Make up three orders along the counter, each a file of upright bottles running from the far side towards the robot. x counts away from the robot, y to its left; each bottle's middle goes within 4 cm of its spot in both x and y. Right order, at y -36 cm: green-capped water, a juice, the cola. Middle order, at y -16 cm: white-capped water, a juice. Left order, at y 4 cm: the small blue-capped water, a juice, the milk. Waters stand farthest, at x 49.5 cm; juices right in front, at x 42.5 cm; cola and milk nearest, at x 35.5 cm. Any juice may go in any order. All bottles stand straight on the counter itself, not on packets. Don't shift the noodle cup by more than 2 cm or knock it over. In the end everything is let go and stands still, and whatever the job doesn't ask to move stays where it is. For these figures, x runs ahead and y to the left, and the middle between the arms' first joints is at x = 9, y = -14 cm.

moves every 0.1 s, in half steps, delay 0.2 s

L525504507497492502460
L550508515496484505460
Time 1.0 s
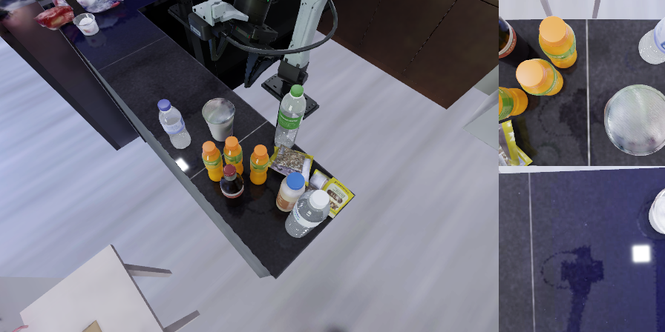C564 R372580477466589470434500575098 L489577343465588467431500572098

L585508527488468511480
L605504534481456515500
L615508542479446516500
L615512542478440515500
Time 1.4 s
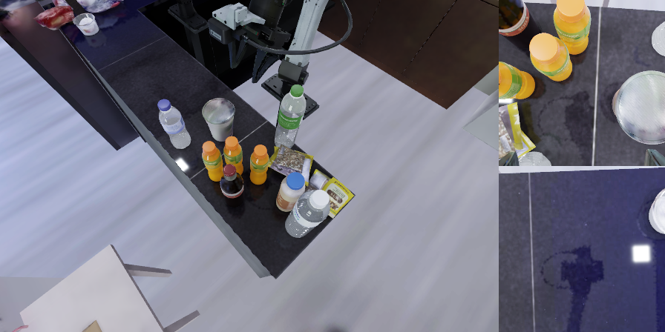C564 R372580477466589470434500575098 L501580348467585459422500563058

L605516538481438511500
L597514536483438510500
L578512527488446507500
L563508521491454505500
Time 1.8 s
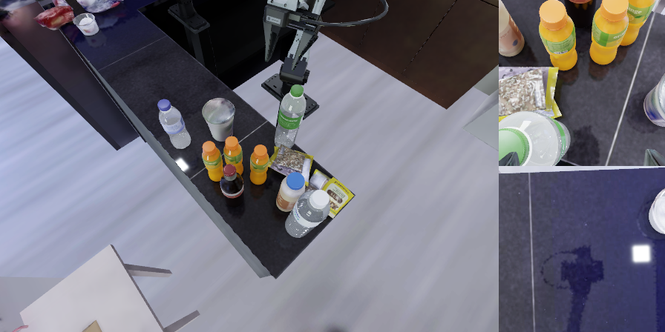C564 R372580477466589470434500575098 L519583356477577440407500536058

L538504510495472503500
L521502504497484502500
L508500502500492500500
L505498501
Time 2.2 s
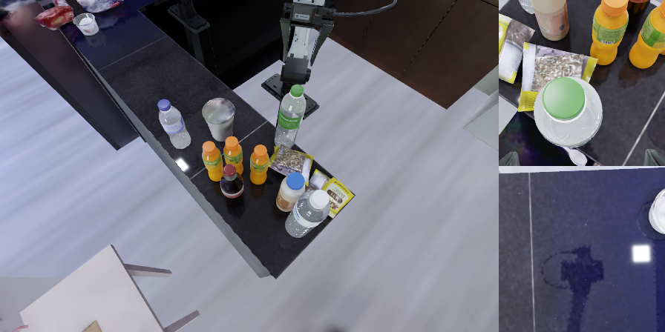C564 R372580477466589470434500575098 L526584358487574434402500519058

L505498501498494501500
L504496502
L503498501
hold
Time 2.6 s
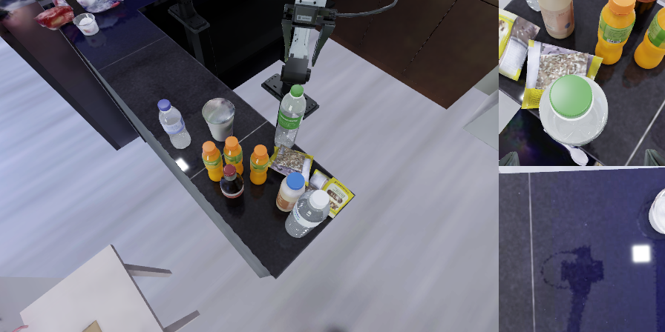C564 R372580477466589470434500575098 L527584358488574434401500517058

hold
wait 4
L501512490491498501500
L501526478481496504500
L501544469472496504500
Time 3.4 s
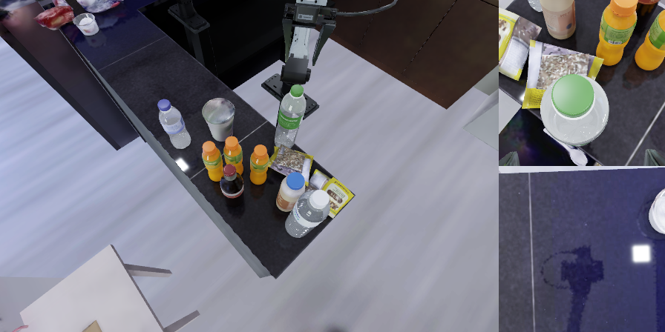C564 R372580477466589470434500575098 L527584358488572432401499516058

L500552463471496505500
L499550466472496504500
L501542469477498504500
L500530477483498503500
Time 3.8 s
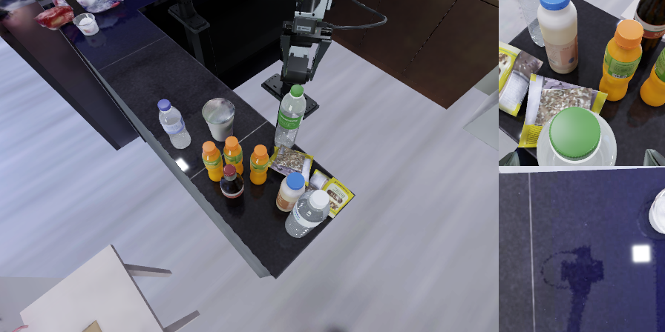C564 R372580477466589470434500575098 L526591351487557419401499515058

L498524480487500501500
L495516484489502502500
L497514488491502501500
L496508493
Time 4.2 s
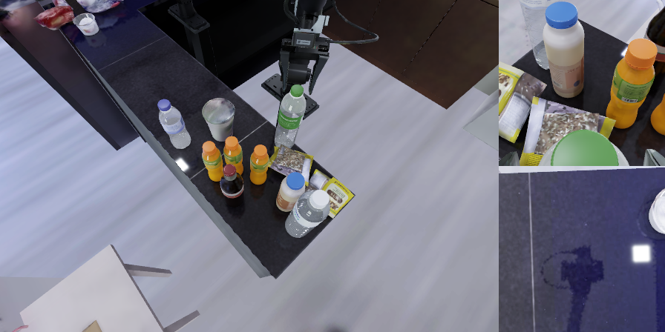C564 R372580477466589470434500575098 L527595347488549413401499513058

L496504498
L496500498500502500494
L498498497500502500494
L498500497500502500492
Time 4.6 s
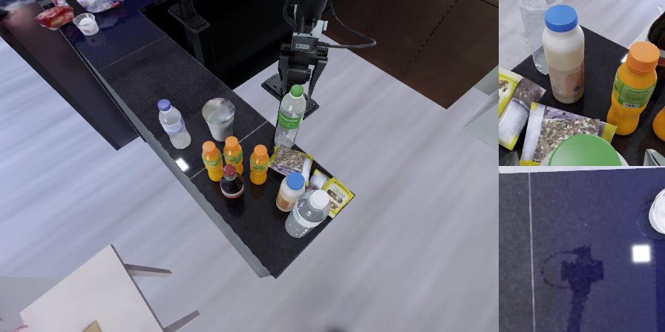C564 R372580477466589470434500575098 L526596347488547413401499513055

L496500498500502500495
L499500498499502498491
L499500498500502500493
L497502499500502500460
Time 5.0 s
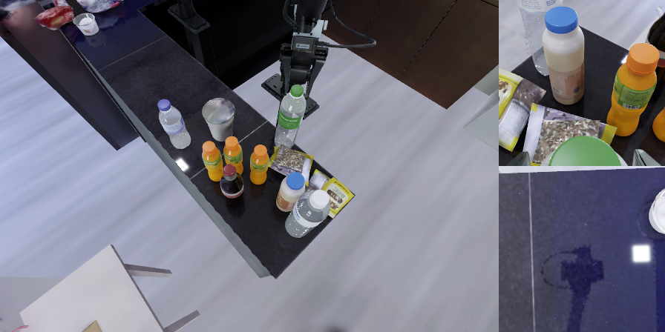C564 R372580477466589470434500575098 L526596347488547412401499513044

L497502499500502500460
L497502499502502499472
L498502501502500499472
L498496504500500500472
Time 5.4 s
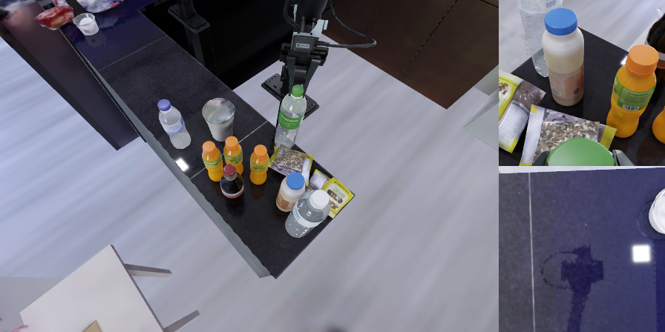C564 R372580477466589470434500575098 L526596346487546412401499514028

L497490506
L497482511
L496476514
L500460512
L503446510
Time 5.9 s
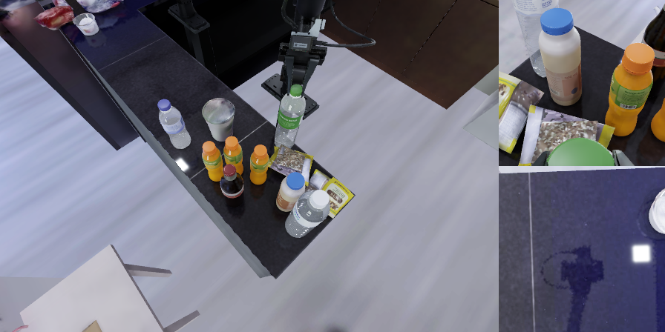C564 R372580477466589470434500575098 L525596347487547413401500515028

L505428504495494503490
L505412501490496503490
L506412499485496506490
L505416497479496508490
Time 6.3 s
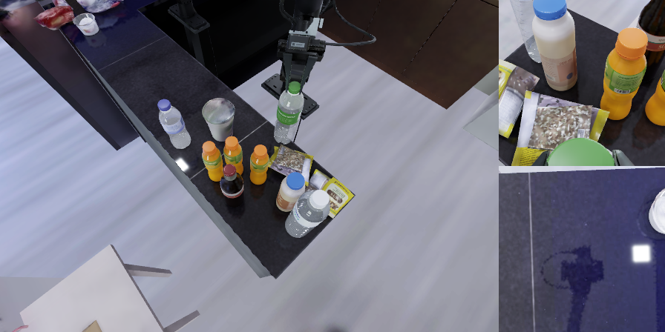C564 R372580477466589470434500575098 L525596349487555418401501516028

L503426501478496506490
L501432502480498505490
L503432501481498507490
L506432499481496507490
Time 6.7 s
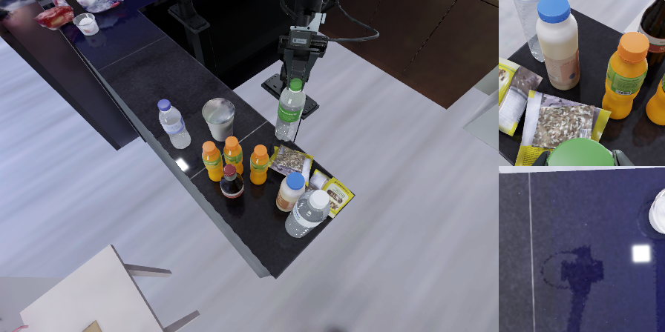C564 R372580477466589470434500575098 L525593349487555417401500516028

L503442501482496506490
L501462502489498504490
L503478501492498502490
L503486501
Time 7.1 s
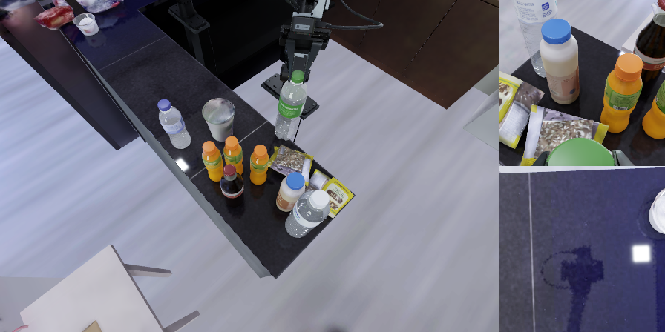C564 R372580477466589470434500575098 L525587349487549414401499515028

L500490500
L503492501
L503496501
hold
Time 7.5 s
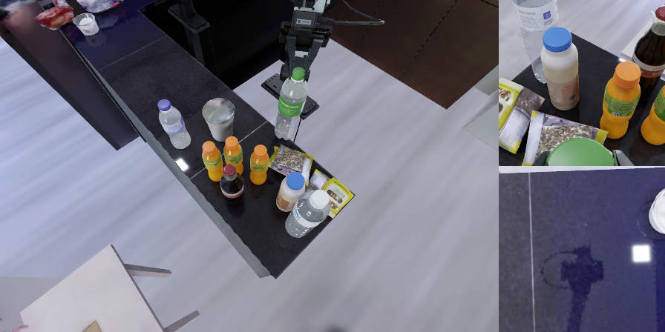C564 R372580477466589470434500575098 L525585349487548413401499514028

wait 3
L485500506500510500490
L470498513500518500490
L447496524502532499490
L431496533502542499490
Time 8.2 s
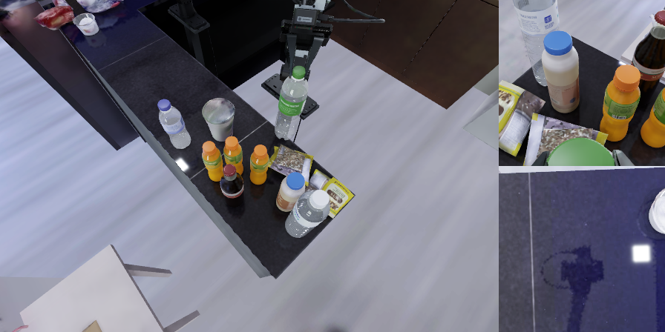C564 R372580477466589470434500575098 L524585349484546413401499517028

L428498544502546499490
L431500549502548499490
L441500550503544501490
L449500548502540499490
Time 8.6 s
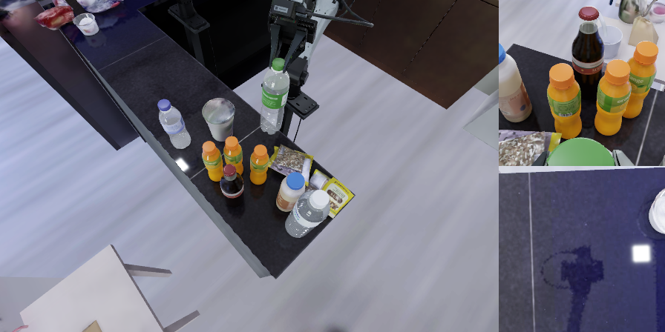C564 R372580477466589470434500575098 L511584356460546421411499545028

L454502552502540499490
L458504552503540498490
L466504552503536498490
L467502554502538499490
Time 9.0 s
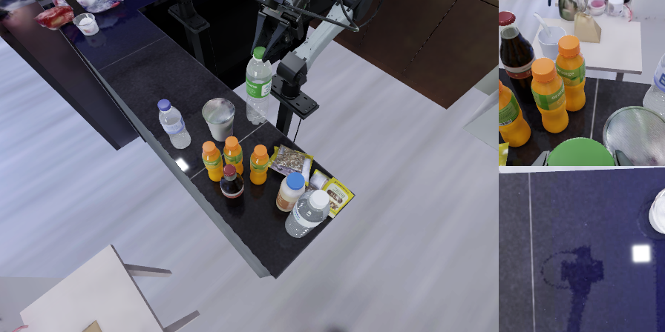C564 R372580477466589470434500575098 L502583364442546433424499565028

L466502557502540499490
L468504553502536499490
L466506552503538498490
L465506551503536498490
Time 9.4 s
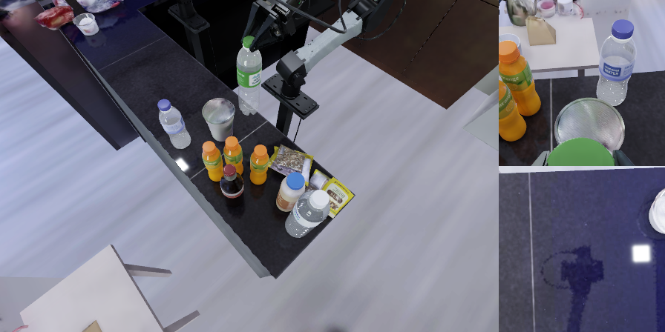C564 R372580477466589470434500575098 L496582373427546449442499582028

L457506550502538496490
L446506554502542496490
L429508553501542495490
L415514553500542493490
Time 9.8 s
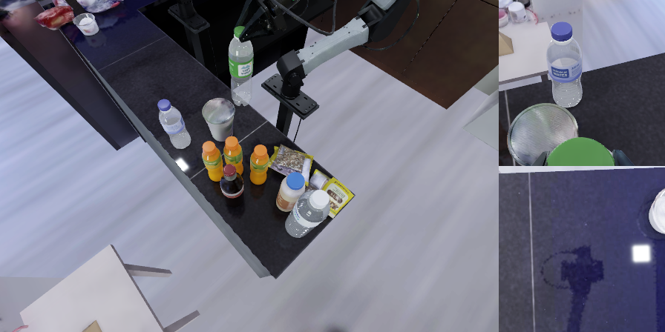C564 R372580477466589470434500575098 L490581381418545464459498591028

L402518554501540490490
L397526550503536489490
L389530548502532487490
L383526549501528490490
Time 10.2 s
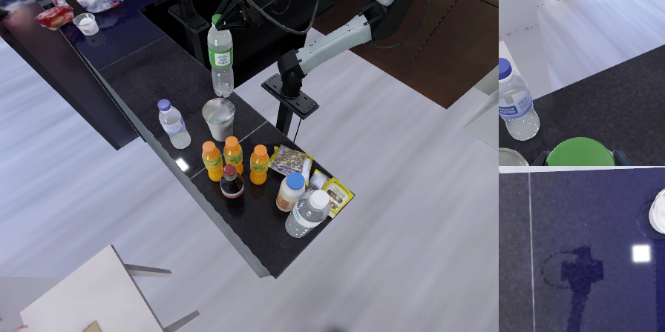C564 R372580477466589470434500575098 L474580388412544480477498597028

L375522551499526491490
L373510552500524493490
L372502551500522496490
L374492550500520500490
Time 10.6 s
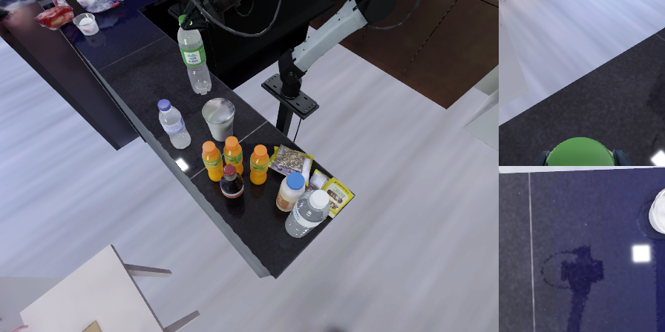C564 R372580477466589470434500575098 L451584394413549491489499599028

L372490553500520500490
L373494555502520499490
L373496560502518499490
L374494561500518500490
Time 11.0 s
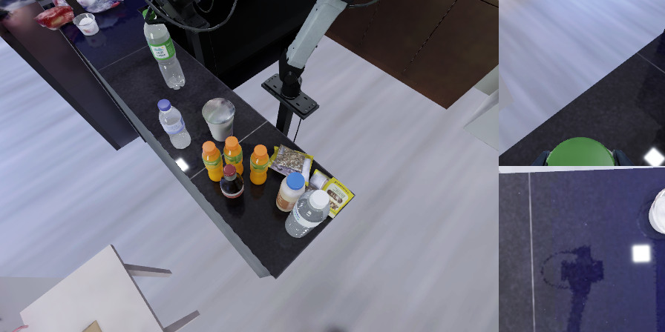C564 R372580477466589470434500575098 L428583401413550498497499600028

L376490565500518500490
L377488567500518500490
L380482572501516502490
L383482577500518500490
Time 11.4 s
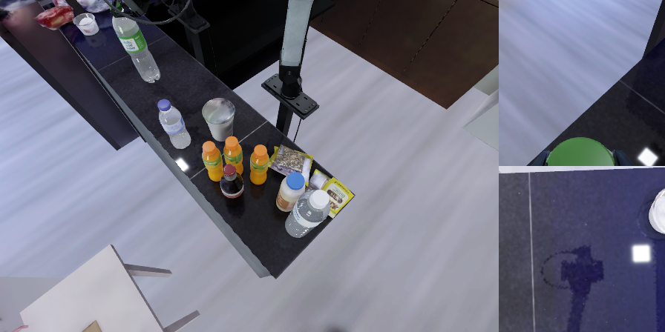C564 R372580477466589470434500575098 L405583409413550503503499600028

L386488578500516500490
L385492576500516500490
L396502564500512500490
L409510555500512500490
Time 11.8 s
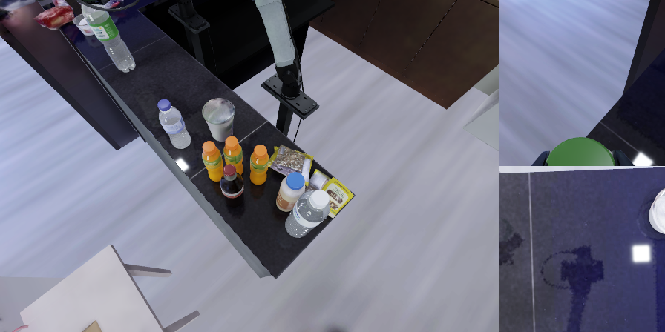C564 R372580477466589470434500575098 L384581420414550508509499600028

L440530539500510500490
L463544528500508500490
L489556520502506499490
L499560519501506497490
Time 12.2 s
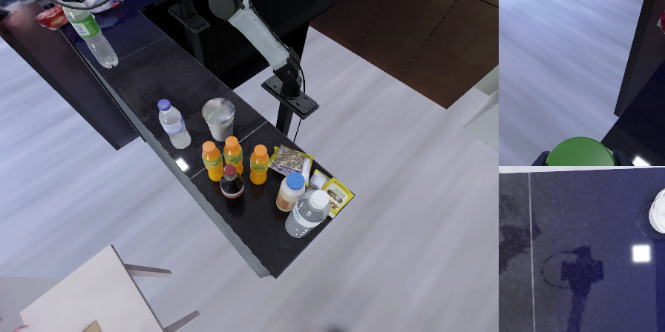C564 R372580477466589470434500575098 L370586425414550510512499599028

L512570516499506491490
L522556515498506489490
L522516515501506497490
L526514513500506496490
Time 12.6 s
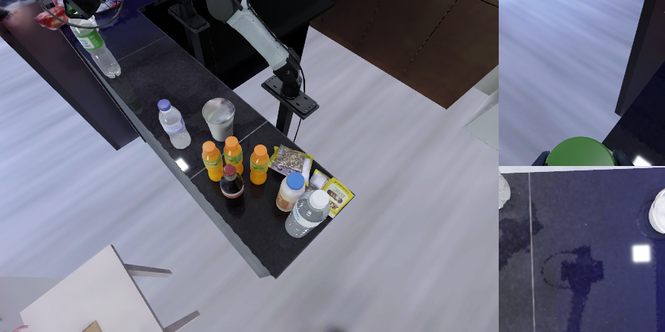C564 R372580477466589470434500575098 L367596426413549510512499599028

L526514513499506494490
L524514514500506493490
L524512514499506491540
L524510514499506491540
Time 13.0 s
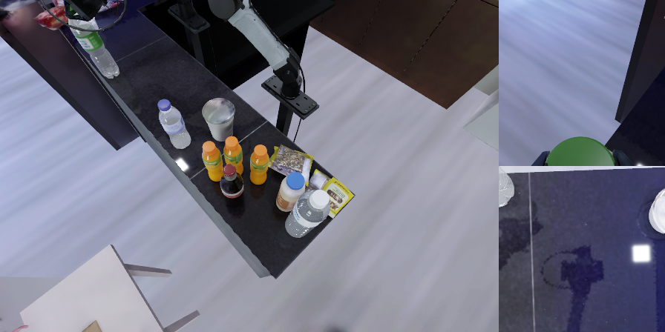C564 R372580477466589470434500575098 L367596426412547511512499599028

L524512514499506491534
L522522515498506489505
L520534514497506488500
L520540514498506485500
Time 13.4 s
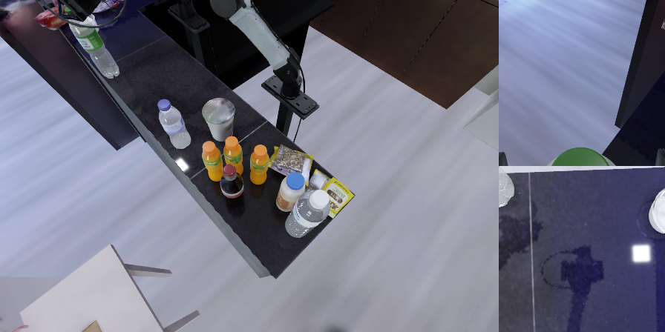C564 R372580477466589470434500575098 L368592426411545511512499599070

L519540512499506487500
L514534508498504489500
L509524504499502494500
L504512502
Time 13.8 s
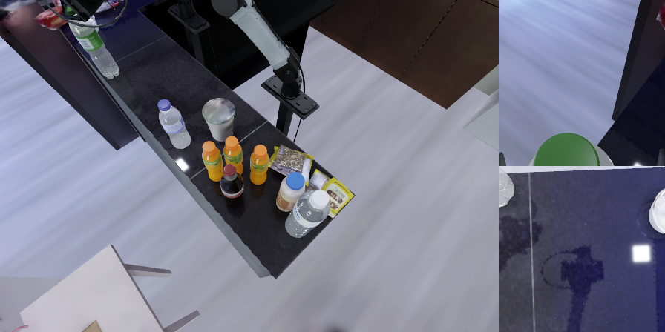C564 R372580477466589470434500575098 L370595427413548512514499599070

L503504501
hold
hold
hold
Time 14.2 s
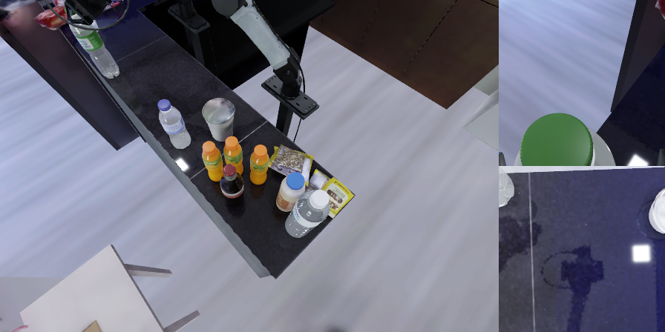C564 R372580477466589470434500575098 L370597427414550513514499599070

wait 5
L505484493
L513470486
L522452483
L526438481500498500500
L538436474
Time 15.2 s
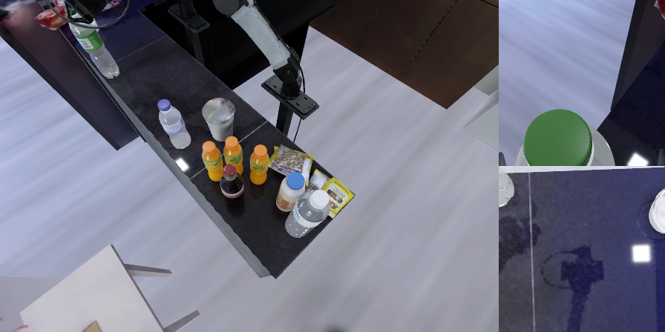C564 R372580477466589470434500575098 L372594427415550513514499599070

L545434467502496503500
L572444445501492506495
L594466423502488503495
L606494404501484502491
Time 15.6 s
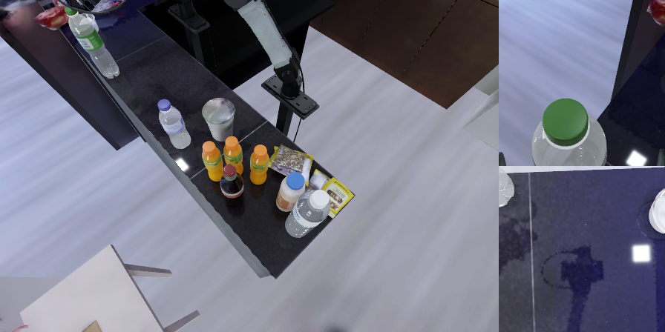C564 R372580477466589470434500575098 L381584425414550513514499599069

L608516396500482500494
L609532393501480497500
L606538392501478497500
L605538393500476500500
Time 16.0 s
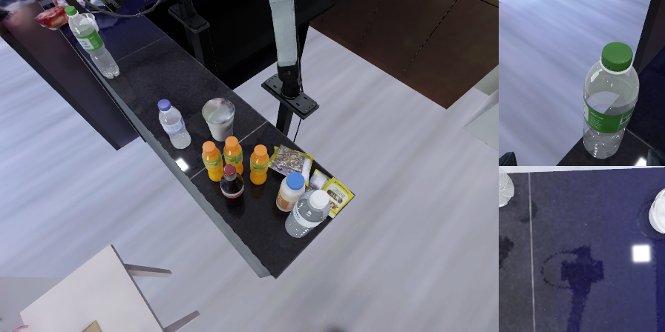C564 R372580477466589470434500575098 L402582409412547505505499600060

L606536395500474500500
L606538395500472500500
L605538393500470500500
L605538393502468499500
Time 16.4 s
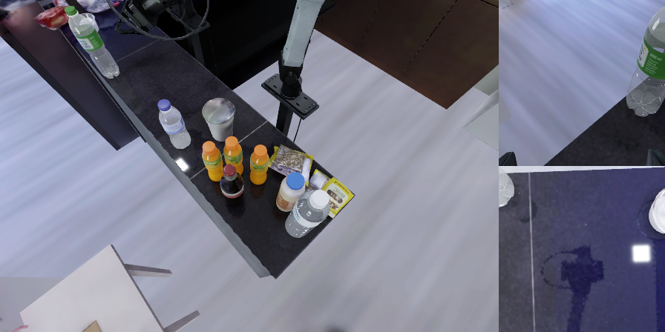C564 R372580477466589470434500575098 L421587393411545493492499600060

L605540393502466499500
L604540396502464499500
L606542400502462499500
L608542403501460497500
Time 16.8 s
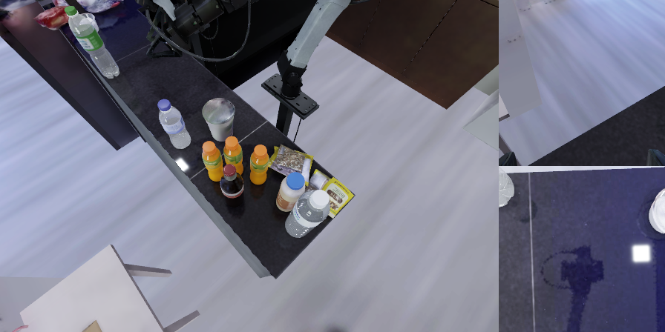C564 R372580477466589470434500575098 L441591375413543476473499596060

L611544404501458497500
L614548406502454496500
L617552407502452496500
L619554410504448495500
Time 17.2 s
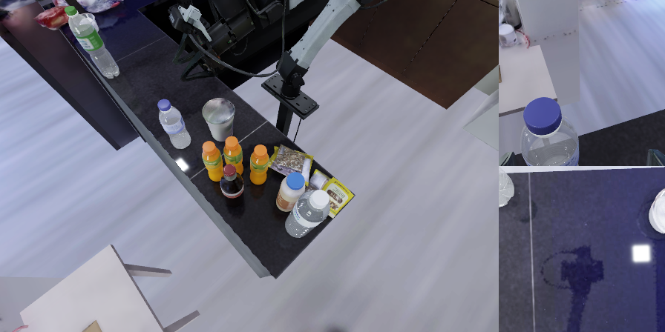C564 R372580477466589470434500575098 L461595360420540455451499587060

L622556411504448495500
L616554417506448494500
L610552423506450494500
L589546437507458496500
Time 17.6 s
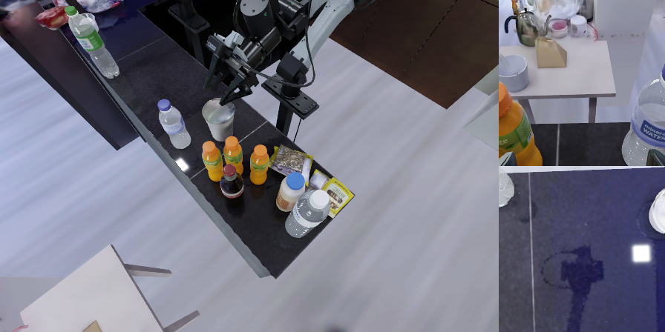C564 R372580477466589470434500575098 L483600345437537432427499568060

L574540448505466497500
L544526468505480497500
L521520484505490497500
L505514493505496497500
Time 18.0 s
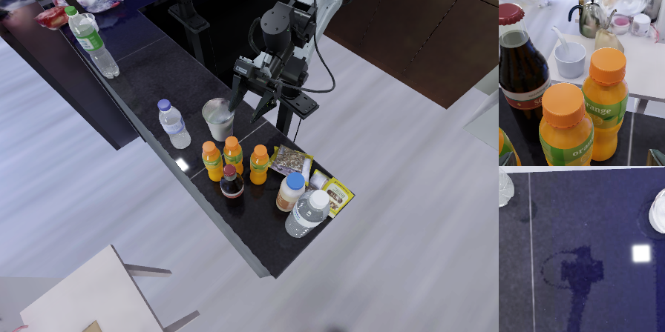C564 R372580477466589470434500575098 L496605337452538421414499551060

L503514494505498497500
L503514494505498497500
L503514494505498497500
L503514494505498497500
L501512495
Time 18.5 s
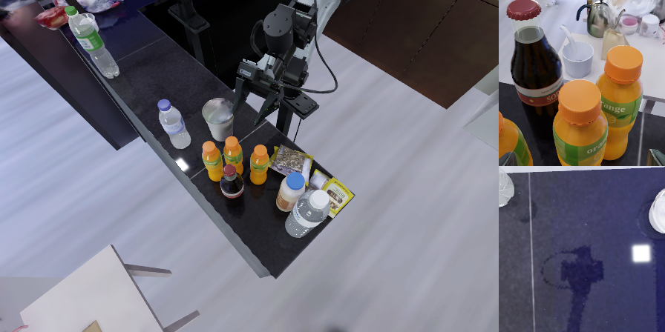C564 R372580477466589470434500575098 L496605336453539421414499551060

L501506497
hold
hold
hold
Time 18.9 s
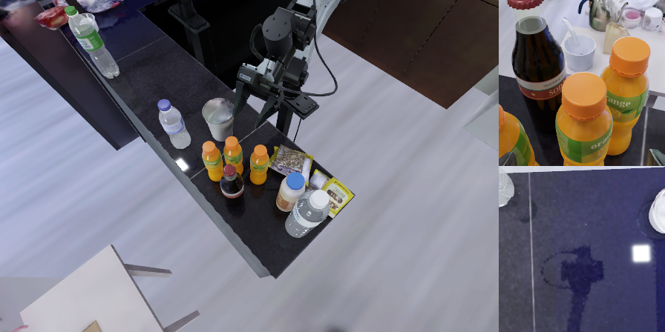C564 R372580477466589470434500575098 L496607336454541421414499550060

L487510482502500499500
L475522464505502497500
L467536455509502495500
L466536453509502495500
L472518459503500498500
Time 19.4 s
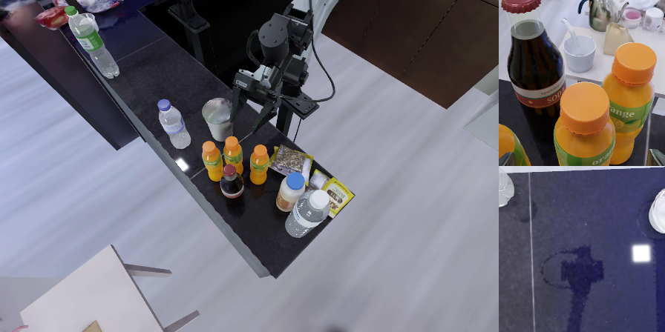C564 R372580477466589470434500575098 L493611331454544423414499550060

L474504462502500499500
L478486469
L479472471495500503500
L484468479493500504500
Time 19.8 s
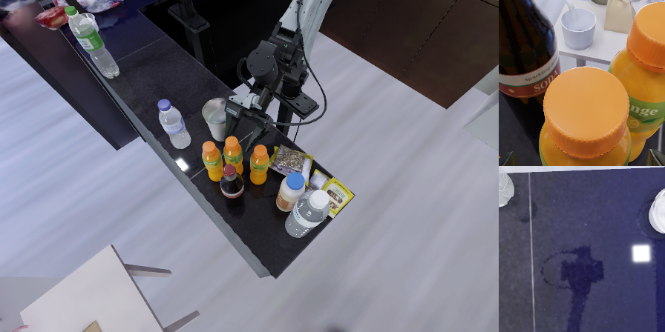C564 R372580477466589470434500575098 L490620326456551426414499550060

L486466483493500504500
L488464486491500505495
L489464488491500505495
L489464488491500505492
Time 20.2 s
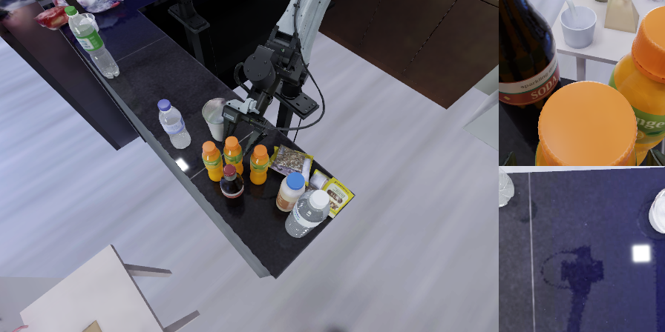C564 R372580477466589470434500575098 L489620324456551426414499550058

L490466490493500504494
L492470491495500503491
L496482493497500502494
L499494498498500501460
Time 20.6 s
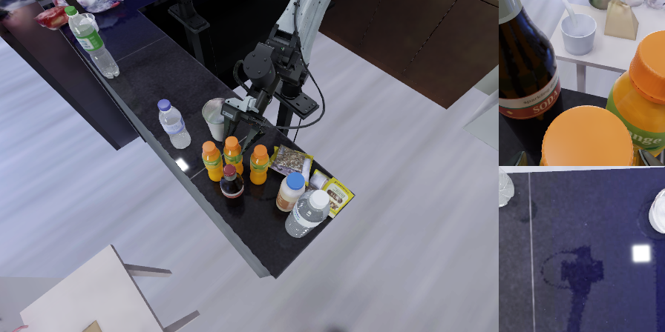C564 R372580477466589470434500575098 L488616323455548425414499550047

L501500502500500500460
L501502502500500500468
L501500502500500500468
L501492502500500500469
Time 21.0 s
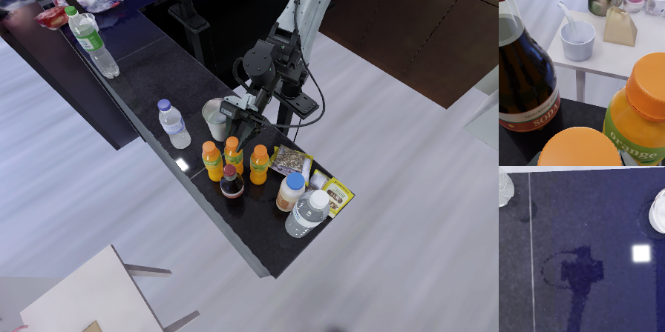C564 R372580477466589470434500575098 L488616323455548425414499551032

L503484501
L503464501
L502446499
L500428496495500503490
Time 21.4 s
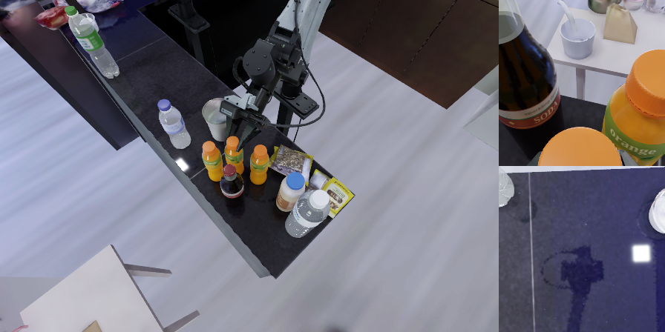C564 R372580477466589470434500575098 L488616323456550426414499551032

L497412490490500506490
L495420487486500508490
L494440490486500508490
L499462494491500505490
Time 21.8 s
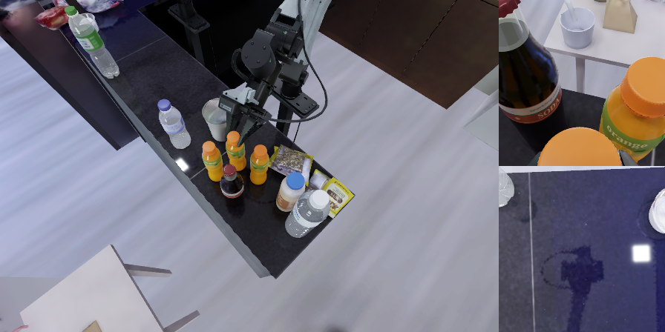C564 R372580477466589470434500575098 L489609324456552427414499551032

L499468494493500504490
L497468495491500505490
L496464493490500506490
L497468495491500505490
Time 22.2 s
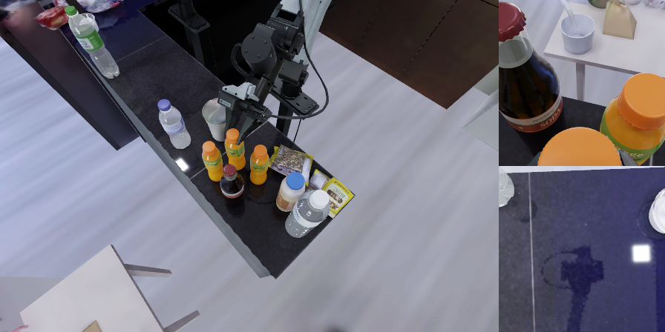C564 R372580477466589470434500575098 L489608324456552427414499551032

L497476495493500504490
L498486497
hold
hold
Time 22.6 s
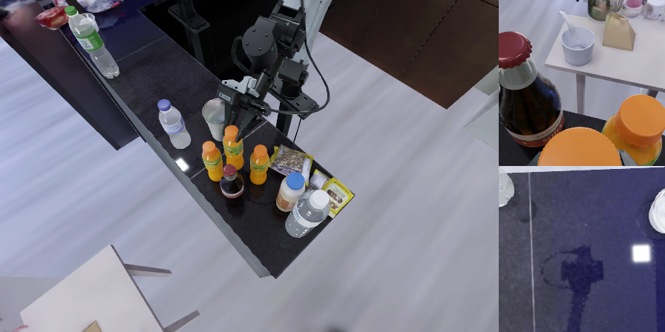C564 R372580477466589470434500575098 L488604323455548425414499551032

hold
L509500520
L520498539
L535502568502502499490
L545518585505504497490
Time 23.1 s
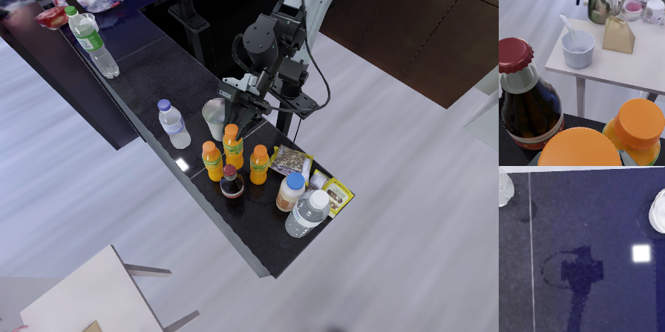C564 R372580477466589470434500575098 L489601325454546424414499551032

L547536593509504495490
L544542592510504494490
L540542590509506495490
L537540587509508495490
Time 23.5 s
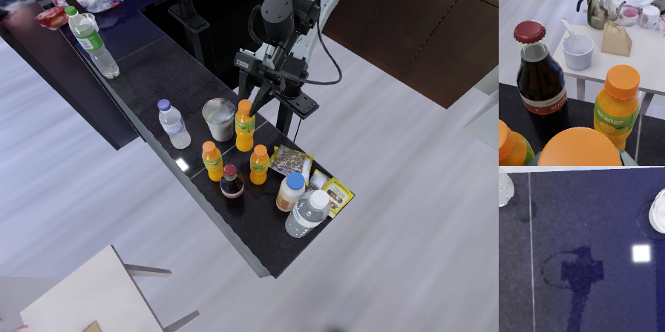C564 R372580477466589470434500575098 L498598339453544423414499551032

L522538589509516495490
L506540591510524494490
L487534586509534495490
L475526577507538496490
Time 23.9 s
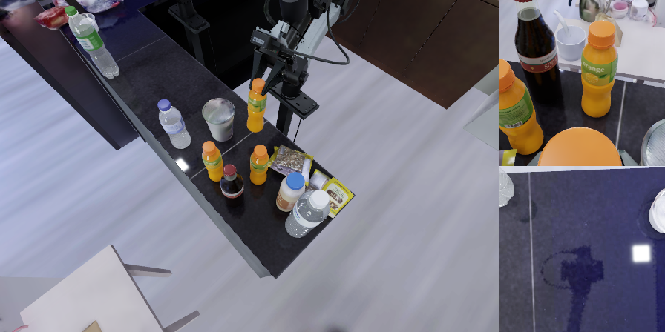C564 R372580477466589470434500575098 L503599356448544427418499557032

L467518567505540497490
L464514562504540495490
L465510555504538495490
L466510552504536495490
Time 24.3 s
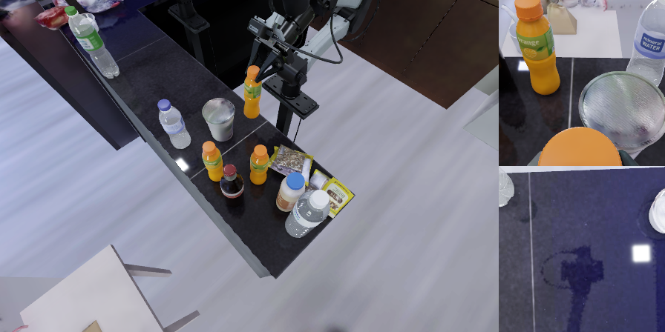C564 R372580477466589470434500575098 L498600368433546442434499575032

L464510546502534496490
L460510546504534495490
L450510545504534495490
L440514544505536493490
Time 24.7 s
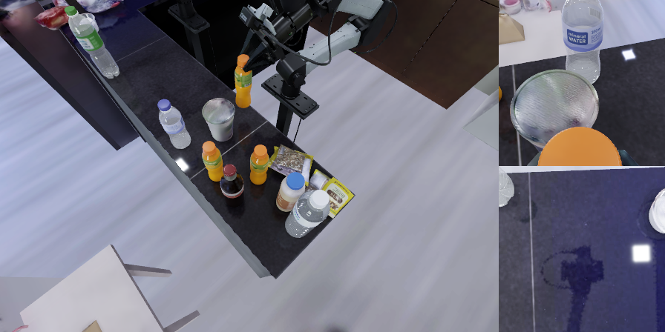C564 R372580477466589470434500575098 L492600378420545459454500589032

L427518542506534490490
L417524544506532490490
L403528549505532488490
L399532549504530486490
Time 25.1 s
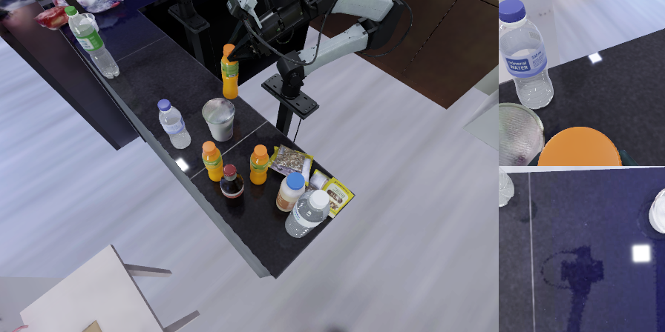C564 R372580477466589470434500575098 L480597385413543476473500596031

L390538550504526484490
L386532554504526486490
L382520559503524489490
L382512564502522492490
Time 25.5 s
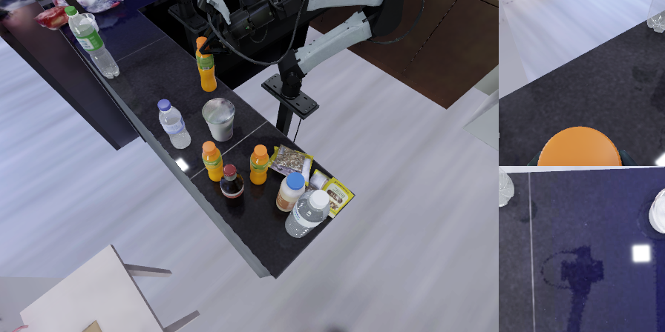C564 R372580477466589470434500575098 L460599393412546492490500600031

L382508568501520495490
L383510570501520495490
L384506571501518495490
L386508575501516495490
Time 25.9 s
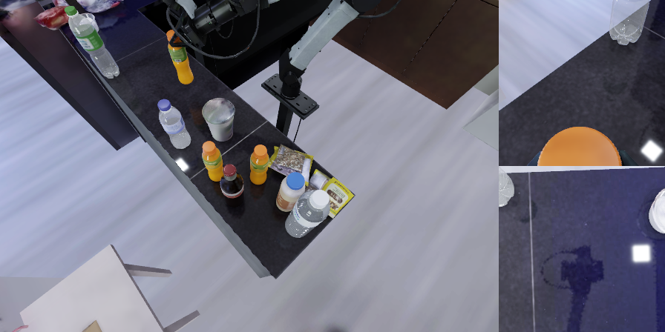C564 R372580477466589470434500575098 L439600404413548503503500600031

L387506579501516495490
L387506579501514495490
L389498580502514496490
L390492582502512496490
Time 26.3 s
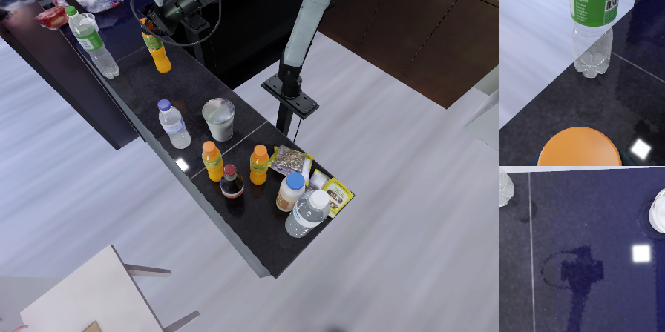C564 R372580477466589470434501575098 L419599416414550511513500599031

L393496583501512495490
L391506584501510495490
L402532575500508493490
L413556569500508493490
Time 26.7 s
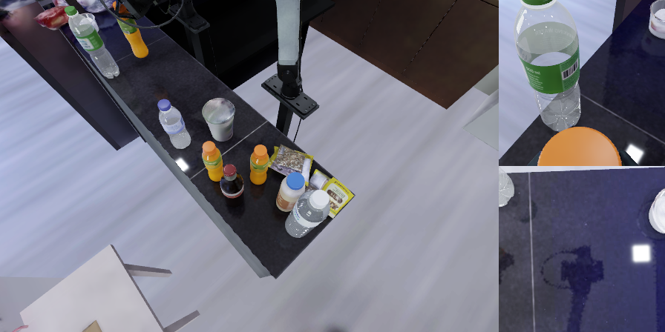C564 R372580477466589470434501575098 L399594430414548518520500598031

L442582547499506491490
L465596532499502491490
L485594518499502491490
L497592511500500493490
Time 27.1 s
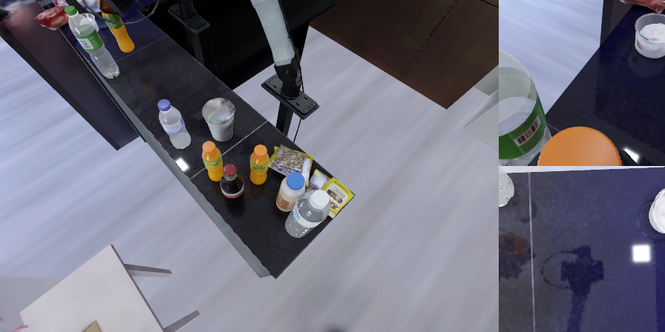C564 R372580477466589470434501575098 L387601438415549521524500597031

L508596507498500489490
L514610504497500483490
L516606504498500480490
L516592504497500483490
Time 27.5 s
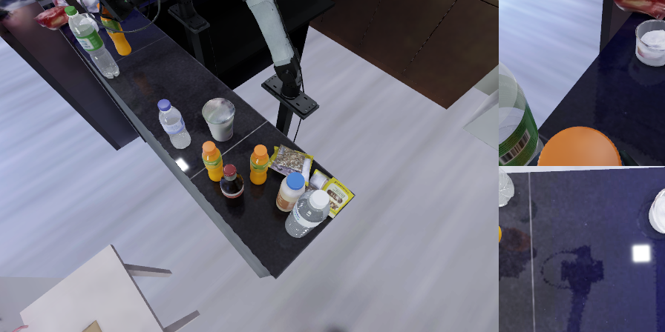C564 R372580477466589470434501575098 L384605439413545521524500597031

L516576504498500485490
L515566505499500487490
L515566505498500485540
L516564504498500485540
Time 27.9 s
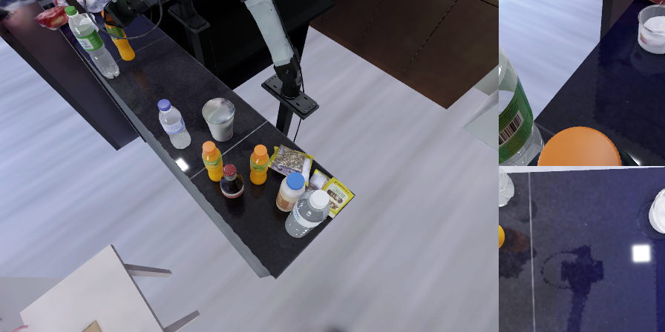C564 R372580477466589470434501575098 L384608439414546521524500597031

L516566504498500485534
L515566503497500483505
L512554500499500487500
L506540499498500489500
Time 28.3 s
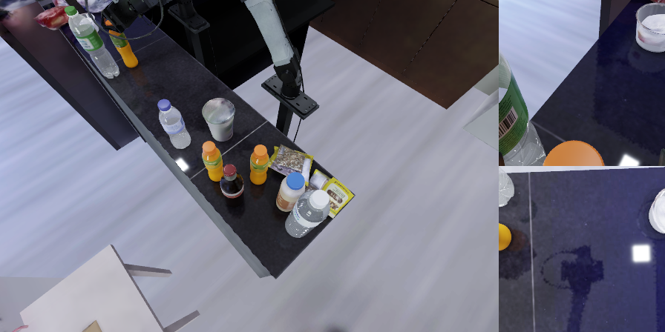C564 R372580477466589470434501575098 L385611440415547522524499597073

L505526497499500494500
L503512498
hold
hold
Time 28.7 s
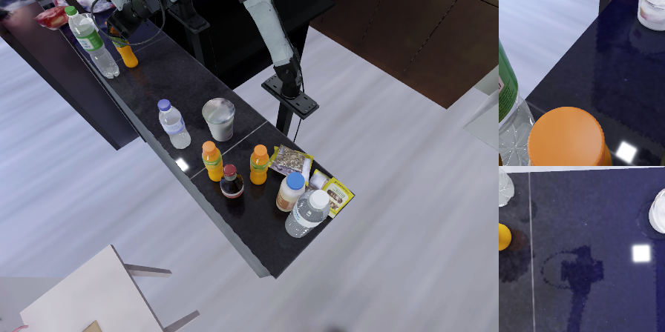C564 R372580477466589470434501575098 L386616440417551521524499597073

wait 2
L506482494
L515466489
L523446484
L527416482
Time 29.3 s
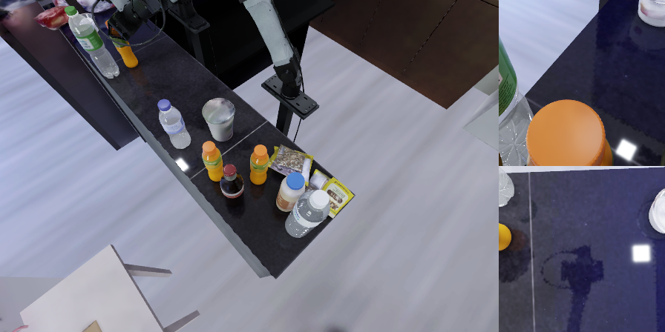C564 R372580477466589470434501575098 L387617439418553521524499597073

L538388474503496510500
L548376463503496512500
L568388430502490508493
L584406401499484503493
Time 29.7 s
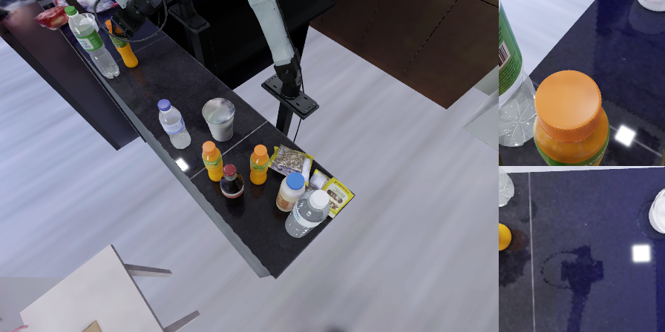C564 R372580477466589470434501575098 L394611438419556520524499597073

L589432375499478498489
L590448367500476500492
L588460364501472497500
L589468363499470494500
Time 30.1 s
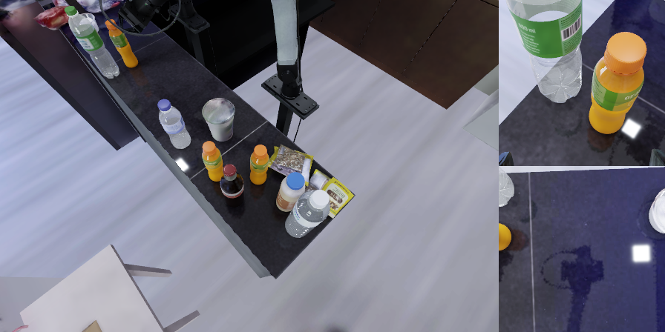C564 R372580477466589470434501575098 L408603420420559511514499599060

L586468365499468494500
L586468365500468496500
L587472367500464496500
L590474367500464496500
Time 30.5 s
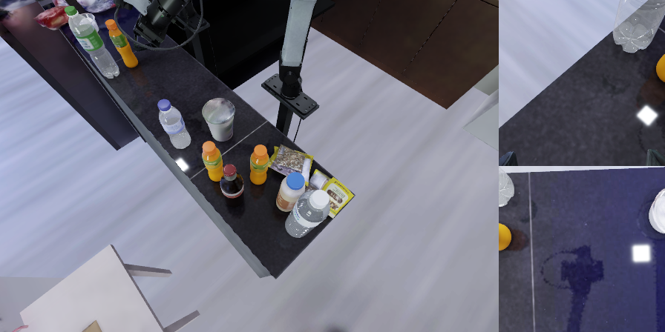C564 R372580477466589470434501575098 L423602397425566497495499600060

L589476370500462496500
L591476369501460497500
L588478377501460497500
L585480384501460497500
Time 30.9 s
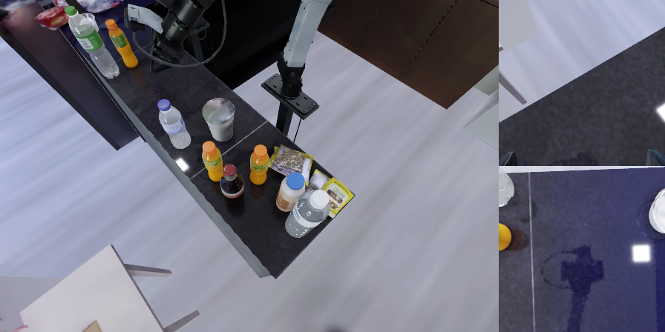C564 R372580477466589470434501575098 L438601374433571481472500596060

L569480407500468500500
L555480424499474503500
L535478457498486504500
L520480482498494504500
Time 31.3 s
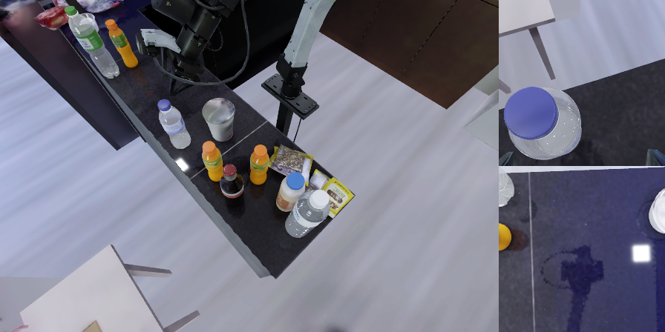C564 R372580477466589470434501575098 L450601356441574468453500588060

L510478497497500506500
L508478498497500506500
L506478499497500506500
L506480499497500506500
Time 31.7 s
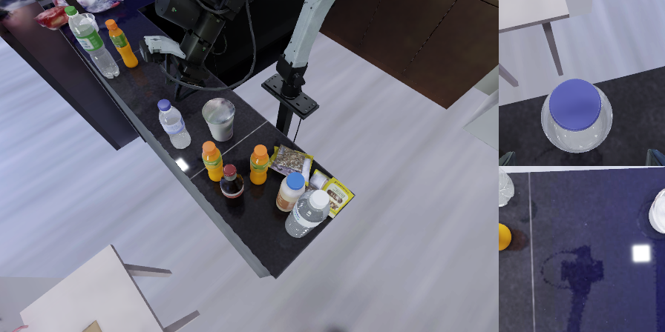C564 R372580477466589470434501575098 L451601354442574467450500587060

L506484499
L504490500
hold
hold
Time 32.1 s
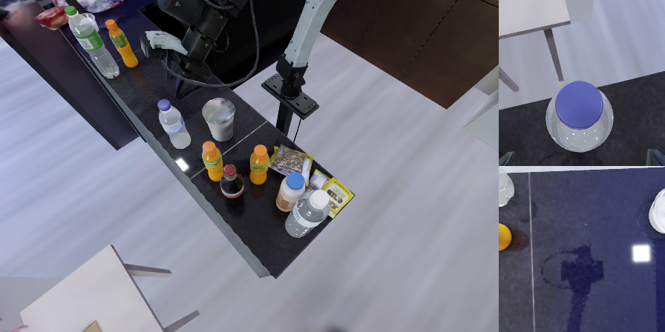C564 R372580477466589470434501575098 L452599354440572466450499586060

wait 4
L486518492
L472536484
L465554479
L463568480505500493500
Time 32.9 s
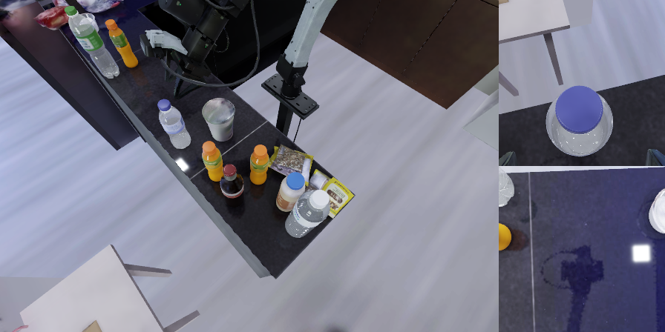C564 R372580477466589470434501575098 L450599353438570465450499587060

L469562483505500493500
L472550484503500494500
L480538489
L483532491
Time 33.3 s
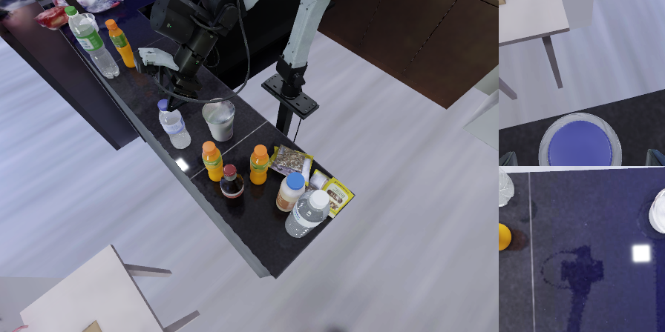C564 R372580477466589470434501575098 L445607350439571465450499587060

L490524494
L494520497
L496518498501500497495
L496516498501500497495
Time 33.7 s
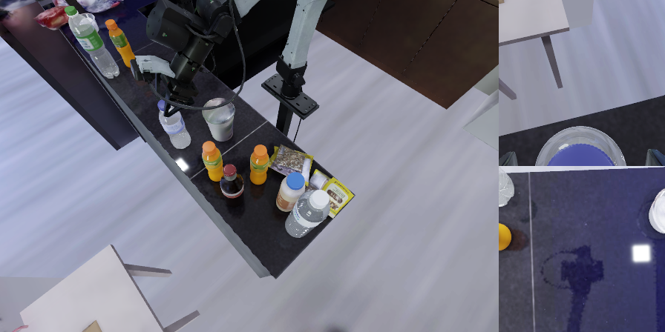C564 R372580477466589470434501575098 L443609349439572466450499587060

L497516499502500496492
L497514499502500496494
L497506499501500497491
L499500498500500500494
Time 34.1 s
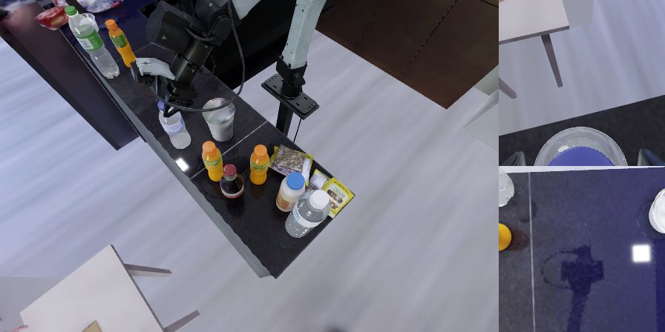C564 R372580477466589470434501575098 L443611349440573466450499587050

L500498500500500500460
L500498500500500500460
L500496500500500500470
L500496500500500500470
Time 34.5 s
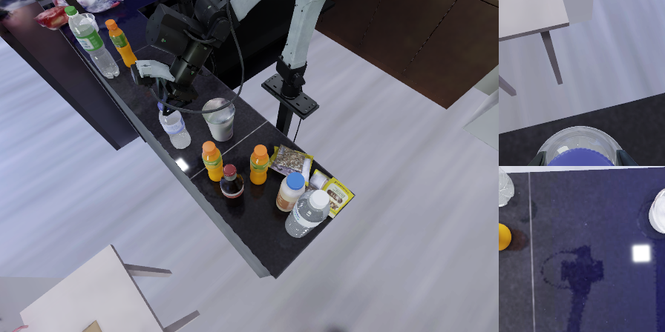C564 R372580477466589470434501575098 L443612349440573466450499587031

L500488500500500500470
L499480498
L497460499
L496440498
L490424494497500506490
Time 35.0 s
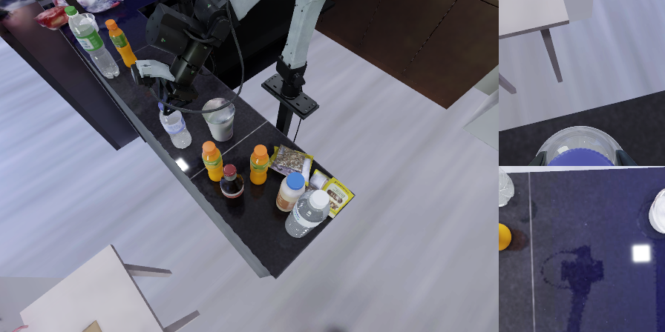C564 R372580477466589470434501575098 L444612349442575467450500587031

L482406489494500513490
L476410486489500518490
L477422488489500518490
L482440489491500517490
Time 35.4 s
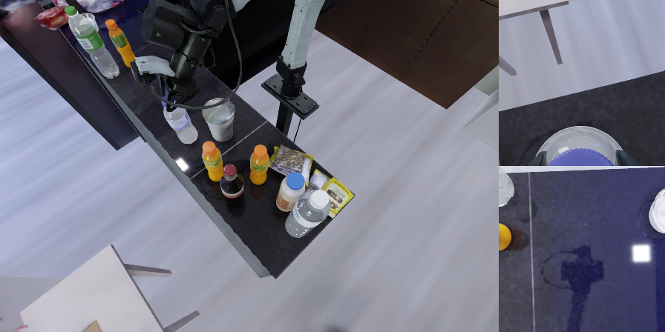C564 R372580477466589470434501575098 L445608350446578469450500587031

L483444491492500514490
L483444491492500514490
L483444491492500514490
L486450492492500514490
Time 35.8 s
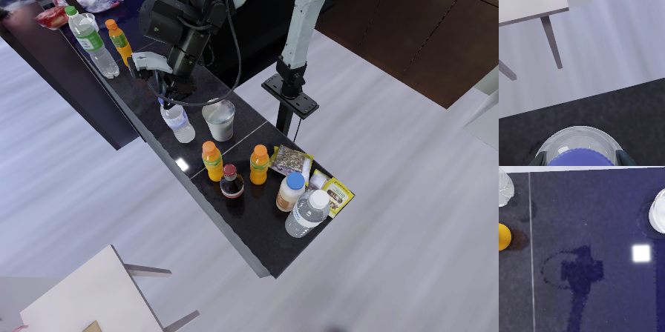C564 R372580477466589470434501575098 L445606350445577469450500587031

L493466495494498510490
L496478498497500506490
L499482498
L500482500
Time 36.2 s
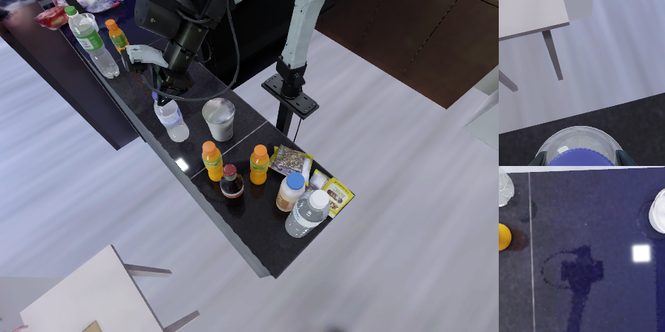C564 R372580477466589470434501575098 L443603349442575467450500587031

L500488500
L500492500
hold
hold
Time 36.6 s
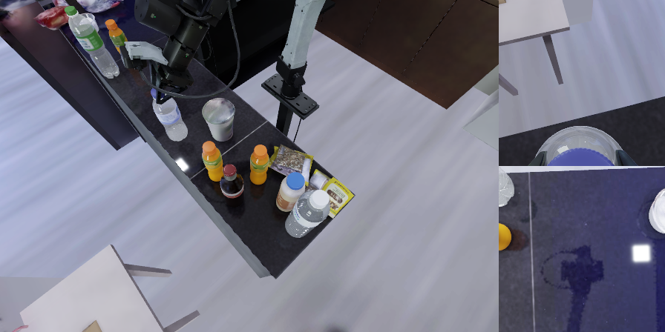C564 R372580477466589470434501575098 L443600349441573466450500587031

hold
L487488510500504500490
L474476522501508497490
L459482533502512496490
L450508541503514494490
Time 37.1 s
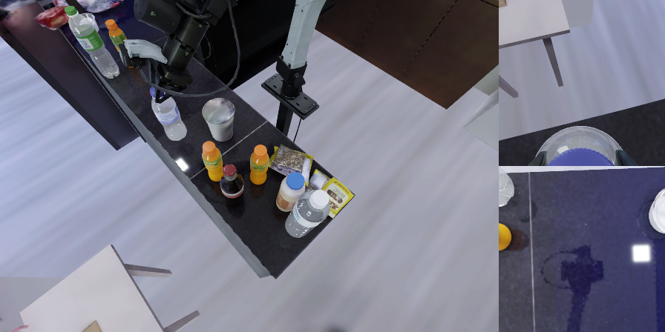C564 R372580477466589470434501575098 L442597349440572466451500587031

L461558532505510488490
L478592522507506484490
L490602510506502487490
L504620511509502483490
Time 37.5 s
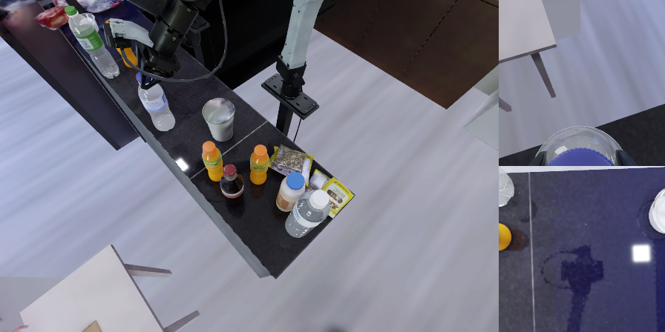C564 R372580477466589470434501575098 L435594353435569469457499590031

L510624513510500481490
L511614515510500481490
L510594513508500482490
L510582513507500484490
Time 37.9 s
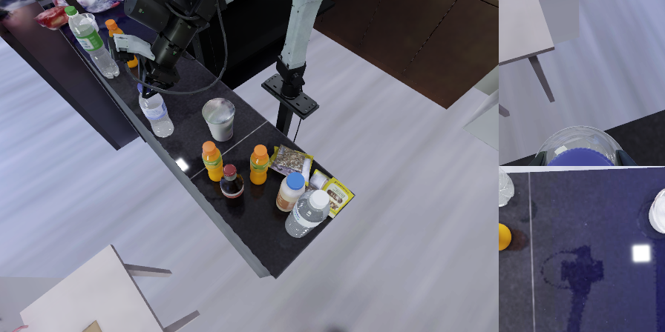C564 R372580477466589470434501575098 L434602353435569469457499590031

L510572513507500484490
L510570513507500484490
L511566515507500484540
L511564515509500483540
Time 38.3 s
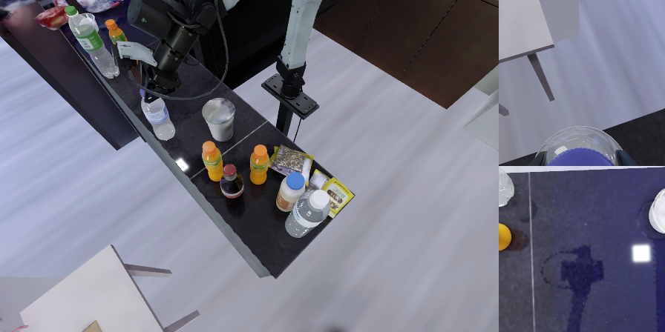C564 R372580477466589470434501575098 L434604353435569469457499590031

L512566514508500482534
L516568516510500481505
L515568514510500481500
L514568517510502481500
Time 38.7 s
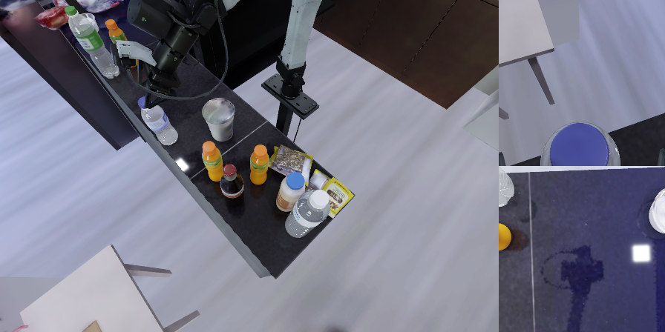C564 R372580477466589470434501575098 L433603352434568469457499590072

L512566514508500482500
L513558511507500484500
L510542506505500488500
L505518501
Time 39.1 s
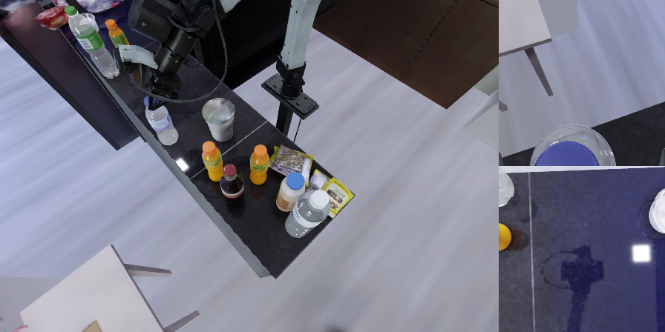C564 R372580477466589470434501575098 L434610354438573471457499590073

L502504499
hold
hold
hold
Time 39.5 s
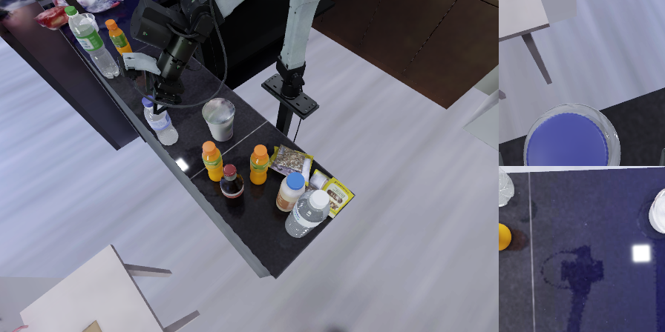C564 R372580477466589470434501575098 L435612355440575472457499590073

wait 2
L507484500
L513466499500498500500
L515440498
L510406497495498512500
L517380493492496518500
L530372487490492519500
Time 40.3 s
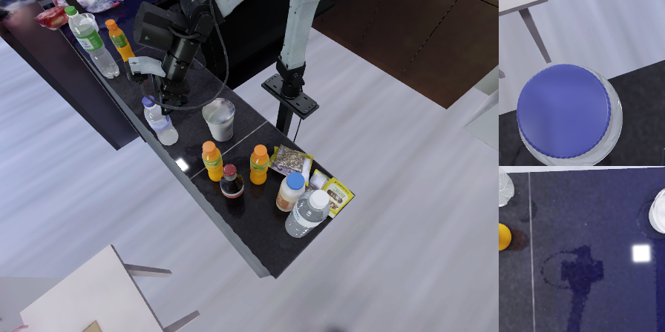C564 R372580477466589470434501575098 L440613357447581475457500590073

L565388472490484519494
L592404456490476519494
L621434442491466517490
L639472441494460510493
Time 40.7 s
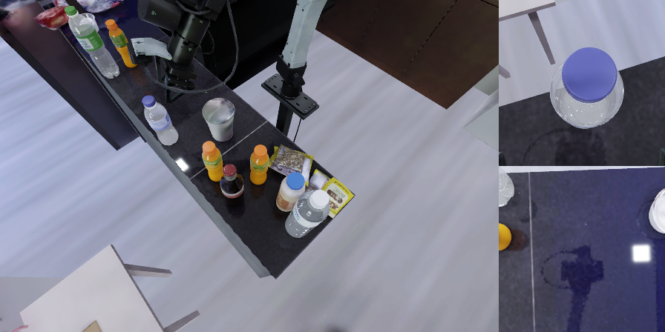C564 R372580477466589470434501575098 L449600354444577469451499587067

L644502438496454505500
L643510436498452504500
L645510435496448505500
L646508437496446505500
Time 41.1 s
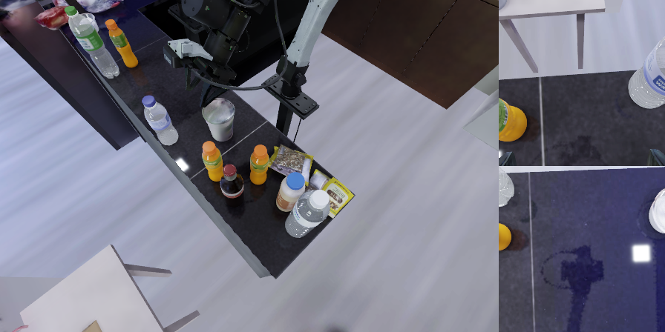C564 R372580477466589470434501575098 L473599343452575455431499572061

L637508442493446504500
L629508444493448504500
L606506452493458504500
L588502461495464503500
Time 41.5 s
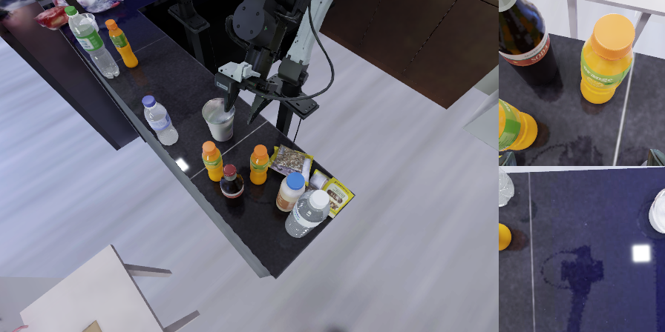C564 R372580477466589470434501575098 L497603333468575441412499547061

L550494478494480501500
L522488490494492501500
L506486494492498502500
L506486494492498502500
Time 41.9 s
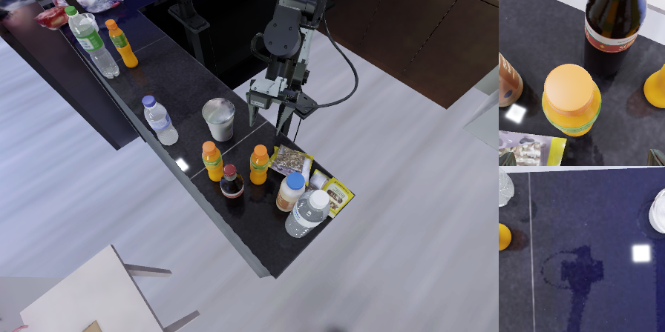C564 R372580477466589470434501575098 L508605329477575438406499534061

L506486494492498502500
L507484496492498502500
L503486498
L502492499
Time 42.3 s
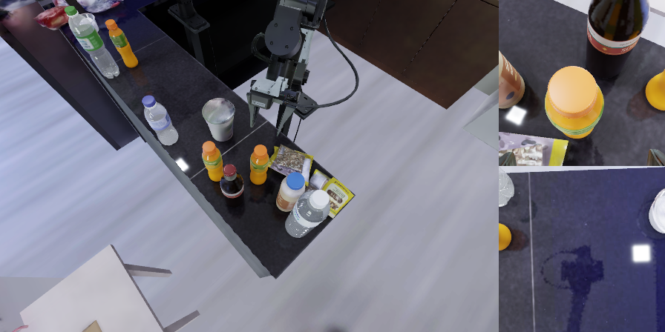C564 R372580477466589470434501575098 L508604328477573436406499533061

hold
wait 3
L496518481
L491536464
L488554459
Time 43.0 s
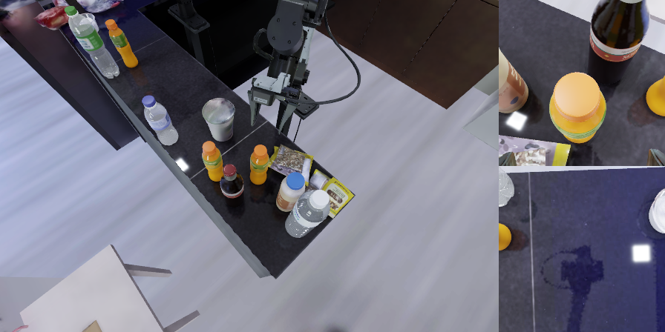C564 R372580477466589470434501575098 L508603327477571433405499532061

L486564460508500498500
L487554466508500498500
L488546472506500499500
L492536482
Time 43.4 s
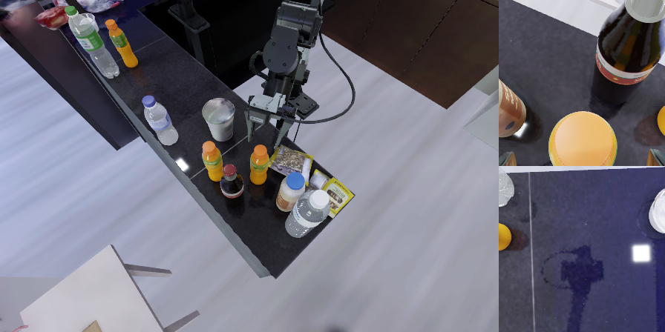C564 R372580477466589470434501575098 L506610319477571433405500532061

L495528487
L496520493
L498516497
L497512499504500500494
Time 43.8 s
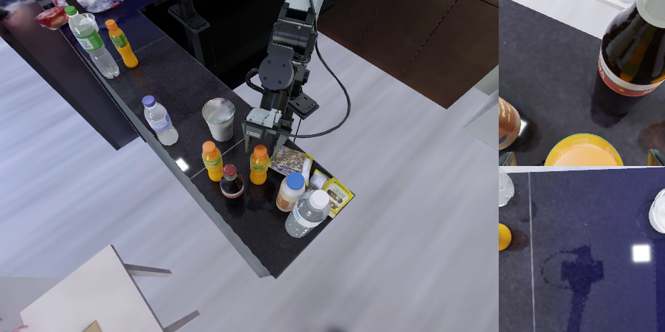C564 R372580477466589470434501575098 L505614316477571434405500532061

L498510501504500500494
L497510499504500500492
L497510499504500500495
L498506501502500499491
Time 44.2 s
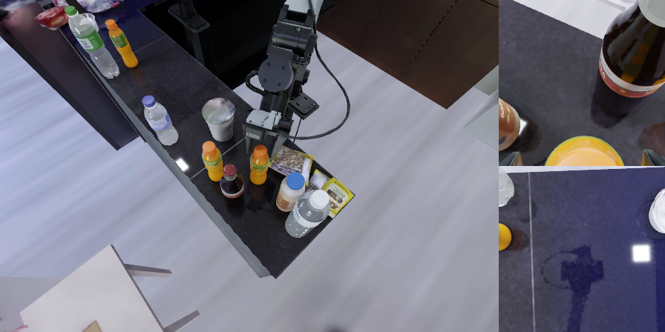C564 R372580477466589470434501575098 L505615316478572434405500532053

L498502501500500500493
L498500501500500500460
L498500501500500500460
L498500501500500500469
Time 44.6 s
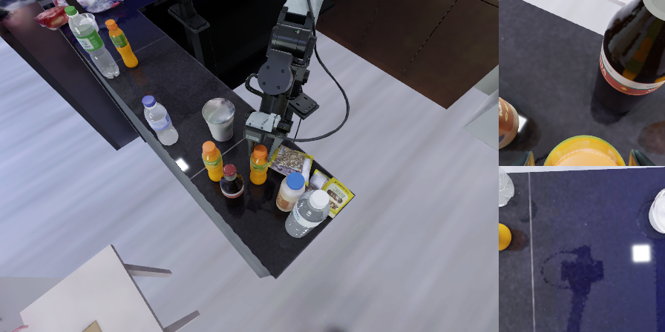C564 R372580477466589470434501575098 L505616316478573435405500532031

L498500501500500500469
L489494493500500500469
L479488484
L472480475
L467474471
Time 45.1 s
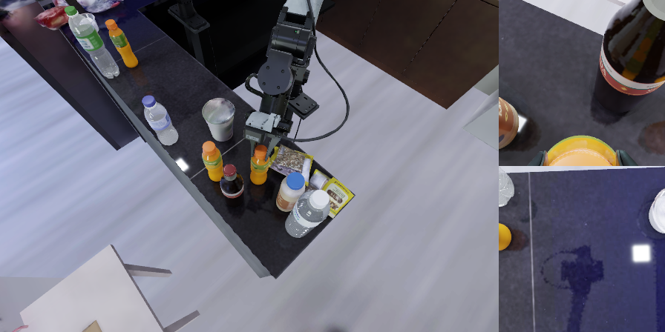C564 R372580477466589470434501575098 L504616315478573435405500532031

L473458477
L479444480
L486426483494498506490
L487410477490498506490
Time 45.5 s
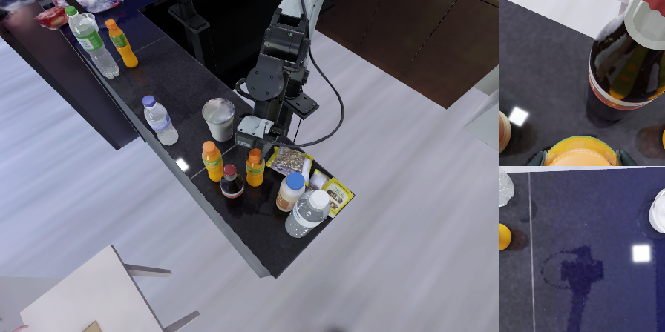C564 R372580477466589470434501575098 L501616314480576439405500532031

L488414475485500506490
L487432477483500507490
L490452483487500505490
L491456484489500504490
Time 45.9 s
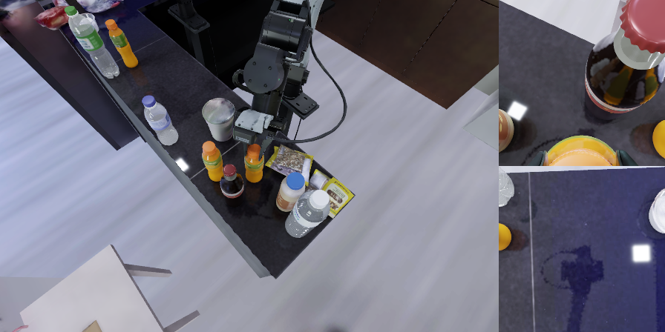C564 R372580477466589470434501575098 L501610313479576439405500532031

L492456486489500504490
L491456484489500504490
L492462486490500503490
L495474491493500504490
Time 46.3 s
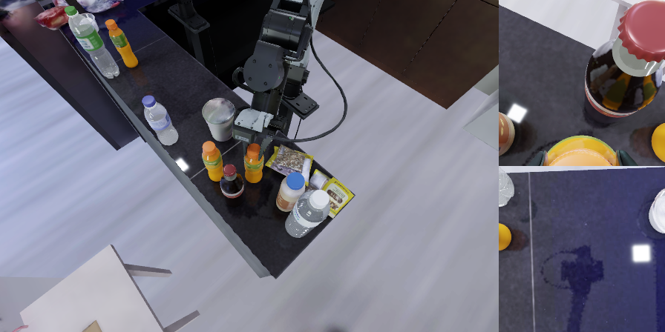C564 R372580477466589470434501575098 L500608312479575437405500532031

L498486497
L500494500
L500494500
L500494500
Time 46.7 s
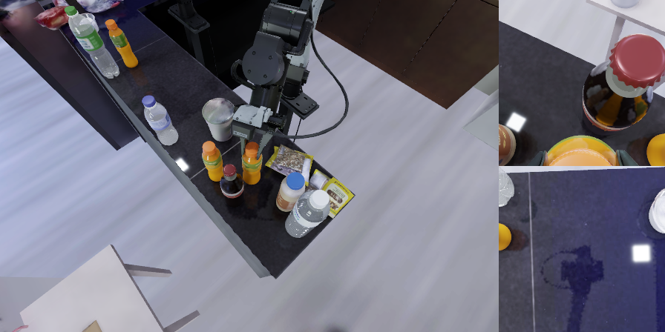C564 R372580477466589470434501575098 L500605311478573436405499532031

L500494500
L500494500
L500494500
L500494500
L500494500
L500496500
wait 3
L489500518500506500490
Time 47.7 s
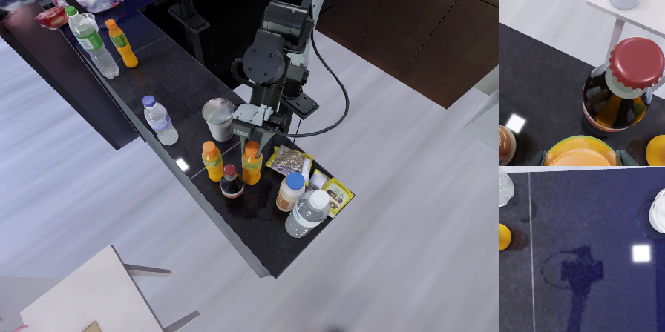C564 R372580477466589470434501575098 L500604311478573435405499532031

L477500536500510500490
L469500574502520499490
L469512603505524497490
L494530621509522495490
L514540624510518494490
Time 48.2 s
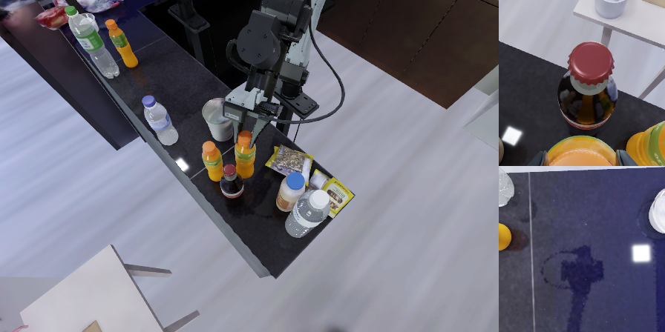C564 R372580477466589470434501575098 L494598320470569434408499540031

L531542614511512491490
L537540604509510492490
L536540595509510492490
L535542593511510491490
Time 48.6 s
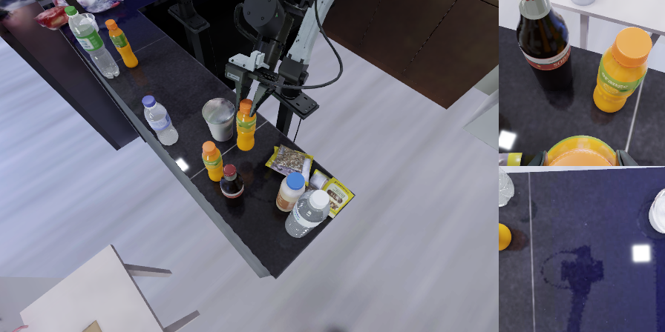C564 R372580477466589470434501575098 L497598339464569437413499548031

L522542594511518491490
L510542593511526491490
L494540586510532490490
L484542576510536490490
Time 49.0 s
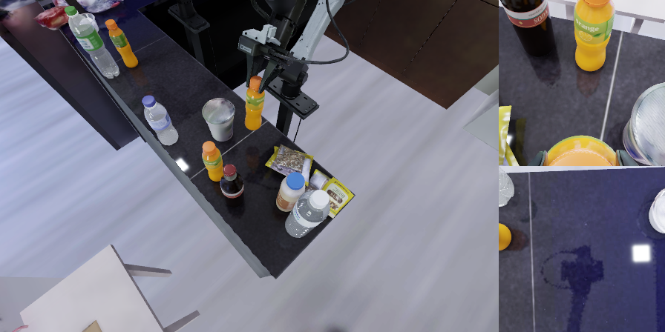C564 R372580477466589470434501575098 L502596356458568440418499557031

L476542567510536490490
L477540560509536488490
L472542555510536485490
L471540549508536486490
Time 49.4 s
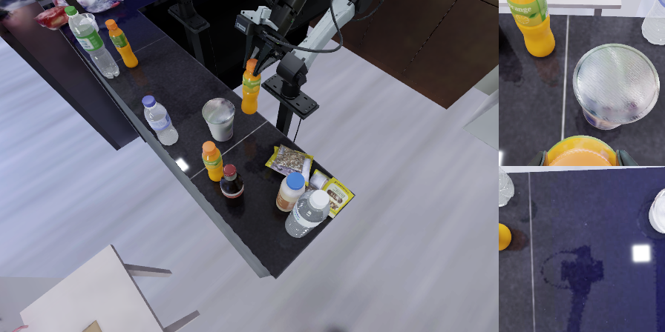C564 R372580477466589470434501575098 L498596369445568452433498574031

L465534548506536487490
L460534546505538485490
L444532546505540485490
L431528544504540486490
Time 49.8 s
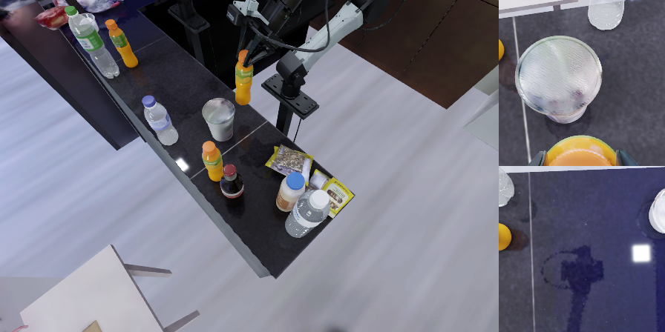C564 R372580477466589470434501575098 L492597377436569465451498587031

L420524537504536486490
L413518529502530487490
L409508514502522487490
L406502506501516490490
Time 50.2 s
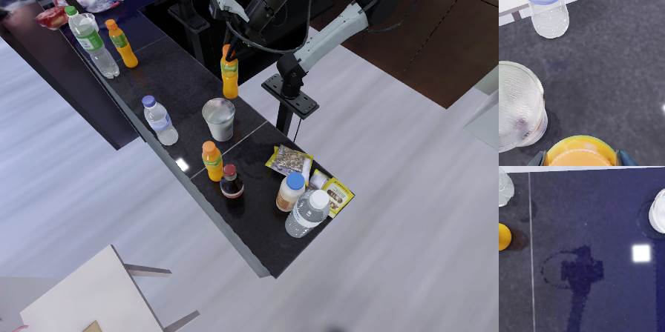C564 R372580477466589470434501575098 L479598383433571478468499595031

L408498489500508493490
L411498478500504493490
L420510461502498492490
L426516448500494493490
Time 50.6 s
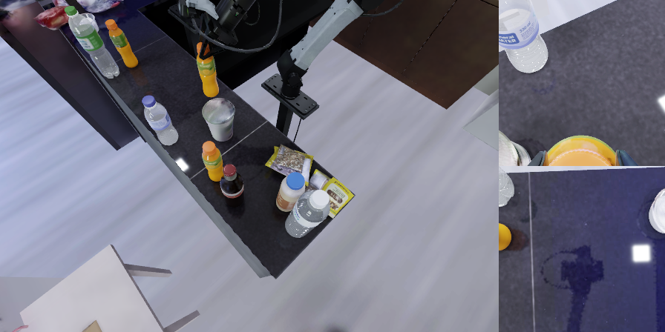C564 R372580477466589470434501575098 L463596381434573481472499596031

L439534438500490493490
L449548435502488492490
L469566451502492492490
L482578469502496492490
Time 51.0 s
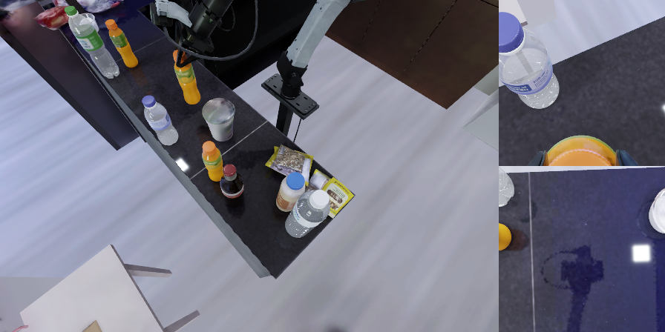C564 R372580477466589470434501575098 L451598372435573477465499594031

L497590488504500491490
L512616500506502483490
L517616502507502480490
L516602504506502483490
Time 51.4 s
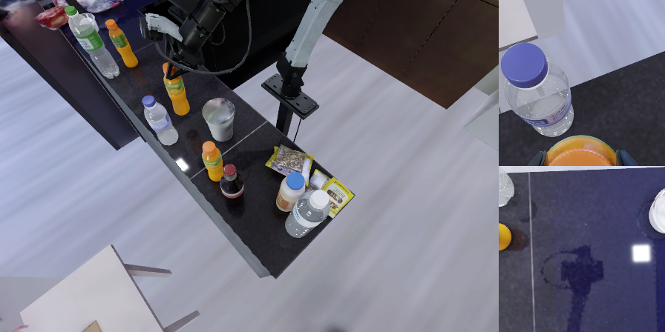C564 R372580477466589470434501575098 L447603368433569474463499593031

L515582503505502485490
L516572504505502485490
L516564504504502484490
L516560504504502484490
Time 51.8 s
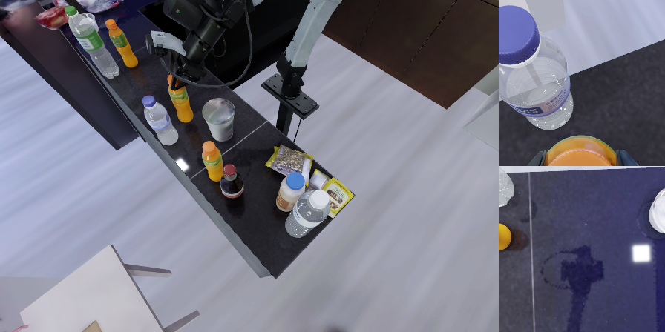C564 R372580477466589470434501575098 L447609368434570474463499593031

L515556503505502485540
L515554503505502485540
L518554503504502484535
L519554505506502483505
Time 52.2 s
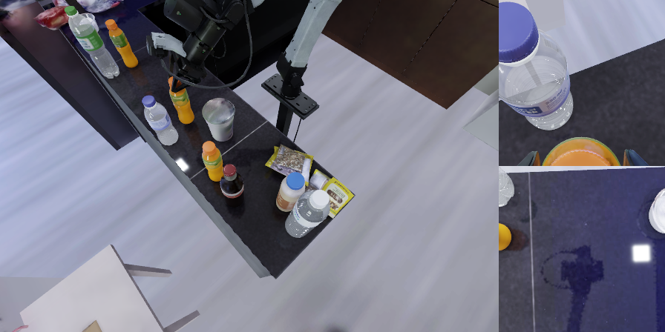C564 R372580477466589470434501575098 L446609367433570474463499593069

L516542504504502486500
L514534504503502489500
L514532504503502489500
L511526503504502491500
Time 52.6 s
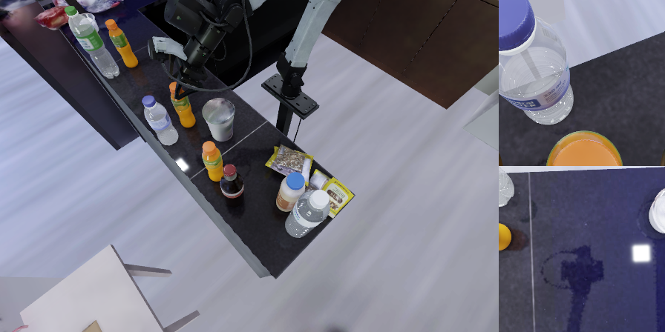C564 R372580477466589470434501575098 L447613368436572475463500593074

L505516501
L503508501
hold
hold
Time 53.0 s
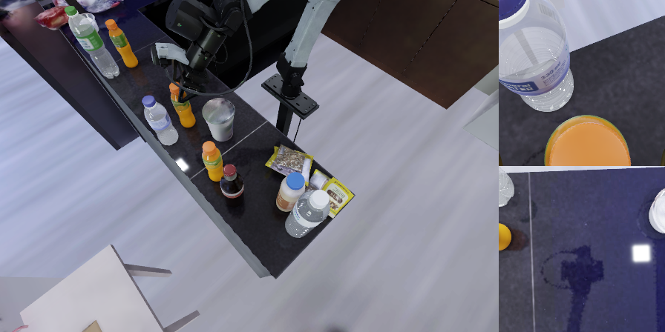C564 R372580477466589470434501575098 L448616368438575476464500593074

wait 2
L505484504
L511466507
L509440508
L503406505495500512500
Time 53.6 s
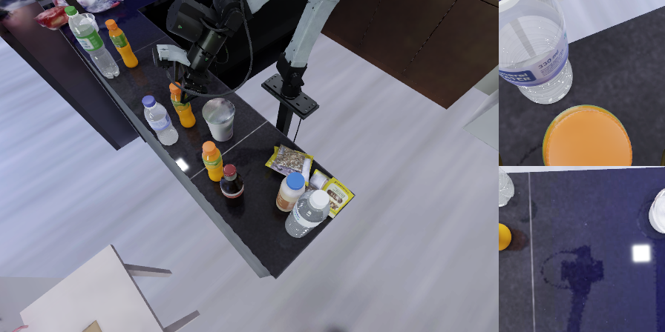C564 R372580477466589470434501575098 L451618369443579478464500593074

L503380494493498520500
L513378486493494520500
L536388458492482518492
L553394432491470517492
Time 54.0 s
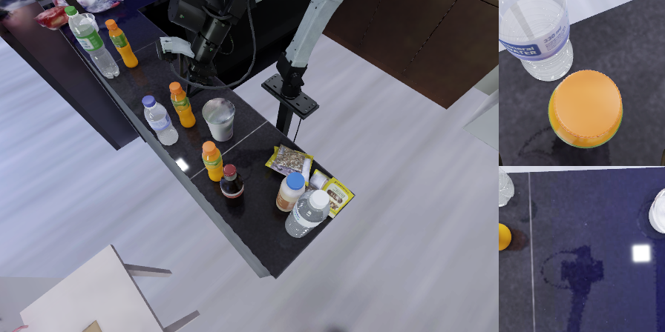C564 R372580477466589470434501575098 L456609369444580478463500593074

L568414401490458515488
L573432382490450515491
L574452372491448512495
L573460370490448510500
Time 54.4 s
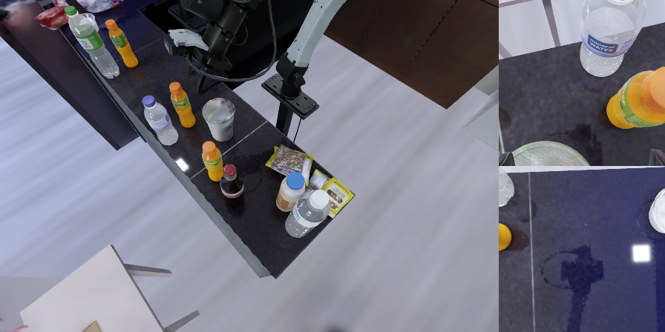C564 R372580477466589470434501575098 L468601355448578464443499582058

L568460366490450510500
L565462361489452509500
L561464366488458507500
L556464373488462507500
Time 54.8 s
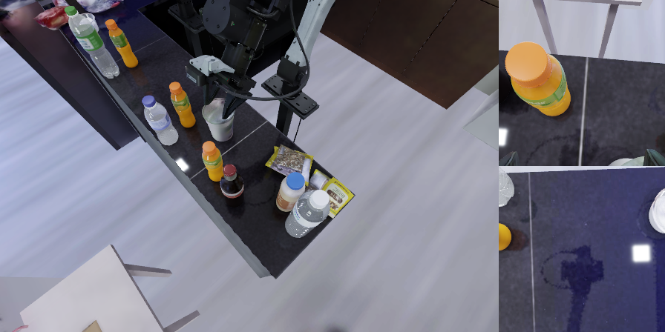C564 R372580477466589470434501575098 L482601333461577449420499560058

L545462393488472507500
L536462410487478505500
L516460444489488504500
L500460468489496504500
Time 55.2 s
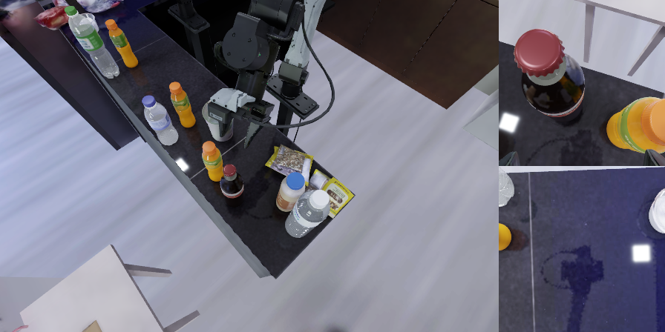C564 R372580477466589470434501575098 L492601315472576442410500543058

L493458481489500504500
L493460483489500504500
L493460483489498504500
L494462485490498506500
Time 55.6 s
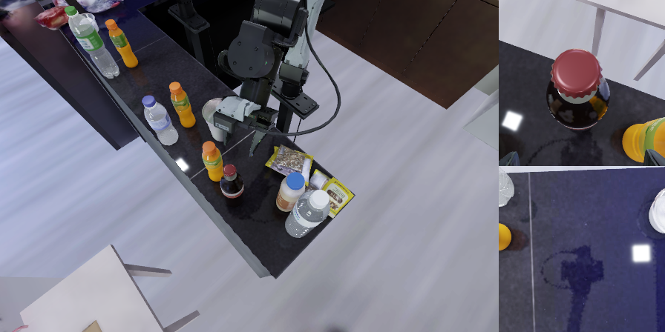C564 R372580477466589470434501575098 L493601313473576441409500542058

L496470489491498505500
L499482494495500503500
L500490496
L499492498
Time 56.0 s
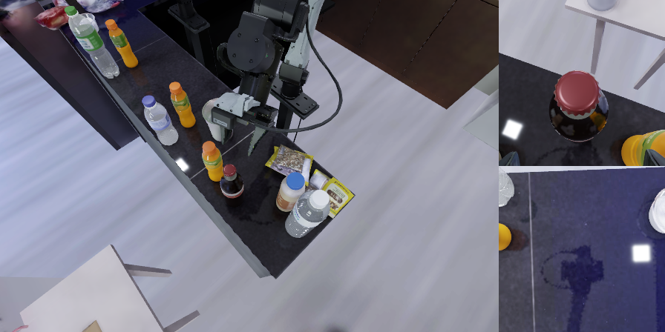C564 R372580477466589470434501575098 L492597311472574439409500542058

L500496500
hold
hold
L494516485
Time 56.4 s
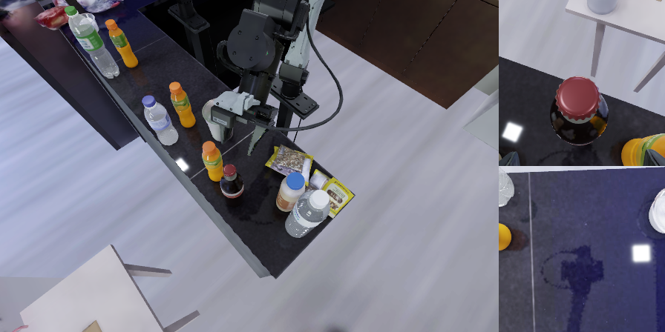C564 R372580477466589470434501575098 L492597311471573438409500542058

L487534470
L483556463
L484576465509500495500
L488576475509500495500
L493574483510500494500
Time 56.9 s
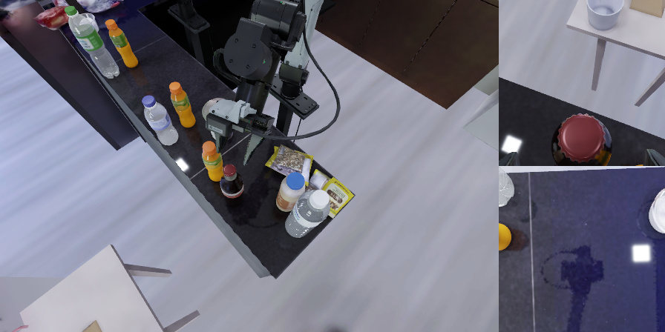C564 R372580477466589470434501575098 L489598304470569434409500541058

L496568493510500494500
L499564498510500494500
L503556505510500494500
L504550511512500493500
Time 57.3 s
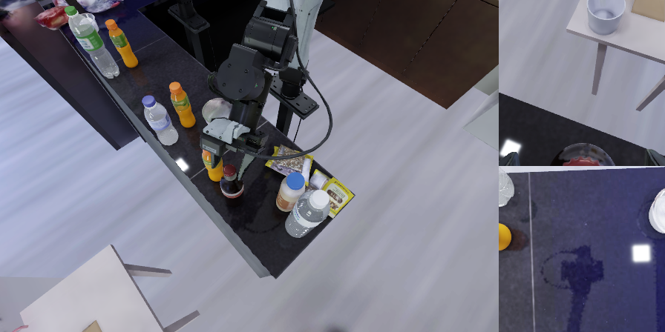C564 R372580477466589470434501575098 L487603299470569434409500541058

L505544513510500494495
L505542513510500494495
L505542513510500494492
L505544513510500494494
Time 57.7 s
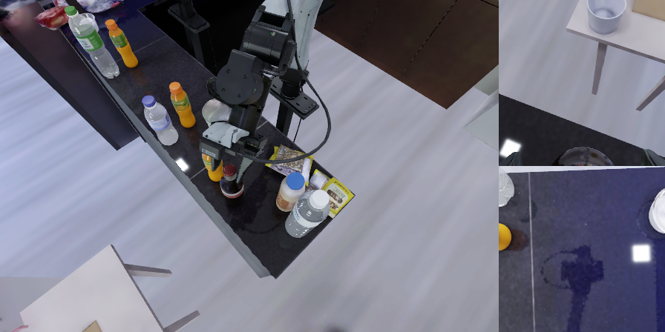C564 R372580477466589470434501575098 L487604299470569434409500541053

L503536510509500495491
L503524505507500496494
L500510504503500498460
L500504504502500499460
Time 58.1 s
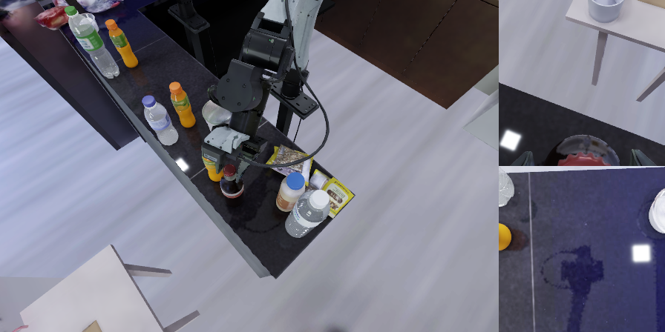C564 R372580477466589470434501575098 L488608300471572437409500541042

L499502503500500500471
L499502503500500500472
L501494502500500500472
L501486502
L501464502
L501444502
L497424495
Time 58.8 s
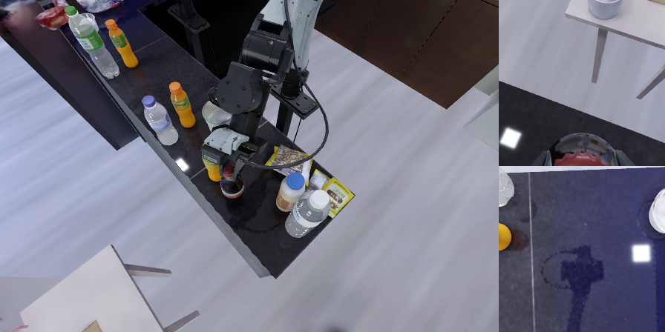C564 R372580477466589470434501575098 L488609301472573438409500542028

L493410488491500505490
L490412478486500508490
L486412471478500510490
L485414470476500511490
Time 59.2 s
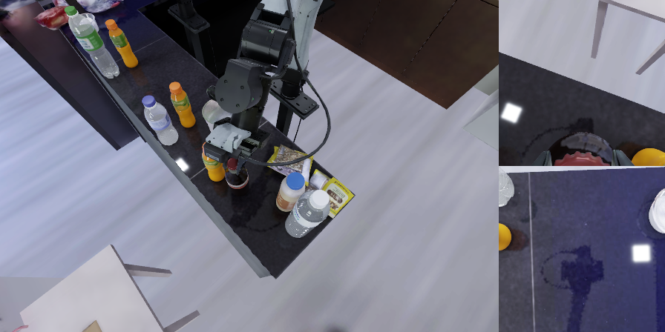C564 R372580477466589470434501575098 L490609305475580446409500542028

L486416471476500511490
L486416471476500511490
L486416471476500511490
L488424475478500510490
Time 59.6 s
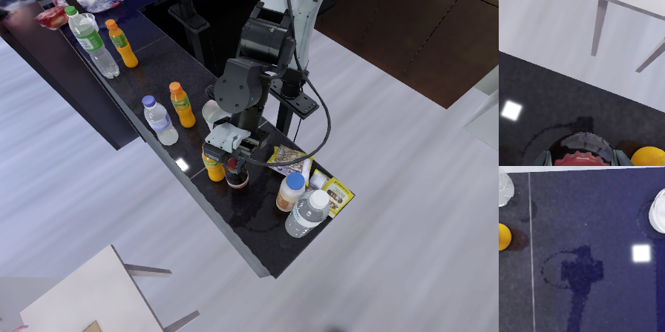C564 R372580477466589470434501575098 L489607304475580445409500542028

L492442482484500509490
L496462493490500506490
L497478499495500503490
L501484502
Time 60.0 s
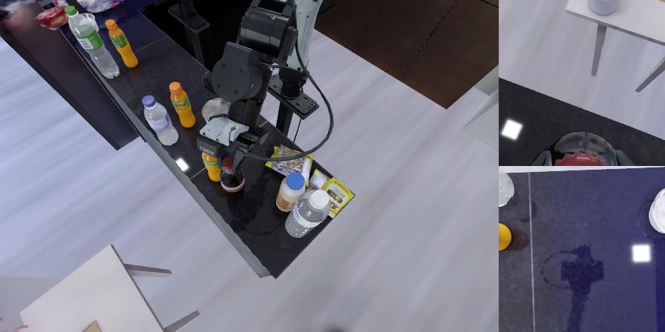C564 R372580477466589470434501575098 L488600300472574439409500542028

L501484502
L501486502
L500490500
L500496500
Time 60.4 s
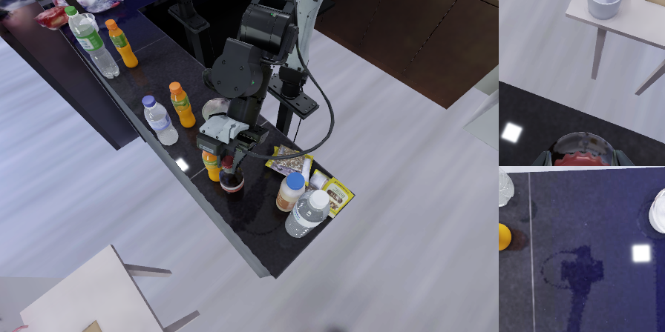C564 R372580477466589470434501575098 L488599301472574438409500542028

hold
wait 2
L508502521
L516502544
L527504583502502499490
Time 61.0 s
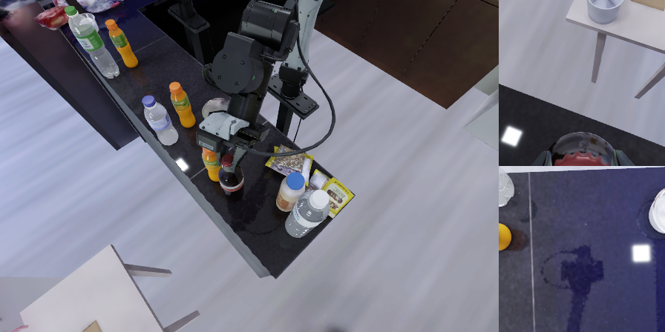C564 R372580477466589470434501575098 L488597301471573438409500542028

L537520615505504497490
L532538636510510494490
L525544643510514494490
L523544632510514494490
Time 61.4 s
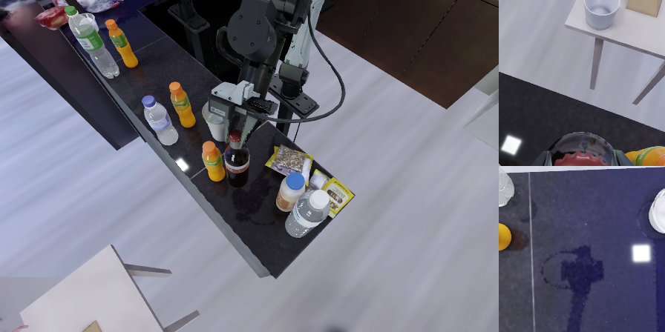C564 R372580477466589470434501575098 L493591316468569435410499543028

L525542619510514494490
L533544601510508494490
L540546593512506493490
L536550590514508492490
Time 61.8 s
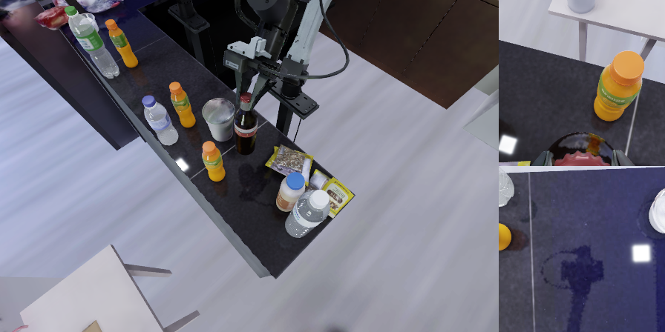C564 R372580477466589470434501575098 L498590338463568437413499550028

L530548589513512490490
L509546587511522491490
L493546587513532490490
L478546578512538489490
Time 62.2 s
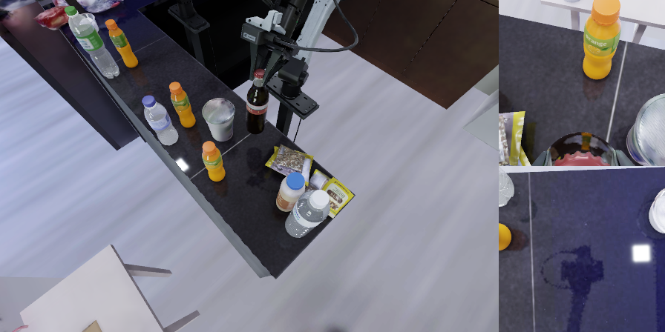C564 R372580477466589470434501575098 L504590355459568439417499555028

L469548566514540488490
L464546558511540487490
L462546554511540487490
L460546551510540485490
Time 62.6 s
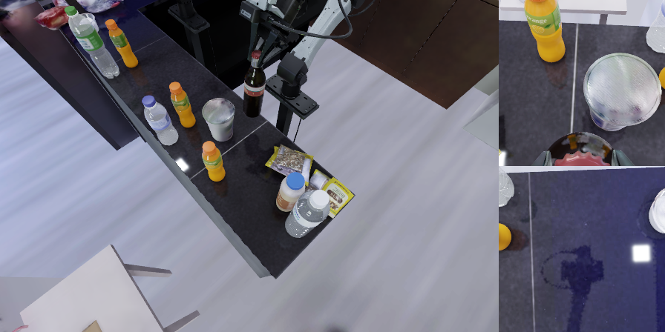C564 R372580477466589470434501575098 L500590368445567450432499573028

L459546549510538485490
L454546548509538483490
L448546546508538482490
L438546545506538483490
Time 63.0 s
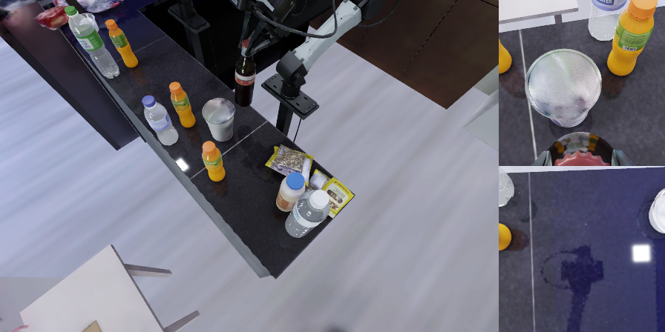C564 R372580477466589470434501575098 L494589378434567465452499588028

L431544544505538481490
L418544550503538482490
L408546553502538480490
L392540560502536483490
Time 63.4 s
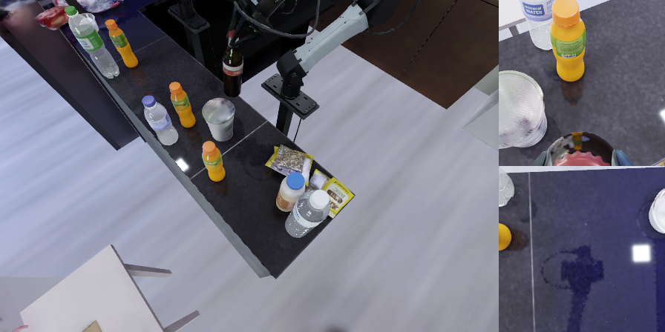C564 R372580477466589470434501575098 L483590387429568482474499597028

L387538565502536483490
L381528573499532487490
L378518577499530491490
L380514581498528492490
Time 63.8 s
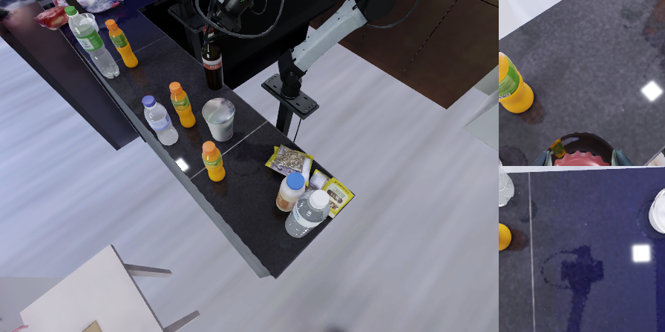C564 R372580477466589470434501575098 L464594397430572497495499600028

L380514581498526492490
L382518587498524492490
L384520590498522492490
L386518594498520492490
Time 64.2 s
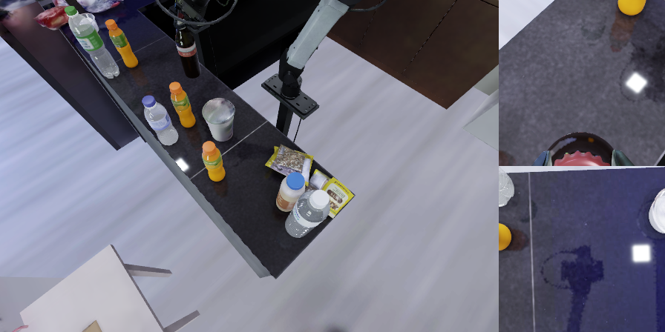C564 R372580477466589470434501575098 L444592411431572508511499599028

L386514594499520494490
L389506596499518494490
L392498597497518495490
L397504601497516495490
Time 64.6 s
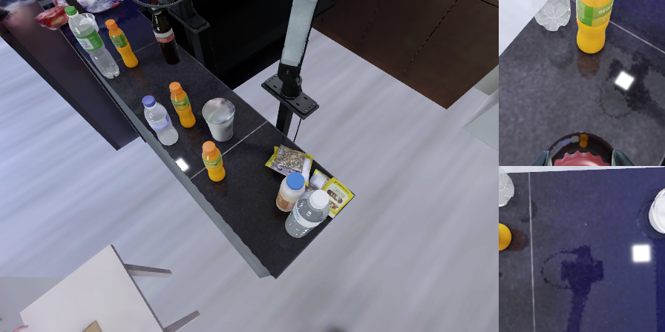C564 R372580477466589470434501575098 L425591427433573516522499598028

L396512604497516495490
L405540599496514493490
L412564592496512493490
L440590567497510490490
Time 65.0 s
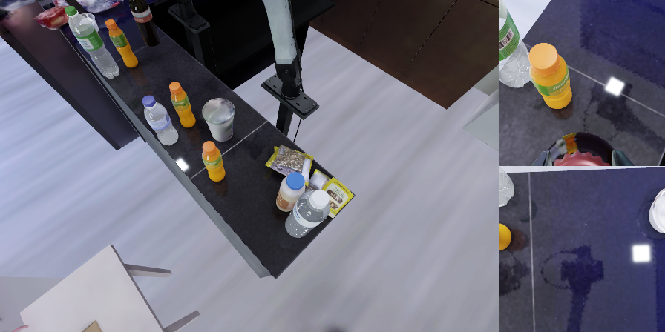C564 R372580477466589470434501575098 L407586444434572522531499595028

L460604546496506489490
L481604523495504491490
L490604510496502493490
L505610504495502487490
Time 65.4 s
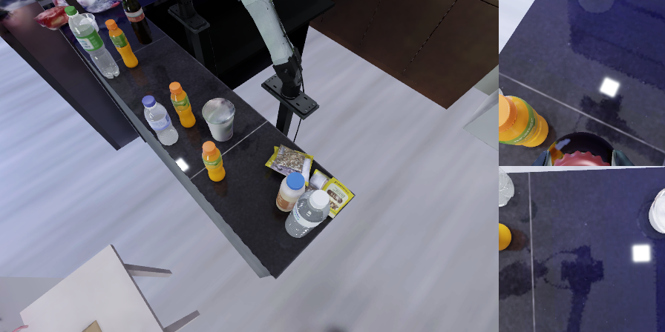C564 R372580477466589470434501575098 L398594453434571525534499594028

L518604499493502483490
L514572501494502490490
L512550500496502493490
L514540501496502493490
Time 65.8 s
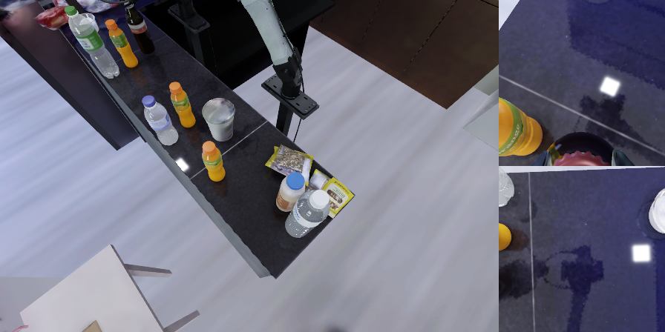C564 R372580477466589470434501575098 L397605453435572524534499594028

L514536501496502493490
L514530501496502493540
L514528501496502493540
L516530500495502491534
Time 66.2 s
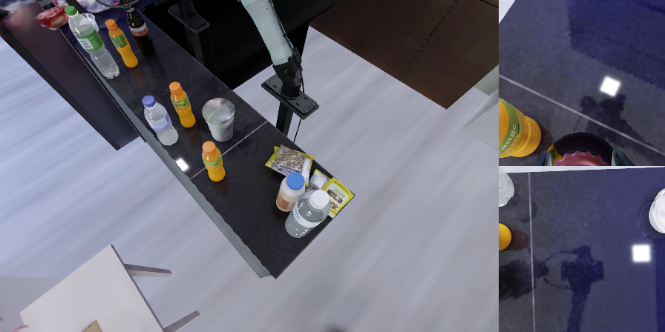C564 R372580477466589470434501575098 L397606453435572524534499594037

L516546500495502487505
L513558499494502485500
L513558499494502485500
L511554498495502487500
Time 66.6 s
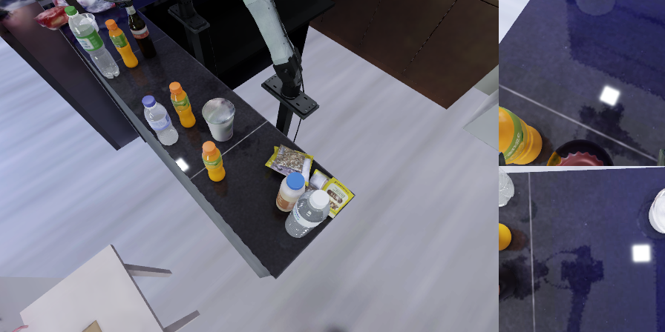C564 R372580477466589470434501575098 L397603454433570525534499594071

L506542499495500491500
L502532499496500493500
L500524500
L498518501
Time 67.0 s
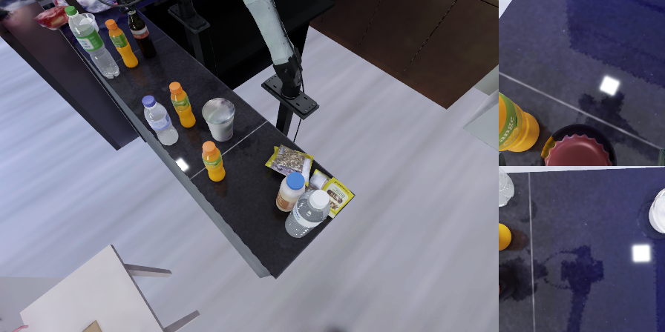C564 R372580477466589470434501575098 L399607453436573524535499594071

L497512499
L498504501
hold
hold
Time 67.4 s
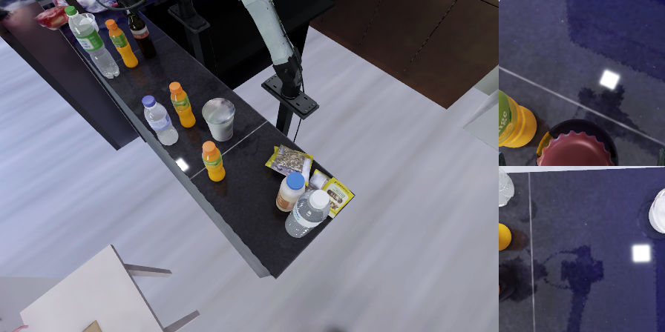C564 R372580477466589470434501575098 L399609454438575524535499594071

hold
L504482495
L509464492
L511440491
L509410492503500510500
L513386483505498513500
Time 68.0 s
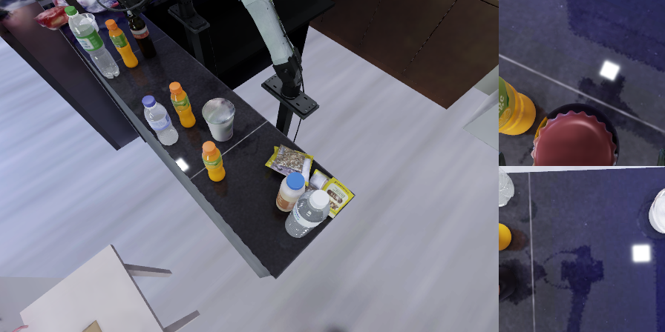C564 R372580477466589470434501575098 L402611452442579522535499594071

L525376472506496515500
L547362441507492517494
L564350415508488521494
L580372382507482519490
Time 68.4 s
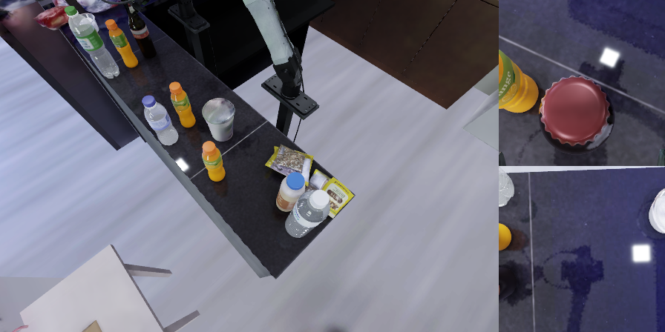C564 R372580477466589470434501575098 L406604450444580521535500594068

L586410365505478513493
L588450361502474508500
L587470362501472506500
L588474364502470508500
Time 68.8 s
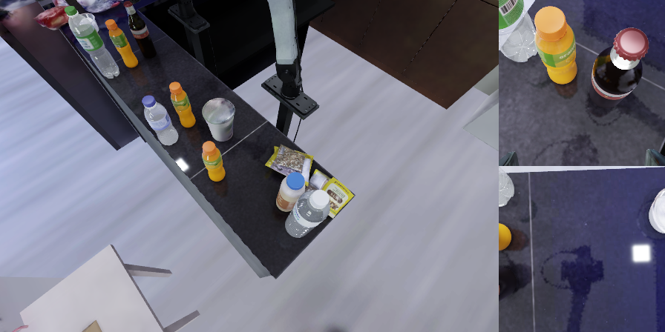C564 R372580477466589470434501575098 L420589431437576516524499597059

L586468365502468511500
L589466366502466511500
L591470369501464509500
L596476371501460506500
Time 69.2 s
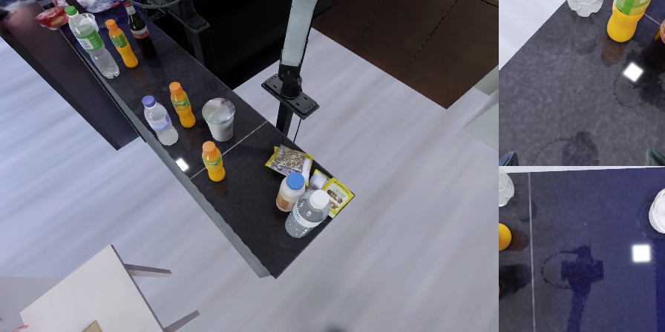C564 R372580477466589470434501575098 L434588408435576505506499600059

L597480372500458507500
L597482372500454507500
L598484374499452505500
L600486377499450505500
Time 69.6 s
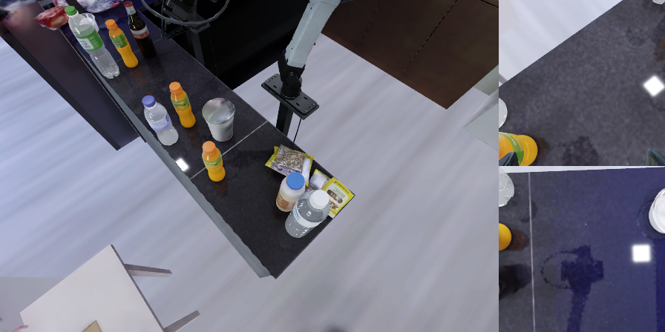C564 R372580477466589470434501575098 L449586386435575489482499598059

L601488379499448505500
L604488380499444505500
L602488381498442504500
L603490383498442504500
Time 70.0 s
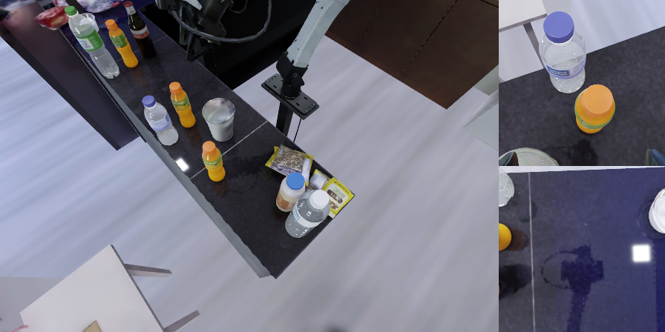C564 R372580477466589470434501575098 L466585364441574468452500588059

L603492383499442503500
L604490384498442504500
L601488386497444502500
L600486385497446502500
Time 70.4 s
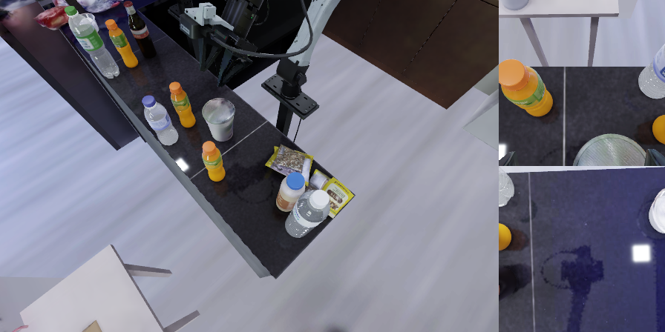C564 R372580477466589470434501575098 L483585343456574450425500566059

L597476379493448504500
L598464378490452506500
L602460381488454507500
L604462384489456504500
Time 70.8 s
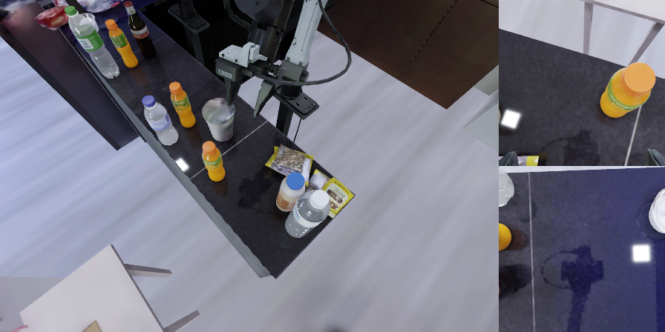C564 R372580477466589470434501575098 L500587323474576441408500540059

L605462386489458504500
L602462393488464503500
L601462400488466503500
L585462419489474502500
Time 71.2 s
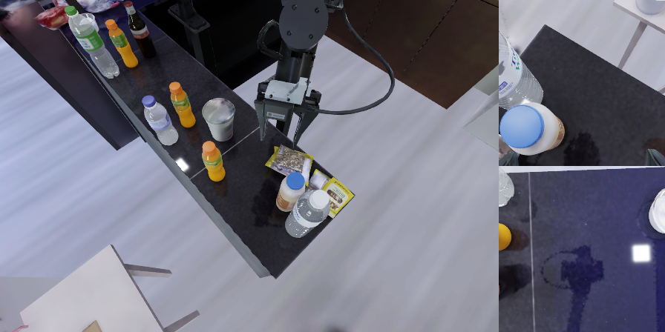C564 R372580477466589470434501575098 L517587304490576436401500516059

L571462431489480502500
L543462459489488502500
L525464479489494502500
L511464491488496500500
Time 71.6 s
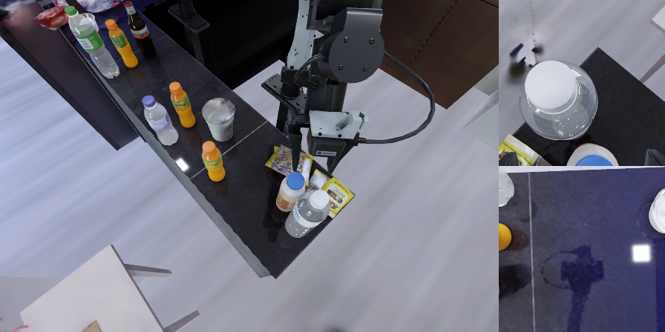C564 R372580477466589470434501575098 L529587292498576435400500503059

L510464494488498500500
L510464494489498502500
L509464495489498502500
L507470496489498502500
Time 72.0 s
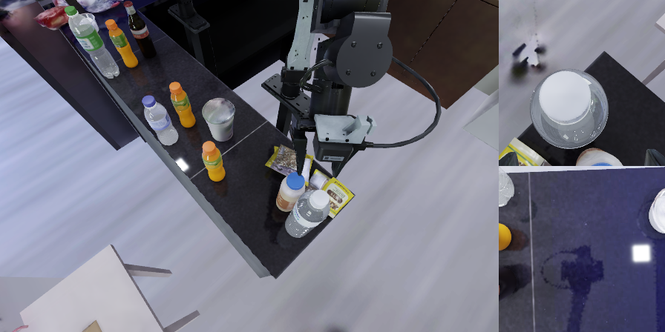C564 R372580477466589470434501575098 L529586292498576435400500503059

L504480500494498501500
L504486502
L502486503
L500490504
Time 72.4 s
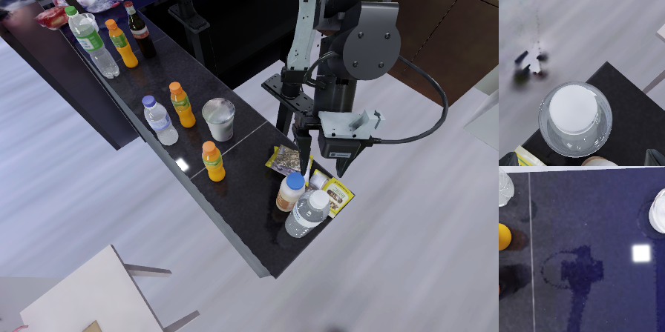C564 R372580477466589470434501575098 L530583291498574432400500502059

L500492504
L500494504
hold
hold
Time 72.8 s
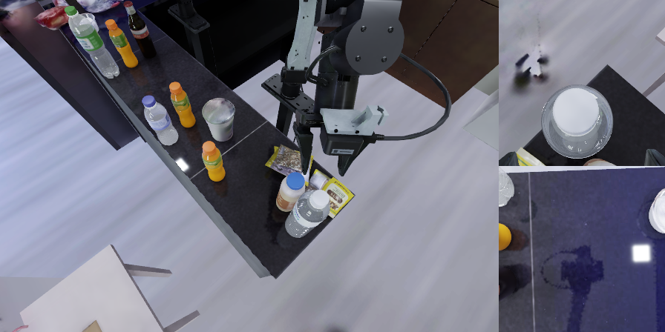C564 R372580477466589470434501575098 L530582291498573431400500502059

hold
hold
L501520486
L504538470
L502558460
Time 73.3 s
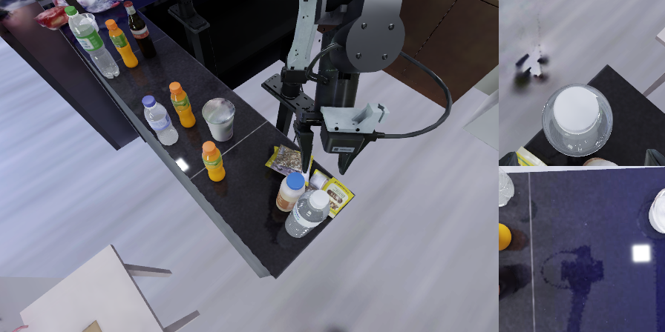C564 R372580477466589470434501575098 L530582291498572431400500502059

L499586459509500499500
L498604464516500500500
L498602469518500499500
L499584478515500498500
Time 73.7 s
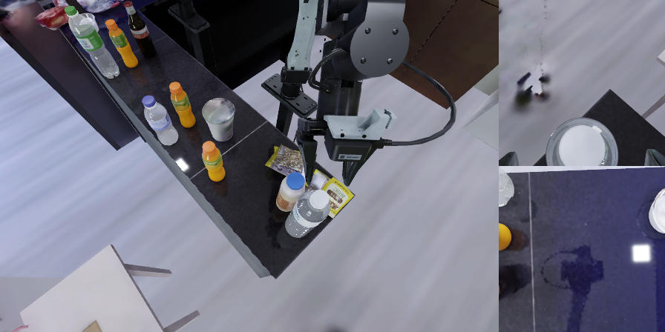C564 R372580477466589470434501575098 L531584284499568427400500501059

L499572482513500499500
L499566491513500499500
L499562494513500499500
L499558498512500500495
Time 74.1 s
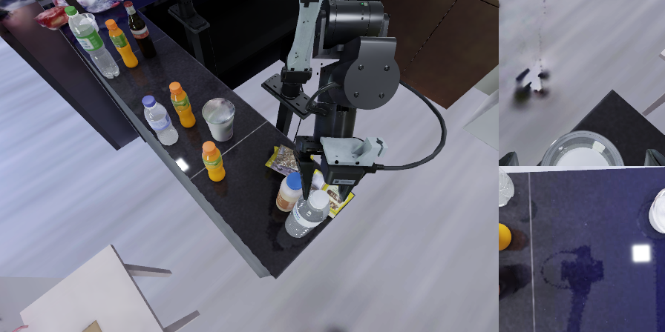C564 R372580477466589470434501575098 L530588281499569428400500501059

L499556498512500500495
L498558501513500499492
L498554501513500499494
L499546498512500500491
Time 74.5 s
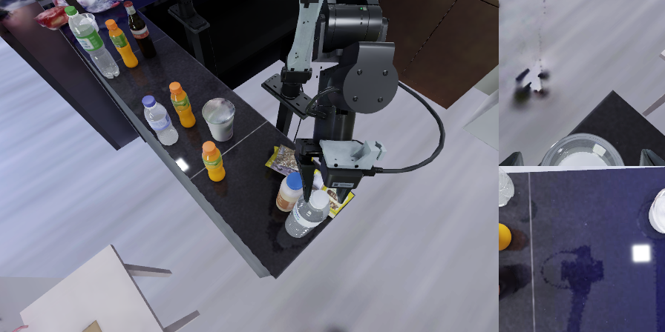C564 R372580477466589470434501575098 L530589281499569428400500501051

L499528498507500500494
L498512501502500499460
L498502501500500500460
L499500503500500500471
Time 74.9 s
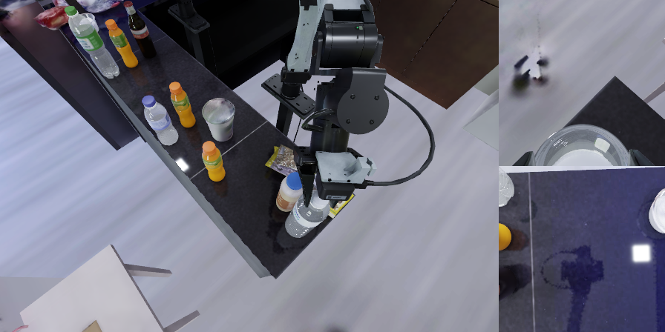C564 R372580477466589470434501575098 L530595280498573431400499502030

L499500503500500500471
L506494494502500499471
L513488486
L517480477
L521474469
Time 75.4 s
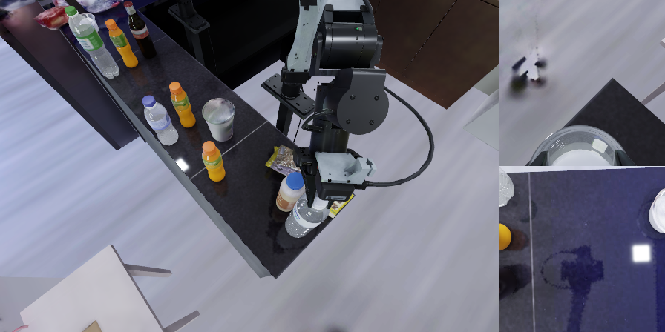C564 R372580477466589470434501575098 L530595280498573432400499502030

L521460472
L519444477494500497490
L517428481491500496490
L514410485488500495490
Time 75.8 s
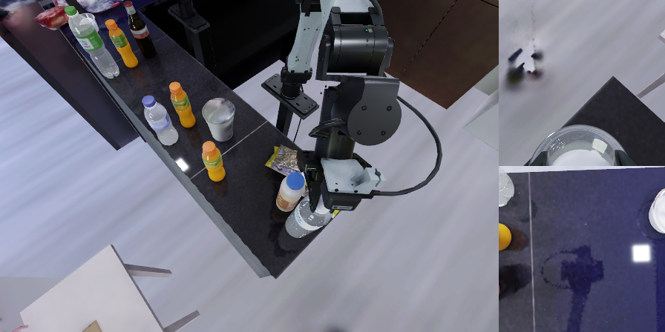C564 R372580477466589470434501575098 L531595278497576435400497502030

L511410482484500496490
L509412479477500497490
L506412478473500497490
L507412480473500497490
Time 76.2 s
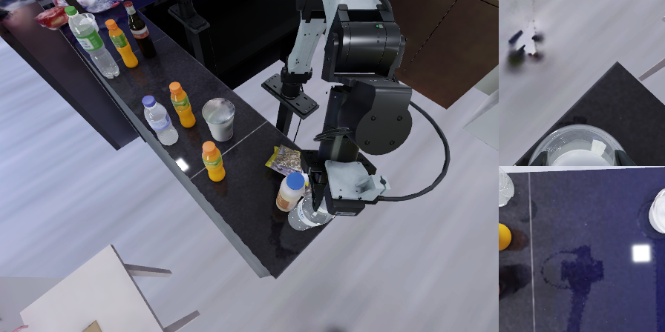C564 R372580477466589470434501575098 L532595279497581441400498501030

L507412480473500497490
L507412480473500497490
L506418483476500498490
L505432488480500498490
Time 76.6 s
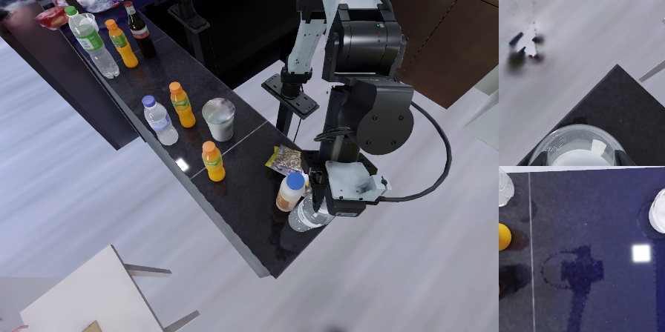C564 R372580477466589470434501575098 L533593278497579439400498502030

L504452495486500499490
L501472502491500501490
L500480504
L499482505
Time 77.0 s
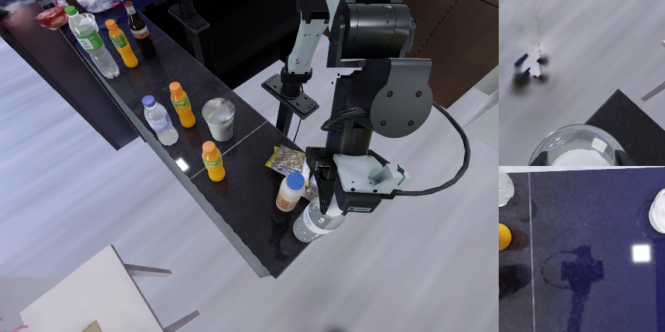C564 R372580477466589470434501575098 L533587275498575434400499502030

L499482505
L499486505
L499494503
hold
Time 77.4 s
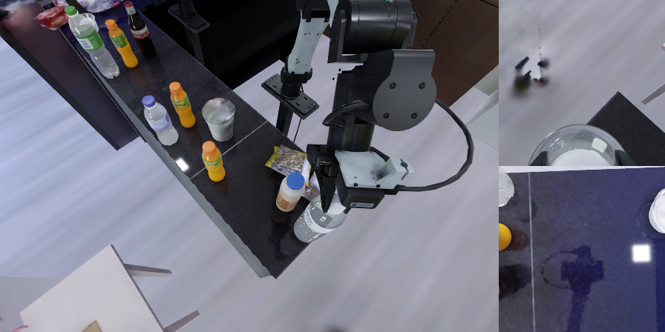C564 R372580477466589470434501575098 L533584276498573432400499502030

L499506498
L500508500
L500508500
L477508497502504499490
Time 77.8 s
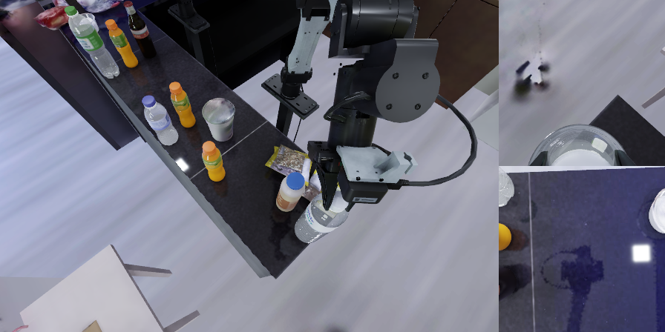C564 R372580477466589470434501575098 L534583276498573431400499502030

L455506494502510499490
L417506497502518499490
L383506498502526499490
L366504524503532501490
L368504547503534501490
L391506584503530501490
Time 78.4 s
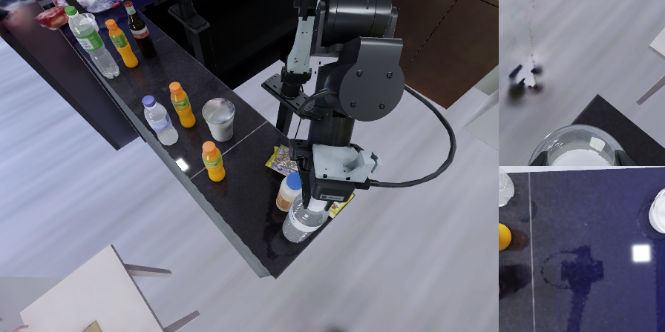C564 R372580477466589470434501575098 L519583277491572432401500513030

L410508617504528500490
L425508634504528500490
L430512635504528500490
L440522636506528499490
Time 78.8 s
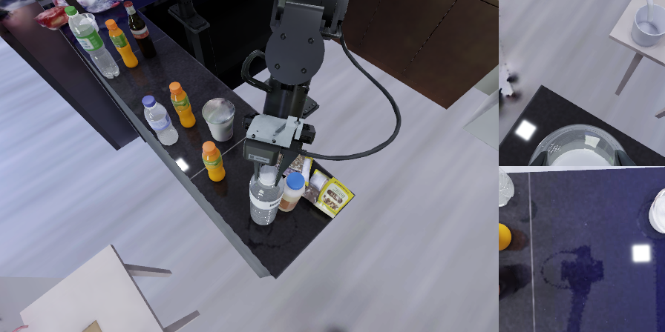C564 R372580477466589470434501575098 L503580292480571433404500528030

L446530638510528497490
L464536638511526496490
L481536638511524496490
L502534624511518496490
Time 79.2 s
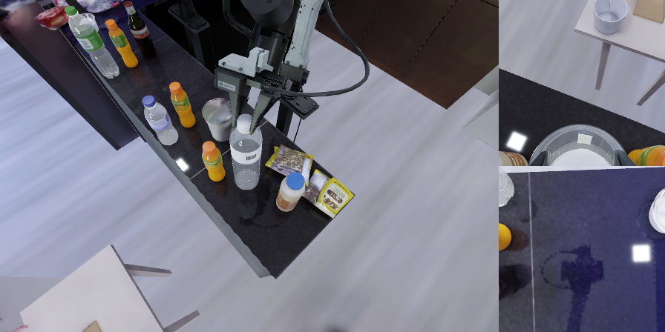C564 R372580477466589470434501575098 L495578316469570436410500543030

L516534611510514497490
L526536593511508496490
L529540587512506493490
L527542583512506493490
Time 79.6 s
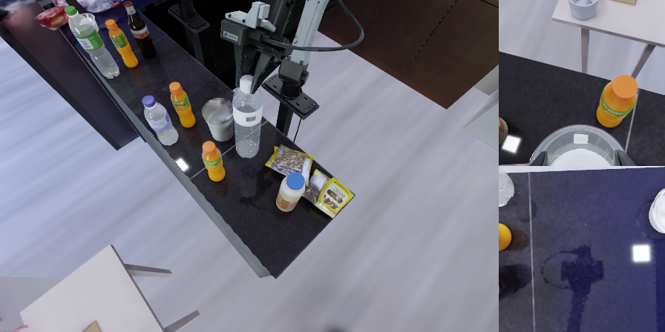C564 R372580477466589470434501575098 L499577336464569437413500550030

L526542582512508493490
L513540583513516495490
L498538584514524492490
L477540576514534492490
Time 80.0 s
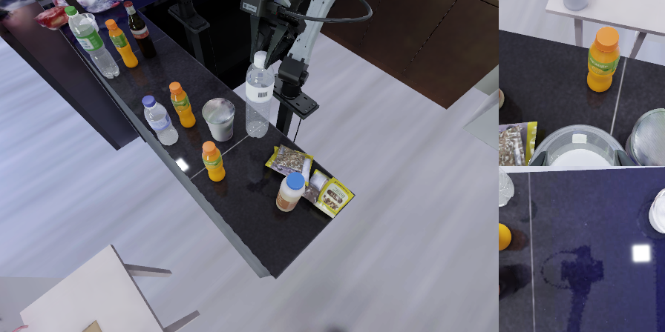C564 R372580477466589470434501575098 L505577353461568438415500553030

L467538567515538489490
L460540555515540489490
L458538552514540488490
L455534549512540489490
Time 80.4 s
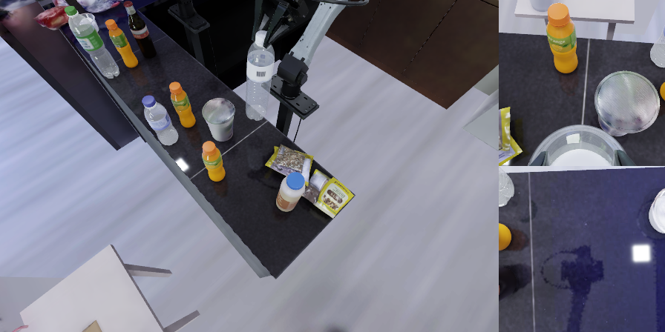C564 R372580477466589470434501575098 L503577367449567447428500570030

L452536549511542487490
L450536545511540487490
L447536544510538485490
L437536543510538485490
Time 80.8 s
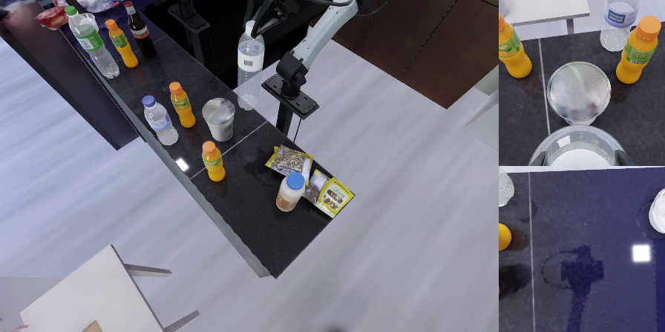C564 R372580477466589470434501575098 L497576376437567461447500585030

L427536542509538483490
L411536538508536482490
L402536538508534482490
L394534529506526483490
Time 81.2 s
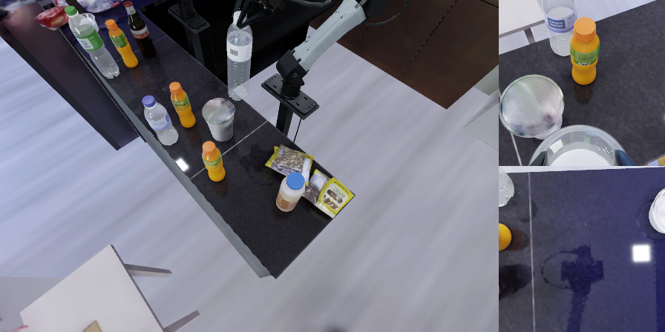C564 R372580477466589470434501575098 L488576384430567477469500595030

L391530524505520485490
L384524519504514486490
L379516514503512489490
L366512513502510492490
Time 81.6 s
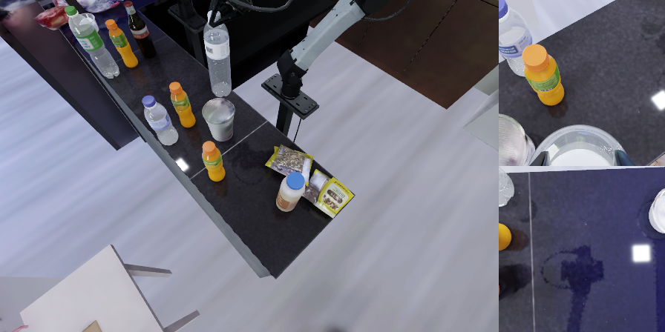C564 R372580477466589470434501575098 L471579388431571488483500598030

L361508511501508495490
L355504512500508493490
L353500513502506492490
L351496514500506493490
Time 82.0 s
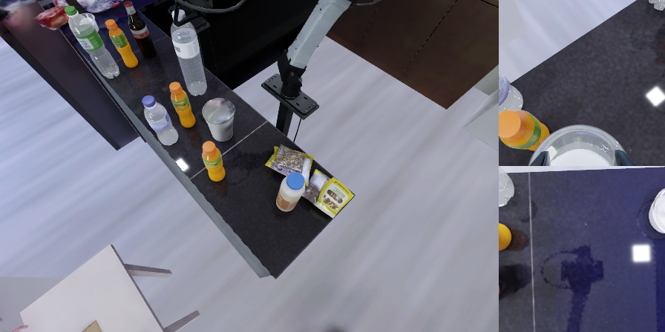C564 R372580477466589470434501575098 L449578389431572492488500599030

L349490515501504495490
L350504517501504495490
L352520516500502493490
L366544515502502492490
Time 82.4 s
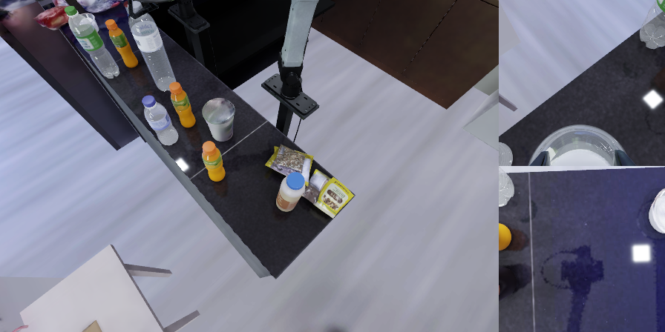C564 R372580477466589470434501575098 L425573391430572494491499600030

L376562514501502490490
L410578513501500490490
L435588512500500493490
L466592513500500493490
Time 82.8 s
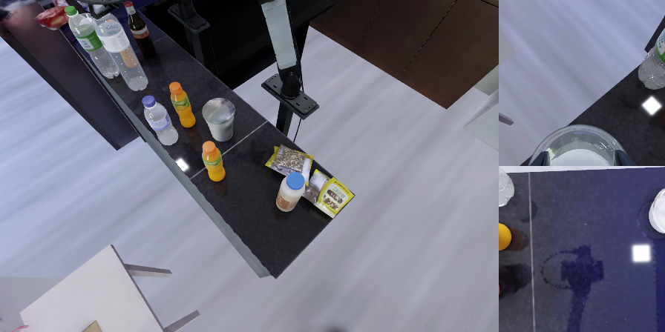C564 R372580477466589470434501575098 L405578391431572495493499600030

L486604512500500488490
L504608511502500483490
L512588514500500484490
L510550513500500493490
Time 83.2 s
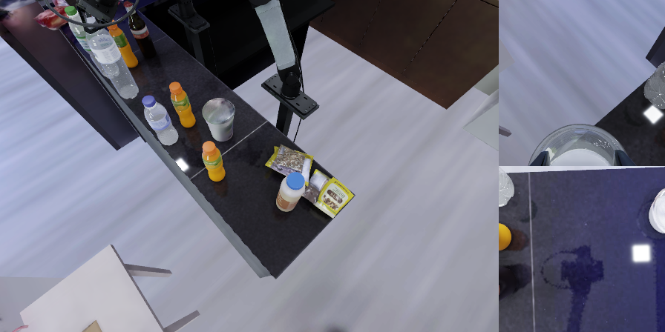C564 R372580477466589470434501575098 L400590391431572495493499600030

L507524512
L510514513
L512512514
L512510514500500496540
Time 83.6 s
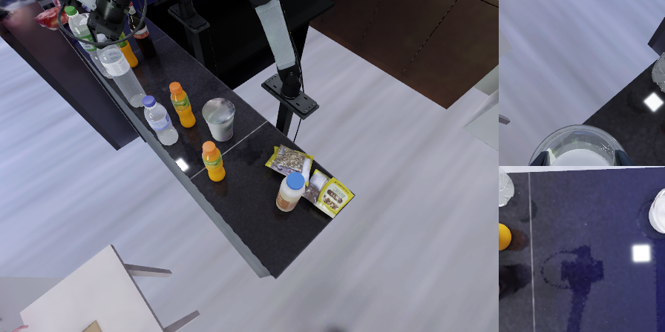C564 R372580477466589470434501575098 L399595391432573495493499600030

L511508512500500496540
L512512514501500495534
L508542514502500487505
L503568512502500480500
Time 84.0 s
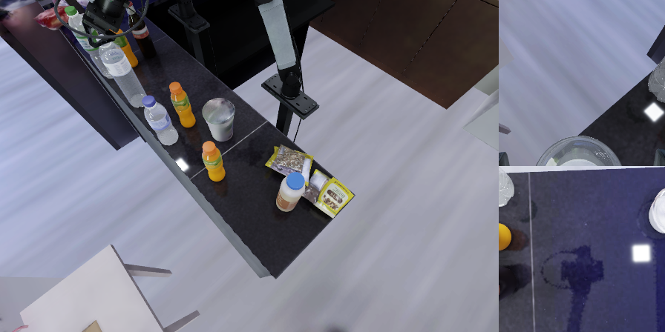C564 R372580477466589470434501575098 L400587391427568495493499600070

L503578512501500478500
L501578513501500478500
L502576511501500478500
L501572506502500480500
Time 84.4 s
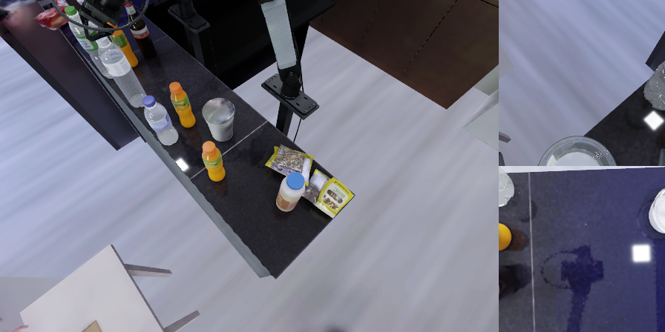C564 R372580477466589470434501575098 L400586392426568495493499600072

L502558499501498486500
L504534500499500491500
L504514500
L500504500
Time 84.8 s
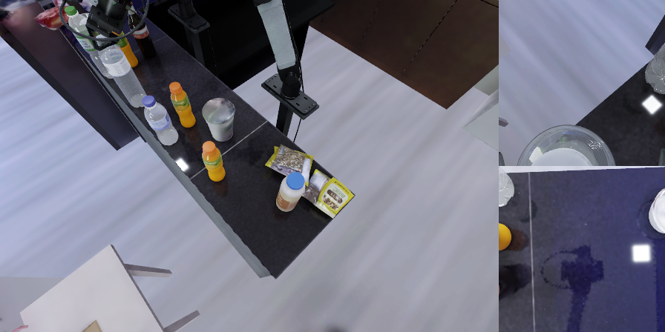C564 R372580477466589470434501575098 L401595393432573496493499600072

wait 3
L507486496
L515468494499498498500
L516442491
L510408490500498512500
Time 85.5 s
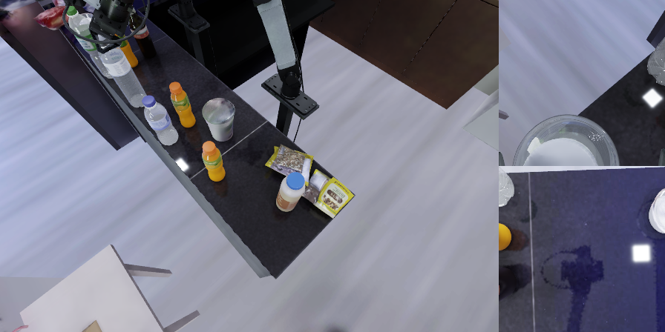C564 R372580477466589470434501575098 L403597393436577496492499600072

L518396483499496514500
L533398477499496514500
L563408452499488514494
L590406427499482519494
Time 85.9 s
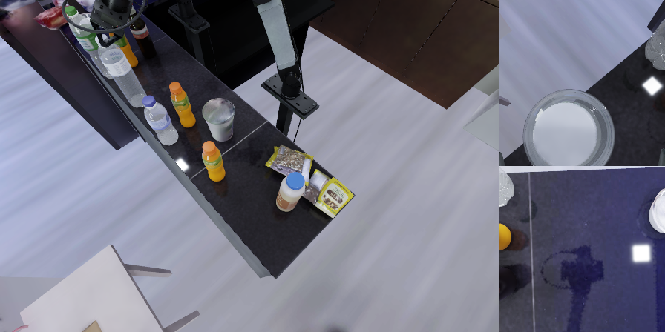C564 R372580477466589470434501575098 L407591393439579496492500600072

L617424407498474520491
L626456397497470515494
L623490392497468511500
L617510391498464508500
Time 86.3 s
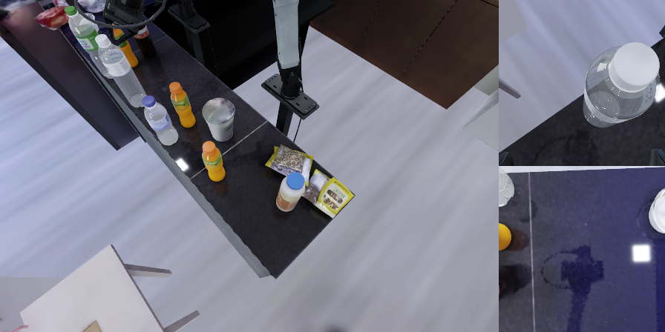C564 R372580477466589470434501575098 L423583379436576487480499598061

L615516392498462508500
L617514395496462509500
L617514395496460509500
L617516398496458509500
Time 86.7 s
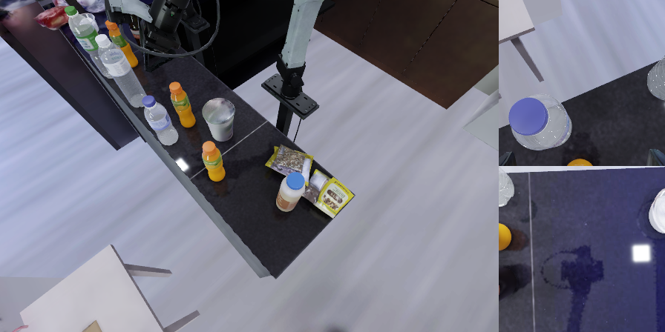C564 R372580477466589470434501575098 L443590361440576474459499591061

L614522402495456507500
L615526403495456507500
L611526408494458506500
L607524413494458506500
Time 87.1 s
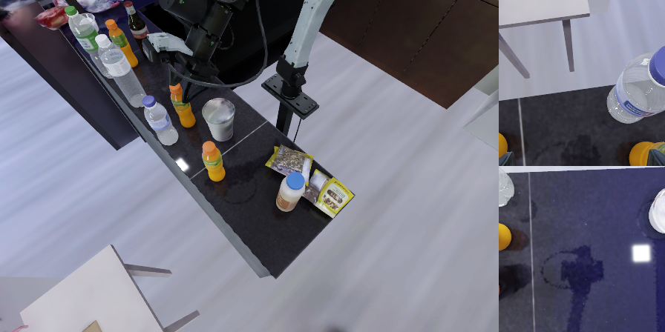C564 R372580477466589470434501575098 L462598343449575459437499577061

L586516429494466506500
L571510443494472506500
L541496467494484506500
L522486485494494506500
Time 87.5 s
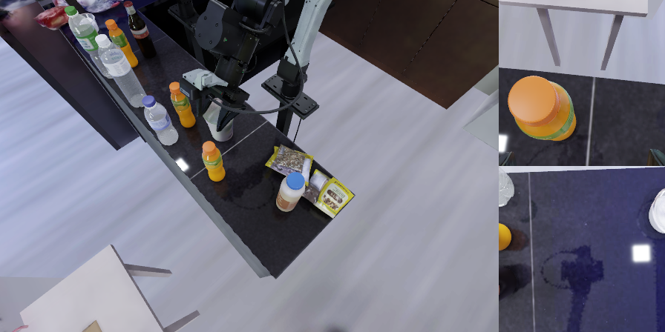C564 R372580477466589470434501575098 L478605330459575448421499561061

L506478494492498507500
L504478495492500507500
L505478497492500507500
L505476497492500507500
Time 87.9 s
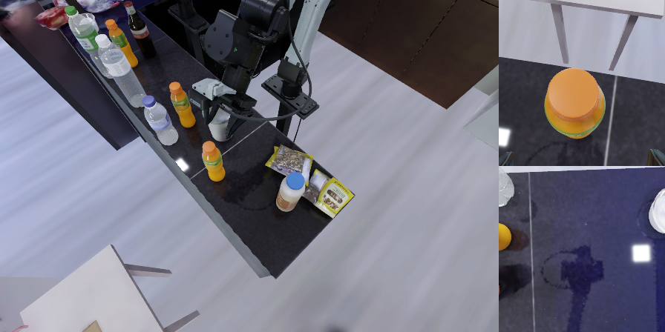C564 R372580477466589470434501575098 L480606329461575447419499559061

L503480498493500504500
L501490497
hold
hold
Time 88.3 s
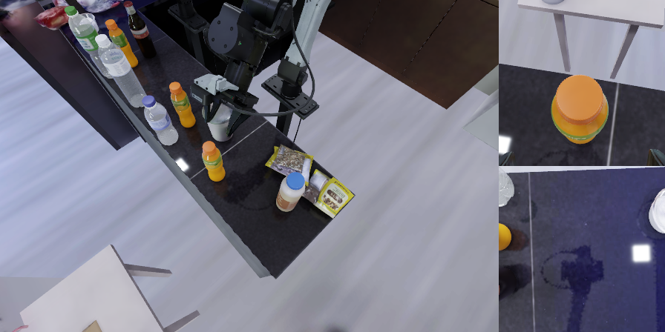C564 R372580477466589470434501575098 L481603328459573445419500559061

hold
L490518487
L480534473
L477556467
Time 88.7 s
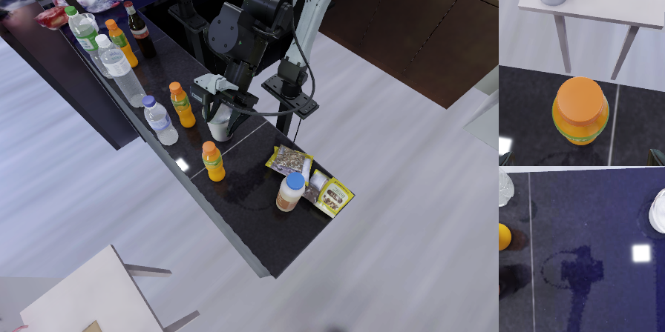C564 R372580477466589470434501575098 L480602327459571443419500559061

L475570468509500495500
L480562473507500496500
L483552478505500497500
L488542486505500497500
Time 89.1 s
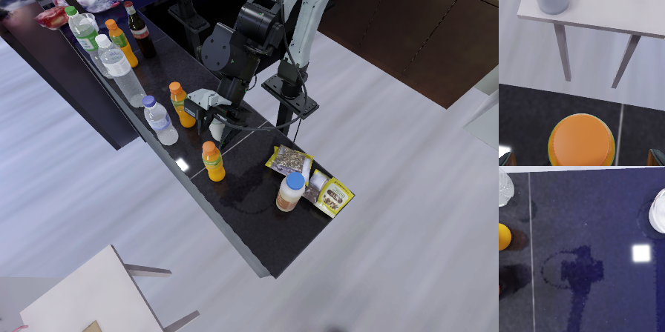C564 R372580477466589470434501575098 L476610321458571443419500559061

L490536490505500497500
L494526494505500497500
L497522499
L498516501505500497494
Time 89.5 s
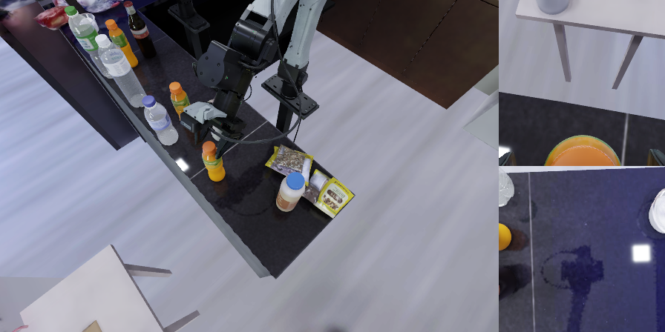C564 R372580477466589470434501575098 L474614319459571443419500559061

L498514501503500498494
L498514501503500498492
L498516501503500498495
L498512501503500498491
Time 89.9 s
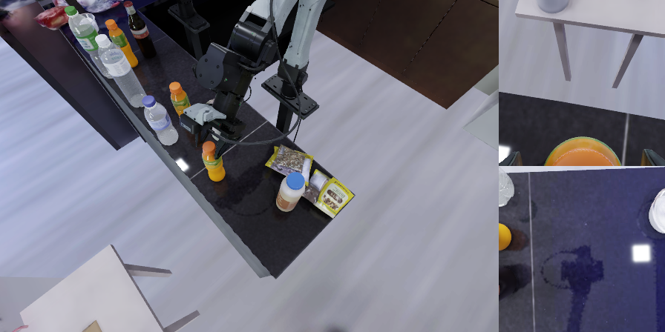C564 R372580477466589470434501575098 L474614319459571443419500559053

L498508501503500498493
L500504500502500499460
L500500500500500500460
L500500500500500500470
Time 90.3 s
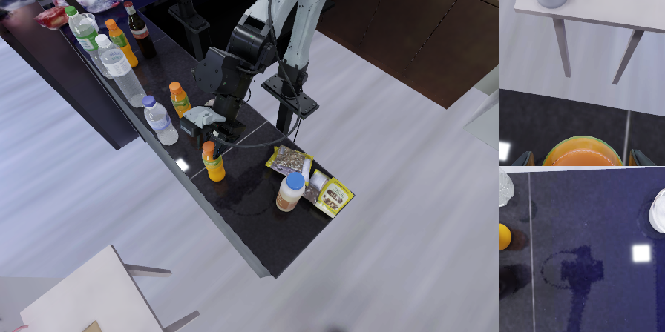C564 R372580477466589470434501575098 L474616319459573444419500559031

L500498500500500500470
L500490500500500500470
L500482500
L500462500
L499442498
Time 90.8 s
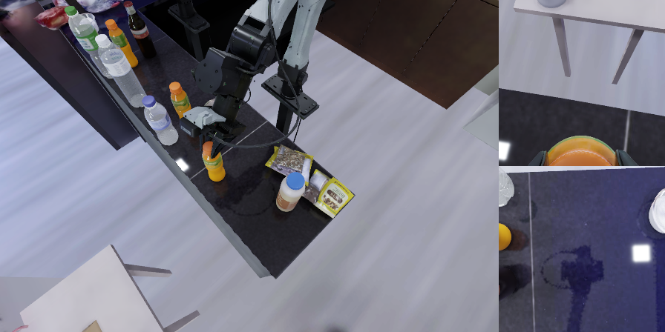C564 R372580477466589470434501575098 L474616319460573445419500559031

L494424494
L490408487491500508490
L485412481485500511490
L484424479484500512490
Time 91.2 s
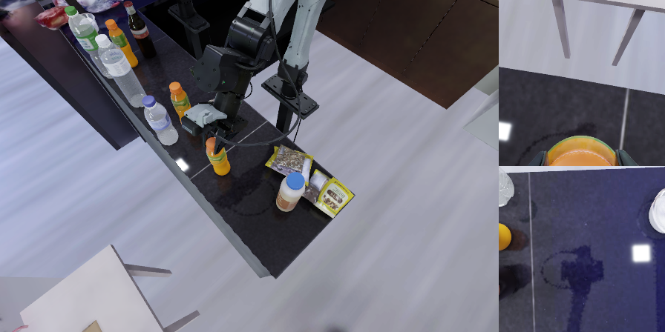C564 R372580477466589470434501575098 L476614321464578450419500559031

L487442485487500510490
L489446485487500510490
L488444486487500510490
L488444486487500510490
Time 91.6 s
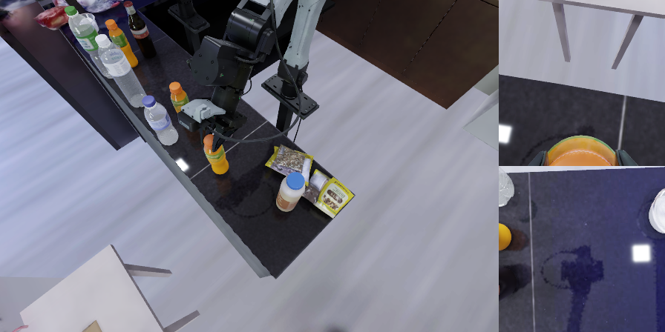C564 R372580477466589470434501575098 L475611321463577449419500559031

L490452487489500509490
L494466494492500507490
L497480499496500505490
L500484500
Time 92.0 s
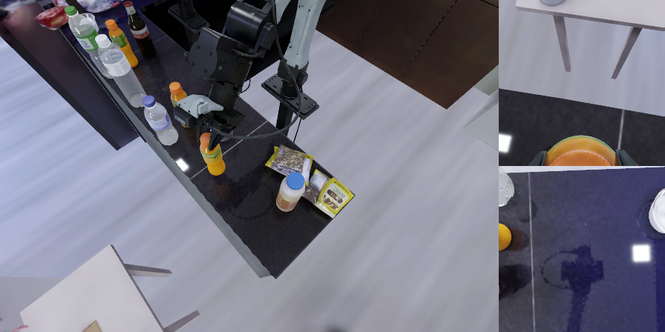C564 R372580477466589470434501575098 L474606319461574446419500559031

L499488498
L499494498
hold
hold
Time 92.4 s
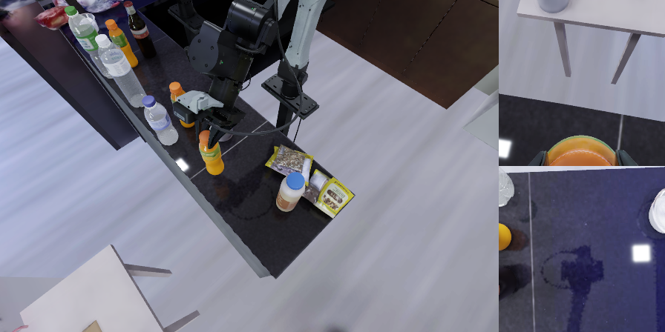C564 R372580477466589470434501575098 L474604319460573445419500559031

hold
L517500513500498500490
L535500528500496500490
L564502551502490499490
L588522569507486496490
L595540577510484494490
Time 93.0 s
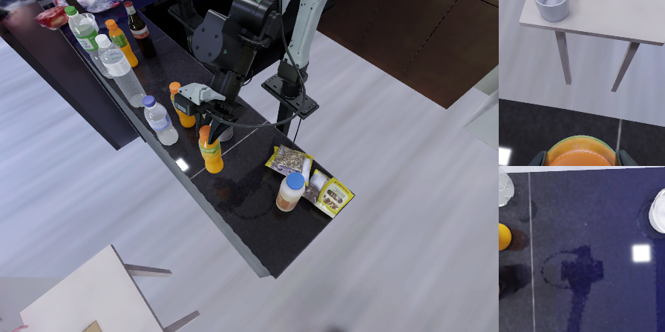C564 R372580477466589470434501575098 L477599322458569441419500558031

L592542576509484492490
L583540577509486492490
L578540575509486492490
L566540578509488492490
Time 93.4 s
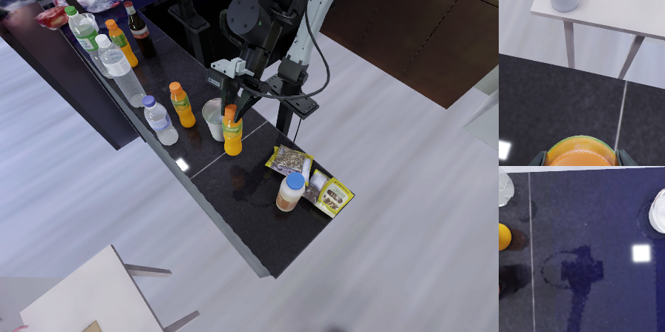C564 R372580477466589470434501575098 L491598335461569440415498553031

L559540582511492491490
L541540587510500490490
L525540592508510491490
L505540589508520491490
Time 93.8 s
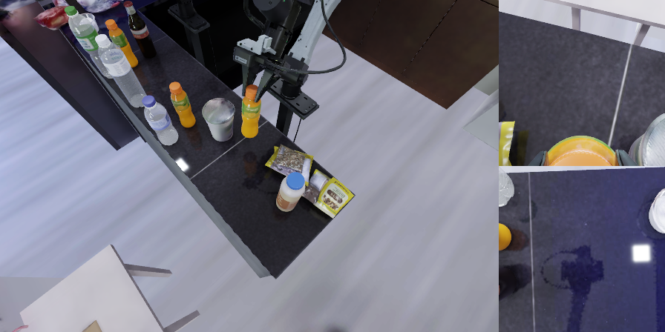C564 R372580477466589470434501575098 L501597350462569439414498551031

L493540585507526489490
L482540573509530488490
L479538563508530486490
L473536553505528485490
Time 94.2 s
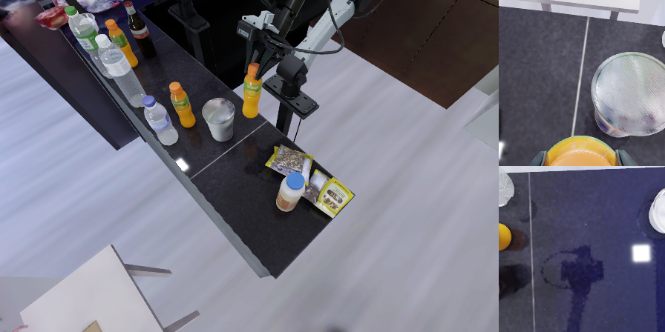C564 R372580477466589470434501575098 L499597366450568447426497567031

L467532551504530486490
L460528546502530487490
L453530543501530486490
L438528540499530487490
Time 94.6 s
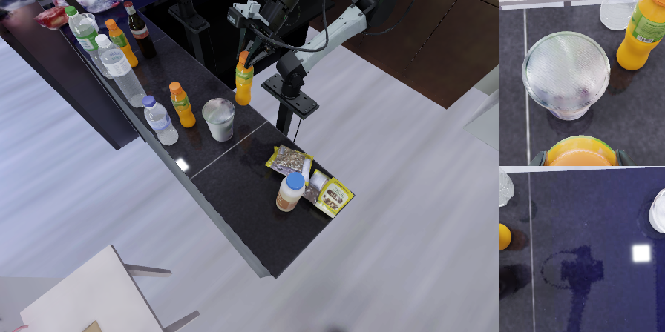C564 R372580477466589470434501575098 L492598377439569461443496582031

L424526540499530487490
L415526537498524485490
L412524535498522485490
L400514535497518488490
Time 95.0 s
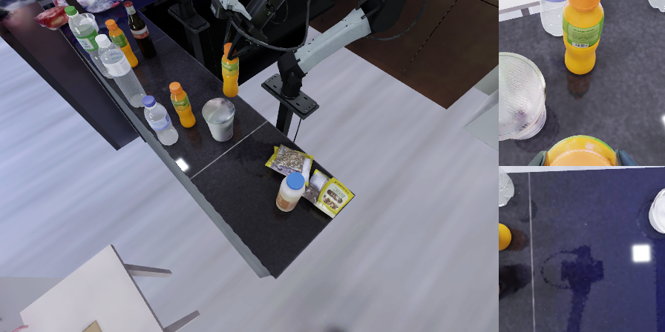C564 R372580477466589470434501575098 L480599385434571474460497591031

L390508534498516492490
L379506538498514492490
L376508537497510490490
L371502537497508490490
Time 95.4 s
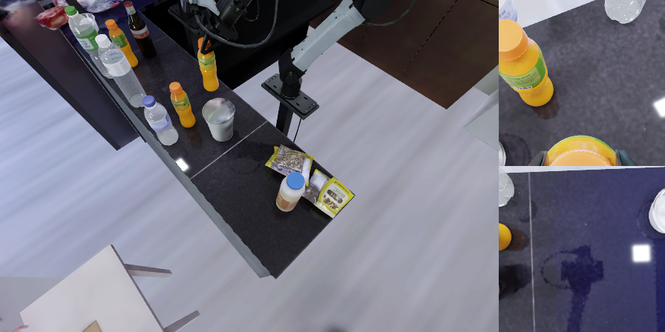C564 R372580477466589470434501575098 L461598391434572481470497595031

L369492534497504495490
L367494533495502496490
L367502533495502496490
L381528530496500493490
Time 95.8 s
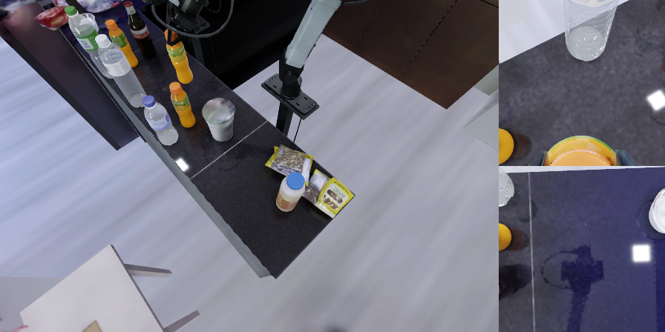C564 R372580477466589470434501575098 L438596398434574485476497597031

L395548526496500493490
L429572518496498493490
L456584512494498494490
L484590505495496491490
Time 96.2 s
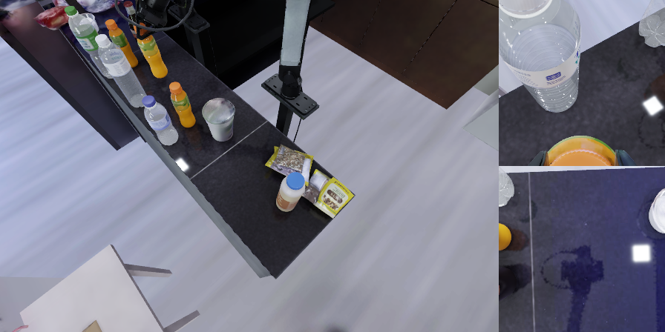C564 R372580477466589470434501575098 L419599403433573487478497597031

L503606498495496487490
L516616495493496481490
L519614496493498481490
L516592495493498483490
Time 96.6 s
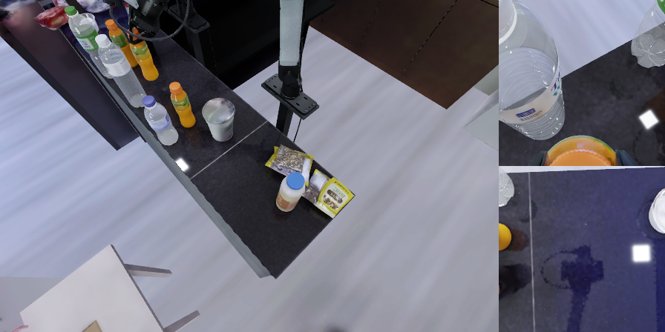C564 R372580477466589470434501575098 L415604404430571487477495597031

L516576495493498483490
L516566495493498483490
L516564495494498485490
L516562495494498485540
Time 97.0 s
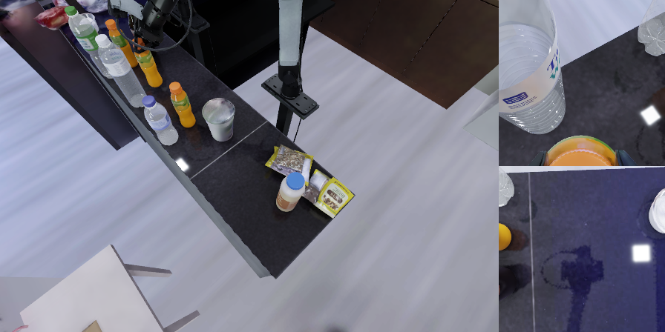C564 R372580477466589470434501575098 L415608404431571487477496597031

L516560495493498483540
L519560496493498483535
L519562496494498482506
L519562496494498482500
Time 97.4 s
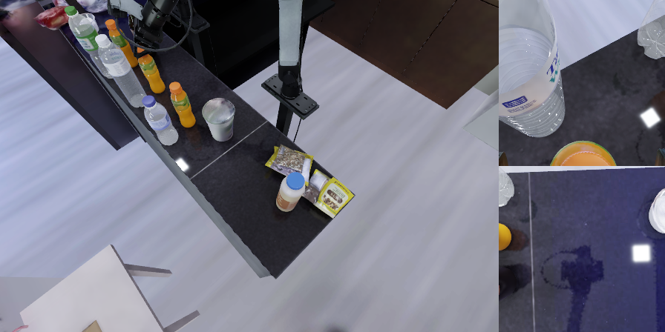C564 R372580477466589470434501575098 L415608404430570487477495597072

L519562496494498482500
L518560499494498482500
L515550498495500484500
L511530498497500490500
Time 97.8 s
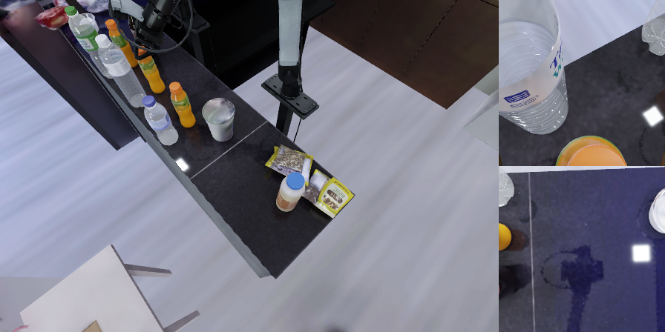C564 R372580477466589470434501575098 L416612404433572485476498597074

L503510498
hold
hold
hold
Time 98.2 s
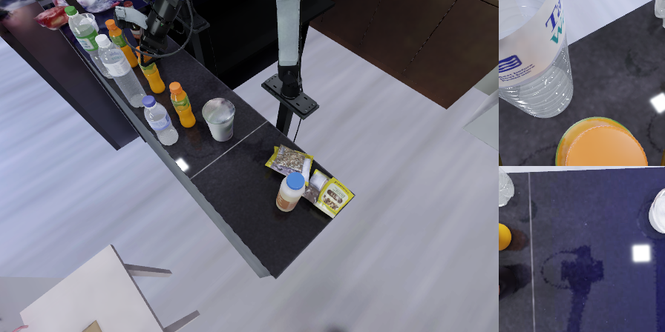C564 R372580477466589470434501575098 L417616404436575484476500597074

L505484509
L511466515500504500500
L510440517502504503500
L504408519502504511500
L510382506504502519500
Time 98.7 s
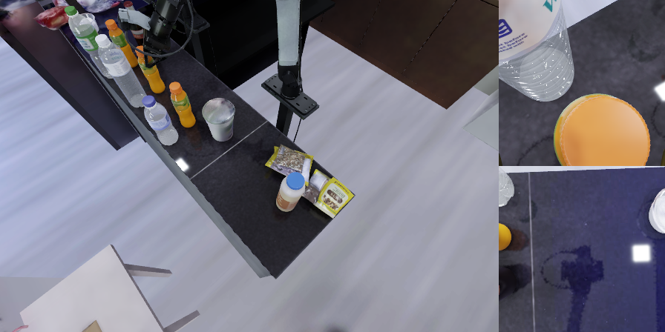C564 R372580477466589470434501575098 L421618405442580484478503597074

L523368496504500523500
L555374464503494521500
L576384440503488521500
L593416409503480517493
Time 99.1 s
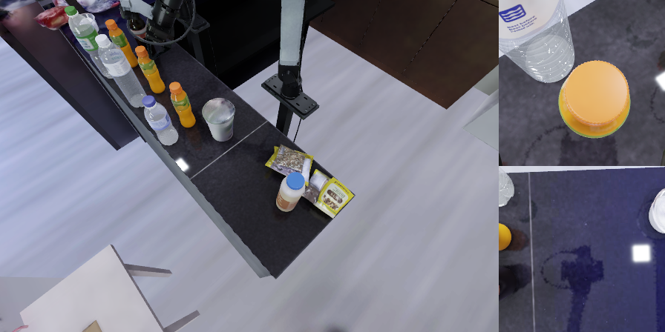C564 R372580477466589470434501575098 L427608405441579485479503598074

L607458390502474511493
L610488383501472506500
L610496386500470504500
L609492389501468506500
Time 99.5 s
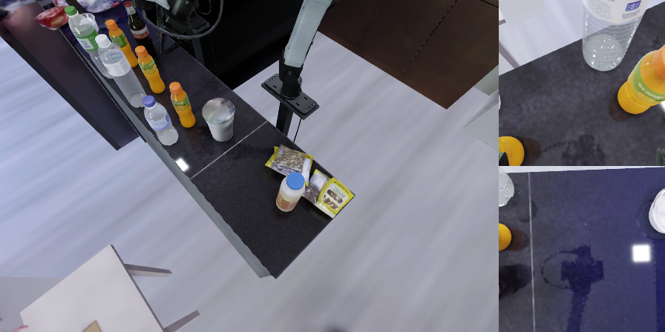C564 R372580477466589470434501575098 L444599388439576475463501593068

L608490391501466506500
L608492391501464506500
L607496394500462507500
L608498399499460505500
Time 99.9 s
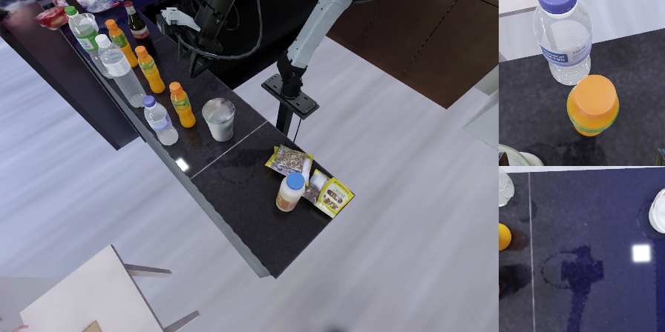C564 R372580477466589470434501575098 L463599366447575460442501581068

L609498400500458504500
L609498400500456504500
L610500402499456505500
L609502405499458505500
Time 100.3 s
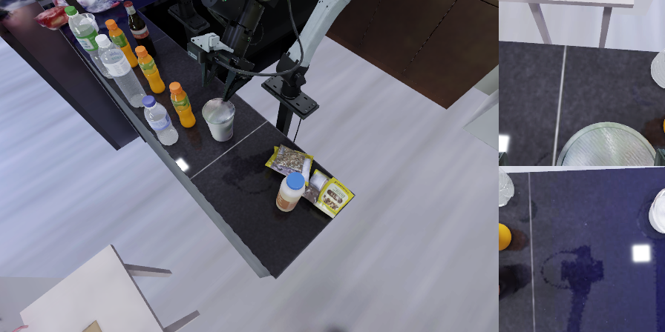C564 R372580477466589470434501575098 L483600346461574446420501560068

L608498403497460506500
L607498401496462505500
L604502401498464504500
L600498405498468504500
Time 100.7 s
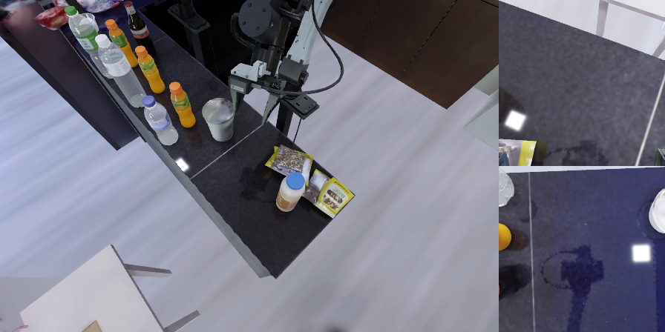C564 R372580477466589470434501575098 L504601328479574436405501532068

L597488407496470505500
L577472417490478506500
L559460427485484506500
L529460453487494505500
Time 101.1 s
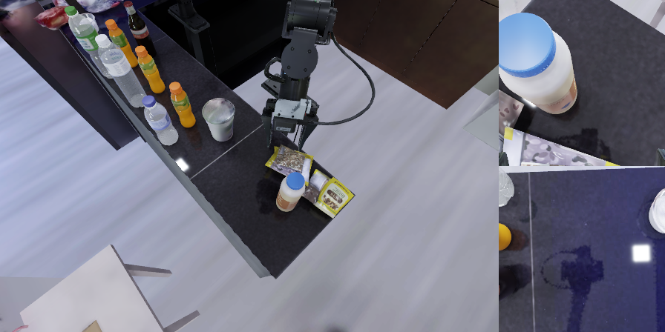C564 R372580477466589470434501575098 L522607314495577436401502510068

L509460472489500504500
L498458480487504505500
L497458483487504505500
L497458483487504505500
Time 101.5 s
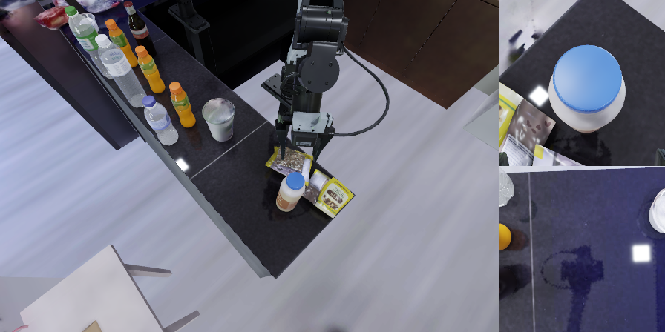C564 R372580477466589470434501575098 L526607310497576436400502506068

L497458483487504505500
L497466488489502504500
L499480494494502501500
L499488498
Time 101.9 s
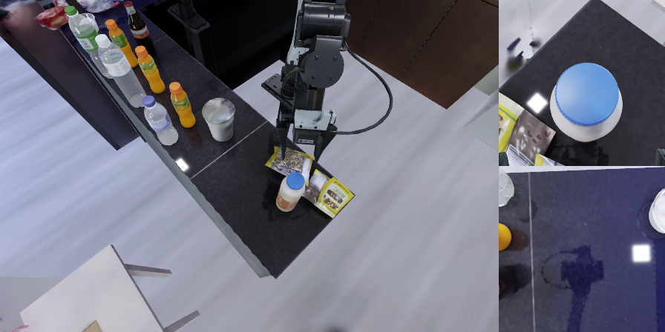C564 R372580477466589470434501575098 L526603308495574433400500507068

L500490500
L501494502
hold
hold
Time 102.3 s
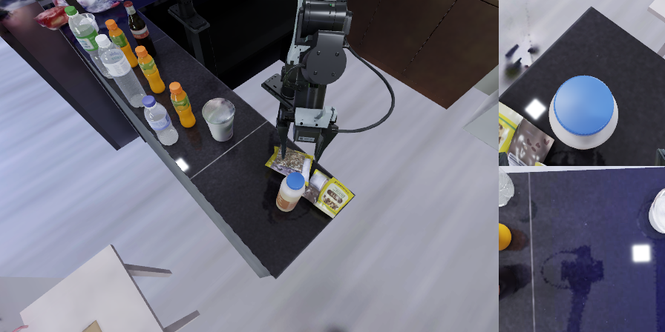C564 R372580477466589470434501575098 L526602308495573432400500508068

hold
hold
hold
hold
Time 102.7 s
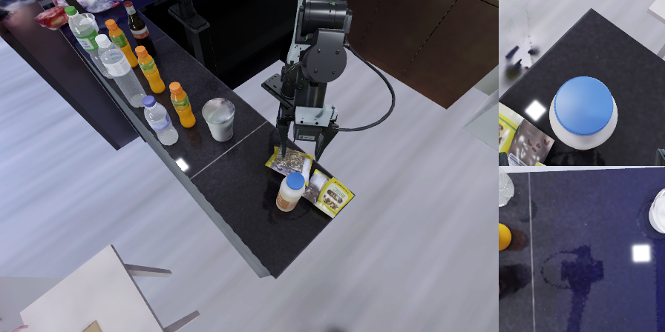C564 R372580477466589470434501575098 L526602308495572431400500508068

L498518485
L494536469
L493556456
L492578458509500499500
L492582470512502500500
L493580481513502499500
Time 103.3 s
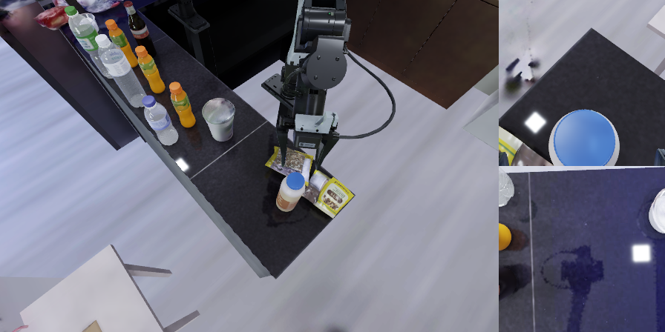C564 R372580477466589470434501575098 L525603301494569428400500508068

L495572491513502499500
L495566496512500500500
L498558504512500500500
L498554508513500499500
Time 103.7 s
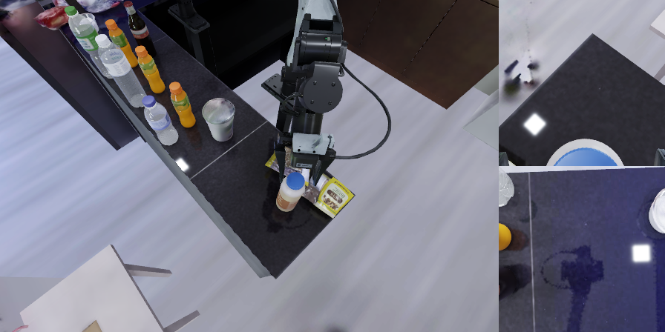C564 R372580477466589470434501575098 L525608296494569428400500508068

L497550511513502499495
L497546511512502500495
L497546511512500500492
L497546511512500500494
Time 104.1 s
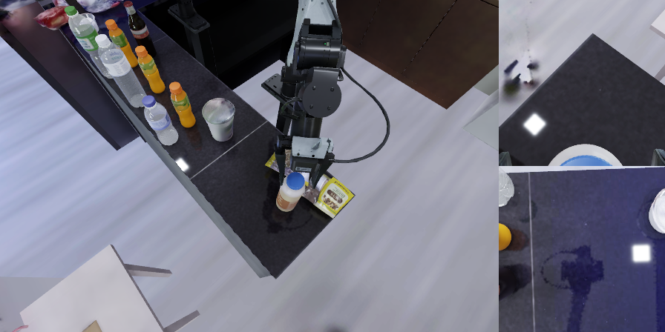C564 R372580477466589470434501575098 L525609296494569428400500508063

L499538510509500499491
L497522506504500500494
L497508502502500499460
L497502499500500500460
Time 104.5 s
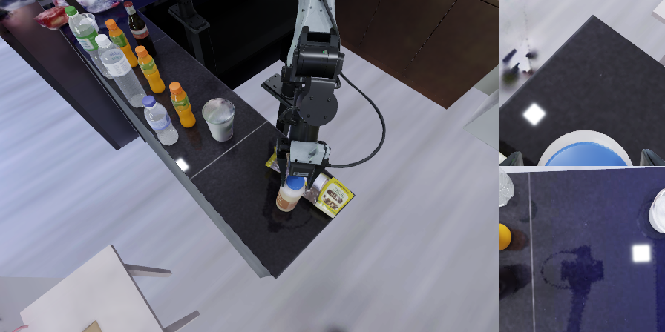C564 R372580477466589470434501575098 L525614297495573431400500508052

L500502500500500500462
L500502500500500500462
L495496496500500500462
L492490493
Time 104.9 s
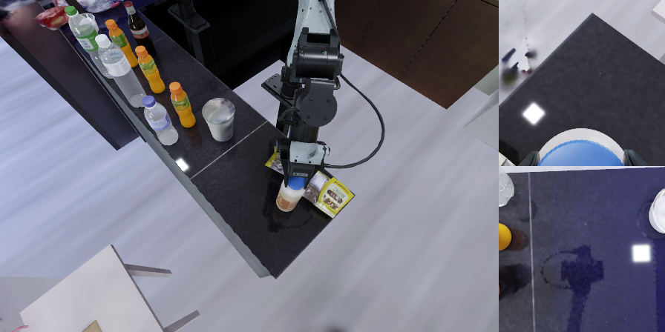C564 R372580477466589470434501575098 L525614297494572431400500508038

L489482488
L482474485
L485460486
L486446487
L488428486495500503490
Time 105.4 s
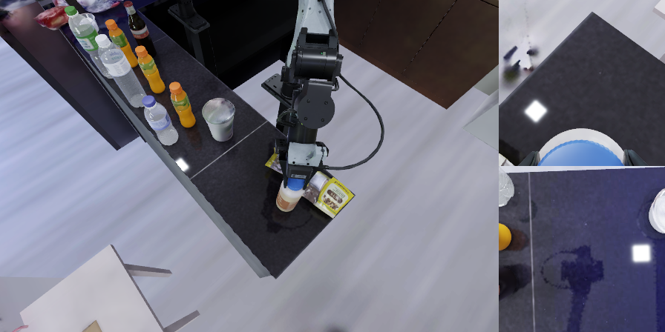C564 R372580477466589470434501575098 L524614297495574433400501508038

L492410482490500503490
L493412476483500503490
L493418472479500503490
L493432476481500504490
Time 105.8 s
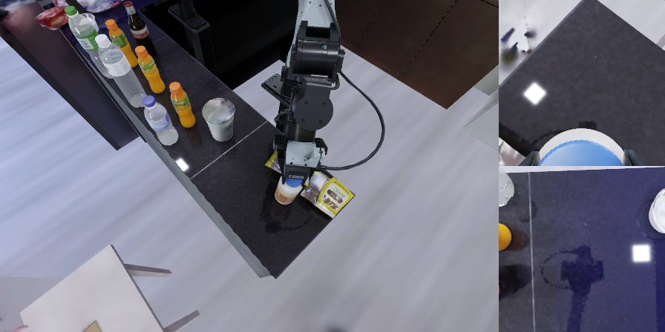C564 R372580477466589470434501575098 L523612298496578438400501508038

L492434479483500503490
L492434479483500503490
L492434479483500503490
L494444482483498503490
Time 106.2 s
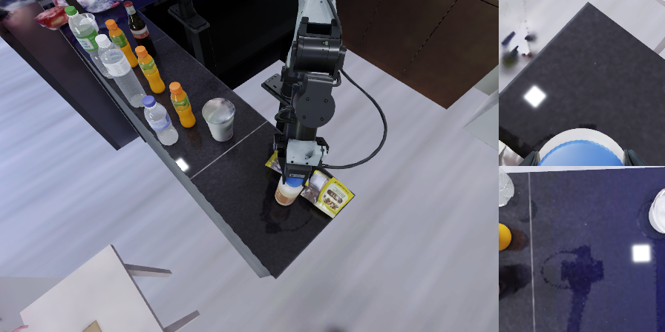C564 R372580477466589470434501575098 L523610297495577437400501508038

L497464490489498502490
L499478498494500501490
L502480499
L502484499
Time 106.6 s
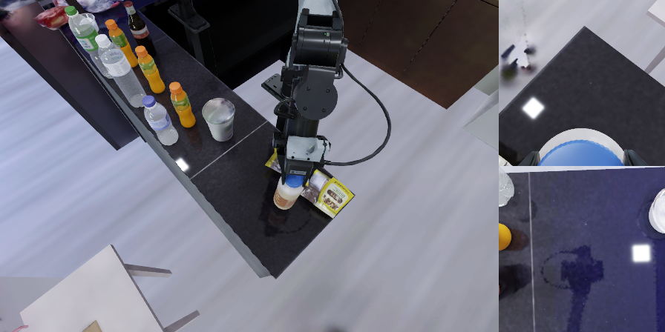C564 R372580477466589470434501575098 L522605295494574433400500508038

L503488501
L503492501
hold
hold
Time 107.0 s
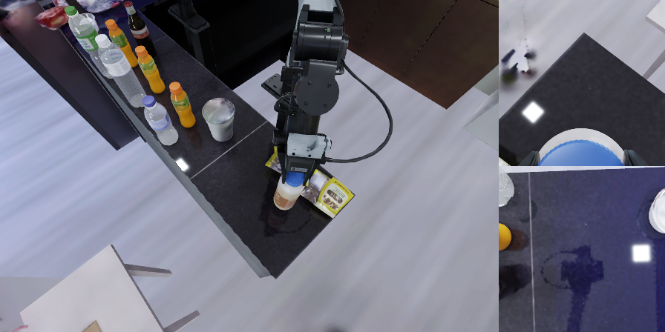C564 R372580477466589470434501575098 L522603295494573432400499508038

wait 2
L480500509500506500490
L459500521500512500490
L427500542500522500490
L403506560502530499490
L396522583508536498490
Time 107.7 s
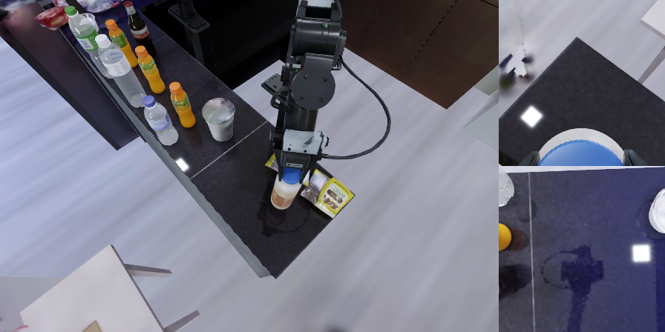C564 R372580477466589470434501575098 L516600296490571430401499513039

L398540598511538496490
L417548617513536495490
L436544629512534493490
L477540636512526493490
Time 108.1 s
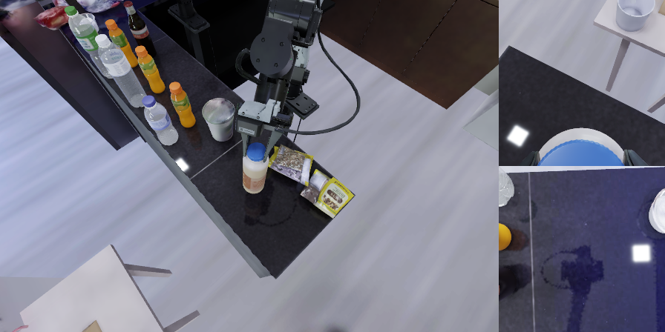C564 R372580477466589470434501575098 L498597310475569433406499534039

L505536633510520494490
L531538618510512494490
L539540604510508494490
L539542595510508494490
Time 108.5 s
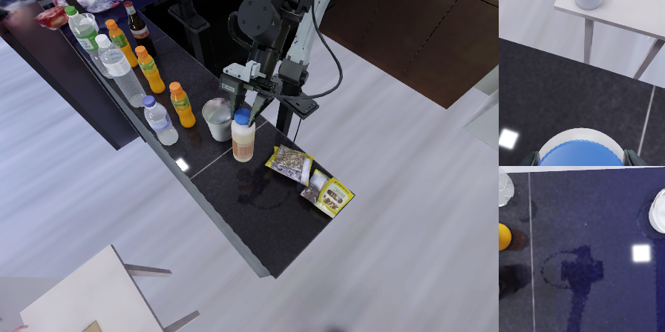C564 R372580477466589470434501575098 L496596333466570437412499547039

L533544594511510491490
L523544595511516491490
L513542594511522491490
L497542587511530491490
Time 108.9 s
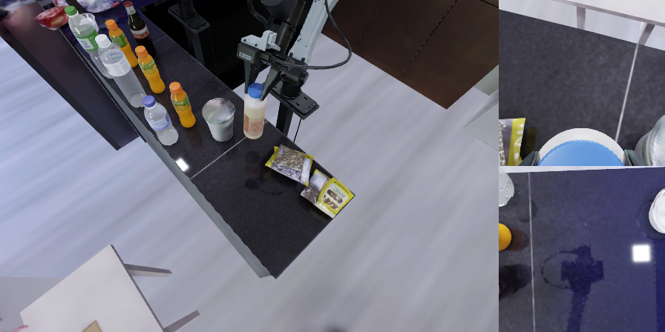C564 R372580477466589470434501575098 L502595350462570439414499552039

L484538581511536491490
L473542569512538489490
L470540564511540487490
L468534556509538488490
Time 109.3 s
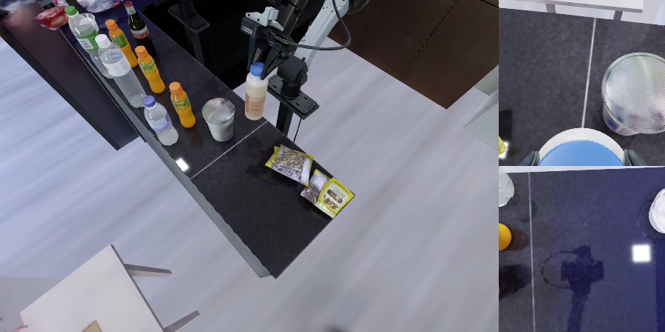C564 R372580477466589470434501575098 L501595365451569447426499567039

L467532551507538489490
L464526549507538489490
L459524549506538490490
L450520550505540488490
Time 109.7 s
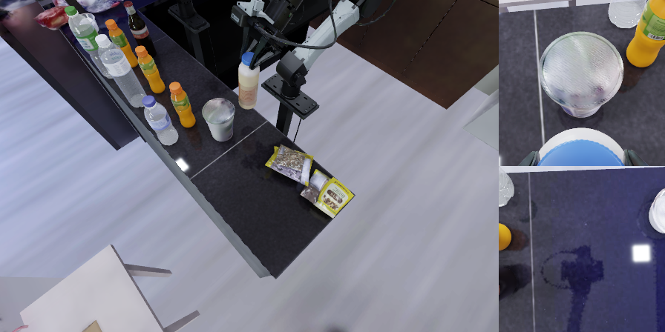C564 R372580477466589470434501575098 L495596374440570460444499583039

L442518547505538488490
L426510540505536488490
L414502536504534491490
L405504523502526492490
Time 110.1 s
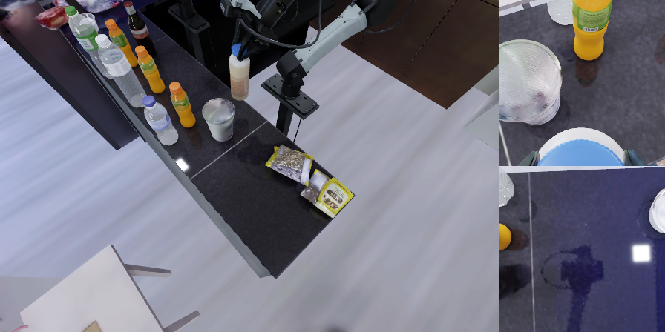C564 R372580477466589470434501575098 L487596383434571476465499594038

L400514514501520490490
L406534494503508489490
L415548477503498489490
L444568475501496490490
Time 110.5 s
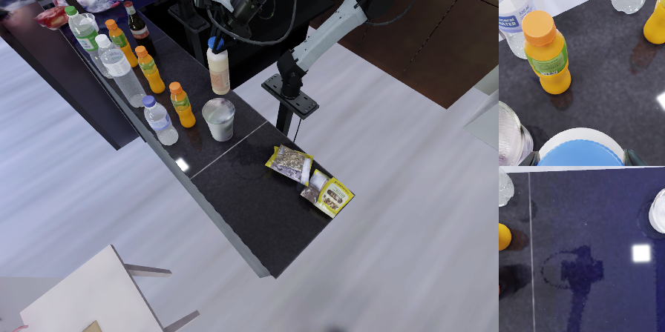C564 R372580477466589470434501575098 L471594385432572483475499597038

L466584478501496490490
L492602486502496487490
L506622494505498481490
L512614497505498481490
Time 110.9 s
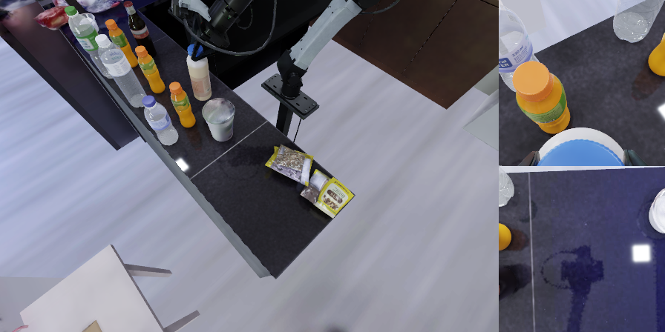C564 R372580477466589470434501575098 L461599382430569481474499597038

L512600497504498484490
L511578498503500485490
L512566497503500485490
L511556498504500486490
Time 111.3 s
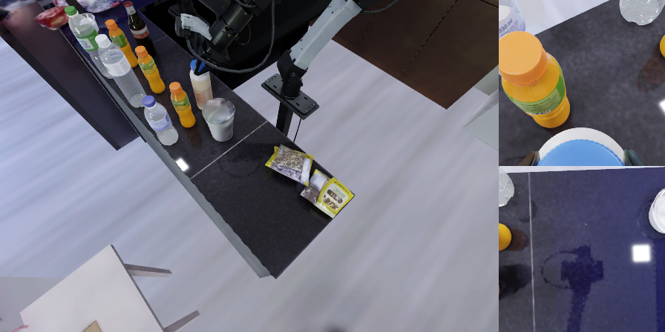C564 R372580477466589470434501575098 L461609381432571482474499596038

L511554498504498486490
L512552500504500486540
L512550500504500486540
L513550499503500485536
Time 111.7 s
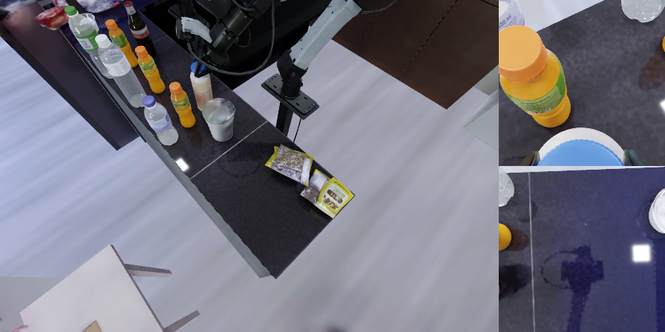C564 R372580477466589470434501575098 L461609381431570481474500596045

L517556502505500481505
L515556503505500481500
L515556503506500483500
L515556503506500483500
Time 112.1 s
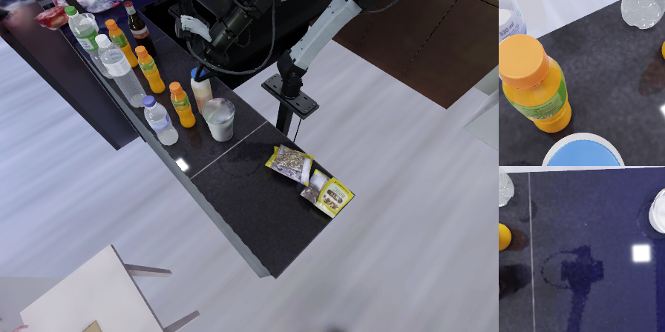C564 R372580477466589470434501575098 L460608381430569481473500596081

L514546504504500486500
L508526502502500492500
L505512501
L503506501
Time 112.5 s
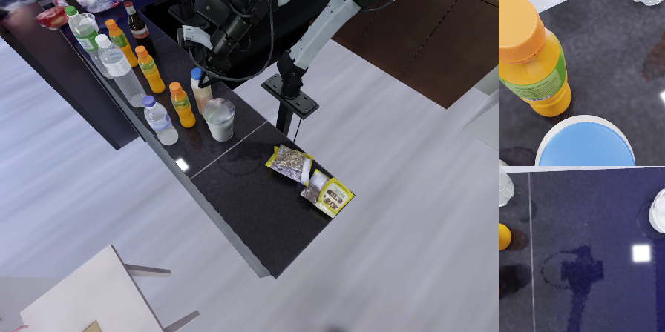C564 R372580477466589470434501575098 L462614381435574482473500596081

hold
hold
hold
hold
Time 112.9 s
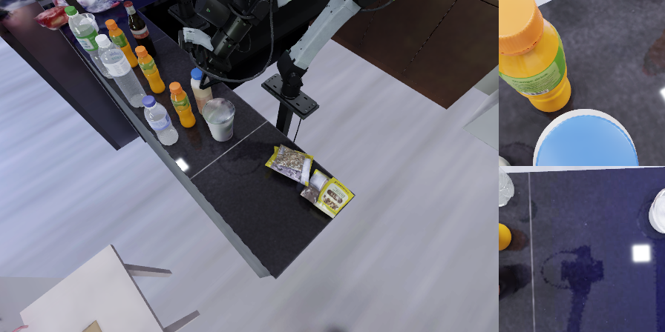C564 R372580477466589470434501575098 L462615381436575482473500596081

L505484504
L511468507
L512442509
L504412507497500511500
L502388503496500516500
L506384506496500516500
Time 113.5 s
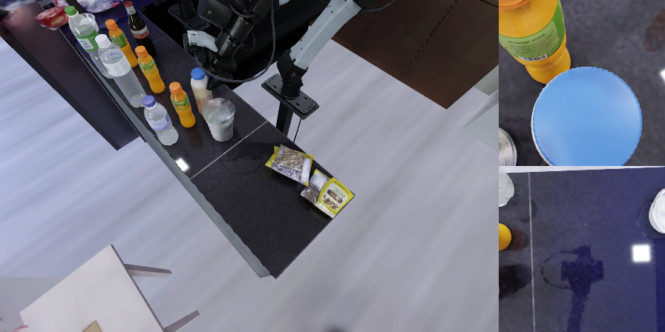C564 R372580477466589470434501575098 L467614382442579484473500596081

L508388507496500516517
L508394507496498516517
L502422503496498514508
L494444501496498514500
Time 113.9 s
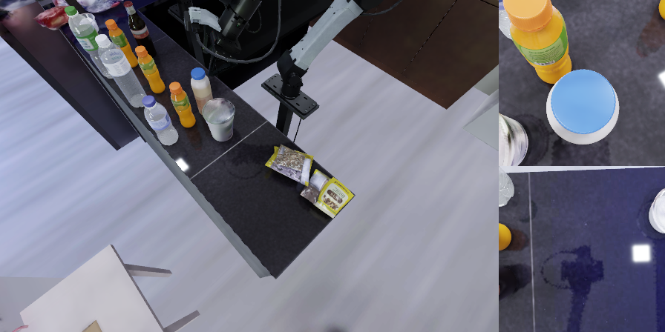C564 R372580477466589470434501575098 L471602384440578484474500596097

L493462500497498511500
L493466500499498510500
L493466500498498508500
L493466500499498510500
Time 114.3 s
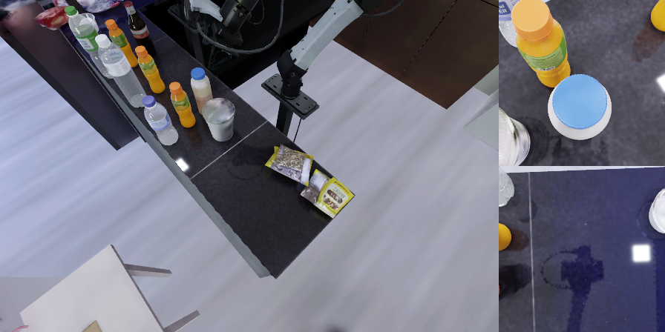C564 R372580477466589470434501575098 L471599384439577484474500597097

L493472500498498508500
L497486499
L499490498
L501494497
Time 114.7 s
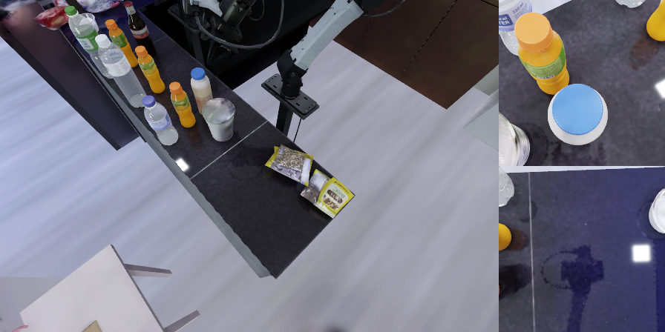C564 R372580477466589470434501575098 L470595384437576484474499596097

L501496497
hold
hold
hold
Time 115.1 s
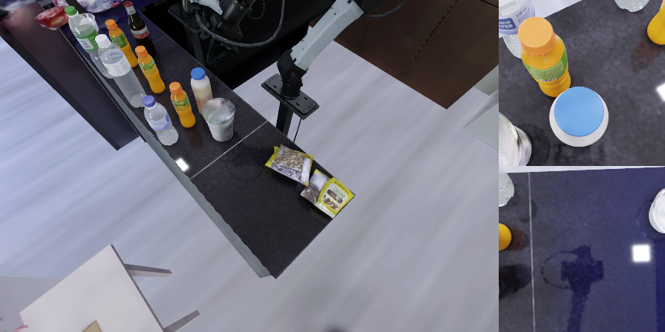C564 R372580477466589470434501575098 L470595384436575483473499596097

hold
hold
hold
hold
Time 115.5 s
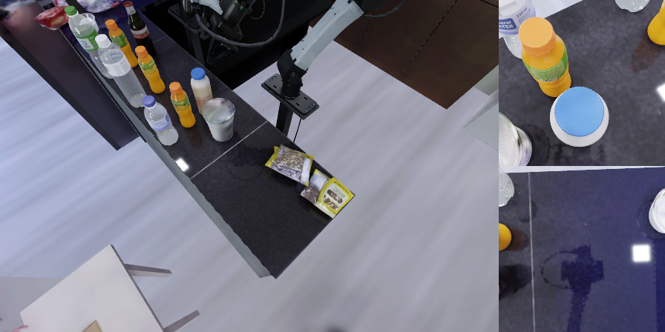C564 R372580477466589470434501575098 L470595384436575483473499596097

hold
hold
hold
hold
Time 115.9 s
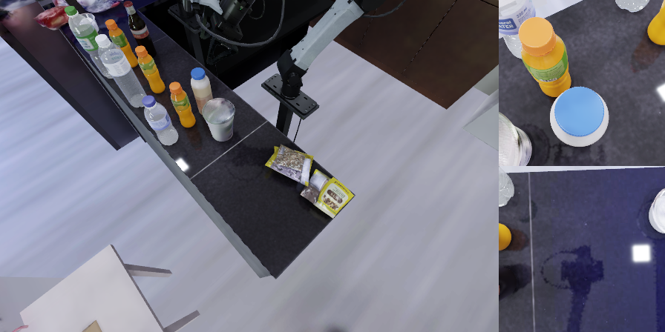C564 R372580477466589470434501575098 L470595384436575483473499596097

hold
hold
hold
hold
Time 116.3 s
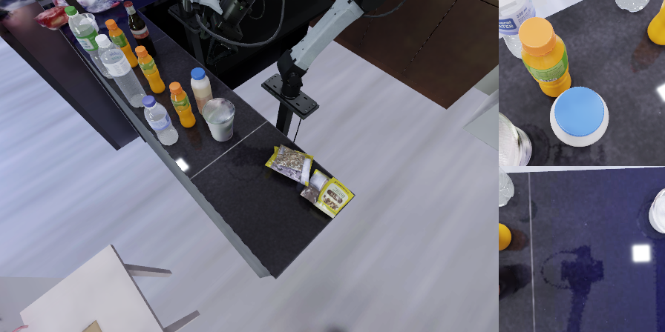C564 R372580477466589470434501575098 L470595384436575483473499596097

done
